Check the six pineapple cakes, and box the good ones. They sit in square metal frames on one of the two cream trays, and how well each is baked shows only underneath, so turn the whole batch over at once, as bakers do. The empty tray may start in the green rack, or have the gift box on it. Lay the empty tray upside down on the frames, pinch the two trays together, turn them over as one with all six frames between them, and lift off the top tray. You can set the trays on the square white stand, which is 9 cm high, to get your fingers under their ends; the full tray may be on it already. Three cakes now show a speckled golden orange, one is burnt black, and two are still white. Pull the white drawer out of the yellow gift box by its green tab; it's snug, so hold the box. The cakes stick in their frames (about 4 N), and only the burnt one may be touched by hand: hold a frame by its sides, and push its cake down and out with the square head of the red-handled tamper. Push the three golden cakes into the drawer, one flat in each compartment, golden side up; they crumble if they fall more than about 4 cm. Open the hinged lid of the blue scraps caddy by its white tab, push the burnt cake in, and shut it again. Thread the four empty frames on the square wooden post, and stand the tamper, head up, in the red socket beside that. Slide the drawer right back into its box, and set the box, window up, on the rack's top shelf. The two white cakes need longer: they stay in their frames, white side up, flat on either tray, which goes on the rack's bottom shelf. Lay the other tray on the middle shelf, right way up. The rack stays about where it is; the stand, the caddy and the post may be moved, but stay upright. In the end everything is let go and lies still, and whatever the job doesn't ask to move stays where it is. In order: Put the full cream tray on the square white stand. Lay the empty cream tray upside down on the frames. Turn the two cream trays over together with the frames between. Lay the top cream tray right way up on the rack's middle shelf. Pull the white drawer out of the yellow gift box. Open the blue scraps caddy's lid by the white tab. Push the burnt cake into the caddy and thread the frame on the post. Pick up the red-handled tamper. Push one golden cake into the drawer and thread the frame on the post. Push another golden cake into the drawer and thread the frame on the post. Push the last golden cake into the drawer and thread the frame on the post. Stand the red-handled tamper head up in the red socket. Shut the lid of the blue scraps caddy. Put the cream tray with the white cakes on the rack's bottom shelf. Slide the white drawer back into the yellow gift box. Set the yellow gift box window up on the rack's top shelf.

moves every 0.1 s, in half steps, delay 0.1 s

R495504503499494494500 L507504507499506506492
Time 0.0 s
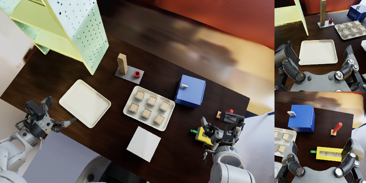C573 R583683275519559578597501476121e546678158 L430680287559529575579500438121e399642164

R487506505498488488500 L515508513499510515492
R470516512495474475485 L535516532504524528474
R456524517495460462485 L554522544507538537478e408518590
R445532521491450453477 L574526557517550544466e396520625
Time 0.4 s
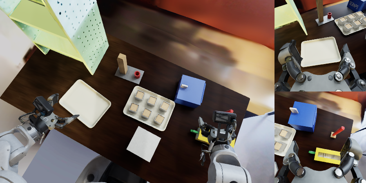C573 R579684277516558580599487489112e550677156 L434683292563538568570511429100e392645172

R442536524489448445484 L589536558522556549477
R439534531491444445475 L598538560526556548471
R437534531491444447482 L604534559530556547481
R442532536491442447472 L603536555531556545474e463498675
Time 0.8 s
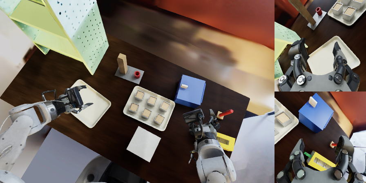C573 R566691283507558581583452527083e561674155 L451691303569552550529543414062e377650200

R441532540490440449480 L600536551533556544483e480484675
R449532543492438451468 L594540542532558547476
R451532542493436454477 L594536540531560543484
R464534534492434459469 L587534538530560539484
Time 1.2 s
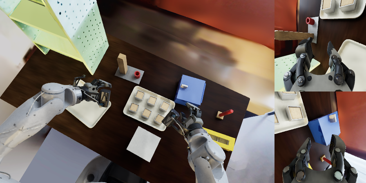C573 R553698290493563578542431559046e574669164 L471700313567566534477563425033e375649233

R473532526493432465479 L578534533528560539491
R488534511493430467488e584422563 L568532523525566536495e557464621
R496534499492430469500e578414562 L560530517523568532500e559456611
R507534484494428471500 L534532506520570527500
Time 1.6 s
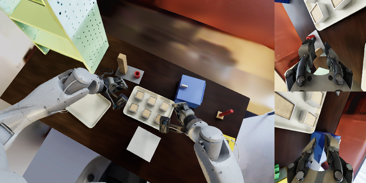C573 R545706293470570565490430571021e588658177 L486707317560578518432562460021e386645257

R507530476495428475500 L525528493514574520500
R512532467495430476500 L502528479509572513500
R511530465496432480500 L494524471505570503500
R510526467497442484500 L482522473502558500500
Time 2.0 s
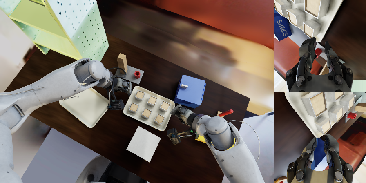C573 R544712287453578542444437554020e596644187 L491713313556583493418556508021e395638271

R507520472498452488500 L483516475502546498500
R502514481499470494500 L487510484500530498500
R502510489499482496500 L492506489500518498500
R499504496500490498500 L497502496500508498500e504484509
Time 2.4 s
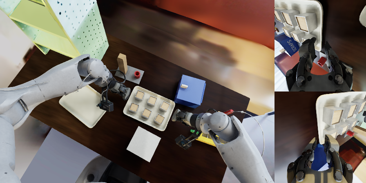C573 R545716281448582526426442535020e597639193 L488716308553582477425557532021e398636274

Le502484510
L497502505
L498500502
hold
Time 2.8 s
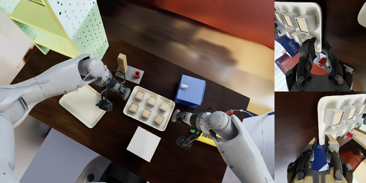C573 R545716281448582524425443533020e597639194 L488716308553582476426558534021e399635275

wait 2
R494512501 L505510497
R487524505 L513522493
R479534506 L518532488
R477538507 L520536488
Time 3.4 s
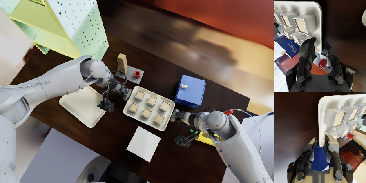C573 R544719282448582524425443533020e595640195 L490719307553582476426558534021e400636275

R478534504500500502492 L516530489500500502492e520502508
R482528504500500502492 L513524491500500502492e516496509
R490516502498500500482 L505512497500500502482
R496506501498500500486 L502504500500500500486
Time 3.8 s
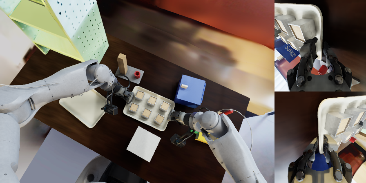C573 R540725283448582524425442533010e592643197 L492724306552582477425557534010e404637276

R496500499500500502495 L504498499500500498495
R496500499500500502495 L504498499
R496498499500500500495 L504498499500500498495
R496500499 L504498499
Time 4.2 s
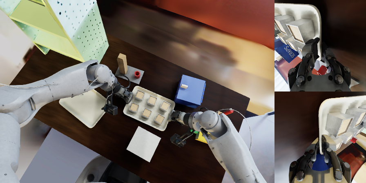C573 R540725283448582524425442533006e592643198 L492725306552582477425557534005e404637276

R496500499 L504498499
L504498499
R496498499 L504498499
R496500499 L504498499
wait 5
R498482498 L502482498
R499466496 L501466496
R500438490 L500436492
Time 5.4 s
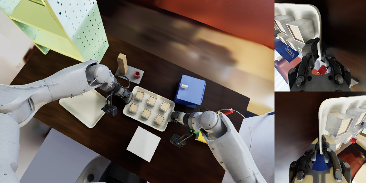C573 R540724282448582524425443534006e593642197 L492723305552582476425557533005e403636276

R499416486 L502416487
R497404476 L500402478
R498398468 L498398470
R494412448 L494412450
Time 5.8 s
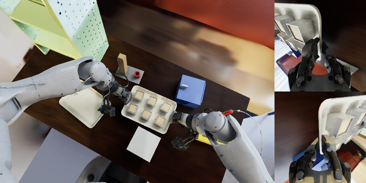C573 R539708278448582523425443534006e598637191 L491708300552582476425557533005e395630275

R491428434 L493428436
R486458411 L489458413
R483480395 L486478397
R480500378 L480498380
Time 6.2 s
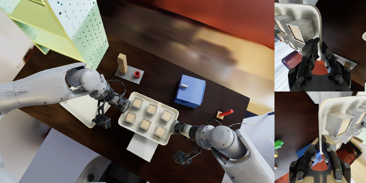C573 R537696264448582525425443533006e604632179 L489696286552582477425557533005e385624271

R479506374 L481504375
R482518400 L485516403
R488526429 L489524433
R493528463 L495526466
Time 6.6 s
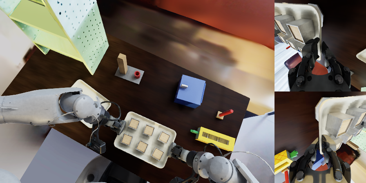C573 R534699243448582525425443533006e607628163 L485698265553582477425557533005e378623265

R496526480 L496526482
R498516492 L501516496
R499506496 L502506498
L500500502
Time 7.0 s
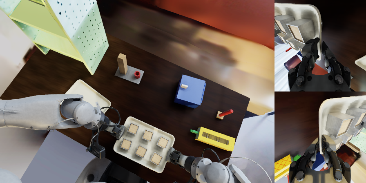C573 R533703239448582524425443533006e606628160 L485702262552582476425558533005e378624265

hold
R500500500500500502514 L500500502500502500514
R500500500500500502513 L500500502500502500513
R500502500500502500510 L502500502502500500510
R504502499 L498502502
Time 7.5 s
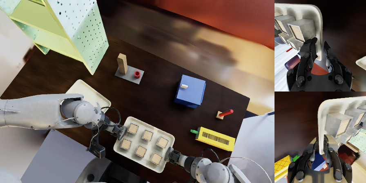C573 R532703239447581524426442533016e606628160 L485702262553581476426558534016e378624265

hold
R504500499
R504502499
R514490497 L489488504
R521476494 L481474508
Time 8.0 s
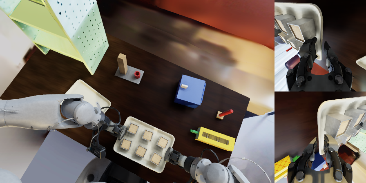C573 R532702239447581524426442533017e606628159 L485701262553582476426558534017e378623264

R527466495493514507505 L455478531501504504500
R531464494485526515505 L433490550503510505500
R532476498474542524509 L410516579505512507500
R526488499465554531507 L400534589505514507500
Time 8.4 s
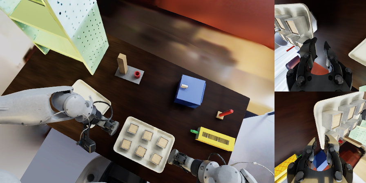C573 R535696237442578524437439547022e607624155 L475698268550583473427556539017e373618262

R524498497460556534510 L391540599505510505500
R524498497456556535507 L393534597504508501500
R522500498454554534510 L389532596502504502500
R520502498454552534507 L388532592500502500500
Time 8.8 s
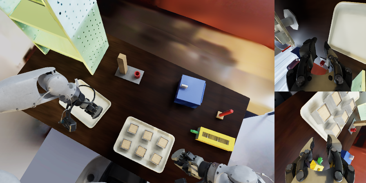C573 R538693237432568527480447583034e606622151 L454705286547584471431555547017e371614260

R518504496451550532511 L387532590498500500500
R518508496447548531508 L387534586498500500500
R514508499447546531511 L388534583498502502500e526542517
R510510500445544531508 L388534583e538550527
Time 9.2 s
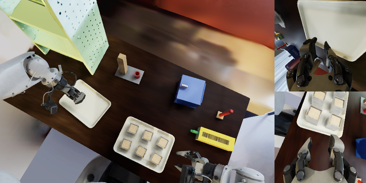C573 R539693237426560529523482596047e606622149 L431711304547583469433556549017e374617262

R506512499443542534512 L409530573498500500500
R504514499443542534509 L421526563
R504516497444540536509 L450516547
R504516497446538535505 L469510531500498502500
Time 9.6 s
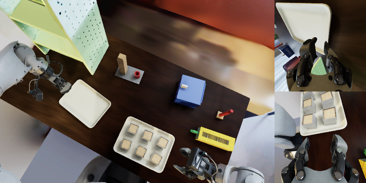C573 R540694237420552530550531581060e606624150 L413717316546583467434556550017e382626268

R504518499447536539500 L489504515
R504514499448534545500 L499500506
R506516499449532549500
R505516497451528553500 Le504488509
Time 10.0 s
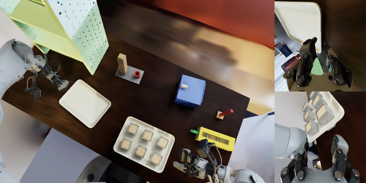C573 R540696238413537534549574546064e606627152 L411718319545583467434556550017e386628270

R503514495456522554500 Le504486509
R504512497458518555500 L494500499
R504510499465512548500
R504512497473506538500e482546512
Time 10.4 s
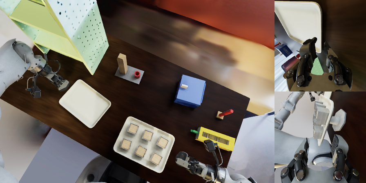C573 R541697237409512540518598512064e604633156 L411717319545583467434556549017e386626271

R504508499483504526500e484538501
R504508501489504516500
R504504499495502507500
R504502501
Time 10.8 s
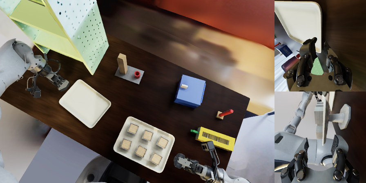C573 R541698237409500541500600500064e602639158 L411717319545583467434556550017e386626271

R504500501
R505500503
R505500503
R504500501
R504500501
R504500501
R505500503
R505500503
R504500501
R504500501
R504500501
R504500501
R504500501
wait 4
L503508495
L507518493
L509528486
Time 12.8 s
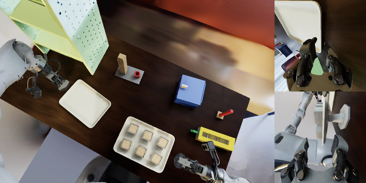C573 R541698237409500541500600500064e602639158 L411718319545583467434556550017e386626271

L513532483
L511526485498502500496
L510520488
L505512495500500500484
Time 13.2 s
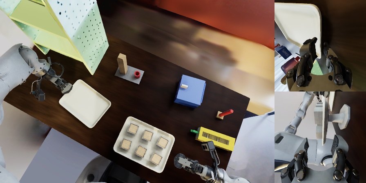C573 R541698237409500541500600500064e602639158 L413723317545583467434556550015e387628271

L501506496500500500486
L502502498500500500495
hold
hold
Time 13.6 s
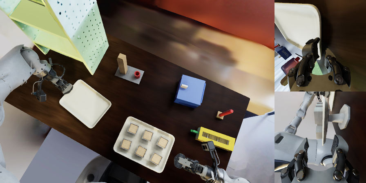C573 R541698237409500541500600500064e602639158 L414724317545583467434556550004e387629271

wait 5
L503486495498500498496
L507470493
L515444493499498496496
L521424492498496492496
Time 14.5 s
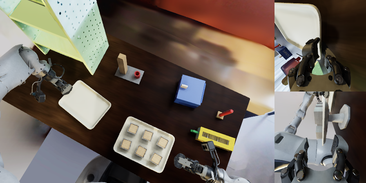C573 R541698237409500541500600500064e602639158 L414721315546582466434557548004e384626269

L524418487496496491496
L524418485496496493496
L531416482496496491496
L536412478496496489496
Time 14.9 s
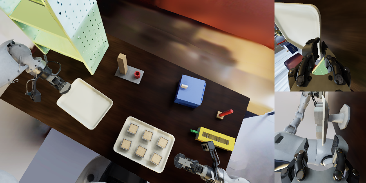C573 R541698237409500541500600500064e602639158 L419705311551579465435562544004e376618265

L543412471495494485496
L549410468493492483496
L555420460493490483496
L560430455493492483496
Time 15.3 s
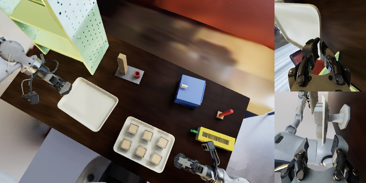C573 R541698237409500541500600500064e602639158 L428688305560571464439571536004e369610259

L565450446493492483496
L570466443493492485496
L575488434491494487496
L580500431493496485496
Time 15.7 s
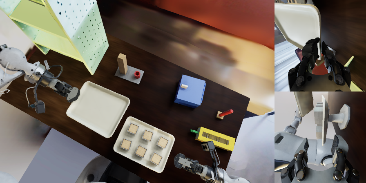C573 R541698237409500541500600500064e602639158 L442679294570562465445578528004e365605253

L581508427493496487496
L580510429494496491496
L578510429495500493496
L578510431497500495496
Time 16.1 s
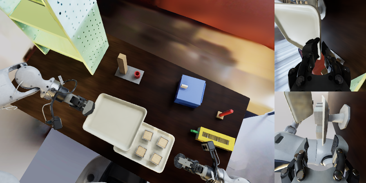C573 R541698237409500541500600500064e602639158 L458681281576555466450583523004e365605252

L573508437
L569508437
L550504455
L533500469497502496496
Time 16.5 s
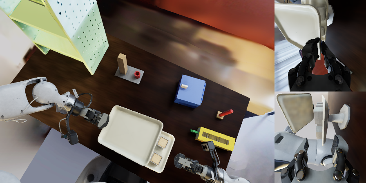C573 R541698237409500541500600500064e602639158 L472684269577554466451584522004e366608254

L516500489
L507500495
hold
hold
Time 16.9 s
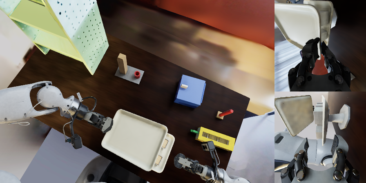C573 R541698237409500541500600500064e602639158 L475684266577553465452585522004e367609255

hold
L500502500504500507496
L498504500507500515496
L500502502513502522496
L501506504516502527496
L502504502516502529496
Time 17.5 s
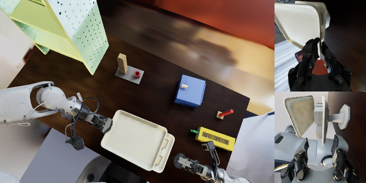C573 R541698237409500541500600500064e602639158 L474687267568566469440575526004e367609256

L504504499516502529496
L506506499513502522496
L506508499509502516496
L502512502506502509496
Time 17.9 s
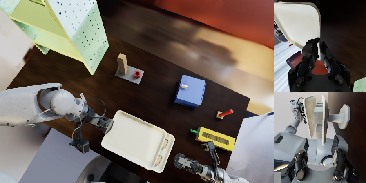C573 R541698237409500541500600500064e602639158 L473689267553581476426558533004e369610258

L506512499
L502508500500500500524
L500504500500500500524
L498502500500500500518
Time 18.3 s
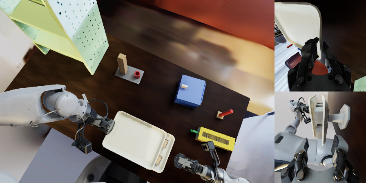C573 R541698237409500541500600500064e602639158 L474691267551583477425556535016e371612260

hold
hold
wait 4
L504500499496500493500
L508502498493500487500
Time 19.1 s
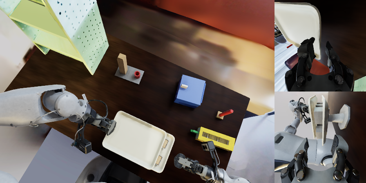C573 R541698237409500541500600500064e602639158 L474691267552582476426557535026e370612260

L507506496489498478500
L511506494486498468500
L507512495481498467500
L509512494481500467500
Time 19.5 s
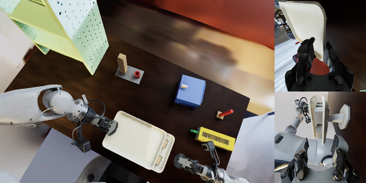C573 R541698237409500541500600500064e602639158 L477691266567567470439574529026e369612258

L511512494484498469500
L511510494484498469500
L511510492481500467500
L511512494482500469500e516552501
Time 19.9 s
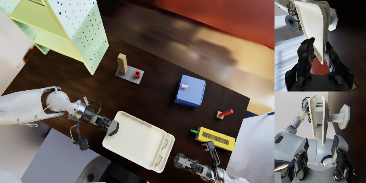C573 R541698237409500541500600500064e602639158 L480692265582544463461590519026e371617259

L509512494487500478500e512542498
L508506498493498485500
L504502499497500495473
L502502498498500498473
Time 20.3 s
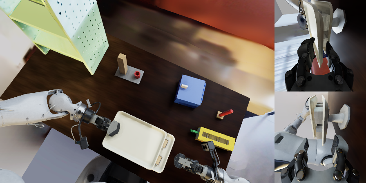C573 R541698237409500541500600500064e602639158 L481693264587528460474596512021e373624259

L502500500500500500485
L502498500500500500494
L504498499500500500494
L504496499500500498494
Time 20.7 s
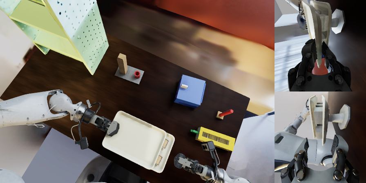C573 R541698237409500541500600500064e602639158 L481694264587529460474596512006e373624259

L502496500
L502496500
hold
hold
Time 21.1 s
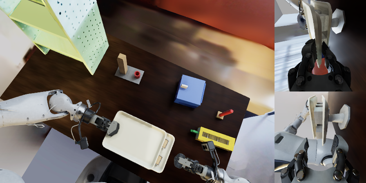C573 R541698237409500541500600500064e602639158 L481694264587528460475596512006e373624259

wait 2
L502484500
L502472500
L508456500478488504494
L514446499459478510494
L519442494445472511494
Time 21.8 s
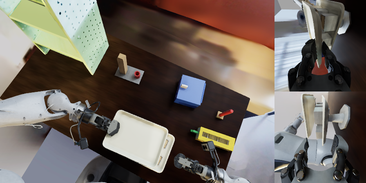C573 R541698237409500541500600500064e602639158 L483688264589526463472596499006e371621258

L521442494437468511494
L519444492433470511494
L518446490433472509494
L519446492431474510494
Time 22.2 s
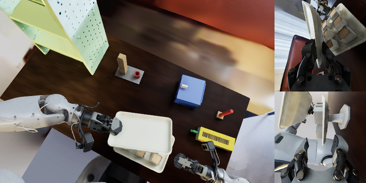C573 R541698237409500541500600500064e602639158 L487676263595518474470580449006e368616256

L518448490429476510494
L517450495429480510494
L517452493429484510494
L516454497429486510494
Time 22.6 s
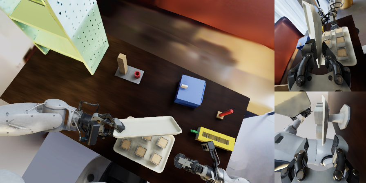C573 R541698237409500541500600500064e602639158 L490666262597514482478538410006e367612254

L513456495429490510494
L511462496429494512494
L510466498427496512494
L508474498427500514494
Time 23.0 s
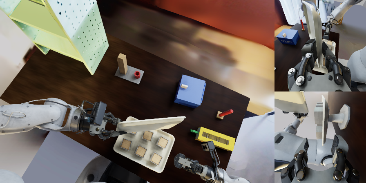C573 R541698237409500541500600500064e602639158 L493659261597514482484483403006e366610254

L506482499427504514494
L504494501429506514494e507530507
L503504504429508514494e509538506
L498522502427506511494
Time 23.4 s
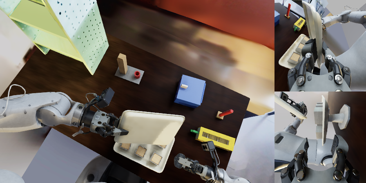C573 R541698237409500541500600500064e602639158 L494657260595512471487432428006e368613255

L498536500427508511494
L495566495426510507494
L493582495426510498494
L493600493434510497494
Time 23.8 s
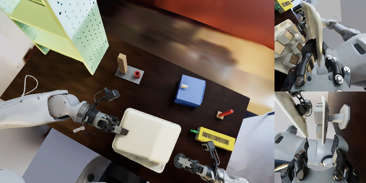C573 R541698237409500541500600500064e602639158 L493665259592498461488404475006e373625258

L493604493444510493494e561612488
L497576496469506496494e543584479
L500546502491500498494
L501514506
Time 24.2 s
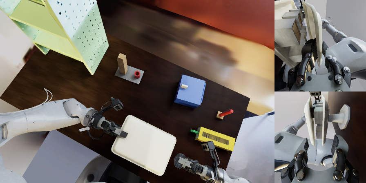C573 R541698237409500541500600500064e602639158 L492682258589483458485401508006e382642257

hold
hold
hold
L500508500500498498494
L498520500
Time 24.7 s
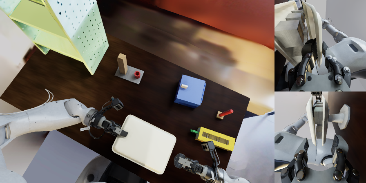C573 R541698237409500541500600500064e602640158 L492684258589482459484402507006e383644256

R485500507 L498524500
R470500514 L500524500e508526480
R453498520 L500514498e504522477
R443498522 L500504500
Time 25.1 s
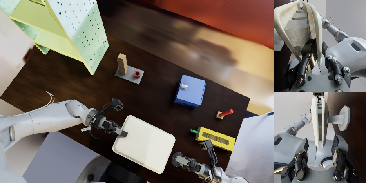C573 R538699239409501542501600500064e601641158 L492688258589482459483402507006e385647255

R437496523e483530505
R437496523e480534504
R451494520503500504496
R462496514 Le498512482
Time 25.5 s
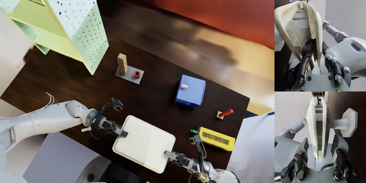C573 R527699244409501541501600500063e599645160 L492688258589482459483402508006e385648253

R479498508500500502460 Le498512482
R490498502500498500460
R496500501498498500460
R496500501500500500460
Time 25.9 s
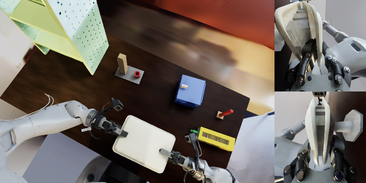C573 R524698245409500541500600501047e598647161 L492688258590482459483402507006e385650251

R496500499500500500460
R498500498500500500460
hold
hold
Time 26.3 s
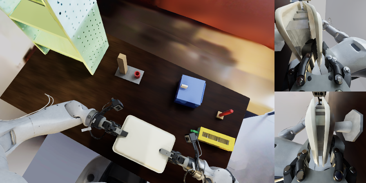C573 R524698245409500541501600501047e598647161 L492688259590482459483402507006e385649251

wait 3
L498494502500500500514
L495490503500500500511
L485494507502498502515
L480500512503498505508
L473508516504500507506e487496486
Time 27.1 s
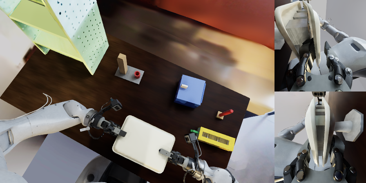C573 R523698245409500541501600501047e598647161 L490688259590484459485401507020e383648251

L471514518505500505500e489502484
L467518521
L469518520
L469516520500498502510
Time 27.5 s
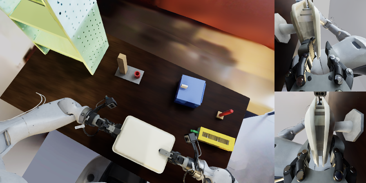C573 R523698245409500541501600501046e598647161 L484691261590488459489401505024e382648249

L469514520500498502510
L473514516503498504521
L480518514505498507516e495500493
L495516507506500511527e495500493
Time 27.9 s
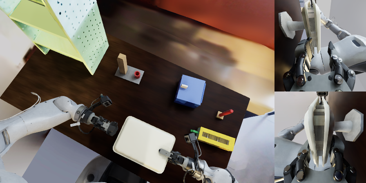C573 R523698245409500541501600500046e598647161 L478695264591491459492400504043e381647249

L507516503506498511520
L519508494505500507512
L528504488503500505500
L539500482
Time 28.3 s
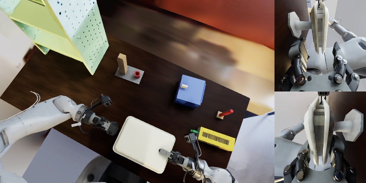C573 R523698245409500541501600500046e598647161 L480699264591499459500400501066e381648248

L547496478
L551496478502500500495
L551494480502500500495
L541492482500502498495e516522487
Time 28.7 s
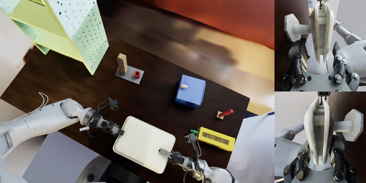C573 R523698245409500541501600500046e598647161 L489699260591501460501400500064e383650248

L532494486e516522487
L518494496502498498460
L506496501502498498460
L500496502500500498460
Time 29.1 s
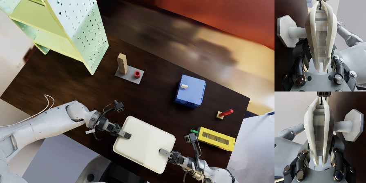C573 R523698245409500541500600500046e598647161 L495699257591501459501400500047e385653246

L498498502500500500460
L498498502500500500460
L498498502500500500460
L498500502
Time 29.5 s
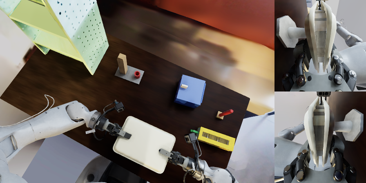C573 R523698245409500541500600500046e598647161 L495698257591501459500400500046e385653246

L500500502
L500498502
L498498502
hold
R500492500 L498490502
R500482500 L498482502
R500476502502500500490 L499476504504500497490
R502474502505500497490 L499474504505500497490
R502470502509500496490 L499470504509500494490
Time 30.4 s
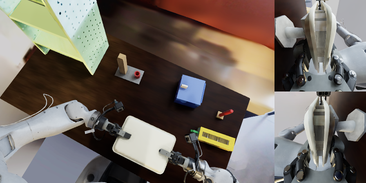C573 R523696245409500541501600501046e599645160 L494695257591501459500400499046e383651246

R502468502513500495490 L499468504513500493490
R502464500519500492490 L498462502518500490490
R502458500524500489490 L498458502524500489490
R502454500532500486490 L499454504532500486490
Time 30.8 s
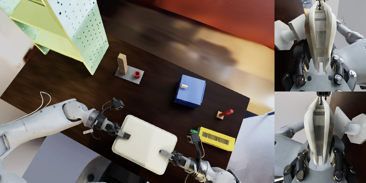C573 R523689245409500541506599512046e600642158 L494689257591501459495401488046e381649246

R502452502538500484490 L499452504537500482490
R504450501547500480490e501490475 L499450504547498478490e486496480
R502448500555500477490e498492472 L498448502554500475490e486502472
R502450500562500473490 L498450502561500469490
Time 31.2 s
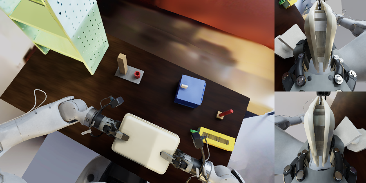C573 R523680245409500541519589541046e601639154 L495680257591501459482411459046e377647244

R504452499569500470490 L498452502569500466490
R504458499575500467490 L498458502577498464490
R502462500581500466490 L499460504580498462490
R502472500586500462490 L496470503587500458490
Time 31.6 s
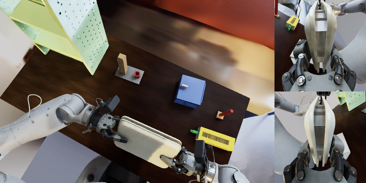C573 R523671245409501541536549579046e600638149 L495672257591501459466448422046e376648240

R500478498592500461490 L496476501601502453490e498502492
R500490498600500458490 L494488501614502449490
R500498498605498455490 L494496501623502443490e505514485
R497512496605498455490 L492510500631504439490
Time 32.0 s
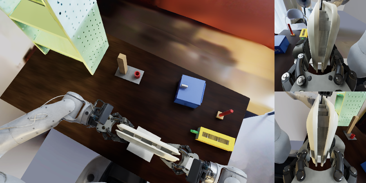C573 R524669245410501543542486590048e598641146 L496670258592501461461499408049e376647240

R495524493601496455490 L488522492637508438460
R494538491586496462490 L487538484629510444460
R496546493571496467490 L487550484615510453460
R500550498562500473460 L492554489583508465460e522530486
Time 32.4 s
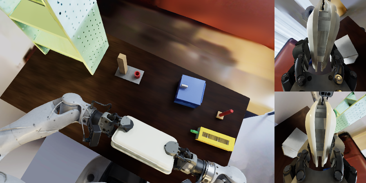C573 R523675244409500541525421556046e595645146 L495675259592500461475575439048e377649239

R503548504556502477460e474536503 L497548496556504475460e525534481
R503546505545502481460e474536503 L500546502545500479460
R503544505540502484460 L500544502539500482460
R505540505532502487490 L500540502530500486490
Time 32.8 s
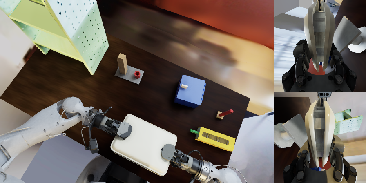C573 R522685243408501540509403521046e591651147 L495685258591500459491597479046e381654236

R503536505525502491490 L498538502524500489490
R503532505519502494490 L498534502517500493490
R503528505513502495490 L500530502513500493490
R503524505509502496490 L500524502509500496490
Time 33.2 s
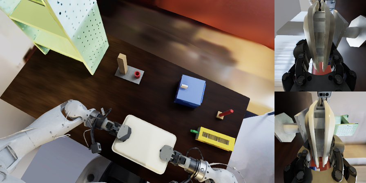C573 R522693243408500540501400504046e588656149 L495692258591500459499600496046e385658235

R503520505508502498490 L500522502505500497490
R503520505 L498522502
R503520504 L500520502
R503508505 L500510502
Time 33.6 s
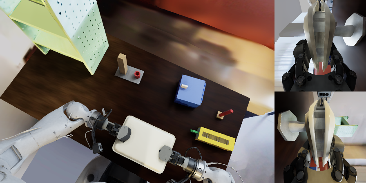C573 R522698243409500540500400500046e586658150 L494697258591500458500600500046e387659235

R503500505
R503500504
R503500504
R503500504
R503500504
R503500504
hold
L500500500500500502515
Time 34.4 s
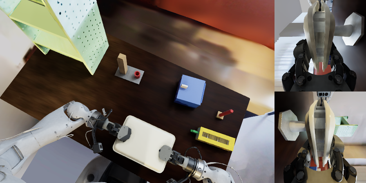C573 R522698243409500541500400499046e586659150 L495698258591499459501600500046e388660235

L500500500500500502515
L500500500500500500512
hold
hold
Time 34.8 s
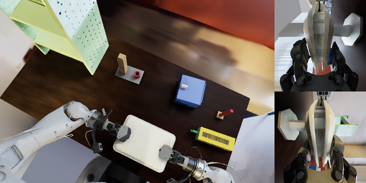C573 R523698244409500541500400499046e586659150 L494698258591500458500600500059e387660235

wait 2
L487498507
L474498513
L454502524500498502491
L442502528502498502491
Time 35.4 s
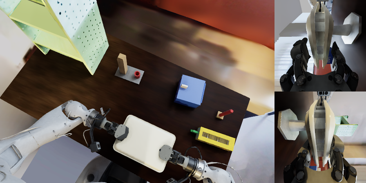C573 R523698244409500541500400499046e586659150 L491698259591499458501600499057e386659236

L442502528500500500488
L450498526500500498492e482476522
L467490521498498492487e486480521
L480486510496500491490
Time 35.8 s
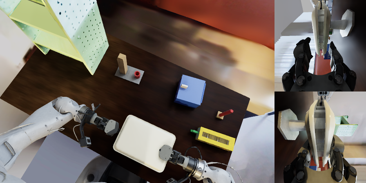C573 R523698244409500541500400499046e586659150 L481697264591497459503600499043e383655238

L494486501494500491487
L502484500496500491491
L511488496496500493494e500496512
L515492495499500494500e501494516
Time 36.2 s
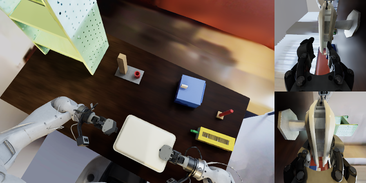C573 R523698244409500541500400499046e586659150 L480694264591489459510599496029e383655239

L518494490
L522492489
L524486489
L524480489
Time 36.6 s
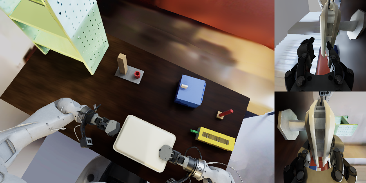C573 R523698244409500541500400499046e586659150 L484692263590488459512599496028e383654241

L524476487498500498500e495492507
L526474485497500495500e498494509
L524478487498502492500
L524480489498502490500
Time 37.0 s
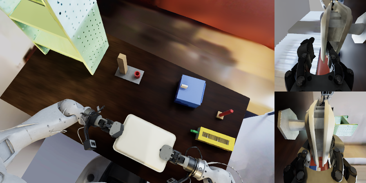C573 R523698244409500541500400499046e586659150 L488689261590486460513599494028e383654241

R498502498500500500524 L521488492496500493486
R500502498500500500524 L515496493497500495486
R500500498500500500521 L509504496500500498477
R500500498500500500505 L506512499500500500484
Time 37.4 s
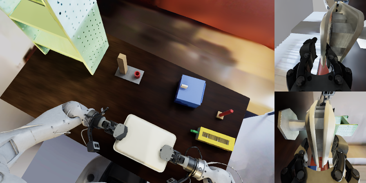C573 R523699244409500541500400499066e586659150 L492687259589481459517598492011e385656241

L502508502500500500494
L500504502500500500494
L498504502500500500494
hold
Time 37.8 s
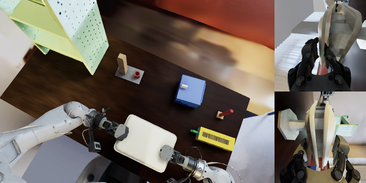C573 R523699244409500541500400499069e586659150 L492688259589480459518598492007e386657241

hold
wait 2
R515500495
R530500488
R564502473
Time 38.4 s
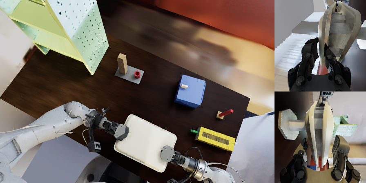C573 R524698243409499541500400499069e586657150 L492688259589480459518598492007e386657241

R589502464
R608502470472506493500 L500486500
R617498481449512488500 L500472500
R613492492438518478509 L492452510495494497494
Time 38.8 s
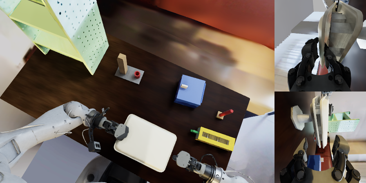C573 R542698237410506543499401513069e592649146 L492687259589481460517598492007e385656241

R604494502431522473509 L486436521489490494494
R576502513438532465512 L454444554462476485494
R557510529447542458508 L429454583438464478494
R541518531451544459508 L414482580428460476494
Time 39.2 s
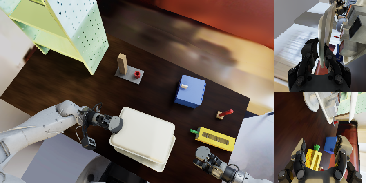C573 R561699240427546550489419558081e601631142 L486677268592468477526593475007e379652238

R542524535454548462500 L411488565427460474494
R556520538455548468500 L409500543427456474494
R571514537452548473500 L408504529429454471494
R581508539455544478500 L405508513432452467494
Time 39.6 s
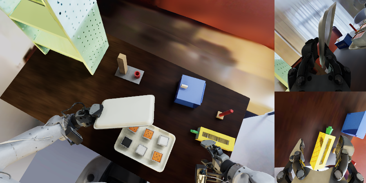C573 R573707245463581545498451587087e603627144 L467675282583452528555564446007e374649226

R577502540460536483500 L402510507436450464494
R582502533464530483500 L396510500438450457494
R598502523459530478500e539422613 L392506499444450452494e505480383
R614500520454532474500e531420622 L386498500448454445494e512474385
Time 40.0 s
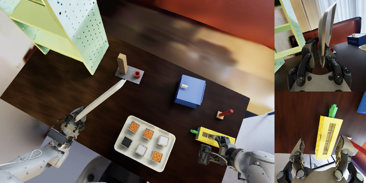C573 R584710250479594527516476596087e605630157 L446679284551458575586518452007e370645208

R621496523452532473500e519418635 L375488507451456438494
R606492522462524475500e508432613 L377470516454470432494
R580484523477514478500e500448582 L383454525457482427494
R536486517492506489500 L393436538459496429494e456380474
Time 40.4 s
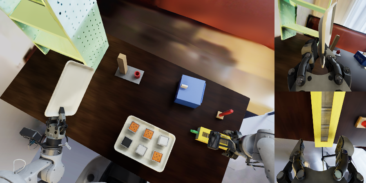C573 R601712251494600504531498595087e608619175 L420677287513477596590461479006e369634191

R508494509 L407426545461508428494e458354486
R503498504 L423424544466512440494
L443430540470516453494
Re500478510 L456440535473516458494e523426442
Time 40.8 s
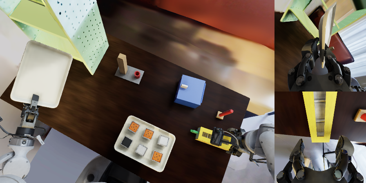C573 R604711253497600501533500595087e608616179 L402665296512501599558419494006e362610188

Re500474512 L460442536474516462494e547478409
R505496503 L451428540471514459494e544496422
R501496504 L450416547471516455494
L457416562469516457494
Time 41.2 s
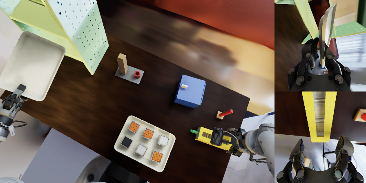C573 R604711253497600501533500595087e608613181 L395657302526519595532406510006e367601179

L466422574468516462494e477508537
Re500480510 L507444595484510479494e464542566
Re498476513 L535464613498504492494
R502496502 L562482616501504496494
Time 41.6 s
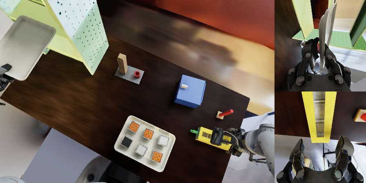C573 R604711253497600501533500594087e608612181 L390647318538530587513405527006e363604188

R500496502 L560488615e473560611
L562492608e483556609
Re498482511 L558484609505502497494
Re498478513 L549496584
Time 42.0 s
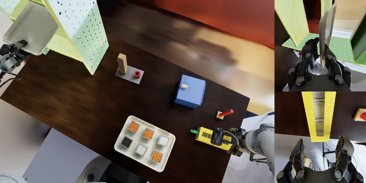C573 R604711253497600501533500594087e608610182 L400646342539530587512405527006e357612210

L539508562
R499498504 L520518531
L512518508
L504512499500500498534
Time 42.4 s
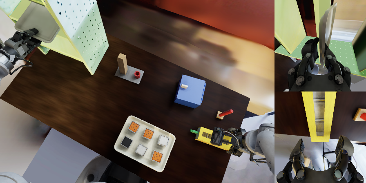C573 R604711253497600501533500595087e608608184 L406648352539529587512404526006e357611224

Re499488506 L506502499500500498534
Re499488506 L506498499500500500526
L506498499500502500508
L508498498
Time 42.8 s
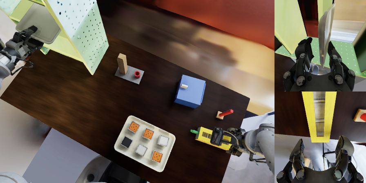C573 R604711253497600501533500595087e608607185 L406649352539529587512404526038e357611224

L506498499
L504498499
L504498499
L504498499
L504498499
L504498499
L504498499
hold
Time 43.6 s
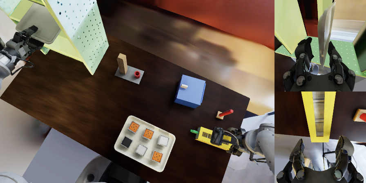C573 R604711253497600501533500595087e608606185 L406649352540529587512404526039e357611224

hold
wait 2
R500514498 L493500485
R502530498 L486498470
R501548494498498500493 L472494440
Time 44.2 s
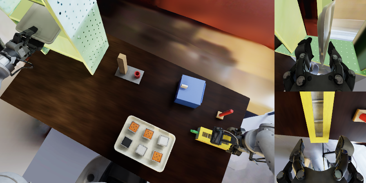C573 R604712254497600502533499594087e607607185 L406649350540529587512404526039e357612221

R500558492498500500493 L461490418
R498550492498500500493 L494512418495500487500
R498540492e493504524 L534536426491502475500
R499522496500500500460e494492520 L583556435486508468500e512532467
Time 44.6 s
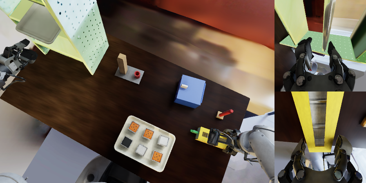C573 R604722253496600502533499595080e606611188 L404649336542528586507404527039e357614207

R502506498498498498460 L601564443480510463500e510538490
R500498502500500498460 L620554456480512459500
R500498500500500500460 L624550465478512462500
R484496503500500500460 L634542475475514464500
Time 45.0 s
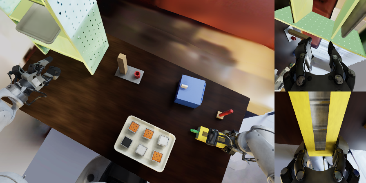C573 R604723253497600502533499594065e606610191 L424661325555526579484410541039e359619207

R469492508500500500460 L635536483473516467500
R439492522500502500490e488486531 L637530489474518471500
R419492534e482488544 L635530491473518475500e514526601
R407496537498500500490 L624526496473518479496e522532591
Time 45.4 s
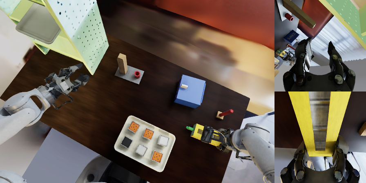C573 R596722256497600502536499593065e604609194 L452669322569527567470426560039e359624223

R405498537500502500490 L616520497476518482500
R401500536500502500490 L615524495475520489500
R401502534 L625526491473524489500
R409504532498500500490e474526542 L628532487472526493500
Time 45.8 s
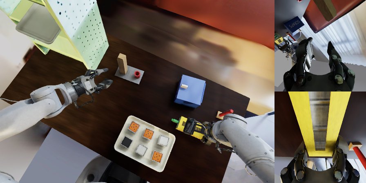C573 R578722263498600502539499592065e600609203 L476675319580531550473444578036e367634238

R416506529500502500490e473530536 L627540481473528499500
R437510521 L620548468473530509500e591576547
R460512512 L612558457473532518500e595564548
R483508505 L597564446474532525500
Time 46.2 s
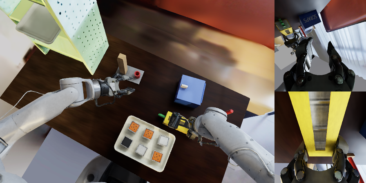C573 R564723269497600502540499592065e595612210 L500687312586544524494462592036e383650248

R492504502 L586574438474534534500
L573580428475534540500
L567580426478532543500
L554570432483528540500
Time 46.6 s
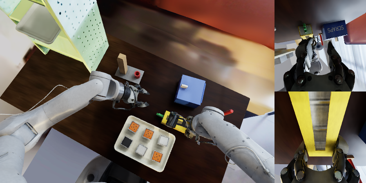C573 R563723269497600502539499592065e594613211 L515704298573568493525483595036e402656258

L544558442487522535500e581486547
L527540462491514524500e553478540
L516526478497510515500
L505512493500504508500
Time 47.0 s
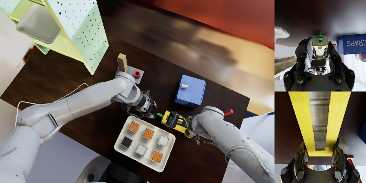C573 R563723269497600502539499592065e594613211 L522714287555581477540499592036e417655266

L503504495
hold
hold
hold
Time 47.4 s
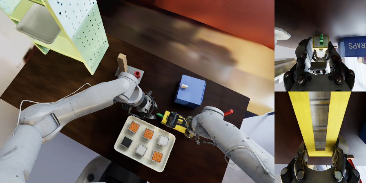C573 R562723269497600502540499592065e594613211 L523716286552582476541500591036e419654266

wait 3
L510506498500500500495
L517514495500500500495
L526522489500500498491
L530528488500500500493e524494509
L524526489498500500492e521488514
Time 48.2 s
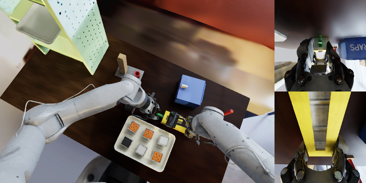C573 R562724269497600502540499592065e594613211 L527719285553582476541500591028e422655266

L517518495500500502495
L508510498500500502475
L504504497500500500477
L500500500500500498489
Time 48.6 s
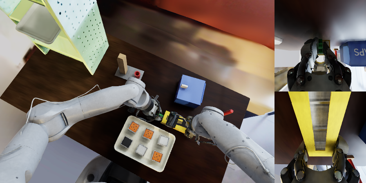C573 R563724269497600502540499592065e594613211 L530722284552582476541501591010e425654268

L500500500500500500491
L500500500500500500492
L500500500500500500492
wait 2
L485500505
L472500512
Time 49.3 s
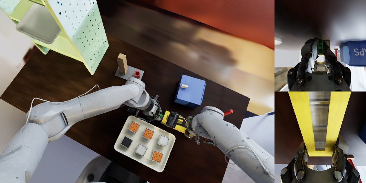C573 R563724269498600502540499592065e594613211 L530722284553582476541500591009e424654268

L449500522e458480514
L436500529e446474517
L427502535
L427500533
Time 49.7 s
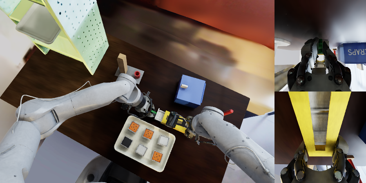C573 R562724269498600502540499592065e594613211 L520722288553581476541500591009e417651270

L427500533
L427502533
L429502531e453466509
L431502530e456462513
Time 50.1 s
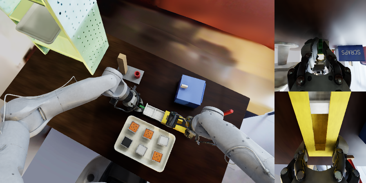C573 R562724269497600502540499592065e594613211 L506722295553581476541500591009e408647270

L448500525
L465500517
L481500508
L491502504e495488505
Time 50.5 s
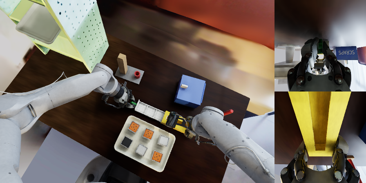C573 R562724269497600502539499592065e594613211 L497722299553581476541500591009e402642272

Le499490506
hold
hold
hold
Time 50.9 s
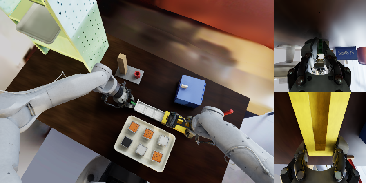C573 R562724269497600502539499592065e594613211 L496722299553581476541500591009e402641272

hold
R502500500500500500521 L498500502500500500521
R502500500500500500521 L498500502500500500521
R500498500500500500518 L498500500500500500517
hold
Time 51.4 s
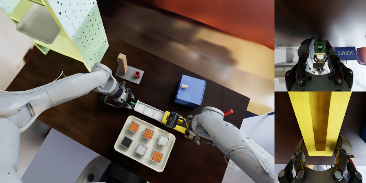C573 R563724269498600502539499592082e594613211 L496722299553582476541500591027e401641272

hold
L504498497
L504498497
R500482502 L496484501
R500468502 L489470504
R496442511508512498494 L476438491506498499505
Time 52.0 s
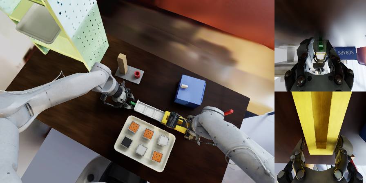C573 R563722269498600501539500592084e595612211 L495721299552582476541501591029e399639272

R491424518514522499494 L466414472510498498505e425440492
R480426555532542508479 L462400440507500496512e413430481
R474436587550562515482 L458398423507500496510
R477448598554566526478e523538461 L471402404496502493516
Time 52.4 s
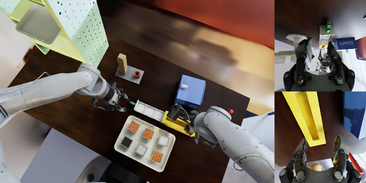C573 R561708277498598519561486578068e598608206 L488704292554582482539495592039e386629269

R480458602553564532487e516556468 L481406396486502493511
R488472594551566533490 L506438387486506493508
R482478585551566533500 L526466376490512492500
R481488567549568529500 L531492382493514493500
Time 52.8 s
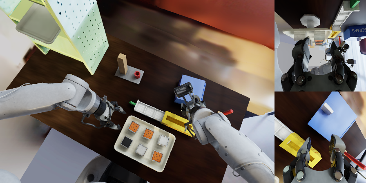C573 R559699299499581558593479530049e600618201 L486688271558578475541500591053e376620264

R478496553548568527500 L531506400497512495500
R472504534539554523500e455612501 L523508432500508498500
R475510519530542516500e450608496 L515504452500506498500
R484510511521528512500 L508502480e503518495
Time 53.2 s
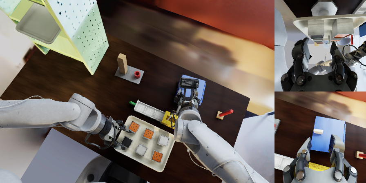C573 R557695310519559579598493481048e594636201 L491689254558576470547500589053e377624264

R484512503512516508500 L502500489e501512496
R496506501505508503500e468564474
R497514495497506507500
R502506498
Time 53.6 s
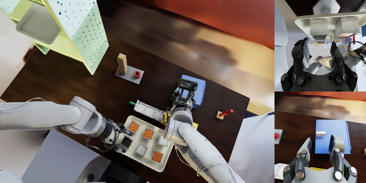C573 R555696311525553581596499471048e587650198 L492689252558575469547500588053e377625263

R502498502
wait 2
R504504509 L498510500
R507510517 L496520499
R509516527502500500493 L493534497
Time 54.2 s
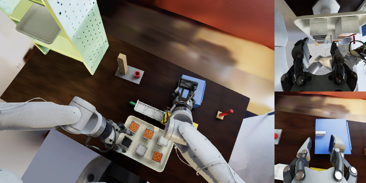C573 R556697312525554580596499471048e586651198 L492690252558575470547499588053e377626263

R511520533502500500493 L495540497
R509520525500502500494e476520505 L497536496
R506514519e478520500 L500530498
R500510508500500502460 L500516498498500502460
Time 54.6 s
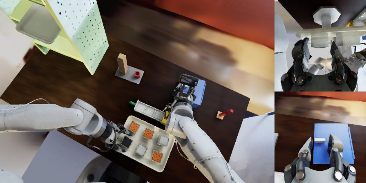C573 R558700318526553581596499470041e583652200 L491696252558575470547499588053e378628263

R500504502500500502460 L500506498498500502460
R500502500500500500470 L500502498498500500460
R500502500500500500470 L500502498500500500460
R500502500500500500470 L500502500500500500460
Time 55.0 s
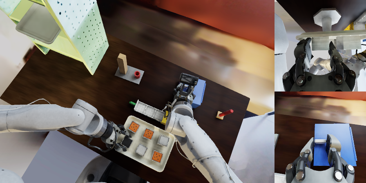C573 R558701318525553581595499470031e582654200 L491698252558575469547500588042e378628263

hold
hold
R502496498502500510490
R505488497505500517490
R513470493512500538490
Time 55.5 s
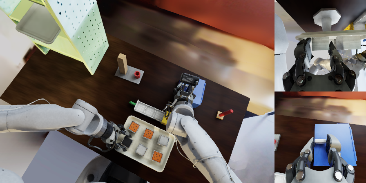C573 R558700319523553582596504471031e582654198 L491698252558575469547500588042e378628263

R521456492518500558490
R540450486520502569490
R549450482521504575490e502530416
R561458478522504577490e493532422
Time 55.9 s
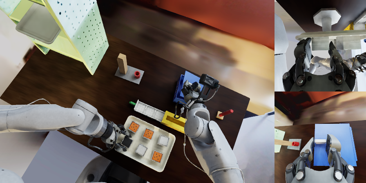C573 R561690318499546589584548476031e585658186 L491698252558575469547500588042e378628263

R567464477522504577490
R575476477521504575490
R579484476523504575490
R577496477521504575490
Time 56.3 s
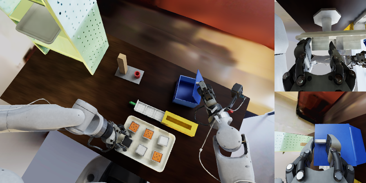C573 R573682313478524595543589488030e583662175 L491698252558575469547500588042e378628263

R575504479521504573490
R562510484518504562490e460526516
R551514488514502552490e462522524
R533512493509502535490
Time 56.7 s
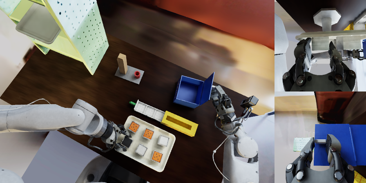C573 R586682309473497596496600502030e578666174 L491698252558575469547500588042e378628263

R522508498506502519490
R510504500502502510516
R506502501501502504516
R502500500500500500513
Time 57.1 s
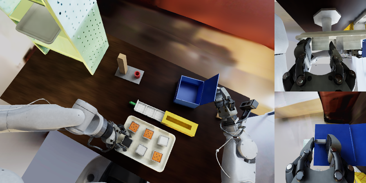C573 R589683308475490596482598506037e575668177 L491698252558575469547500588042e378628263

hold
hold
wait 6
R508502488
R513504475
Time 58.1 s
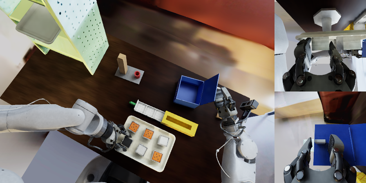C573 R589684308475490596482598506045e575668176 L491698252558575469547500588042e378628263

R522498438494502520500
R522486408489502539500
R520474388483502560500
R515468383476502576500
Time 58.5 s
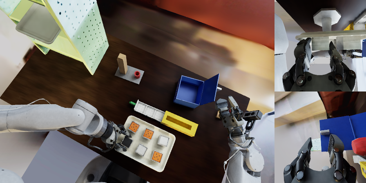C573 R593681295478490597461592501045e576668163 L491698252558575469547500588042e378628263

R511468392473502579495
R511470404471500579495e460496412
R516478427464498576494e460502445
R522480447462500575500
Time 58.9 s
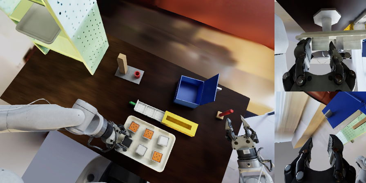C573 R596675275481499598416552484040e571667144 L491698252558575469547500588042e378628263

R523486471460504565495
R522498489456506558500
R522522518446518547500e553472510
R526540538436530537500e565472532
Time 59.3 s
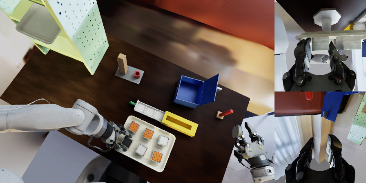C573 R601675270482522596402500482035e571667143 L491698252558575469547500588042e378628263

R508562549440540516500
R506570560448552496500
R491562555465548491500
R485548550479540488500
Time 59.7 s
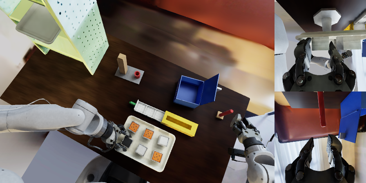C573 R607689278512559580403492521035e577666153 L491698252558575469547500588042e378628263

R484536534488526492500
R484524524493516495500
R494512509496508499500
R493506505
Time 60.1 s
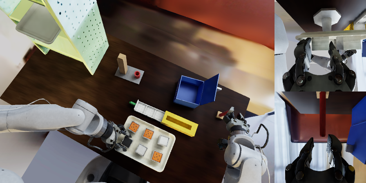C573 R606695284530563571408500539035e574669163 L491698252558575469547500588042e378628263

R498504500
R498504498
R498504498
R498504500
R498504500
R498504498
R498504498
R498504498
R498504498
R498504498
R498504500
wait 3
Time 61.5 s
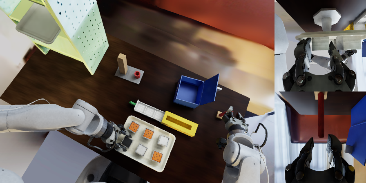C573 R605695285530564571408500539035e574670163 L491698252558575469547500588042e378628263

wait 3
R498510502 L500484500
R499520506 L500468500
R502532508500502498495 L511436506
R502536508500502498495 L521416512500500498490
R499528504500500500494 L563420540497496496490
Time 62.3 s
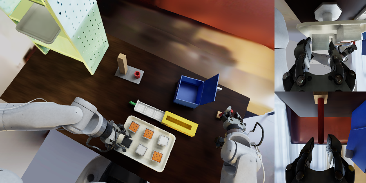C573 R605700286531564571408500539032e573670164 L492690251557576468547502588042e379627264

R500520500 L596434564495494497490
R502510498 L615458585497484495490
R500506498 L614478593499476494490e592554533
R500500500500500500472 L607502595499472494490e587558517
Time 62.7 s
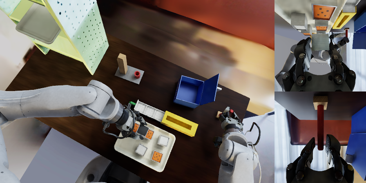C573 R605703286531564571408500539028e572671164 L510680265560574470540505592042e393632272

R500500500500500500472 L604512593500470492490
R500500500500500500484 L598526595501468494490
R500500500500500500484 L601526596501468494490
R500484498500500500484 L598530593502470498490
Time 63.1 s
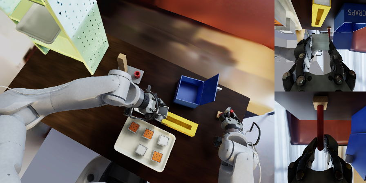C573 R605703286531564571408500539017e572671164 L531685285568572485518503598042e411641275

R497468495 L598532593502470500490e607532493
R475440495506492511490 L602530592502472502490e620524488
R450422494509482523490 L605526587501472504490
R431406489504472532490 L595524577501478506490
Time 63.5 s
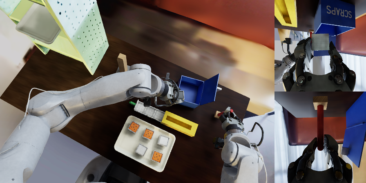C573 R600696285522565573406493534017e573670164 L550693304568573501498502600042e432645274

R420396487500466539490e514492520 L582524565501484506490
R425384505498464533490e527484552 L544528536501490504490
R427382525497466527490 L515524511
R440402567503470505490 L501514504
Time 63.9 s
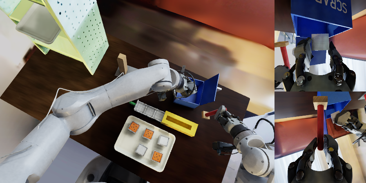C573 R582677284485568571406468511016e577667169 L563698314565575508488501599042e451642273

R449426604510472490490e536454601 L500504502e505508493
R460460624513478475490e525452597 L504496499e505506493
R480482633517484460490 L504496499
R471504600512488469490 L502496502
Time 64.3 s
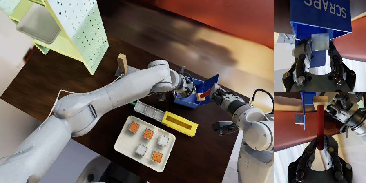C573 R574665304480566573402479492016e582660187 L563700314565576508488500599042e452643272

R462516563509492482490 L502494502
R471522526505496493490 L502494502
R476520505 L502494502
R489512498 L502494502
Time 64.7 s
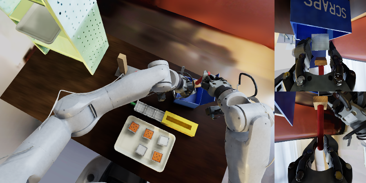C573 R568668315484564575401491487016e580658196 L563700314565576508488501599042e452643272

R494504499 L502494502
L502496502
hold
hold
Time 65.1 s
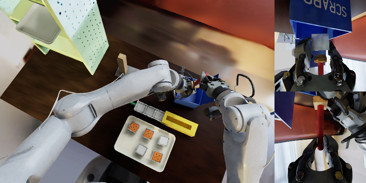C573 R567669315484564575401491487016e579659195 L563700314565575508488501599042e452643272

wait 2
R496504501
R492508500498502500490
R492510500
R489508498498502502490
R491510498
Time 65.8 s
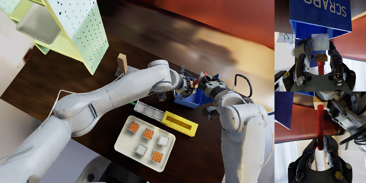C573 R566670315485564575401491488016e579659195 L563700314565575508487501599042e452643272

R492508500498502502490
R496510499
R498514498
R500514500
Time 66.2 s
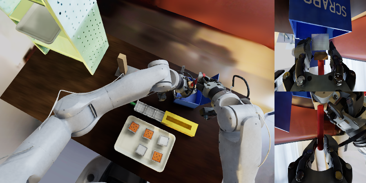C573 R565672315485564575401489489016e578660195 L563700314565575508487501599042e452643272

R500514500 L500502500
R500516500 L498502500
R498516498 L498504498
R498516498 L498504498
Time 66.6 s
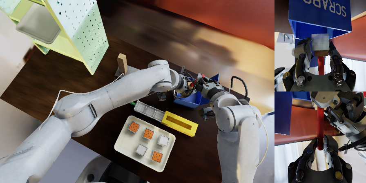C573 R565674315485564575401489490016e577661194 L563700314565575508487501599042e452643272

R498518498 L498504498
R500518498
R498520498 L500504498
R498520498 L500504498
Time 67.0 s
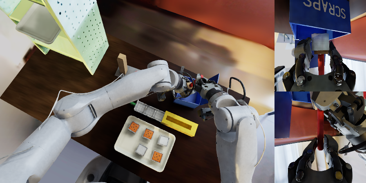C573 R564676315485564575401489490016e577661194 L563700314565575508487501599042e452643272

R497520496 L498504498
R497520496 L498504498
R498520498 L498504500
R498520498 L500504498
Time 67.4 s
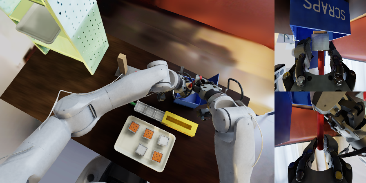C573 R564679315485564575401489490016e576662193 L563701314565575508487501599042e452643272

R498518498
R499520496 L500502498
R499516496
R498516498
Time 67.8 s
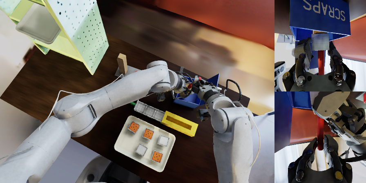C573 R564681315485564575401489490016e576663192 L563702314565575508487501599042e452643272

R498516498
R498518498
R498518498
R498512498
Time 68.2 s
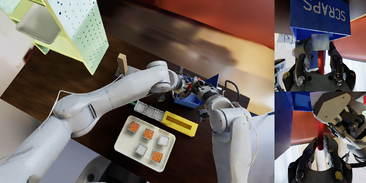C573 R564684315485564575401489490016e576663192 L563702314565575508488501599042e452643272

R498506498
hold
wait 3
R500490500
R500478500
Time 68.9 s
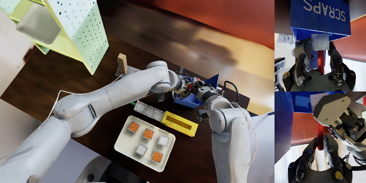C573 R564685315485565575401489490016e576663192 L563702314565575508488501599042e452643272

R500454502
R501438504
R520434506
R538442509
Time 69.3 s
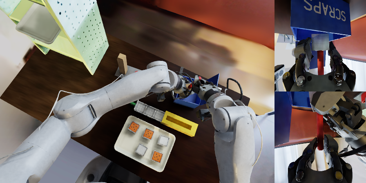C573 R564677315484565574401489489017e577661194 L563702314566575508488501599042e452643272

R561452508
R569460509
R556472507 L500488502
R540480504 L500474502
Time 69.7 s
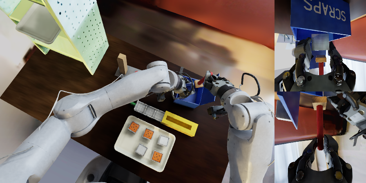C573 R573669316484565575401489489017e580657196 L563701314565575508488501599042e451644272

R521490502 L463454520506484501490
R512494500 L425444535511468504490
R497498496505498493490 L399442536511462504490
R486500493509494486490 L395440535511460502490e419532492
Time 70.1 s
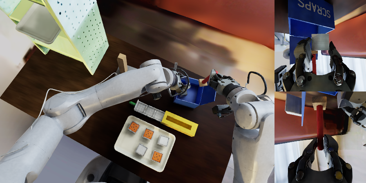C573 R576668317485564575401490489017e581657196 L552692319561576522471495596042e441645273

R460508482521484471490 L391440536508460500490e427530484
R440512473533476459490 L393442534504460497490
R425518450537458462490 L389442536501460496490
R423518430538442468490 L387444537501460496490
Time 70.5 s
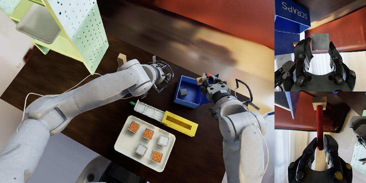C573 R566668314486551585405515475017e583660186 L530680327550575543443491582042e426649272

R448514411522430487490 L383452538499458494490
R461508398502422502490e547462450 L383460538496458493490e444506483
R482498402480434502490e551448490 L380478542497458495490e447508478
R475500405461442500490 L381492546499456494490
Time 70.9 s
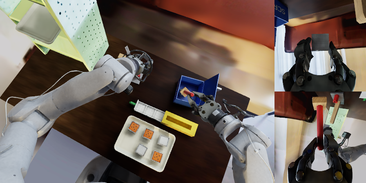C573 R552670295444543571432524431017e590656173 L506671336538574556421495561042e413649270

R471496428464456495490 L400508540499462496490
R476500450467470490490 L419516534499468496490
R483500467478480492490e530446527 L447516523500480498490
R493498483487488494490e524454516 L467512517500488500490
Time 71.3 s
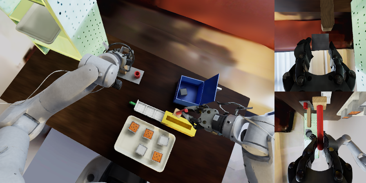C573 R544671279428558537456504410017e597646178 L487672344525573564408498538042e406650267

R505500493493496495490 L483506507500494500490
R506498501 L493502504
R504498501
R504498501
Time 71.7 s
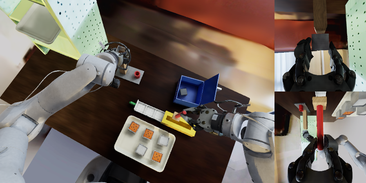C573 R544671278428561532460500408017e600641180 L484674345523573564406498535042e405650266

R504498501
R504498501
R504498501
R502498502
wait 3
L498506498
L496510499498498498490
L495522497
L498528498
L501538496
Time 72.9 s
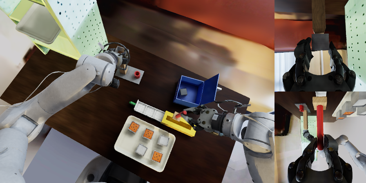C573 R544671278428562532460501409017e600641180 L483676346522573565406499534042e404651265

L501540496
L501556496
L501570496
L501584494
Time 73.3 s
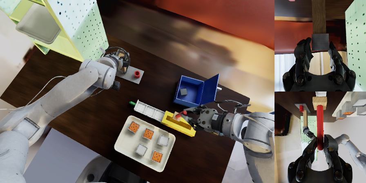C573 R544671278428562532460501409017e600641180 L483684346523573565406499534042e405654262

L501588494e517536462
L501592494e521538461
L501590494
L499588494
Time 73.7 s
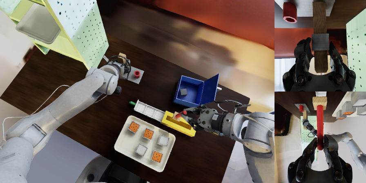C573 R544671278428562532460501409017e600641180 L483701346523573565406499534042e408660255

L499586494
L500566492
L501546494e517514482
L503522495500500500514e512510487
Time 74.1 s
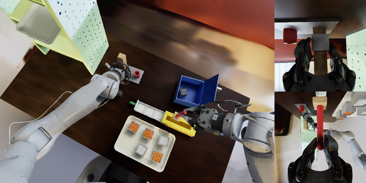C573 R544671278428562532460501409017e600641180 L483715345522573564406499534042e410664252

L501510496500500500513
L502502498500500500511
hold
hold
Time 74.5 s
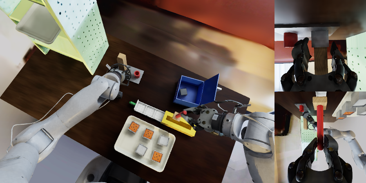C573 R544671278428562532460501409017e600641180 L483717345522573565406499534054e411665250

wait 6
L495494487
L491490475
L484478450500506502500
L480466429500512502500
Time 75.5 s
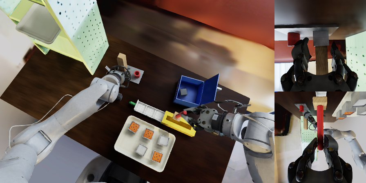C573 R544671278428562532460501409017e600641180 L482715341523573564406499534054e408664249

L504456407502544508500
L528450396502574512500
L532440396504582511500e425460494
L531434398506582511500e438460498
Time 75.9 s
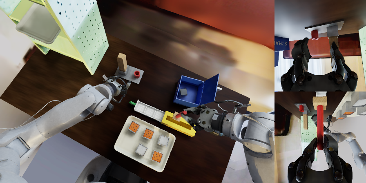C573 R544671278428562532460501409016e600641180 L485706322541574553426494567054e393659246

L528424403505576505500
L526418407502572502500
L526428403500574500500
L525436399498578498500
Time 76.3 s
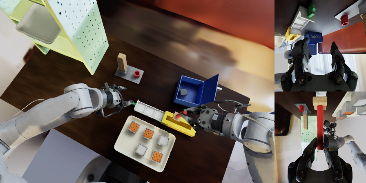C573 R544671278428562532460501409017e600641180 L492692299562575523475491597054e383650248

L522466396494576501500
L522494394493574504500e527502531
L519512411493562504500e534512528
L518514429492548502500
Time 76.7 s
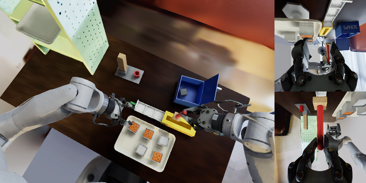C573 R544671278428562532460501409017e600641180 L496687276563576483531496595054e384646254

L511512455494532501500
L507508474496520501500
L502504489498508500500e503488514
Le496488511
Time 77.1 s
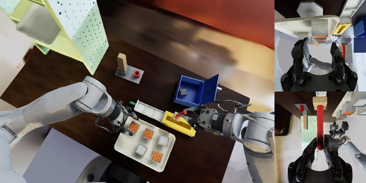C573 R544671278428562532460501409017e600641180 L499689267557575467550500586054e389648258

L496500503
hold
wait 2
L500508502
L500520502502496500500
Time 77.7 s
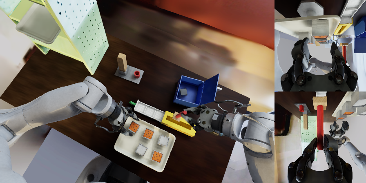C573 R544671278428562532460501409017e600641180 L498689267557575467551500586054e389647259

L500534500
L500538498e498498500
Re510482498 L500532500e498490509
Re512478498 L496528501
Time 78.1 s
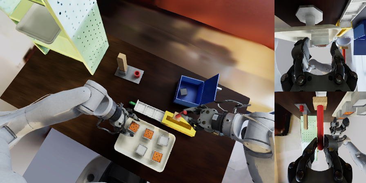C573 R544671278428561532460501409017e600641180 L499695267558575468549499587054e388648257

L498514500500500500460
L498506498500500500460
L500502500500500500460
L498502500500500502460
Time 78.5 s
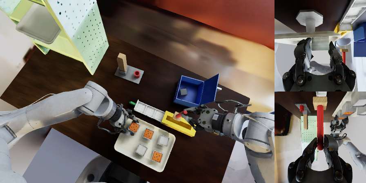C573 R544671278428562532459501409017e602638180 L499698267558575468549499587042e388647258

L498502500500500502460
hold
hold
L500486500
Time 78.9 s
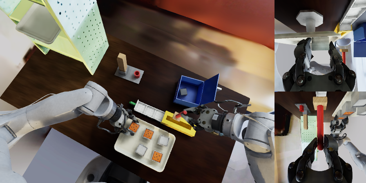C573 R544671278428562532460501409016e602638180 L499698267557575468549499587042e388647258

L500468500
L507446515500494498490e494464530
L512436530502488500490e496460533
Re508484498 L549464562504482497490
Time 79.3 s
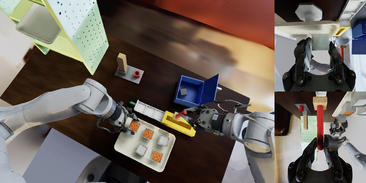C573 R544671278428562532460501409016e602638180 L499691269558576470546501589042e389644261

Re510480498 L588494582501474494490
R504500499 L607534566497486496490
L614556539499504496490
R491504504 L598576519498510500490
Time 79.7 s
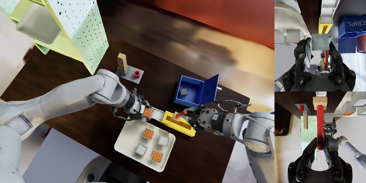C573 R544671278428562532460501409016e603636180 L516693282563575477536499593042e402648266

R477508509 L578586511497510505490
R456512515 L540564506499506504490
R445518519e489506529 L515540501e516494509
R446524517e489506527 L502518502e497484515
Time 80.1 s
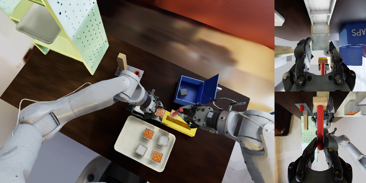C573 R539672281429562533459501409016e601637183 L529707284560575473541500591042e419653268

R458526514 L496508503
R472522512
R479518506
R490512502 Le494488509
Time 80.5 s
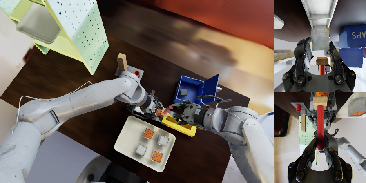C573 R532677283428562533459501409016e599639187 L529709284559576473541500591042e419651270

R496506499 Le494488509
hold
hold
hold
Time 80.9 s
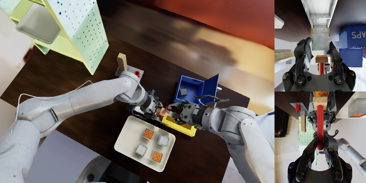C573 R531677283428562532460501409016e599639187 L529708284560576473541500591042e418650271

R494506501
R490508502500502502490
R490508502
R490508500
R490506502 Le494482513
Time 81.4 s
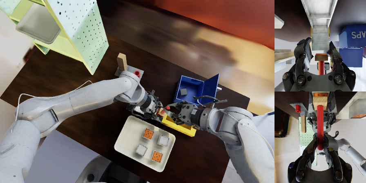C573 R530679284428561533459501409016e598640187 L529708284560576473541500591042e418650271

R492506502 Le495480515
R494510501
R498514500e504492501
R498514498e504490501
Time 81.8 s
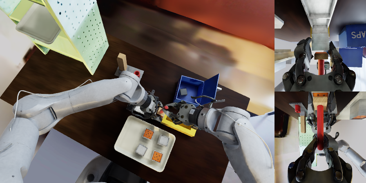C573 R528680284428561533459501409016e598641188 L529708284560576473541500591042e418647273

R504512499
R504510501 Le498486511
R502510502 Le496484513
R502514498 L500500500
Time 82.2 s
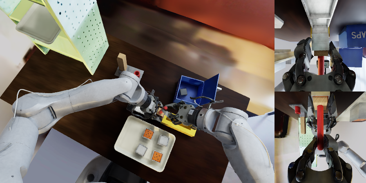C573 R528682284428561533459501409016e598640188 L529708284560576473541500591042e418646273

R502518498
R502518498 L504498497
R502516498e504492501 L504500497
R502518498e505490503
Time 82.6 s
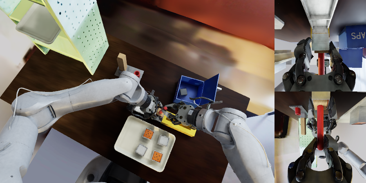C573 R528685284428560533459501409016e598641188 L529709284559576473541500591042e418645274

R504514499 L504498497e500486510
R504514499 L504498497e500484510
R502514500
R502514498
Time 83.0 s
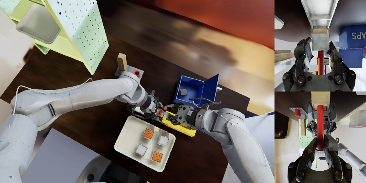C573 R528687284428560533459501409016e598640188 L529709284560576473541500591042e418644275

R502518498
R502518498 L504498499
R502516498e505490503
R500510498e505488505
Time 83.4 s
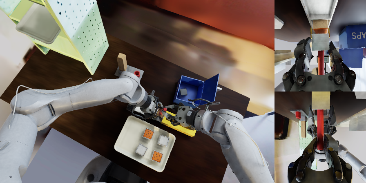C573 R528690284428561533459501409016e598641188 L529709284560576473541500591042e418643276

R502512500 Le498488509
R502510502 Le498486509
R500504500
L496502501
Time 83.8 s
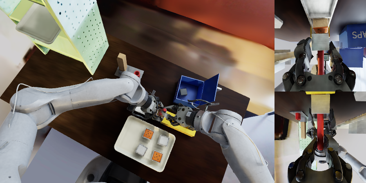C573 R529691284428561533459501409016e598640189 L530709284560575473541500591042e418642277

hold
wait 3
R500488500
R500474500
R500454502
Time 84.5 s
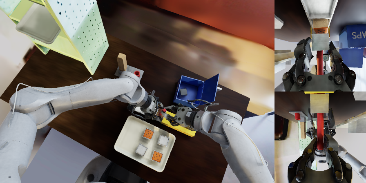C573 R528691284428561533459500409016e598639189 L529709284560575473541500591042e418642277

R501442504
R516440497
R531444490
R549454482
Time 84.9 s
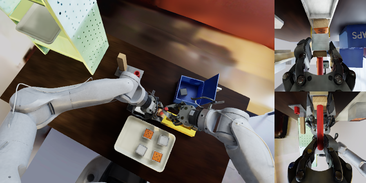C573 R530681283427561532459500409017e601635188 L529709284560576473541500591042e418642277

R559460478
R550474484 L500488500e496486509
R535482491 L500476500e494480511
R515490495 L482456532508478500490
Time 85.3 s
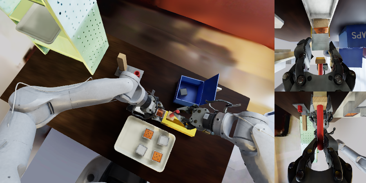C573 R539674279428561533459500409017e604631182 L529708284560576473541500591042e416641277

R506494501e506484499 L462446563516454501490
R500496500e504484501 L446436578518444500490
R502498502 L444430578518440498490
R502498502 L444426578514438497490e445498478
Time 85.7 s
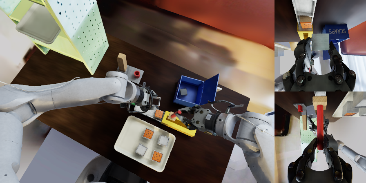C573 R540674279428561533459500409017e605629182 L521697299563578504506489599042e405636277

L446424576511438496490e462504481
L448424578507436493490
L448424578502436491490
L443432583498434490490
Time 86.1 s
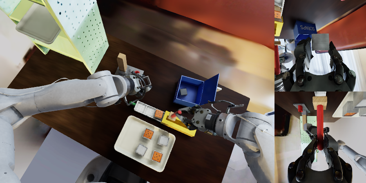C573 R540674279428561533459500409017e605628182 L509682317554575539459483589042e398635274

L438438586498432488490
Re504486501 L429458585494434489490e505514495
Re504484501 L425478584491438487490e509524492
L434502568489448486490
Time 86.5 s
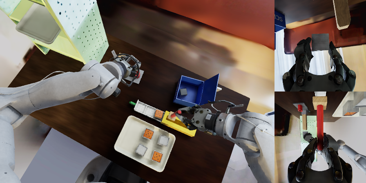C573 R539673279428561533459501409017e605627182 L494672335534573559420490559042e398636274

L445512552490460490490
L464512534493474493490
L480508520497486495490e506520491
L491504508499494496490e506520491
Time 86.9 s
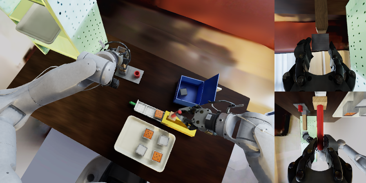C573 R540673279428561533459501409017e606626182 L484673345523575562407499536042e398638273

L498504500
hold
hold
hold
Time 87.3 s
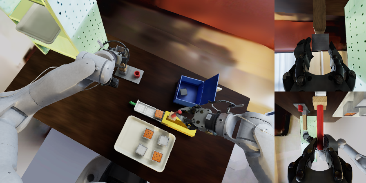C573 R540673279428561533459501409017e606626182 L483674345523575562406500534042e399640271

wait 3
L500506502
L501510504
L500520502
L500528500
L500536498
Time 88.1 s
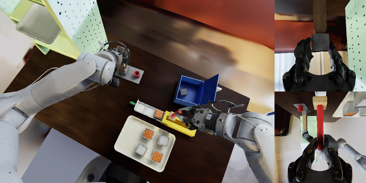C573 R540673279428561533459501409017e606626182 L483676346523574563406500535042e399642271

L500538498e510534480
L499552496e515542473
L499566496
L497578496
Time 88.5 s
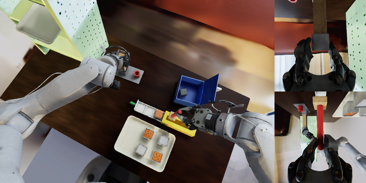C573 R540673279428561533459501409017e606626182 L483685346523574563406500535042e401648267

L500582498
L499584496e520540467
L499582494e522540465
L497562495
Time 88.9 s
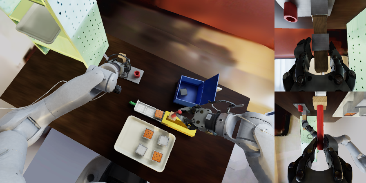C573 R540673279428561533459501409017e606626182 L483700346523574563406500535042e404654262

L497542496
L500518500498500500514
L500506500498502500513
L500498500500502500511
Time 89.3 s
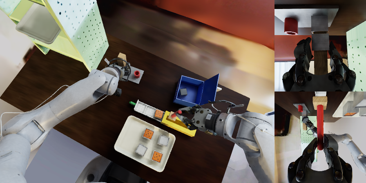C573 R540673279428561533459501409016e606626182 L483708346523575562406500535047e405657259

hold
hold
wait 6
L495494487
L491488473
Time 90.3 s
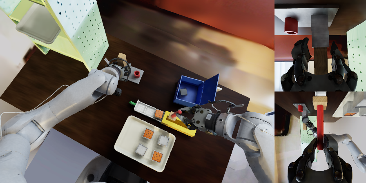C573 R540673279428561533459501409016e606626182 L483707345523575562406500535054e404657259

L489478443498506500500
L488470421496512501500
L520470396492538502500e451494471
L550474384488558500500e463492477
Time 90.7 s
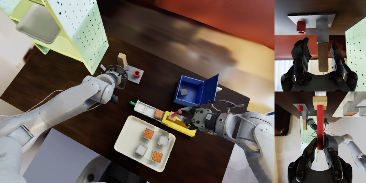C573 R540673279428561533459501409016e606626182 L482703332528577558410501544054e397655256

L558468382487562498500
L555462385490564500500
L555458385491566498500
L555456385493566497500
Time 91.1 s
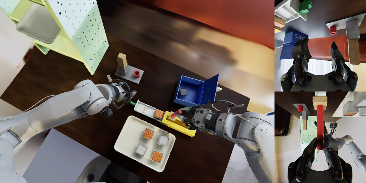C573 R540673279428561533459501409016e606626182 L494696307550580531440507579054e391652254

L553460386497568496500e509502506
L554464383499572494500e520510508
L556476383504572491500
L555488385510574490500
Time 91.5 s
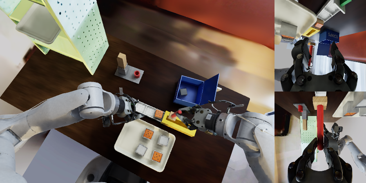C573 R540673279428561533459501409016e606626182 L505688282561579500488509599054e392652256

L545500399511564492500
L537506419511552492500
L524508448507534495500
L514506469504520497500
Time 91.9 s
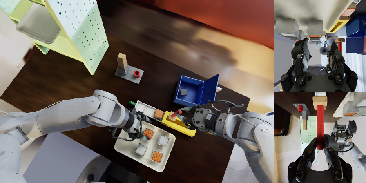C573 R540673279428561533459501409016e606626182 L513688263562576479531501595054e398653259

L507502486502510500500
L503500495
hold
Le501506494
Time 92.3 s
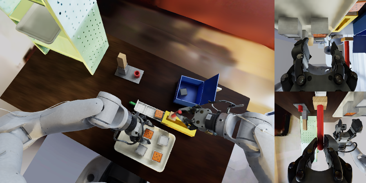C573 R540673279428561533459501409016e606626182 L515688260561576476537500593054e399654259

Le501506494
hold
hold
hold
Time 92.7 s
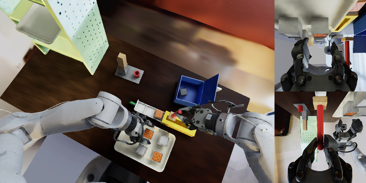C573 R540673279428561533459501409016e606626182 L515688260561576475537500593054e400655258

L498512500
L496524501502502500500
L496534499
L495540497
L497538496498502500496
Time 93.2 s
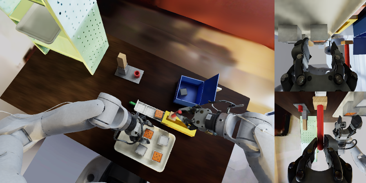C573 R540673279428561533459501409016e606626182 L514693260561576476538499593054e399655257

L499530496
L500516498498500500460
L499506496500500500460
L500502498500500500460
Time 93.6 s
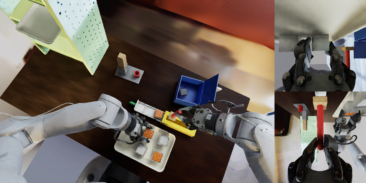C573 R540673279428561533459501409016e606626182 L514698260561575475538499592043e399656256

L500502498500500500460
L500502498500500500460
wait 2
L500486498
L500472498
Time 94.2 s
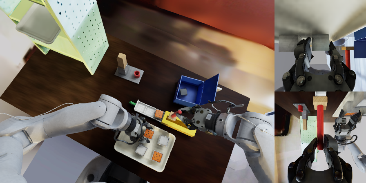C573 R540673279428561533459501409016e606626182 L514698260561576475538499592042e399656256

Re504486501 L504446507502498500490
Re504486501 L505430517506496499490
L518456568517492495490
L527490613525490491490
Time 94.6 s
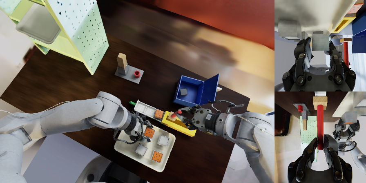C573 R540673279428561533459501409016e606625182 L515688263561576479536497593042e400655259

L520534620509498494490
L513560606491508498490e544498526
R485498507 L502584583485508507490
R470498514 L499588555482506510490
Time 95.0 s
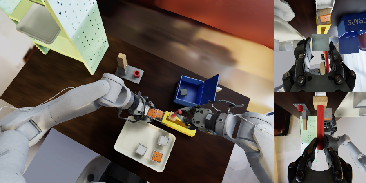C573 R540673279428561533458501409016e606625183 L518697284563575480538493592042e406654262

R445498521 L501564524489504504490
R430498526498496500490 L502538510e505484517
R423502525498494500490 L504514497e493476524
R430506528 L495506503
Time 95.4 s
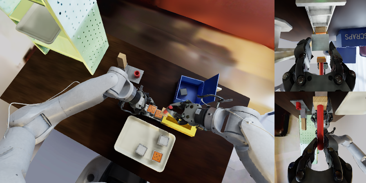C573 R530673284428561533459500409016e603626190 L518708288561575473540500591042e411654265

R441514522 L499498504
R448522516
R465526509 Le494476522
R476524503 Le493470526
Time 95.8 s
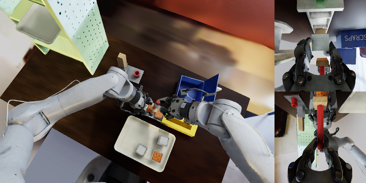C573 R519676289428561532459501409016e599629197 L518708289561575473541500591042e410651267

R490514502 L496500503
R494506499
hold
R498502498
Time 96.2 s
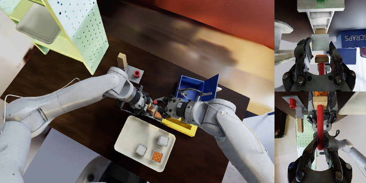C573 R518678289428561532460500408016e598630199 L518708289560575473541500591042e410648270

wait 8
R502504498502498500490
R504508497502498502490
R504512499
R504514501 Le497480515
R502510500 Le498476519
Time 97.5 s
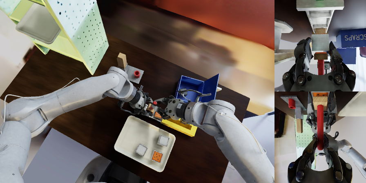C573 R518680289427560532461501408017e598631198 L518708289561575473540500591042e409648270

R500512498 L496502503
R500514498 L498502500
R500514500
R500514500 L498504500
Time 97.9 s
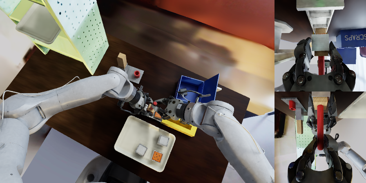C573 R518682289427560532461501408017e598632198 L518708289560575474541499591042e409645272

R500516498 Le500482512
R500516498 Le501480516
R502516500 L502500500
R502518500
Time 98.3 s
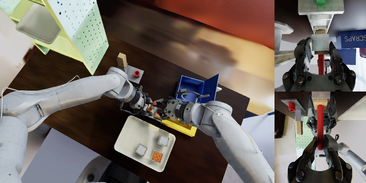C573 R517684289427560532461501408016e597633198 L517709289560575474541499591042e409643274

R502518498
R502518498
R502518498 L504498499e502484512
R502518498 Le502482512
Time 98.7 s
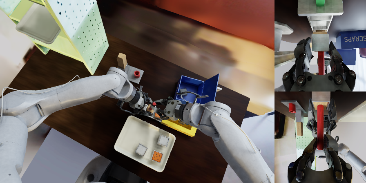C573 R517686289427560532461501408016e597634199 L518709289560575474540500591042e409642274

R502518498
R502520498
R504520497
R504522497 L502496500
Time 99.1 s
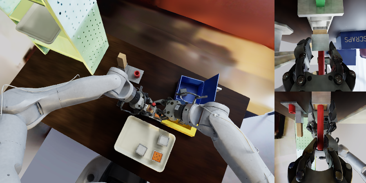C573 R517688289426560532461501408016e596635199 L518710289560575474541500591042e409640276

R502520498 Le502486508
R500510498 L496504501e502484510
R500504498 L494504501
L494506501
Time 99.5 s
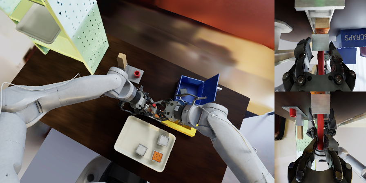C573 R518691289427560532461501408016e596635199 L519708289561575473541499591042e409638277

L494506501
L495506503
L496506503
L496506501
L494506501
L494506501
L494508501
L496508501
L496506501
L494506501
L494508501
L494506501
L494506501
L494508501
L494508501
L494506501
L494506501
L494508501
L494508501
L494508501
L496506501
L496506501
L496506501
L496506501
R500488500 L496506501
R500474500 L496506501
R500454500 L496506501
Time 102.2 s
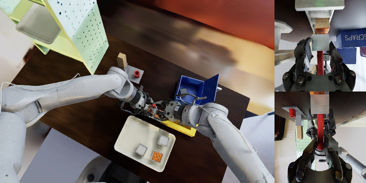C573 R518690289427561531461500408016e596635198 L518709289561575473541499591042e409638277

R498442502 L498504502
R514440497
R527442491 Le502486508
R547454482 Le502484510
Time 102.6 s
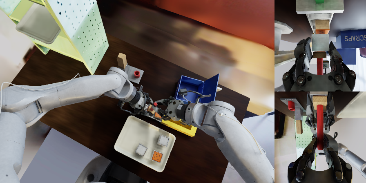C573 R519680287427561531461500408017e599631197 L518709289561575473541500591042e409638277

R557460478
R548474484 L498484502
R533482491 L498470500
R513490495 L490452541512472498490
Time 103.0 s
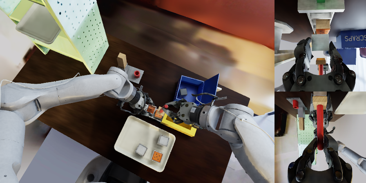C573 R528674284427561531461500408017e603627191 L518708289560575473541500591042e408636278

R506494499 L478442582524444495490
R500496500 L463430589523434493490
L460424585519430492490
L456414584513426493490
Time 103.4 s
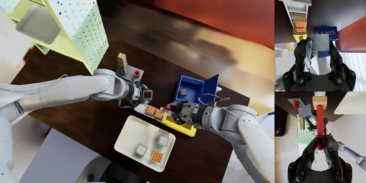C573 R529673283427561531461500408016e603626190 L512696306566575512499485599042e398632276

L452410579507426495490e479506486
L448412578501426496490e496512491
L446416576495424493490
L442438579492426489490
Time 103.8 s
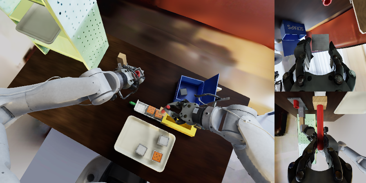C573 R529673283427561532461500408017e603626190 L500679325548572549445482581042e393632273

L437454582489430486490
L437486574487442484490
L445500564489452484490e510532488
L461512540489468488490e509536486
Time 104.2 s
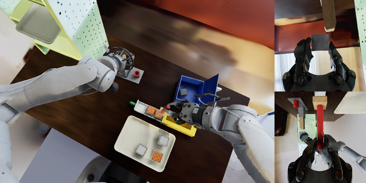C573 R529673283427561532461501408017e603626190 L487672341528573562412494547042e396632274

L478512523492482491490
L490506510497492496490
hold
hold
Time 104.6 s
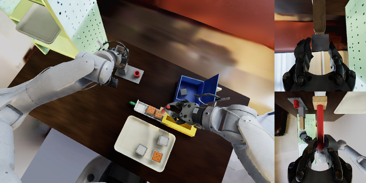C573 R529673283427561532461501408017e603626190 L483674345524575562407500536042e397636273

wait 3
L502504500
L502510502
L500520500
L498528500
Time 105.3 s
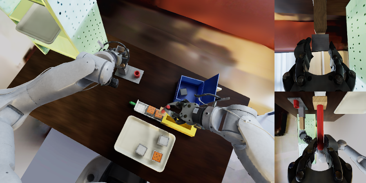C573 R529673283427561532461501408017e603626190 L483675346524574562407500536042e397637272

L500536498e507532482
L500538498e508536480
L499552496
L498560500
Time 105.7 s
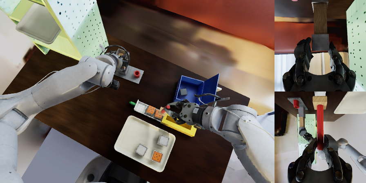C573 R529673283427561532461501408017e603626190 L483682346525574563407500536042e398643269

L498572498
L497576496e514544469
L497560496e513538473
L499540496
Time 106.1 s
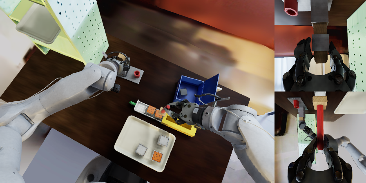C573 R529673283427561532461501408017e603626190 L483695346524574562407500537042e400648265

L500516500500500500514
L500506500500500500513
L498502500500500500511
hold
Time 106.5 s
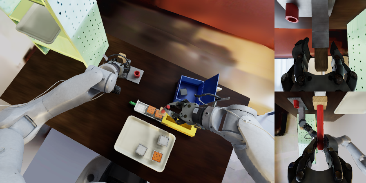C573 R529673283427561532461501408017e603626190 L483698346524574562407500536053e401651264

hold
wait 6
L495494487
L491488475
L489478447500504500500
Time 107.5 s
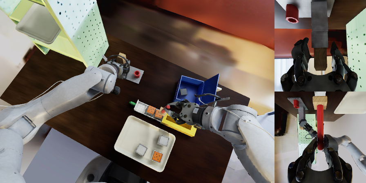C573 R529673283427561532461501408017e603626190 L482698344524574562407500536054e399650263

L487472425498508500500
L515478399496526501500e460504465
L542484385492542502500e473510467
L555486377490546500500
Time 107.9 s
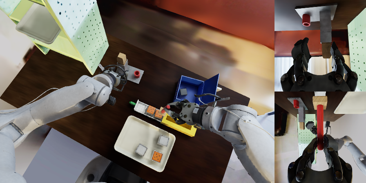C573 R529673283427561532461501408016e603626190 L483693327531576557412500548054e392649259

L556480381494548499500
L558478382494550499500
L558476382492550500500
L559470384494552499500e514512499
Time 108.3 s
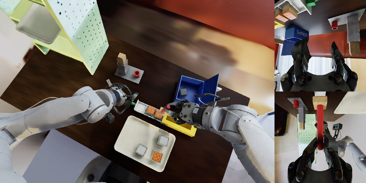C573 R529673283427561532461501408016e603626190 L495690303549579537435504576054e389649257

L561468386496554499500e523516502
L560472384497554496500
L560478382499554496500
L557492378501556496500
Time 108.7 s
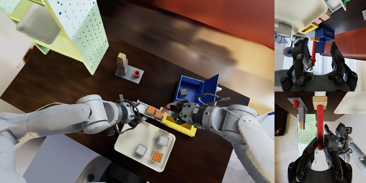C573 R529673283427561532461501408016e603626190 L507684279559579514469507595054e393651258

L555500377503558495500
L549512378505554495500
L546516381507554493500
L537520397505546495500
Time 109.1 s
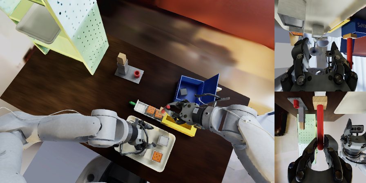C573 R529673283427561532461501408016e603626190 L517685254563577491510504599054e400654259

L530518416505536495500e535522491
L519512443503524495500e524518489
L511510463500514498500
L505506485
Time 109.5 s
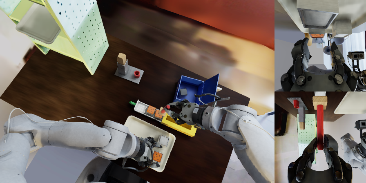C573 R529673283427561532461501408016e603626190 L522688239562575478533500594054e406658258

L503500493
hold
hold
L500510498
L499520496
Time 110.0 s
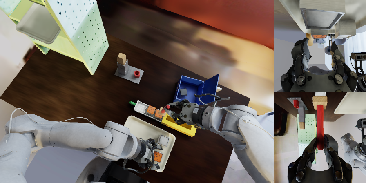C573 R529673283427561532461501408016e603626190 L523689238562575477534500594054e406658258

L497534496
L497540496
L495538497
L495530497
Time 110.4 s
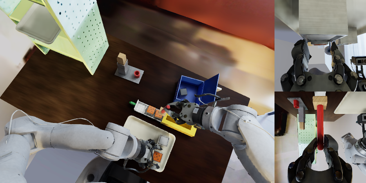C573 R529673283427561532461501408016e603626190 L523695238562575477534500594054e405659256

L498518498500500502460
L498508500500500502460
L500502500500502500460
L500502498500502500460
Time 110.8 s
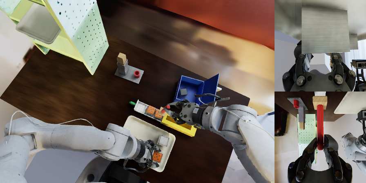C573 R529673283427561532461501408016e603626190 L523698237562575477535500594042e405659256

L500502500500500500460
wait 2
L498484500
L498468500
L500436512503500495490
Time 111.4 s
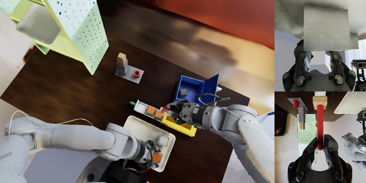C573 R529673283427561532461501408016e603626190 L522696237561576477535500594042e404659256

L499418525506502491490e496492509
L492424573520504478490e461476508
L484440613528506468490
L472476638529500482490
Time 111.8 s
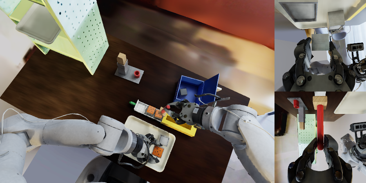C573 R529673283427561532461501408016e603626190 L521682246569570481538488592042e401655258

L471498642529496494490
L472522638521494504490
L472540634513494512490
L467564621495496517490e518496519
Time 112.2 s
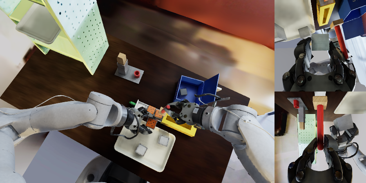C573 R529673283427561532461501408016e603626190 L516684273571570493536471589042e394648261

L462578607480498520490e531498524
R483500507 L464590576465500517490
R468500514 L468594553458502513490
R445500523 L483572528473500507490
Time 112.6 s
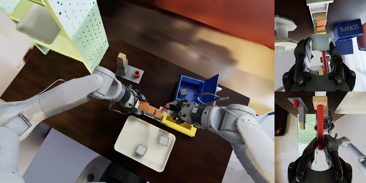C573 R527673284427561532460501408016e603626192 L508700291562576479541492591042e399647266

R434502529 L497544515493498504490e514488518
R429504531498498500490 L506514499e500478520
R431508530 L496506501
R442516524
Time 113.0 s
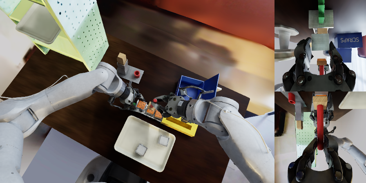C573 R515673290427561532460500408016e598628200 L507708294560575473540500591042e402646269

R451524518
R467528511 Le495476517
R478526504 Le494470522
R490516502e489520504
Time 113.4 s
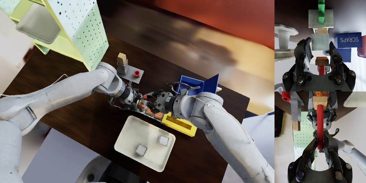C573 R507677294427561531461501408016e593631206 L507708293560575473540501592042e402644270

R496508499e492516502
hold
hold
hold
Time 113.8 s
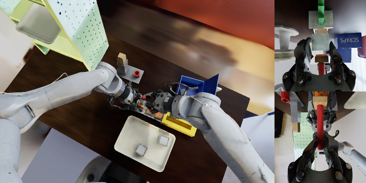C573 R507678294427561531461500408016e592633206 L507708294560575473540500591042e402642272

hold
R500506500500498502490
R500510498501496504490
R500508498
R498510500 Le498480513
R498512500 Le499476515
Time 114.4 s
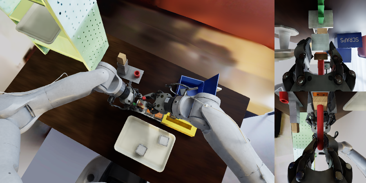C573 R507680294426560530462500407016e592634206 L507708293560575473540500592042e402642272

R498512498
R500514498
R500514498 L500502500
R500514498e493516497
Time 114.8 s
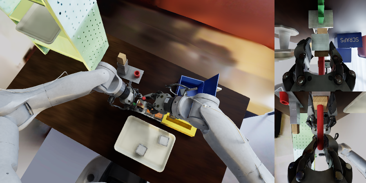C573 R507682294426559531462500407016e592635206 L507708294560575473540500591042e402639274

R500516498e493516497 L502502500e502482512
R500518500 Le503478514
R500514500
R500514500 L500500502
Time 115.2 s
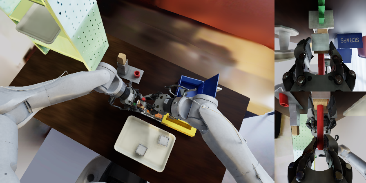C573 R506684294425559530462500407016e591637205 L507709293560576473541500591042e402637275

R502518500
R502518500 L502500502
R502518498 Le504484509
R502520498 Le502482512
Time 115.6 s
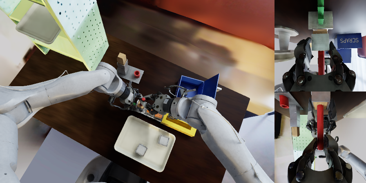C573 R506686294425559531462500407016e590638205 L507709294560575473540500592042e402636276

R500516498
R502518498
R500518498
R500514498
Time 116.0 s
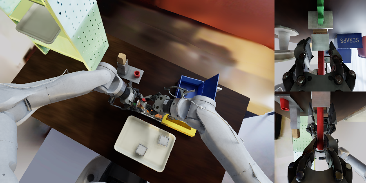C573 R507689294426559531462500407016e590639205 L507709294560575473540500591042e402634277

R498512498
R498514498 Le502484510
R498512498 Le502482510
R498506498
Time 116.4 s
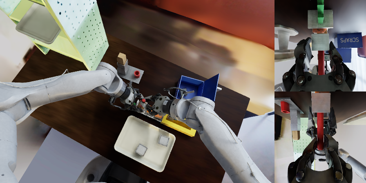C573 R507691294426560531462500407016e589640205 L507709294560575473540500591042e402633277

hold
hold
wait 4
R500486500
R500470500
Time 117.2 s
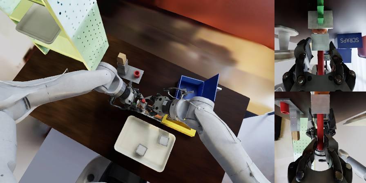C573 R506691294426560530462500407016e589639205 L507709294560575473541500591042e403632278

R500446502
R501432504
R525434493
R552442484 Le504486507
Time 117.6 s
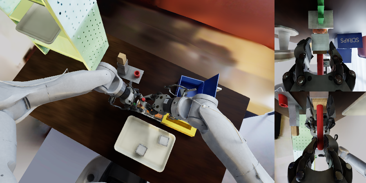C573 R507682293425559529463499407017e592636205 L507709293560575473541500591042e403632278

R570454482513498493490 Le504484507
R570456484526496489490
R556466495553488477490e529500441 L500488498
R544474506573482465490 L502476498
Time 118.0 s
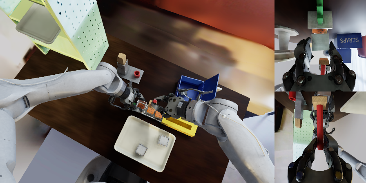C573 R519673290428560536467516407017e598632196 L507709294560576473540500591042e402630279

R531478500574478461490 L504472518520482496490
R529480500573478459490 L505474538539466492490
R529480502573476459490 L499468537541456492490
R527484501573476457490 L500460543539446492490
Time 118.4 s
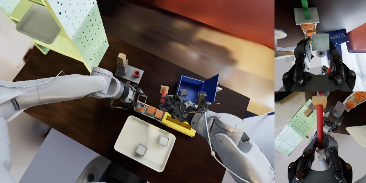C573 R526668293438553558495571429017e602633186 L508703302565576501522481596042e397628277

R526490499570476453490 L498440549529438492490
R524492497568474454490 L494426552517434493490
R522492500570474453490e503506465 L490416561507432493490
R524492499570474453490e500512469 L488410564500432492490e535522509
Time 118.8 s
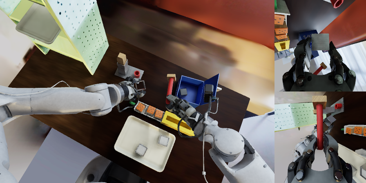C573 R531665294442538572534592479017e605631179 L505691315555570546473462589042e394629275

R522496500568476454490 L478412574494430489490e536522509
R525498503568476452490 L468420576487430484490
R523498504566476450490 L451446579481436477490
R525498505565476448490 L439462584480442469490
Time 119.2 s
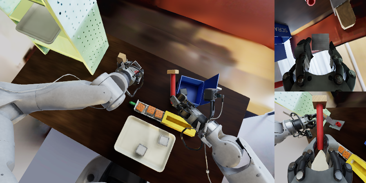C573 R534662294437521575563570534017e605632175 L498675331531570564429472565042e400632277

R524496507563476449490 L434492568478454472490e485530476
R522492510563476449490 L438506555478466474490e482538471
R516490509553480459490e491518508 L459514531484478481490
R514492507542484467490e491518508 L472508522490486490490
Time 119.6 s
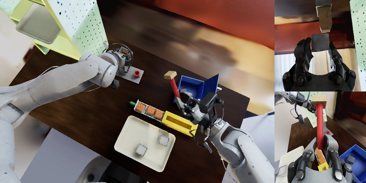C573 R538662294430512570571519568017e604633177 L486673344526574562410496543042e398635274

R509492506529492480490 L489504508495496495490
R507494505518494488490 L496502503
R502494502509496496490 Le503512493
R502494502 Le505512495
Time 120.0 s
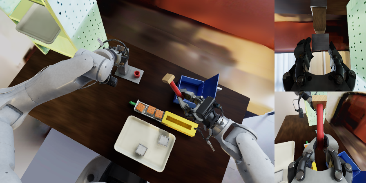C573 R540661295427510567567495574017e603635178 L483674346526575561408500539042e397636273

R500494500 L504500497
R500494500 L504500497
R500494500 L504500497
R500494500 L504500497
R500494500 L504500497
R500496500
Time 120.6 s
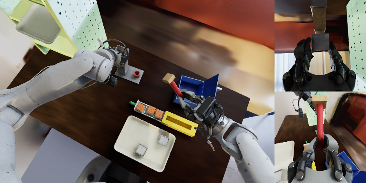C573 R540661295427509567567495574017e603635178 L483674346526575561408500539042e397638272

hold
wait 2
L500506500
L500510502
L500520502
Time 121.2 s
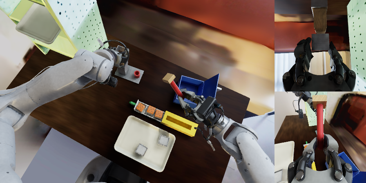C573 R540661295426509567567495574017e603635178 L484674346526575561408500540042e397638272

L498526502
L498534500e507526486
L498536498e509530484
L497546496
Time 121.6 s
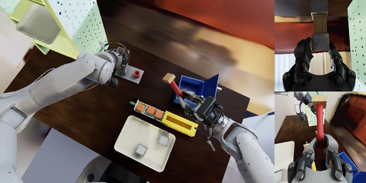C573 R540661295426509567567495574017e603635178 L484679346526575561408500540042e398641270

L498550500
L498544498
L498532498
L500518498500498500514e508516490
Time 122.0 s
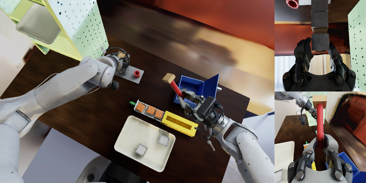C573 R540661295426509567567495574017e603635178 L484687346526575561408500540042e399645268

L498508500500498500513e507514493
L500504500498498500511
hold
hold
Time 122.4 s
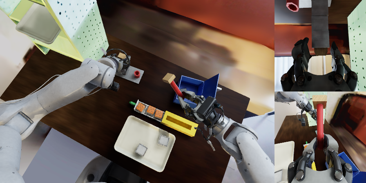C573 R540661295426509567567495574017e603635178 L484689346526575561408500539054e400647267

hold
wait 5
L495494487
L491488473
L490472449500504498500
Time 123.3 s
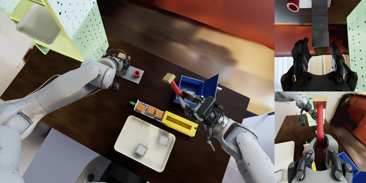C573 R540661295426509567567495574017e603635178 L483688344525575561408500538054e399647266

L489458433
L529436433495510495500e499504496
L569420439491514494500e536508515
L587404444486514482500
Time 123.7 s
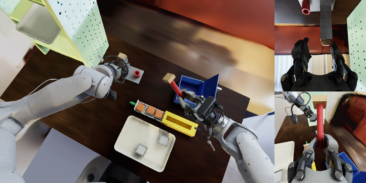C573 R540661295426509567567495574017e603635178 L485679331529578556409503542054e396646266

L584396449481512477500
L578394450473510465500
L578390450468512453500
L575402444467516447500
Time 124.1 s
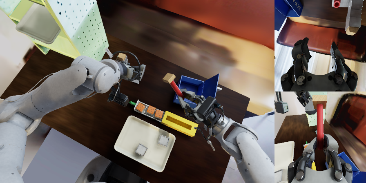C573 R540661295426509567567495574017e603635178 L502659319549578538417529547054e406646270

L576412440466522443500
L566436444472522453500e538536478
L556452454478520464500e539530480
L537472468487514478500
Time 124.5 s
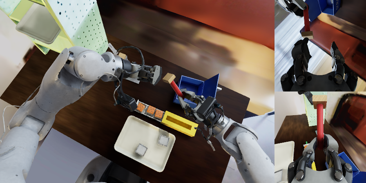C573 R540661295426509567567495574017e603635178 L517643307578561513441565548054e414653267

L522482479491508485500
L511492492496504493500
hold
hold
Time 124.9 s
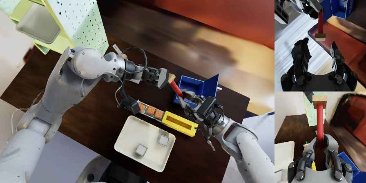C573 R540661295426509567567495574017e603635178 L522640303584554505450572548054e418655265

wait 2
L510508500
L523516502
L535526499501500504494
L541528500503500505494
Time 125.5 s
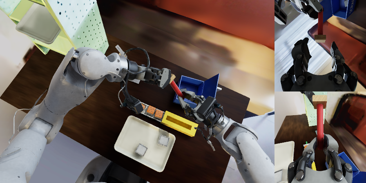C573 R540661295426509567567495574017e603635178 L524642304584554506450572548053e420656265

L537522501503502504493
L529518500
L515510501500500502460
L506502499500500502460
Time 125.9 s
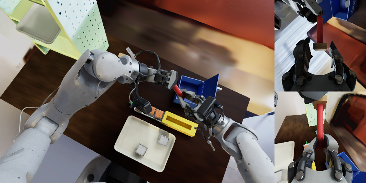C573 R540661295426509567567495574017e603635178 L531646304583556506449571549040e424656265

L502498500500500500466
L500500500500500500466e507504495
L500500500500500500466
hold
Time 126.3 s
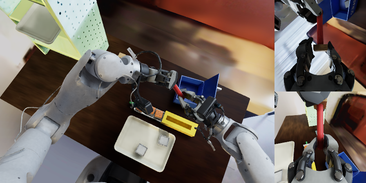C573 R540661295426509567567495574017e603635178 L531646304582556506448570549034e425656265

hold
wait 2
R500500500500500498524
R500500500500500498524
R500500500500500500519
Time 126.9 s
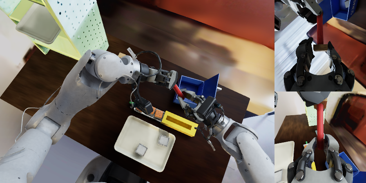C573 R540661295426509567567494574027e603635178 L531646304582556506449570549034e425656265

R500500500500500500505
hold
hold
hold
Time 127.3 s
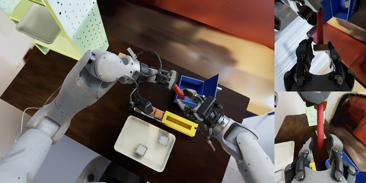C573 R540661295426509567567494574039e604635177 L531646304582556506449570549034e425656265

R511500492
R521498482
R544498467497506507500 L493512507503498505490
R560498455493510516500 L485522517508494511490
R576508462479520539500 L467550539517490523490
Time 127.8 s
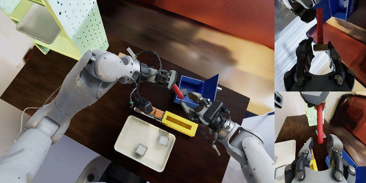C573 R545660291427507568568498573039e605633173 L530648305581558508446568549034e424656265

R585514475467532562500 L454570554523486532490
R589528476463532571505 L442588567526482540490
R589536474463528573505 L439594571527482546490
R594546481463526573506 L437596572526482548490e476468525
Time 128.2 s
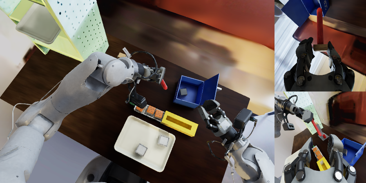C573 R563661286443493582571545554042e605632163 L520663317563573527427544552034e418653268

R595556487462522573500 L436594570525484546490
R583564508463520573500e488530502 L447580560520486541490
R569566529466520574500e483544518 L455568550515488536490
R544562546472520575500 L472542532511494522490
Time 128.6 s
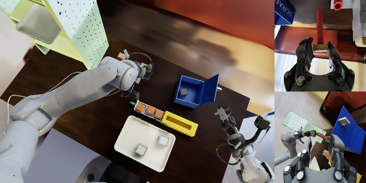C573 R582671286462490592540588526047e604634162 L508681331534582546412510547034e416648272

R529558555476520572500 L483526518507496513490
R514544552482516561500 L494510509503498505490
R509536545487514549500 L499504504
R504524530492510532500
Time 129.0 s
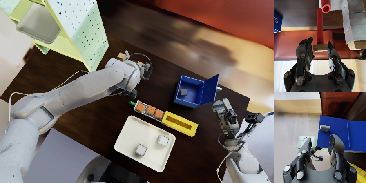C573 R589681296480491598495600508047e601643168 L505686334526583550411501545034e417647273

R500516518496506519500
R500506508498504509500
R500504502
Re495508495
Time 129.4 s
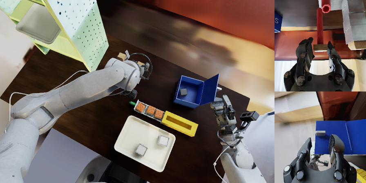C573 R590684300486492599483598506047e599646171 L505686335526583550411501545034e417647273

Re495508495
hold
R496504499
R496502501
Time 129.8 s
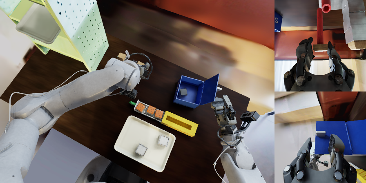C573 R590684300486492599483598506047e598646170 L505685335526583550411501545034e417647273

hold
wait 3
L497502505
L493504507
L492504510
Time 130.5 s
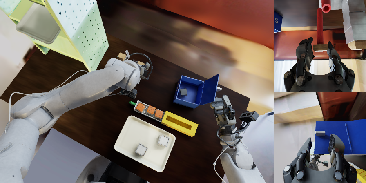C573 R590684300486492599483598505047e598647170 L505686335526583550411501546034e417647273

L490504510498498502490
L490504510
L492502512
L492504512
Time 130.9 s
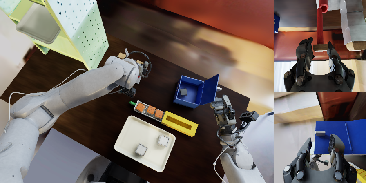C573 R590684300486492599483598505047e598647170 L504687337525583549411500545034e417647273

L490504512
L488504513
L490508510
L491510508498500502490
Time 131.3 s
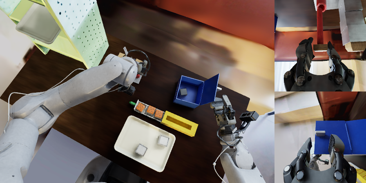C573 R590684300486492599483598505047e598647170 L503687339525583550411500545034e417647273

L495510503
L498510502
L500512500
L498516498
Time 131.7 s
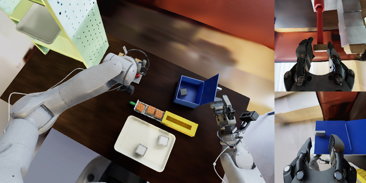C573 R590684300486492599483598505047e598647170 L502689340525583549411500545034e417647273

L498518498
L500518498
L500516498
L500516498
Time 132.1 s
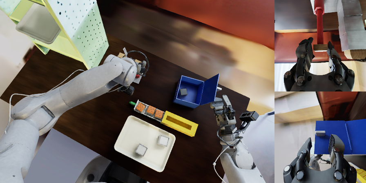C573 R590684300486492599483598505047e598647170 L502692340525583549411500545034e417648272

L500516500
L500516498
L500516498
L498516498
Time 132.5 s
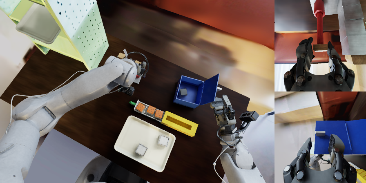C573 R590684300486492599483598505047e598647170 L502694340525583549411500545034e417649271

L498514498
L500508498
hold
hold
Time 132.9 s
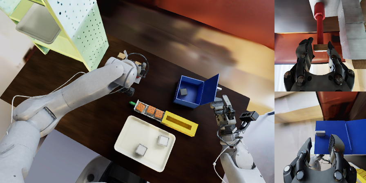C573 R590684300486492599483598505047e598647171 L502696340525584549411500545034e417650271

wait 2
R500500508 L498502500500498500514
R498500519 L498502500500498500515
R498496533500500500495 L493496487500500500512
R498492541500500500495 L486490472
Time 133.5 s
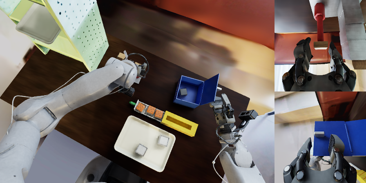C573 R589685302486493599482598505046e597647172 L502696339524584549411500545046e417650271

R499490535502500500494 L476486454500508500500
R499492525 L471486438500514502500
R500496512500500500460 L472496432503548505500
R501496506500498500460 L478504429507580507500
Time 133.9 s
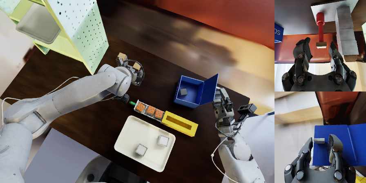C573 R589684308486492599482598505035e596649177 L498694329529584546417499555047e408649268

R500502502500498500472 L469510435511584506500e409482463
R502502500500500500471 L471510434515584503500e417478463
R494498501496500491471 L472512432520582498496
R487496505494500481490 L470510433524582495500
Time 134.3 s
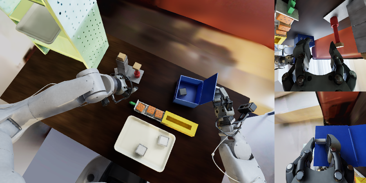C573 R588683308485493599484599505029e596648177 L495695314552580528467489594046e390644262

R469494508488500462490 L468514433527580493495
R456494513483500444490 L470514433530578488500
R444500513478498433490 L470516433534576485500e458472472
R438506514477500427490e507484513 L471516434535572483500e469480476
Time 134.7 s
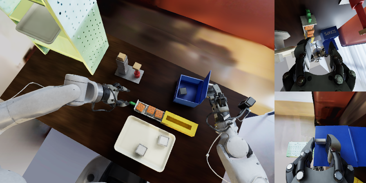C573 R581681311486506599516599496030e599644178 L491696300571570507524467591042e378635258

R435518513477500425490e496496523 L471516434538568476500
R436526515475500425490 L470516433541568471500
R438538514475498425490 L469520429545568469500
R438544514475498425490 L471518428546564464500
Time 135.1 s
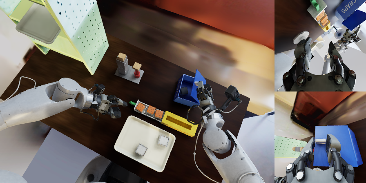C573 R569684315498529596566572480029e598642184 L486698286583555487552434554042e373632254

R443552511477498425490 L472516430545558460500
R445556511478496429490e456512574 L475518434545552458500
R463552509480498441490e458512564 L479516445538540464500e507534482
R471546508482498453490 L483512454530532467500e509534482
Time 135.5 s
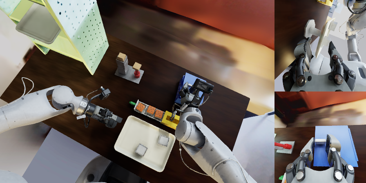C573 R560694317517540590593524471029e592643198 L481700272587537467540409505042e373634253

R480532504487498468490 L491506473520518478500
R484522503492498481490 L495506487512510487500
R492512502496498493517 L499500494505504493500
R496506501498498498517
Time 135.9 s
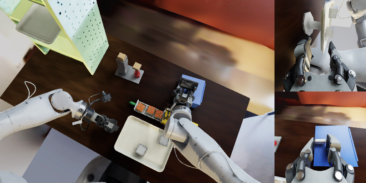C573 R557699318526542587596502471030e587643206 L479701266587529460526404488042e375638251

R500504498498500500514
hold
hold
hold
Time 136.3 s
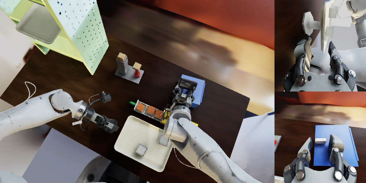C573 R557700318525543587596502471044e587642205 L479701266587528460526404488042e375638251

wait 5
R498490488 L509502496
R493480477 L520504490
R505472442495486517510 L535506481500502500492
R517470411490472533510 L540508478500502500492
R549474388482456532519 L545506479500502500491
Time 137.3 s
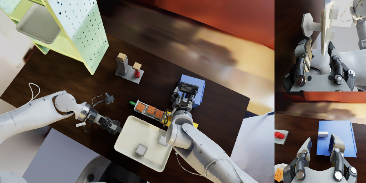C573 R554696310514547587597511479051e593638199 L484702264587529460526404488037e376641251

R558480380475442529514 L544508477500502500494
R566482393470438504520 L535504483500502500495
R561486408468438484514 L526504485
R540494433468438472516e510466478 L515502493500500500470
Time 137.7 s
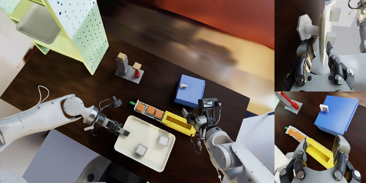C573 R559694286469564570595524520074e608622177 L491704261587529459526404488029e379645251

R533502449470438463509e500480512 L505500495500500500471
R515512464474438460506 L500500498500500500484
R509524472475436458500 L500500498500500500495
R502538477479436457500 L502500498500500500495
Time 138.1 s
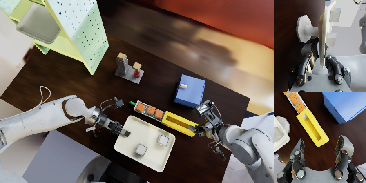C573 R564697274464586536581510558087e608617179 L492704260587529460526404488006e380645251

R499548484483436456500 L502500498500500500495
R495548487485444464500
R495544493488454472500e476516556
R499532496492470481500e482518534
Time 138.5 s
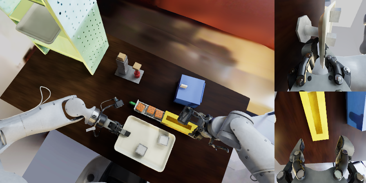C573 R564706270480597512550500586087e604616193 L493704260587529460526404488006e380645250

R493522497494482491500
R498510498497490496500
R500504500
R502504498
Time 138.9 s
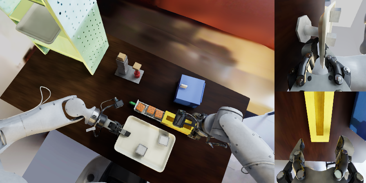C573 R563710270485599507540500592087e602618198 L493704260587529460526404488006e380645250

R502504498
hold
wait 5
R500516500 L496488503
R496530501 L495474503
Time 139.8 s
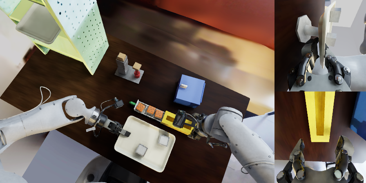C573 R563710269485599507539500592087e602618198 L493704260587529460526404488006e379644250

R492548500500502498493 L475452505
R490558500500502500493 L456438507
R489550498498500500493 L425444503
R493538497 L405450496502502500495
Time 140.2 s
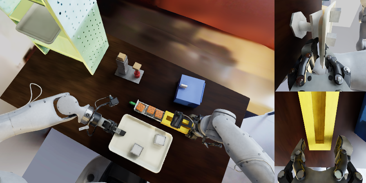C573 R562720269486599507540499592081e600622199 L486694260587529460526404488006e373636250

R494518501500500500460 L391470495500498502495
R498508500500502500460 L390480500500492502495
R498500502500502500460 L387492508498484502495
R500500502500500500460 L389494516498476502495
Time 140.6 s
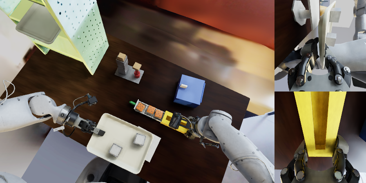C573 R562723269486599507540500592065e599624201 L465687260589528463525404488006e365615249

R500500502500500500460 L387502527499466504495
R500500502500500500460 L388504532499460504495
L405508533497462505495
L421508532497464505495
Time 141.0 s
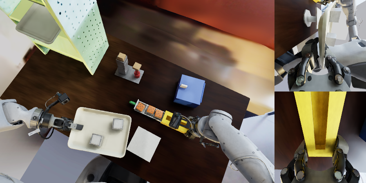C573 R562723269486599506540500592065e599624201 L444686266595527486527404495006e363598249

L436504535500466502495
L438498547502460500495e473502436
L423498564504446497495e470504422
L407500578504432497495e471506416
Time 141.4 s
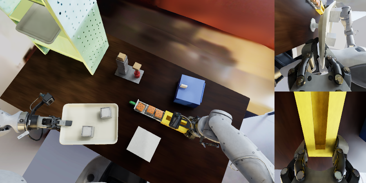C573 R562723269485599506540500592065e599624201 L433687271595530504530405502006e361595243

L396502592504416497495e475506415
L393502597502412498495e482504430
L409502583502422498495
L422500579502428498495
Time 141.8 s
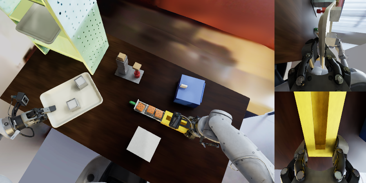C573 R562723269485599506540500592065e599624201 L413688289579530554525404516006e357595230

L424502580500432498495
L429502583500436500495
L454498599502458500495e498524502
L478496613502478498495e503530524
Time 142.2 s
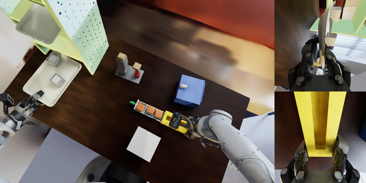C573 R562723269485599506540500592065e599624201 L397690306545531584515405527006e357597229

L493488630506492499495
L503490630
L523490624
L535490615
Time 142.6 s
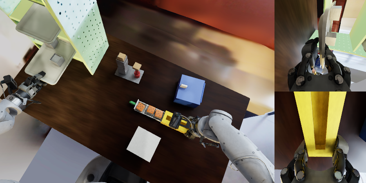C573 R562723269485599506540500592065e599624201 L396690330540530587512405528006e359602239

L549492604
L550494596
L535504562
L517514535
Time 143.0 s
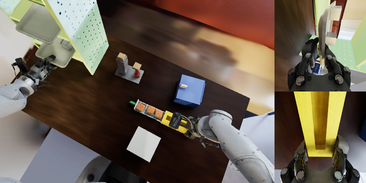C573 R562723269485599506540500592065e599624201 L405690349540529587512404527006e366605253

L503524514
L499524504
L496512501500500500531e502512502
L496502501500500500531e497508495
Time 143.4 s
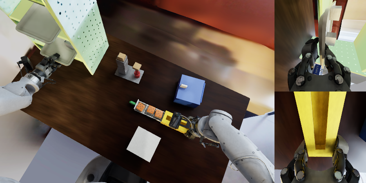C573 R562723269485599506540500592065e599624201 L407694352540529587512404526009e370608260

L494498501502498500523
L494500501500498502506
hold
hold
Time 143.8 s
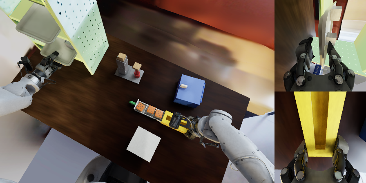C573 R562723269485599506540500592065e599624201 L407695352540529587512404526035e369608259

L496498503
L496498503
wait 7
L495498487
L489496474
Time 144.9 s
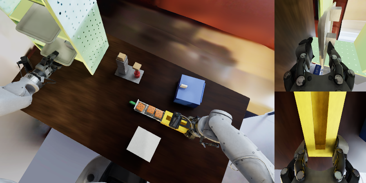C573 R562723269485599506540500592065e599624201 L406694352539529587513404526035e369608258

L477494445
L466492423
L493500416502516510500
L529506419506534521500
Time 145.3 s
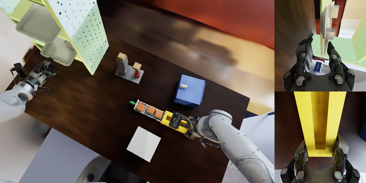C573 R562723269485599506540500592065e599624201 L402693340541529586515404525035e364605251

L571514427513554532500
L595520432516566540500
L606520436522570538500
L607514442527570535500
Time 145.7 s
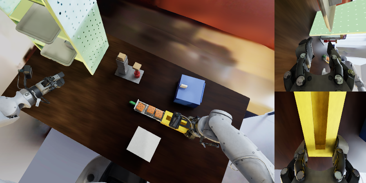C573 R562723269485599506540500592065e599624201 L417696325566535567545411502035e363604249

L606518446533570532500
L606514450536572527500
L607518452540572525495
L604516461543570522495e525530536
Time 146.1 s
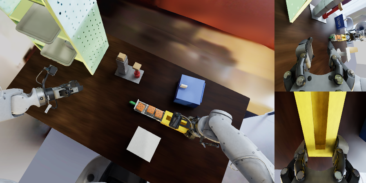C573 R562723269485599506540500592065e599624201 L439700313584540536553429455035e367607255

L605522465547570519500e530538537
L607528466548568517500
L612534469548568517500
L612534478548570515500
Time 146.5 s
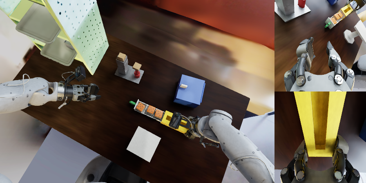C573 R562723269485599506540500592065e599624201 L460706306588547506527459413031e375613264

L613534486545568511500
L611538486543566512500
L595532487535556509500e582538543
L580526492525546505500e574534532
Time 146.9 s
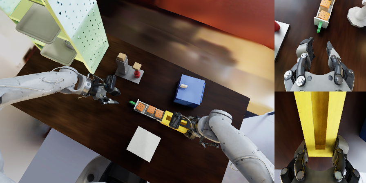C573 R562723269485599506540500592065e599624201 L481713302580557481483491402031e390620276

L550520496515528503500
L531514494509518502500
L514506497504510501500
L505502495
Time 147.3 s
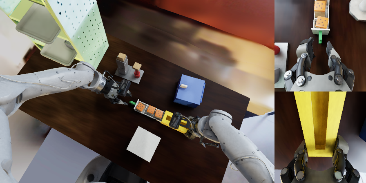C573 R562723269485599506540500592065e599624201 L491716302574562473465501406031e400624280

L499504496
L497502496
L499502496
L499502496
L499502494
L499502494
L499502496
L499502496
L499502496
L499502496
L499502496
L499502496
L499502496
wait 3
L511508496
L521516492500504500500
L532522487500508500492
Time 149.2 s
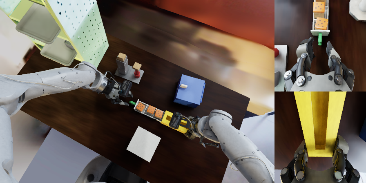C573 R562723269485599506540500592065e599624201 L492718301573562471463501407031e403625281

L536524487500508502492
L536516485498504500495
L532506486498502498500
L536500485497500496500
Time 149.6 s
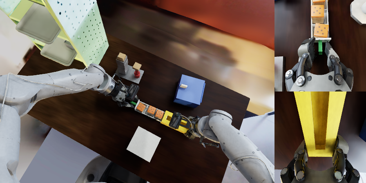C573 R562723269485599506540500592065e599624201 L499721298572562468459500409024e409628282

L545496481499500494500
L551496478499500494500
L554494475497500495500
L556494473496500493500
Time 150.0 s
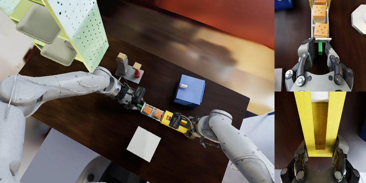C573 R562723269486599506540500592065e599624201 L508721295574559467459500409024e413630282

L554496475496500493500
L552498475497500495500
L553498477497500495500
L553498477497500495500
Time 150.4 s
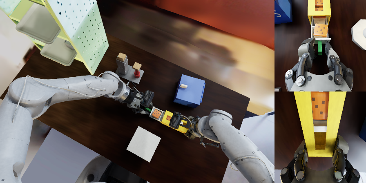C573 R562723269486599506540500592065e599624201 L519720289576555466459500409024e419633282

L553500479499500494500
L547500480499500494500
L543500481497498495500
L534500487
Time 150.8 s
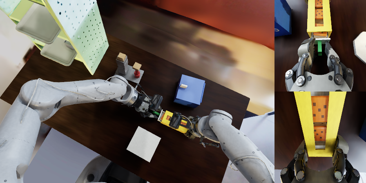C573 R562723269486599506540500592065e599624201 L528720285578552465459500409024e425636281

L528500488499500496500
L521498494
L519500492e507514493
L516496491e505514493
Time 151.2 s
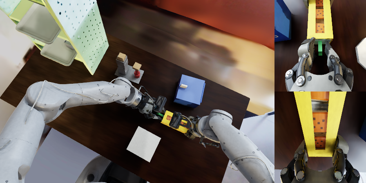C573 R562723270486599506540500591065e599624201 L532721284579551465459501409024e428638280

R496500499 L514494489
R494500499 L512494487
R492500500 L510494488
R492500500 L510494488
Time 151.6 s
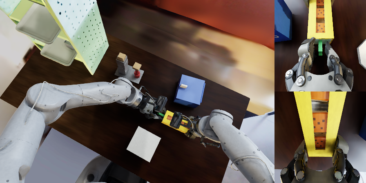C573 R563723270486599506541500591065e599624201 L533721284579551466460501408024e427639279

R492500500 L510494488
R492500500 L510494488
R492500500 L510494488
R492500500 L499490496498502500537
R492500500 L488486502501502504537
R492500500 L488484511503502505540
R494500499 L485488515503500505536
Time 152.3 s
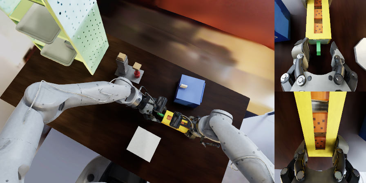C573 R563723270486599506541500591065e599624201 L532720283577553465458500409059e426638280

R496500499 L497492507501500504525
L508496498500500502511
L523498491
L528498488
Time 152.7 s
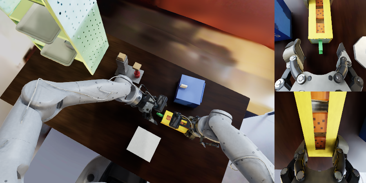C573 R562723269486599507540500592065e599624201 L532719284576555465458500409089e426637281

L536498485
L540500484
L536500487500500498495
L529500490500500498495
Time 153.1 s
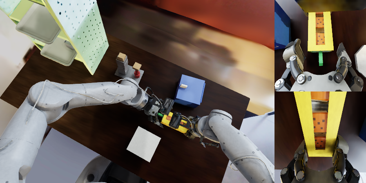C573 R562723269486599507540500592065e599624201 L539719281576555465458500409088e431638280

L514500497500498500460
L506498501500498500460
L500498502500500500460
L500498502500500500460
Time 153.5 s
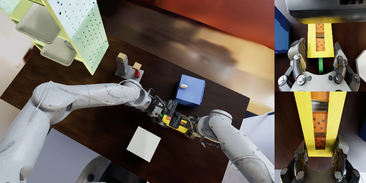C573 R562723270486599507540500591065e599624201 L541719280576555465458500409069e433638279

L500498502500498500460
L501498504500498500460
L503498504
L503498504
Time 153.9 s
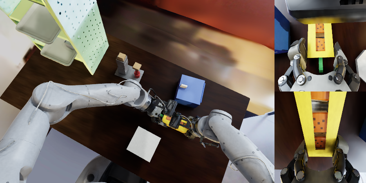C573 R562723269486599507540500592065e599624201 L541719279576555465458500409069e433638280

hold
L503498504
L503498504
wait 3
R500500500500500500524
R500500500500500500524
R500500500500500500520
R502498502502500500505
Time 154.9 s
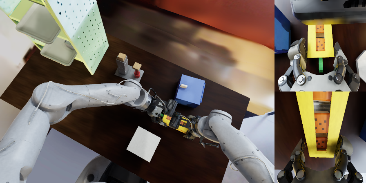C573 R562723269485599506540500592085e599624201 L541719280576555465458500409069e433638280

hold
hold
hold
R504482501
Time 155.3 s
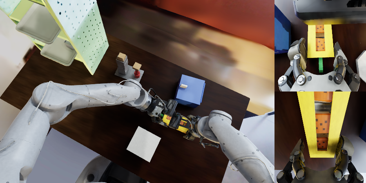C573 R562723269485599507540500592087e599624200 L541719280576555465458500409069e433638280

R506464499
R533438491 L493494504
R555422481 L487488505
R578434474 L474478513
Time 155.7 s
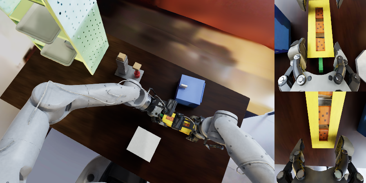C573 R565715267485599506540500592087e602620196 L540718280576555465458500409069e431638280

R586450469 L467468517
R566468475 L473472516
R544478485 L482480510
R517490495 L492490502
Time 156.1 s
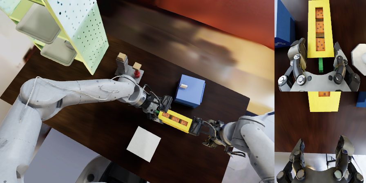C573 R578707261485599507540500592087e607615186 L535713283576555465459500409069e426635282

R508496500 L496496501
R502498502
R502498502
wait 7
L493488504
L483476507
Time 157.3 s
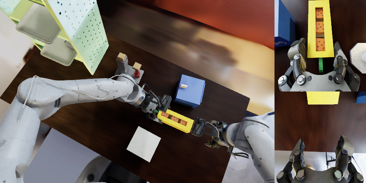C573 R580706261486599507540499592087e607615185 L534712283576555465458500409069e423633282

L458442516499492504490
L437414523496486509490
L425396525496482509490
L423394525496482511490
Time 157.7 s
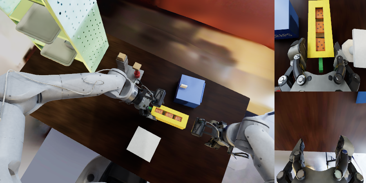C573 R580706261486599507540499592087e607615185 L524700286575558469465495406069e411625283

L420394520496482513490e399448475
L420394520496480513490e403452464
L420396516496480509490
L417398514500480510490
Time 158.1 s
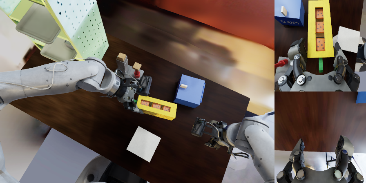C573 R580706261486599507540499592087e607615185 L507679290573564477479488403069e391614278

L413400513500480510490
L412400509500480508490
L408406508502478508490
L407408504502478508490
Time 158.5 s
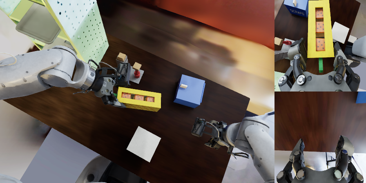C573 R580706261486599507540499592087e607615185 L489659292570570486494486401069e375604265

L402410501503476505490
L402410501505474503490
L398414500505472503490
L398416502506472501490
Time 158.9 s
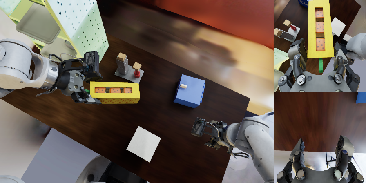C573 R580706261486599507540499592087e607615185 L468642291568573498512486402069e362600246

L397418506508468498490e468484382
L396420509510464498490e480480378
L391426514510460500490
L394424519512456498490
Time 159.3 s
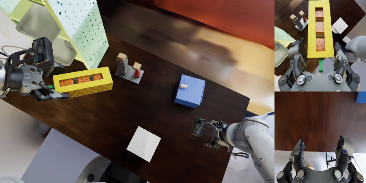C573 R580706261486599507540499592087e607615185 L447625292567572518535491407069e356598223

L397418535515450495490
L399416545519446492490
L405416554519442492490e511484435
L410416561521440492490e512474449
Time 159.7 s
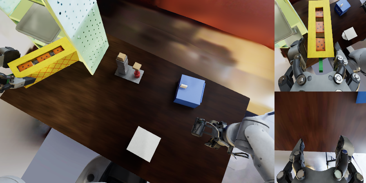C573 R580706261486599507540499592087e607615185 L427609299558566548566498425069e357599206

L418426569519442492490
L427430576516446491490
L461458600509470494490
L491484618504490499490
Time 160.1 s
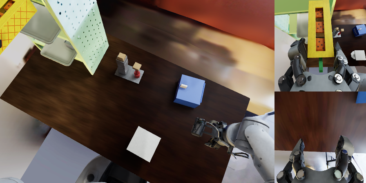C573 R580706261486599507540499592087e607615185 L411594314537555575590500456069e358595204

L505502627
L509504627
L506504623e513498618
L507504619e523512618
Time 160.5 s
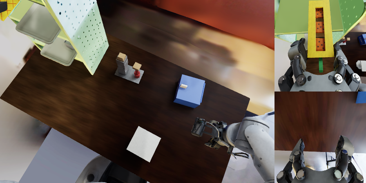C573 R580706261486599507540499592087e607615185 L411592339534554577591501458069e358592227

L505504615
L508506611
L507512576
L509520545
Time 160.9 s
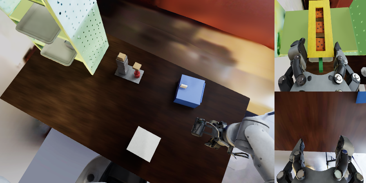C573 R580706261486599507540499592087e607615185 L412593361534555577591501458069e363598249

L500524520
L499528506
L498520500498500500522
L498510500498500500522
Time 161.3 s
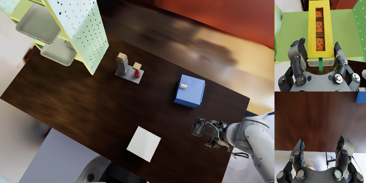C573 R580706261486599507540499592087e607615185 L412597365535554577591500458070e365599252

L498504500500500500518
L498504500
L498506500
L500506502
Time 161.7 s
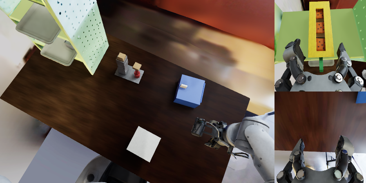C573 R580706261486599507540499592087e607615185 L412597365535554577591500458089e365599251

L500506502
hold
hold
hold
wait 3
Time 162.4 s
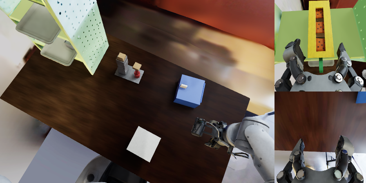C573 R580706261486599507540499592087e607615185 L412598365535554577591500458089e364599251

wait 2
L494496489
L490492480
L479482457
L473478438
L469476437
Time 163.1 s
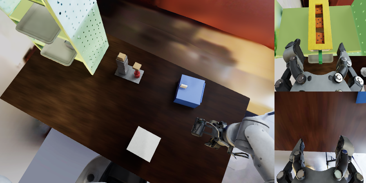C573 R580706261486599507540499592087e607615185 L410596359536554576591500458089e362596245

L472478442
L480482459
L487488474
L496496489
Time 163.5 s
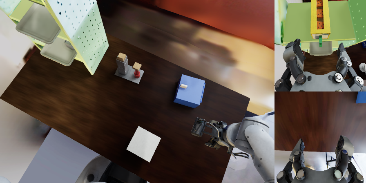C573 R580706261486599507540499592087e607615185 L405592349535554576591500458089e359591234

L499496496
hold
hold
hold
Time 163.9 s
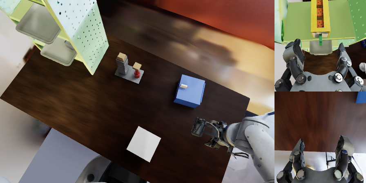C573 R580706261486599507540499592087e607615185 L404592349535554576591500458089e359590233

hold
hold
hold
hold
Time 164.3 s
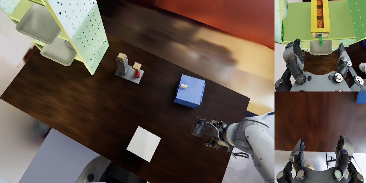C573 R580706261486599507540499592087e607615185 L404592348535554576591500458089e359590233

hold
hold
hold
hold
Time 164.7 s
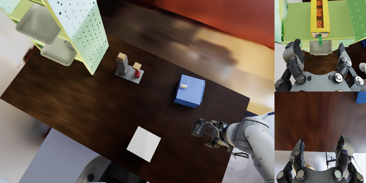C573 R580706261486599507540499592087e607615185 L404592348535554576591500458089e359590233

hold
hold
hold
hold
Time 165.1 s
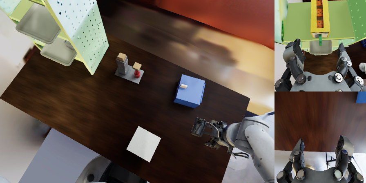C573 R580706261486599507540499592087e607615185 L404592348535554576591500458089e359590233

done
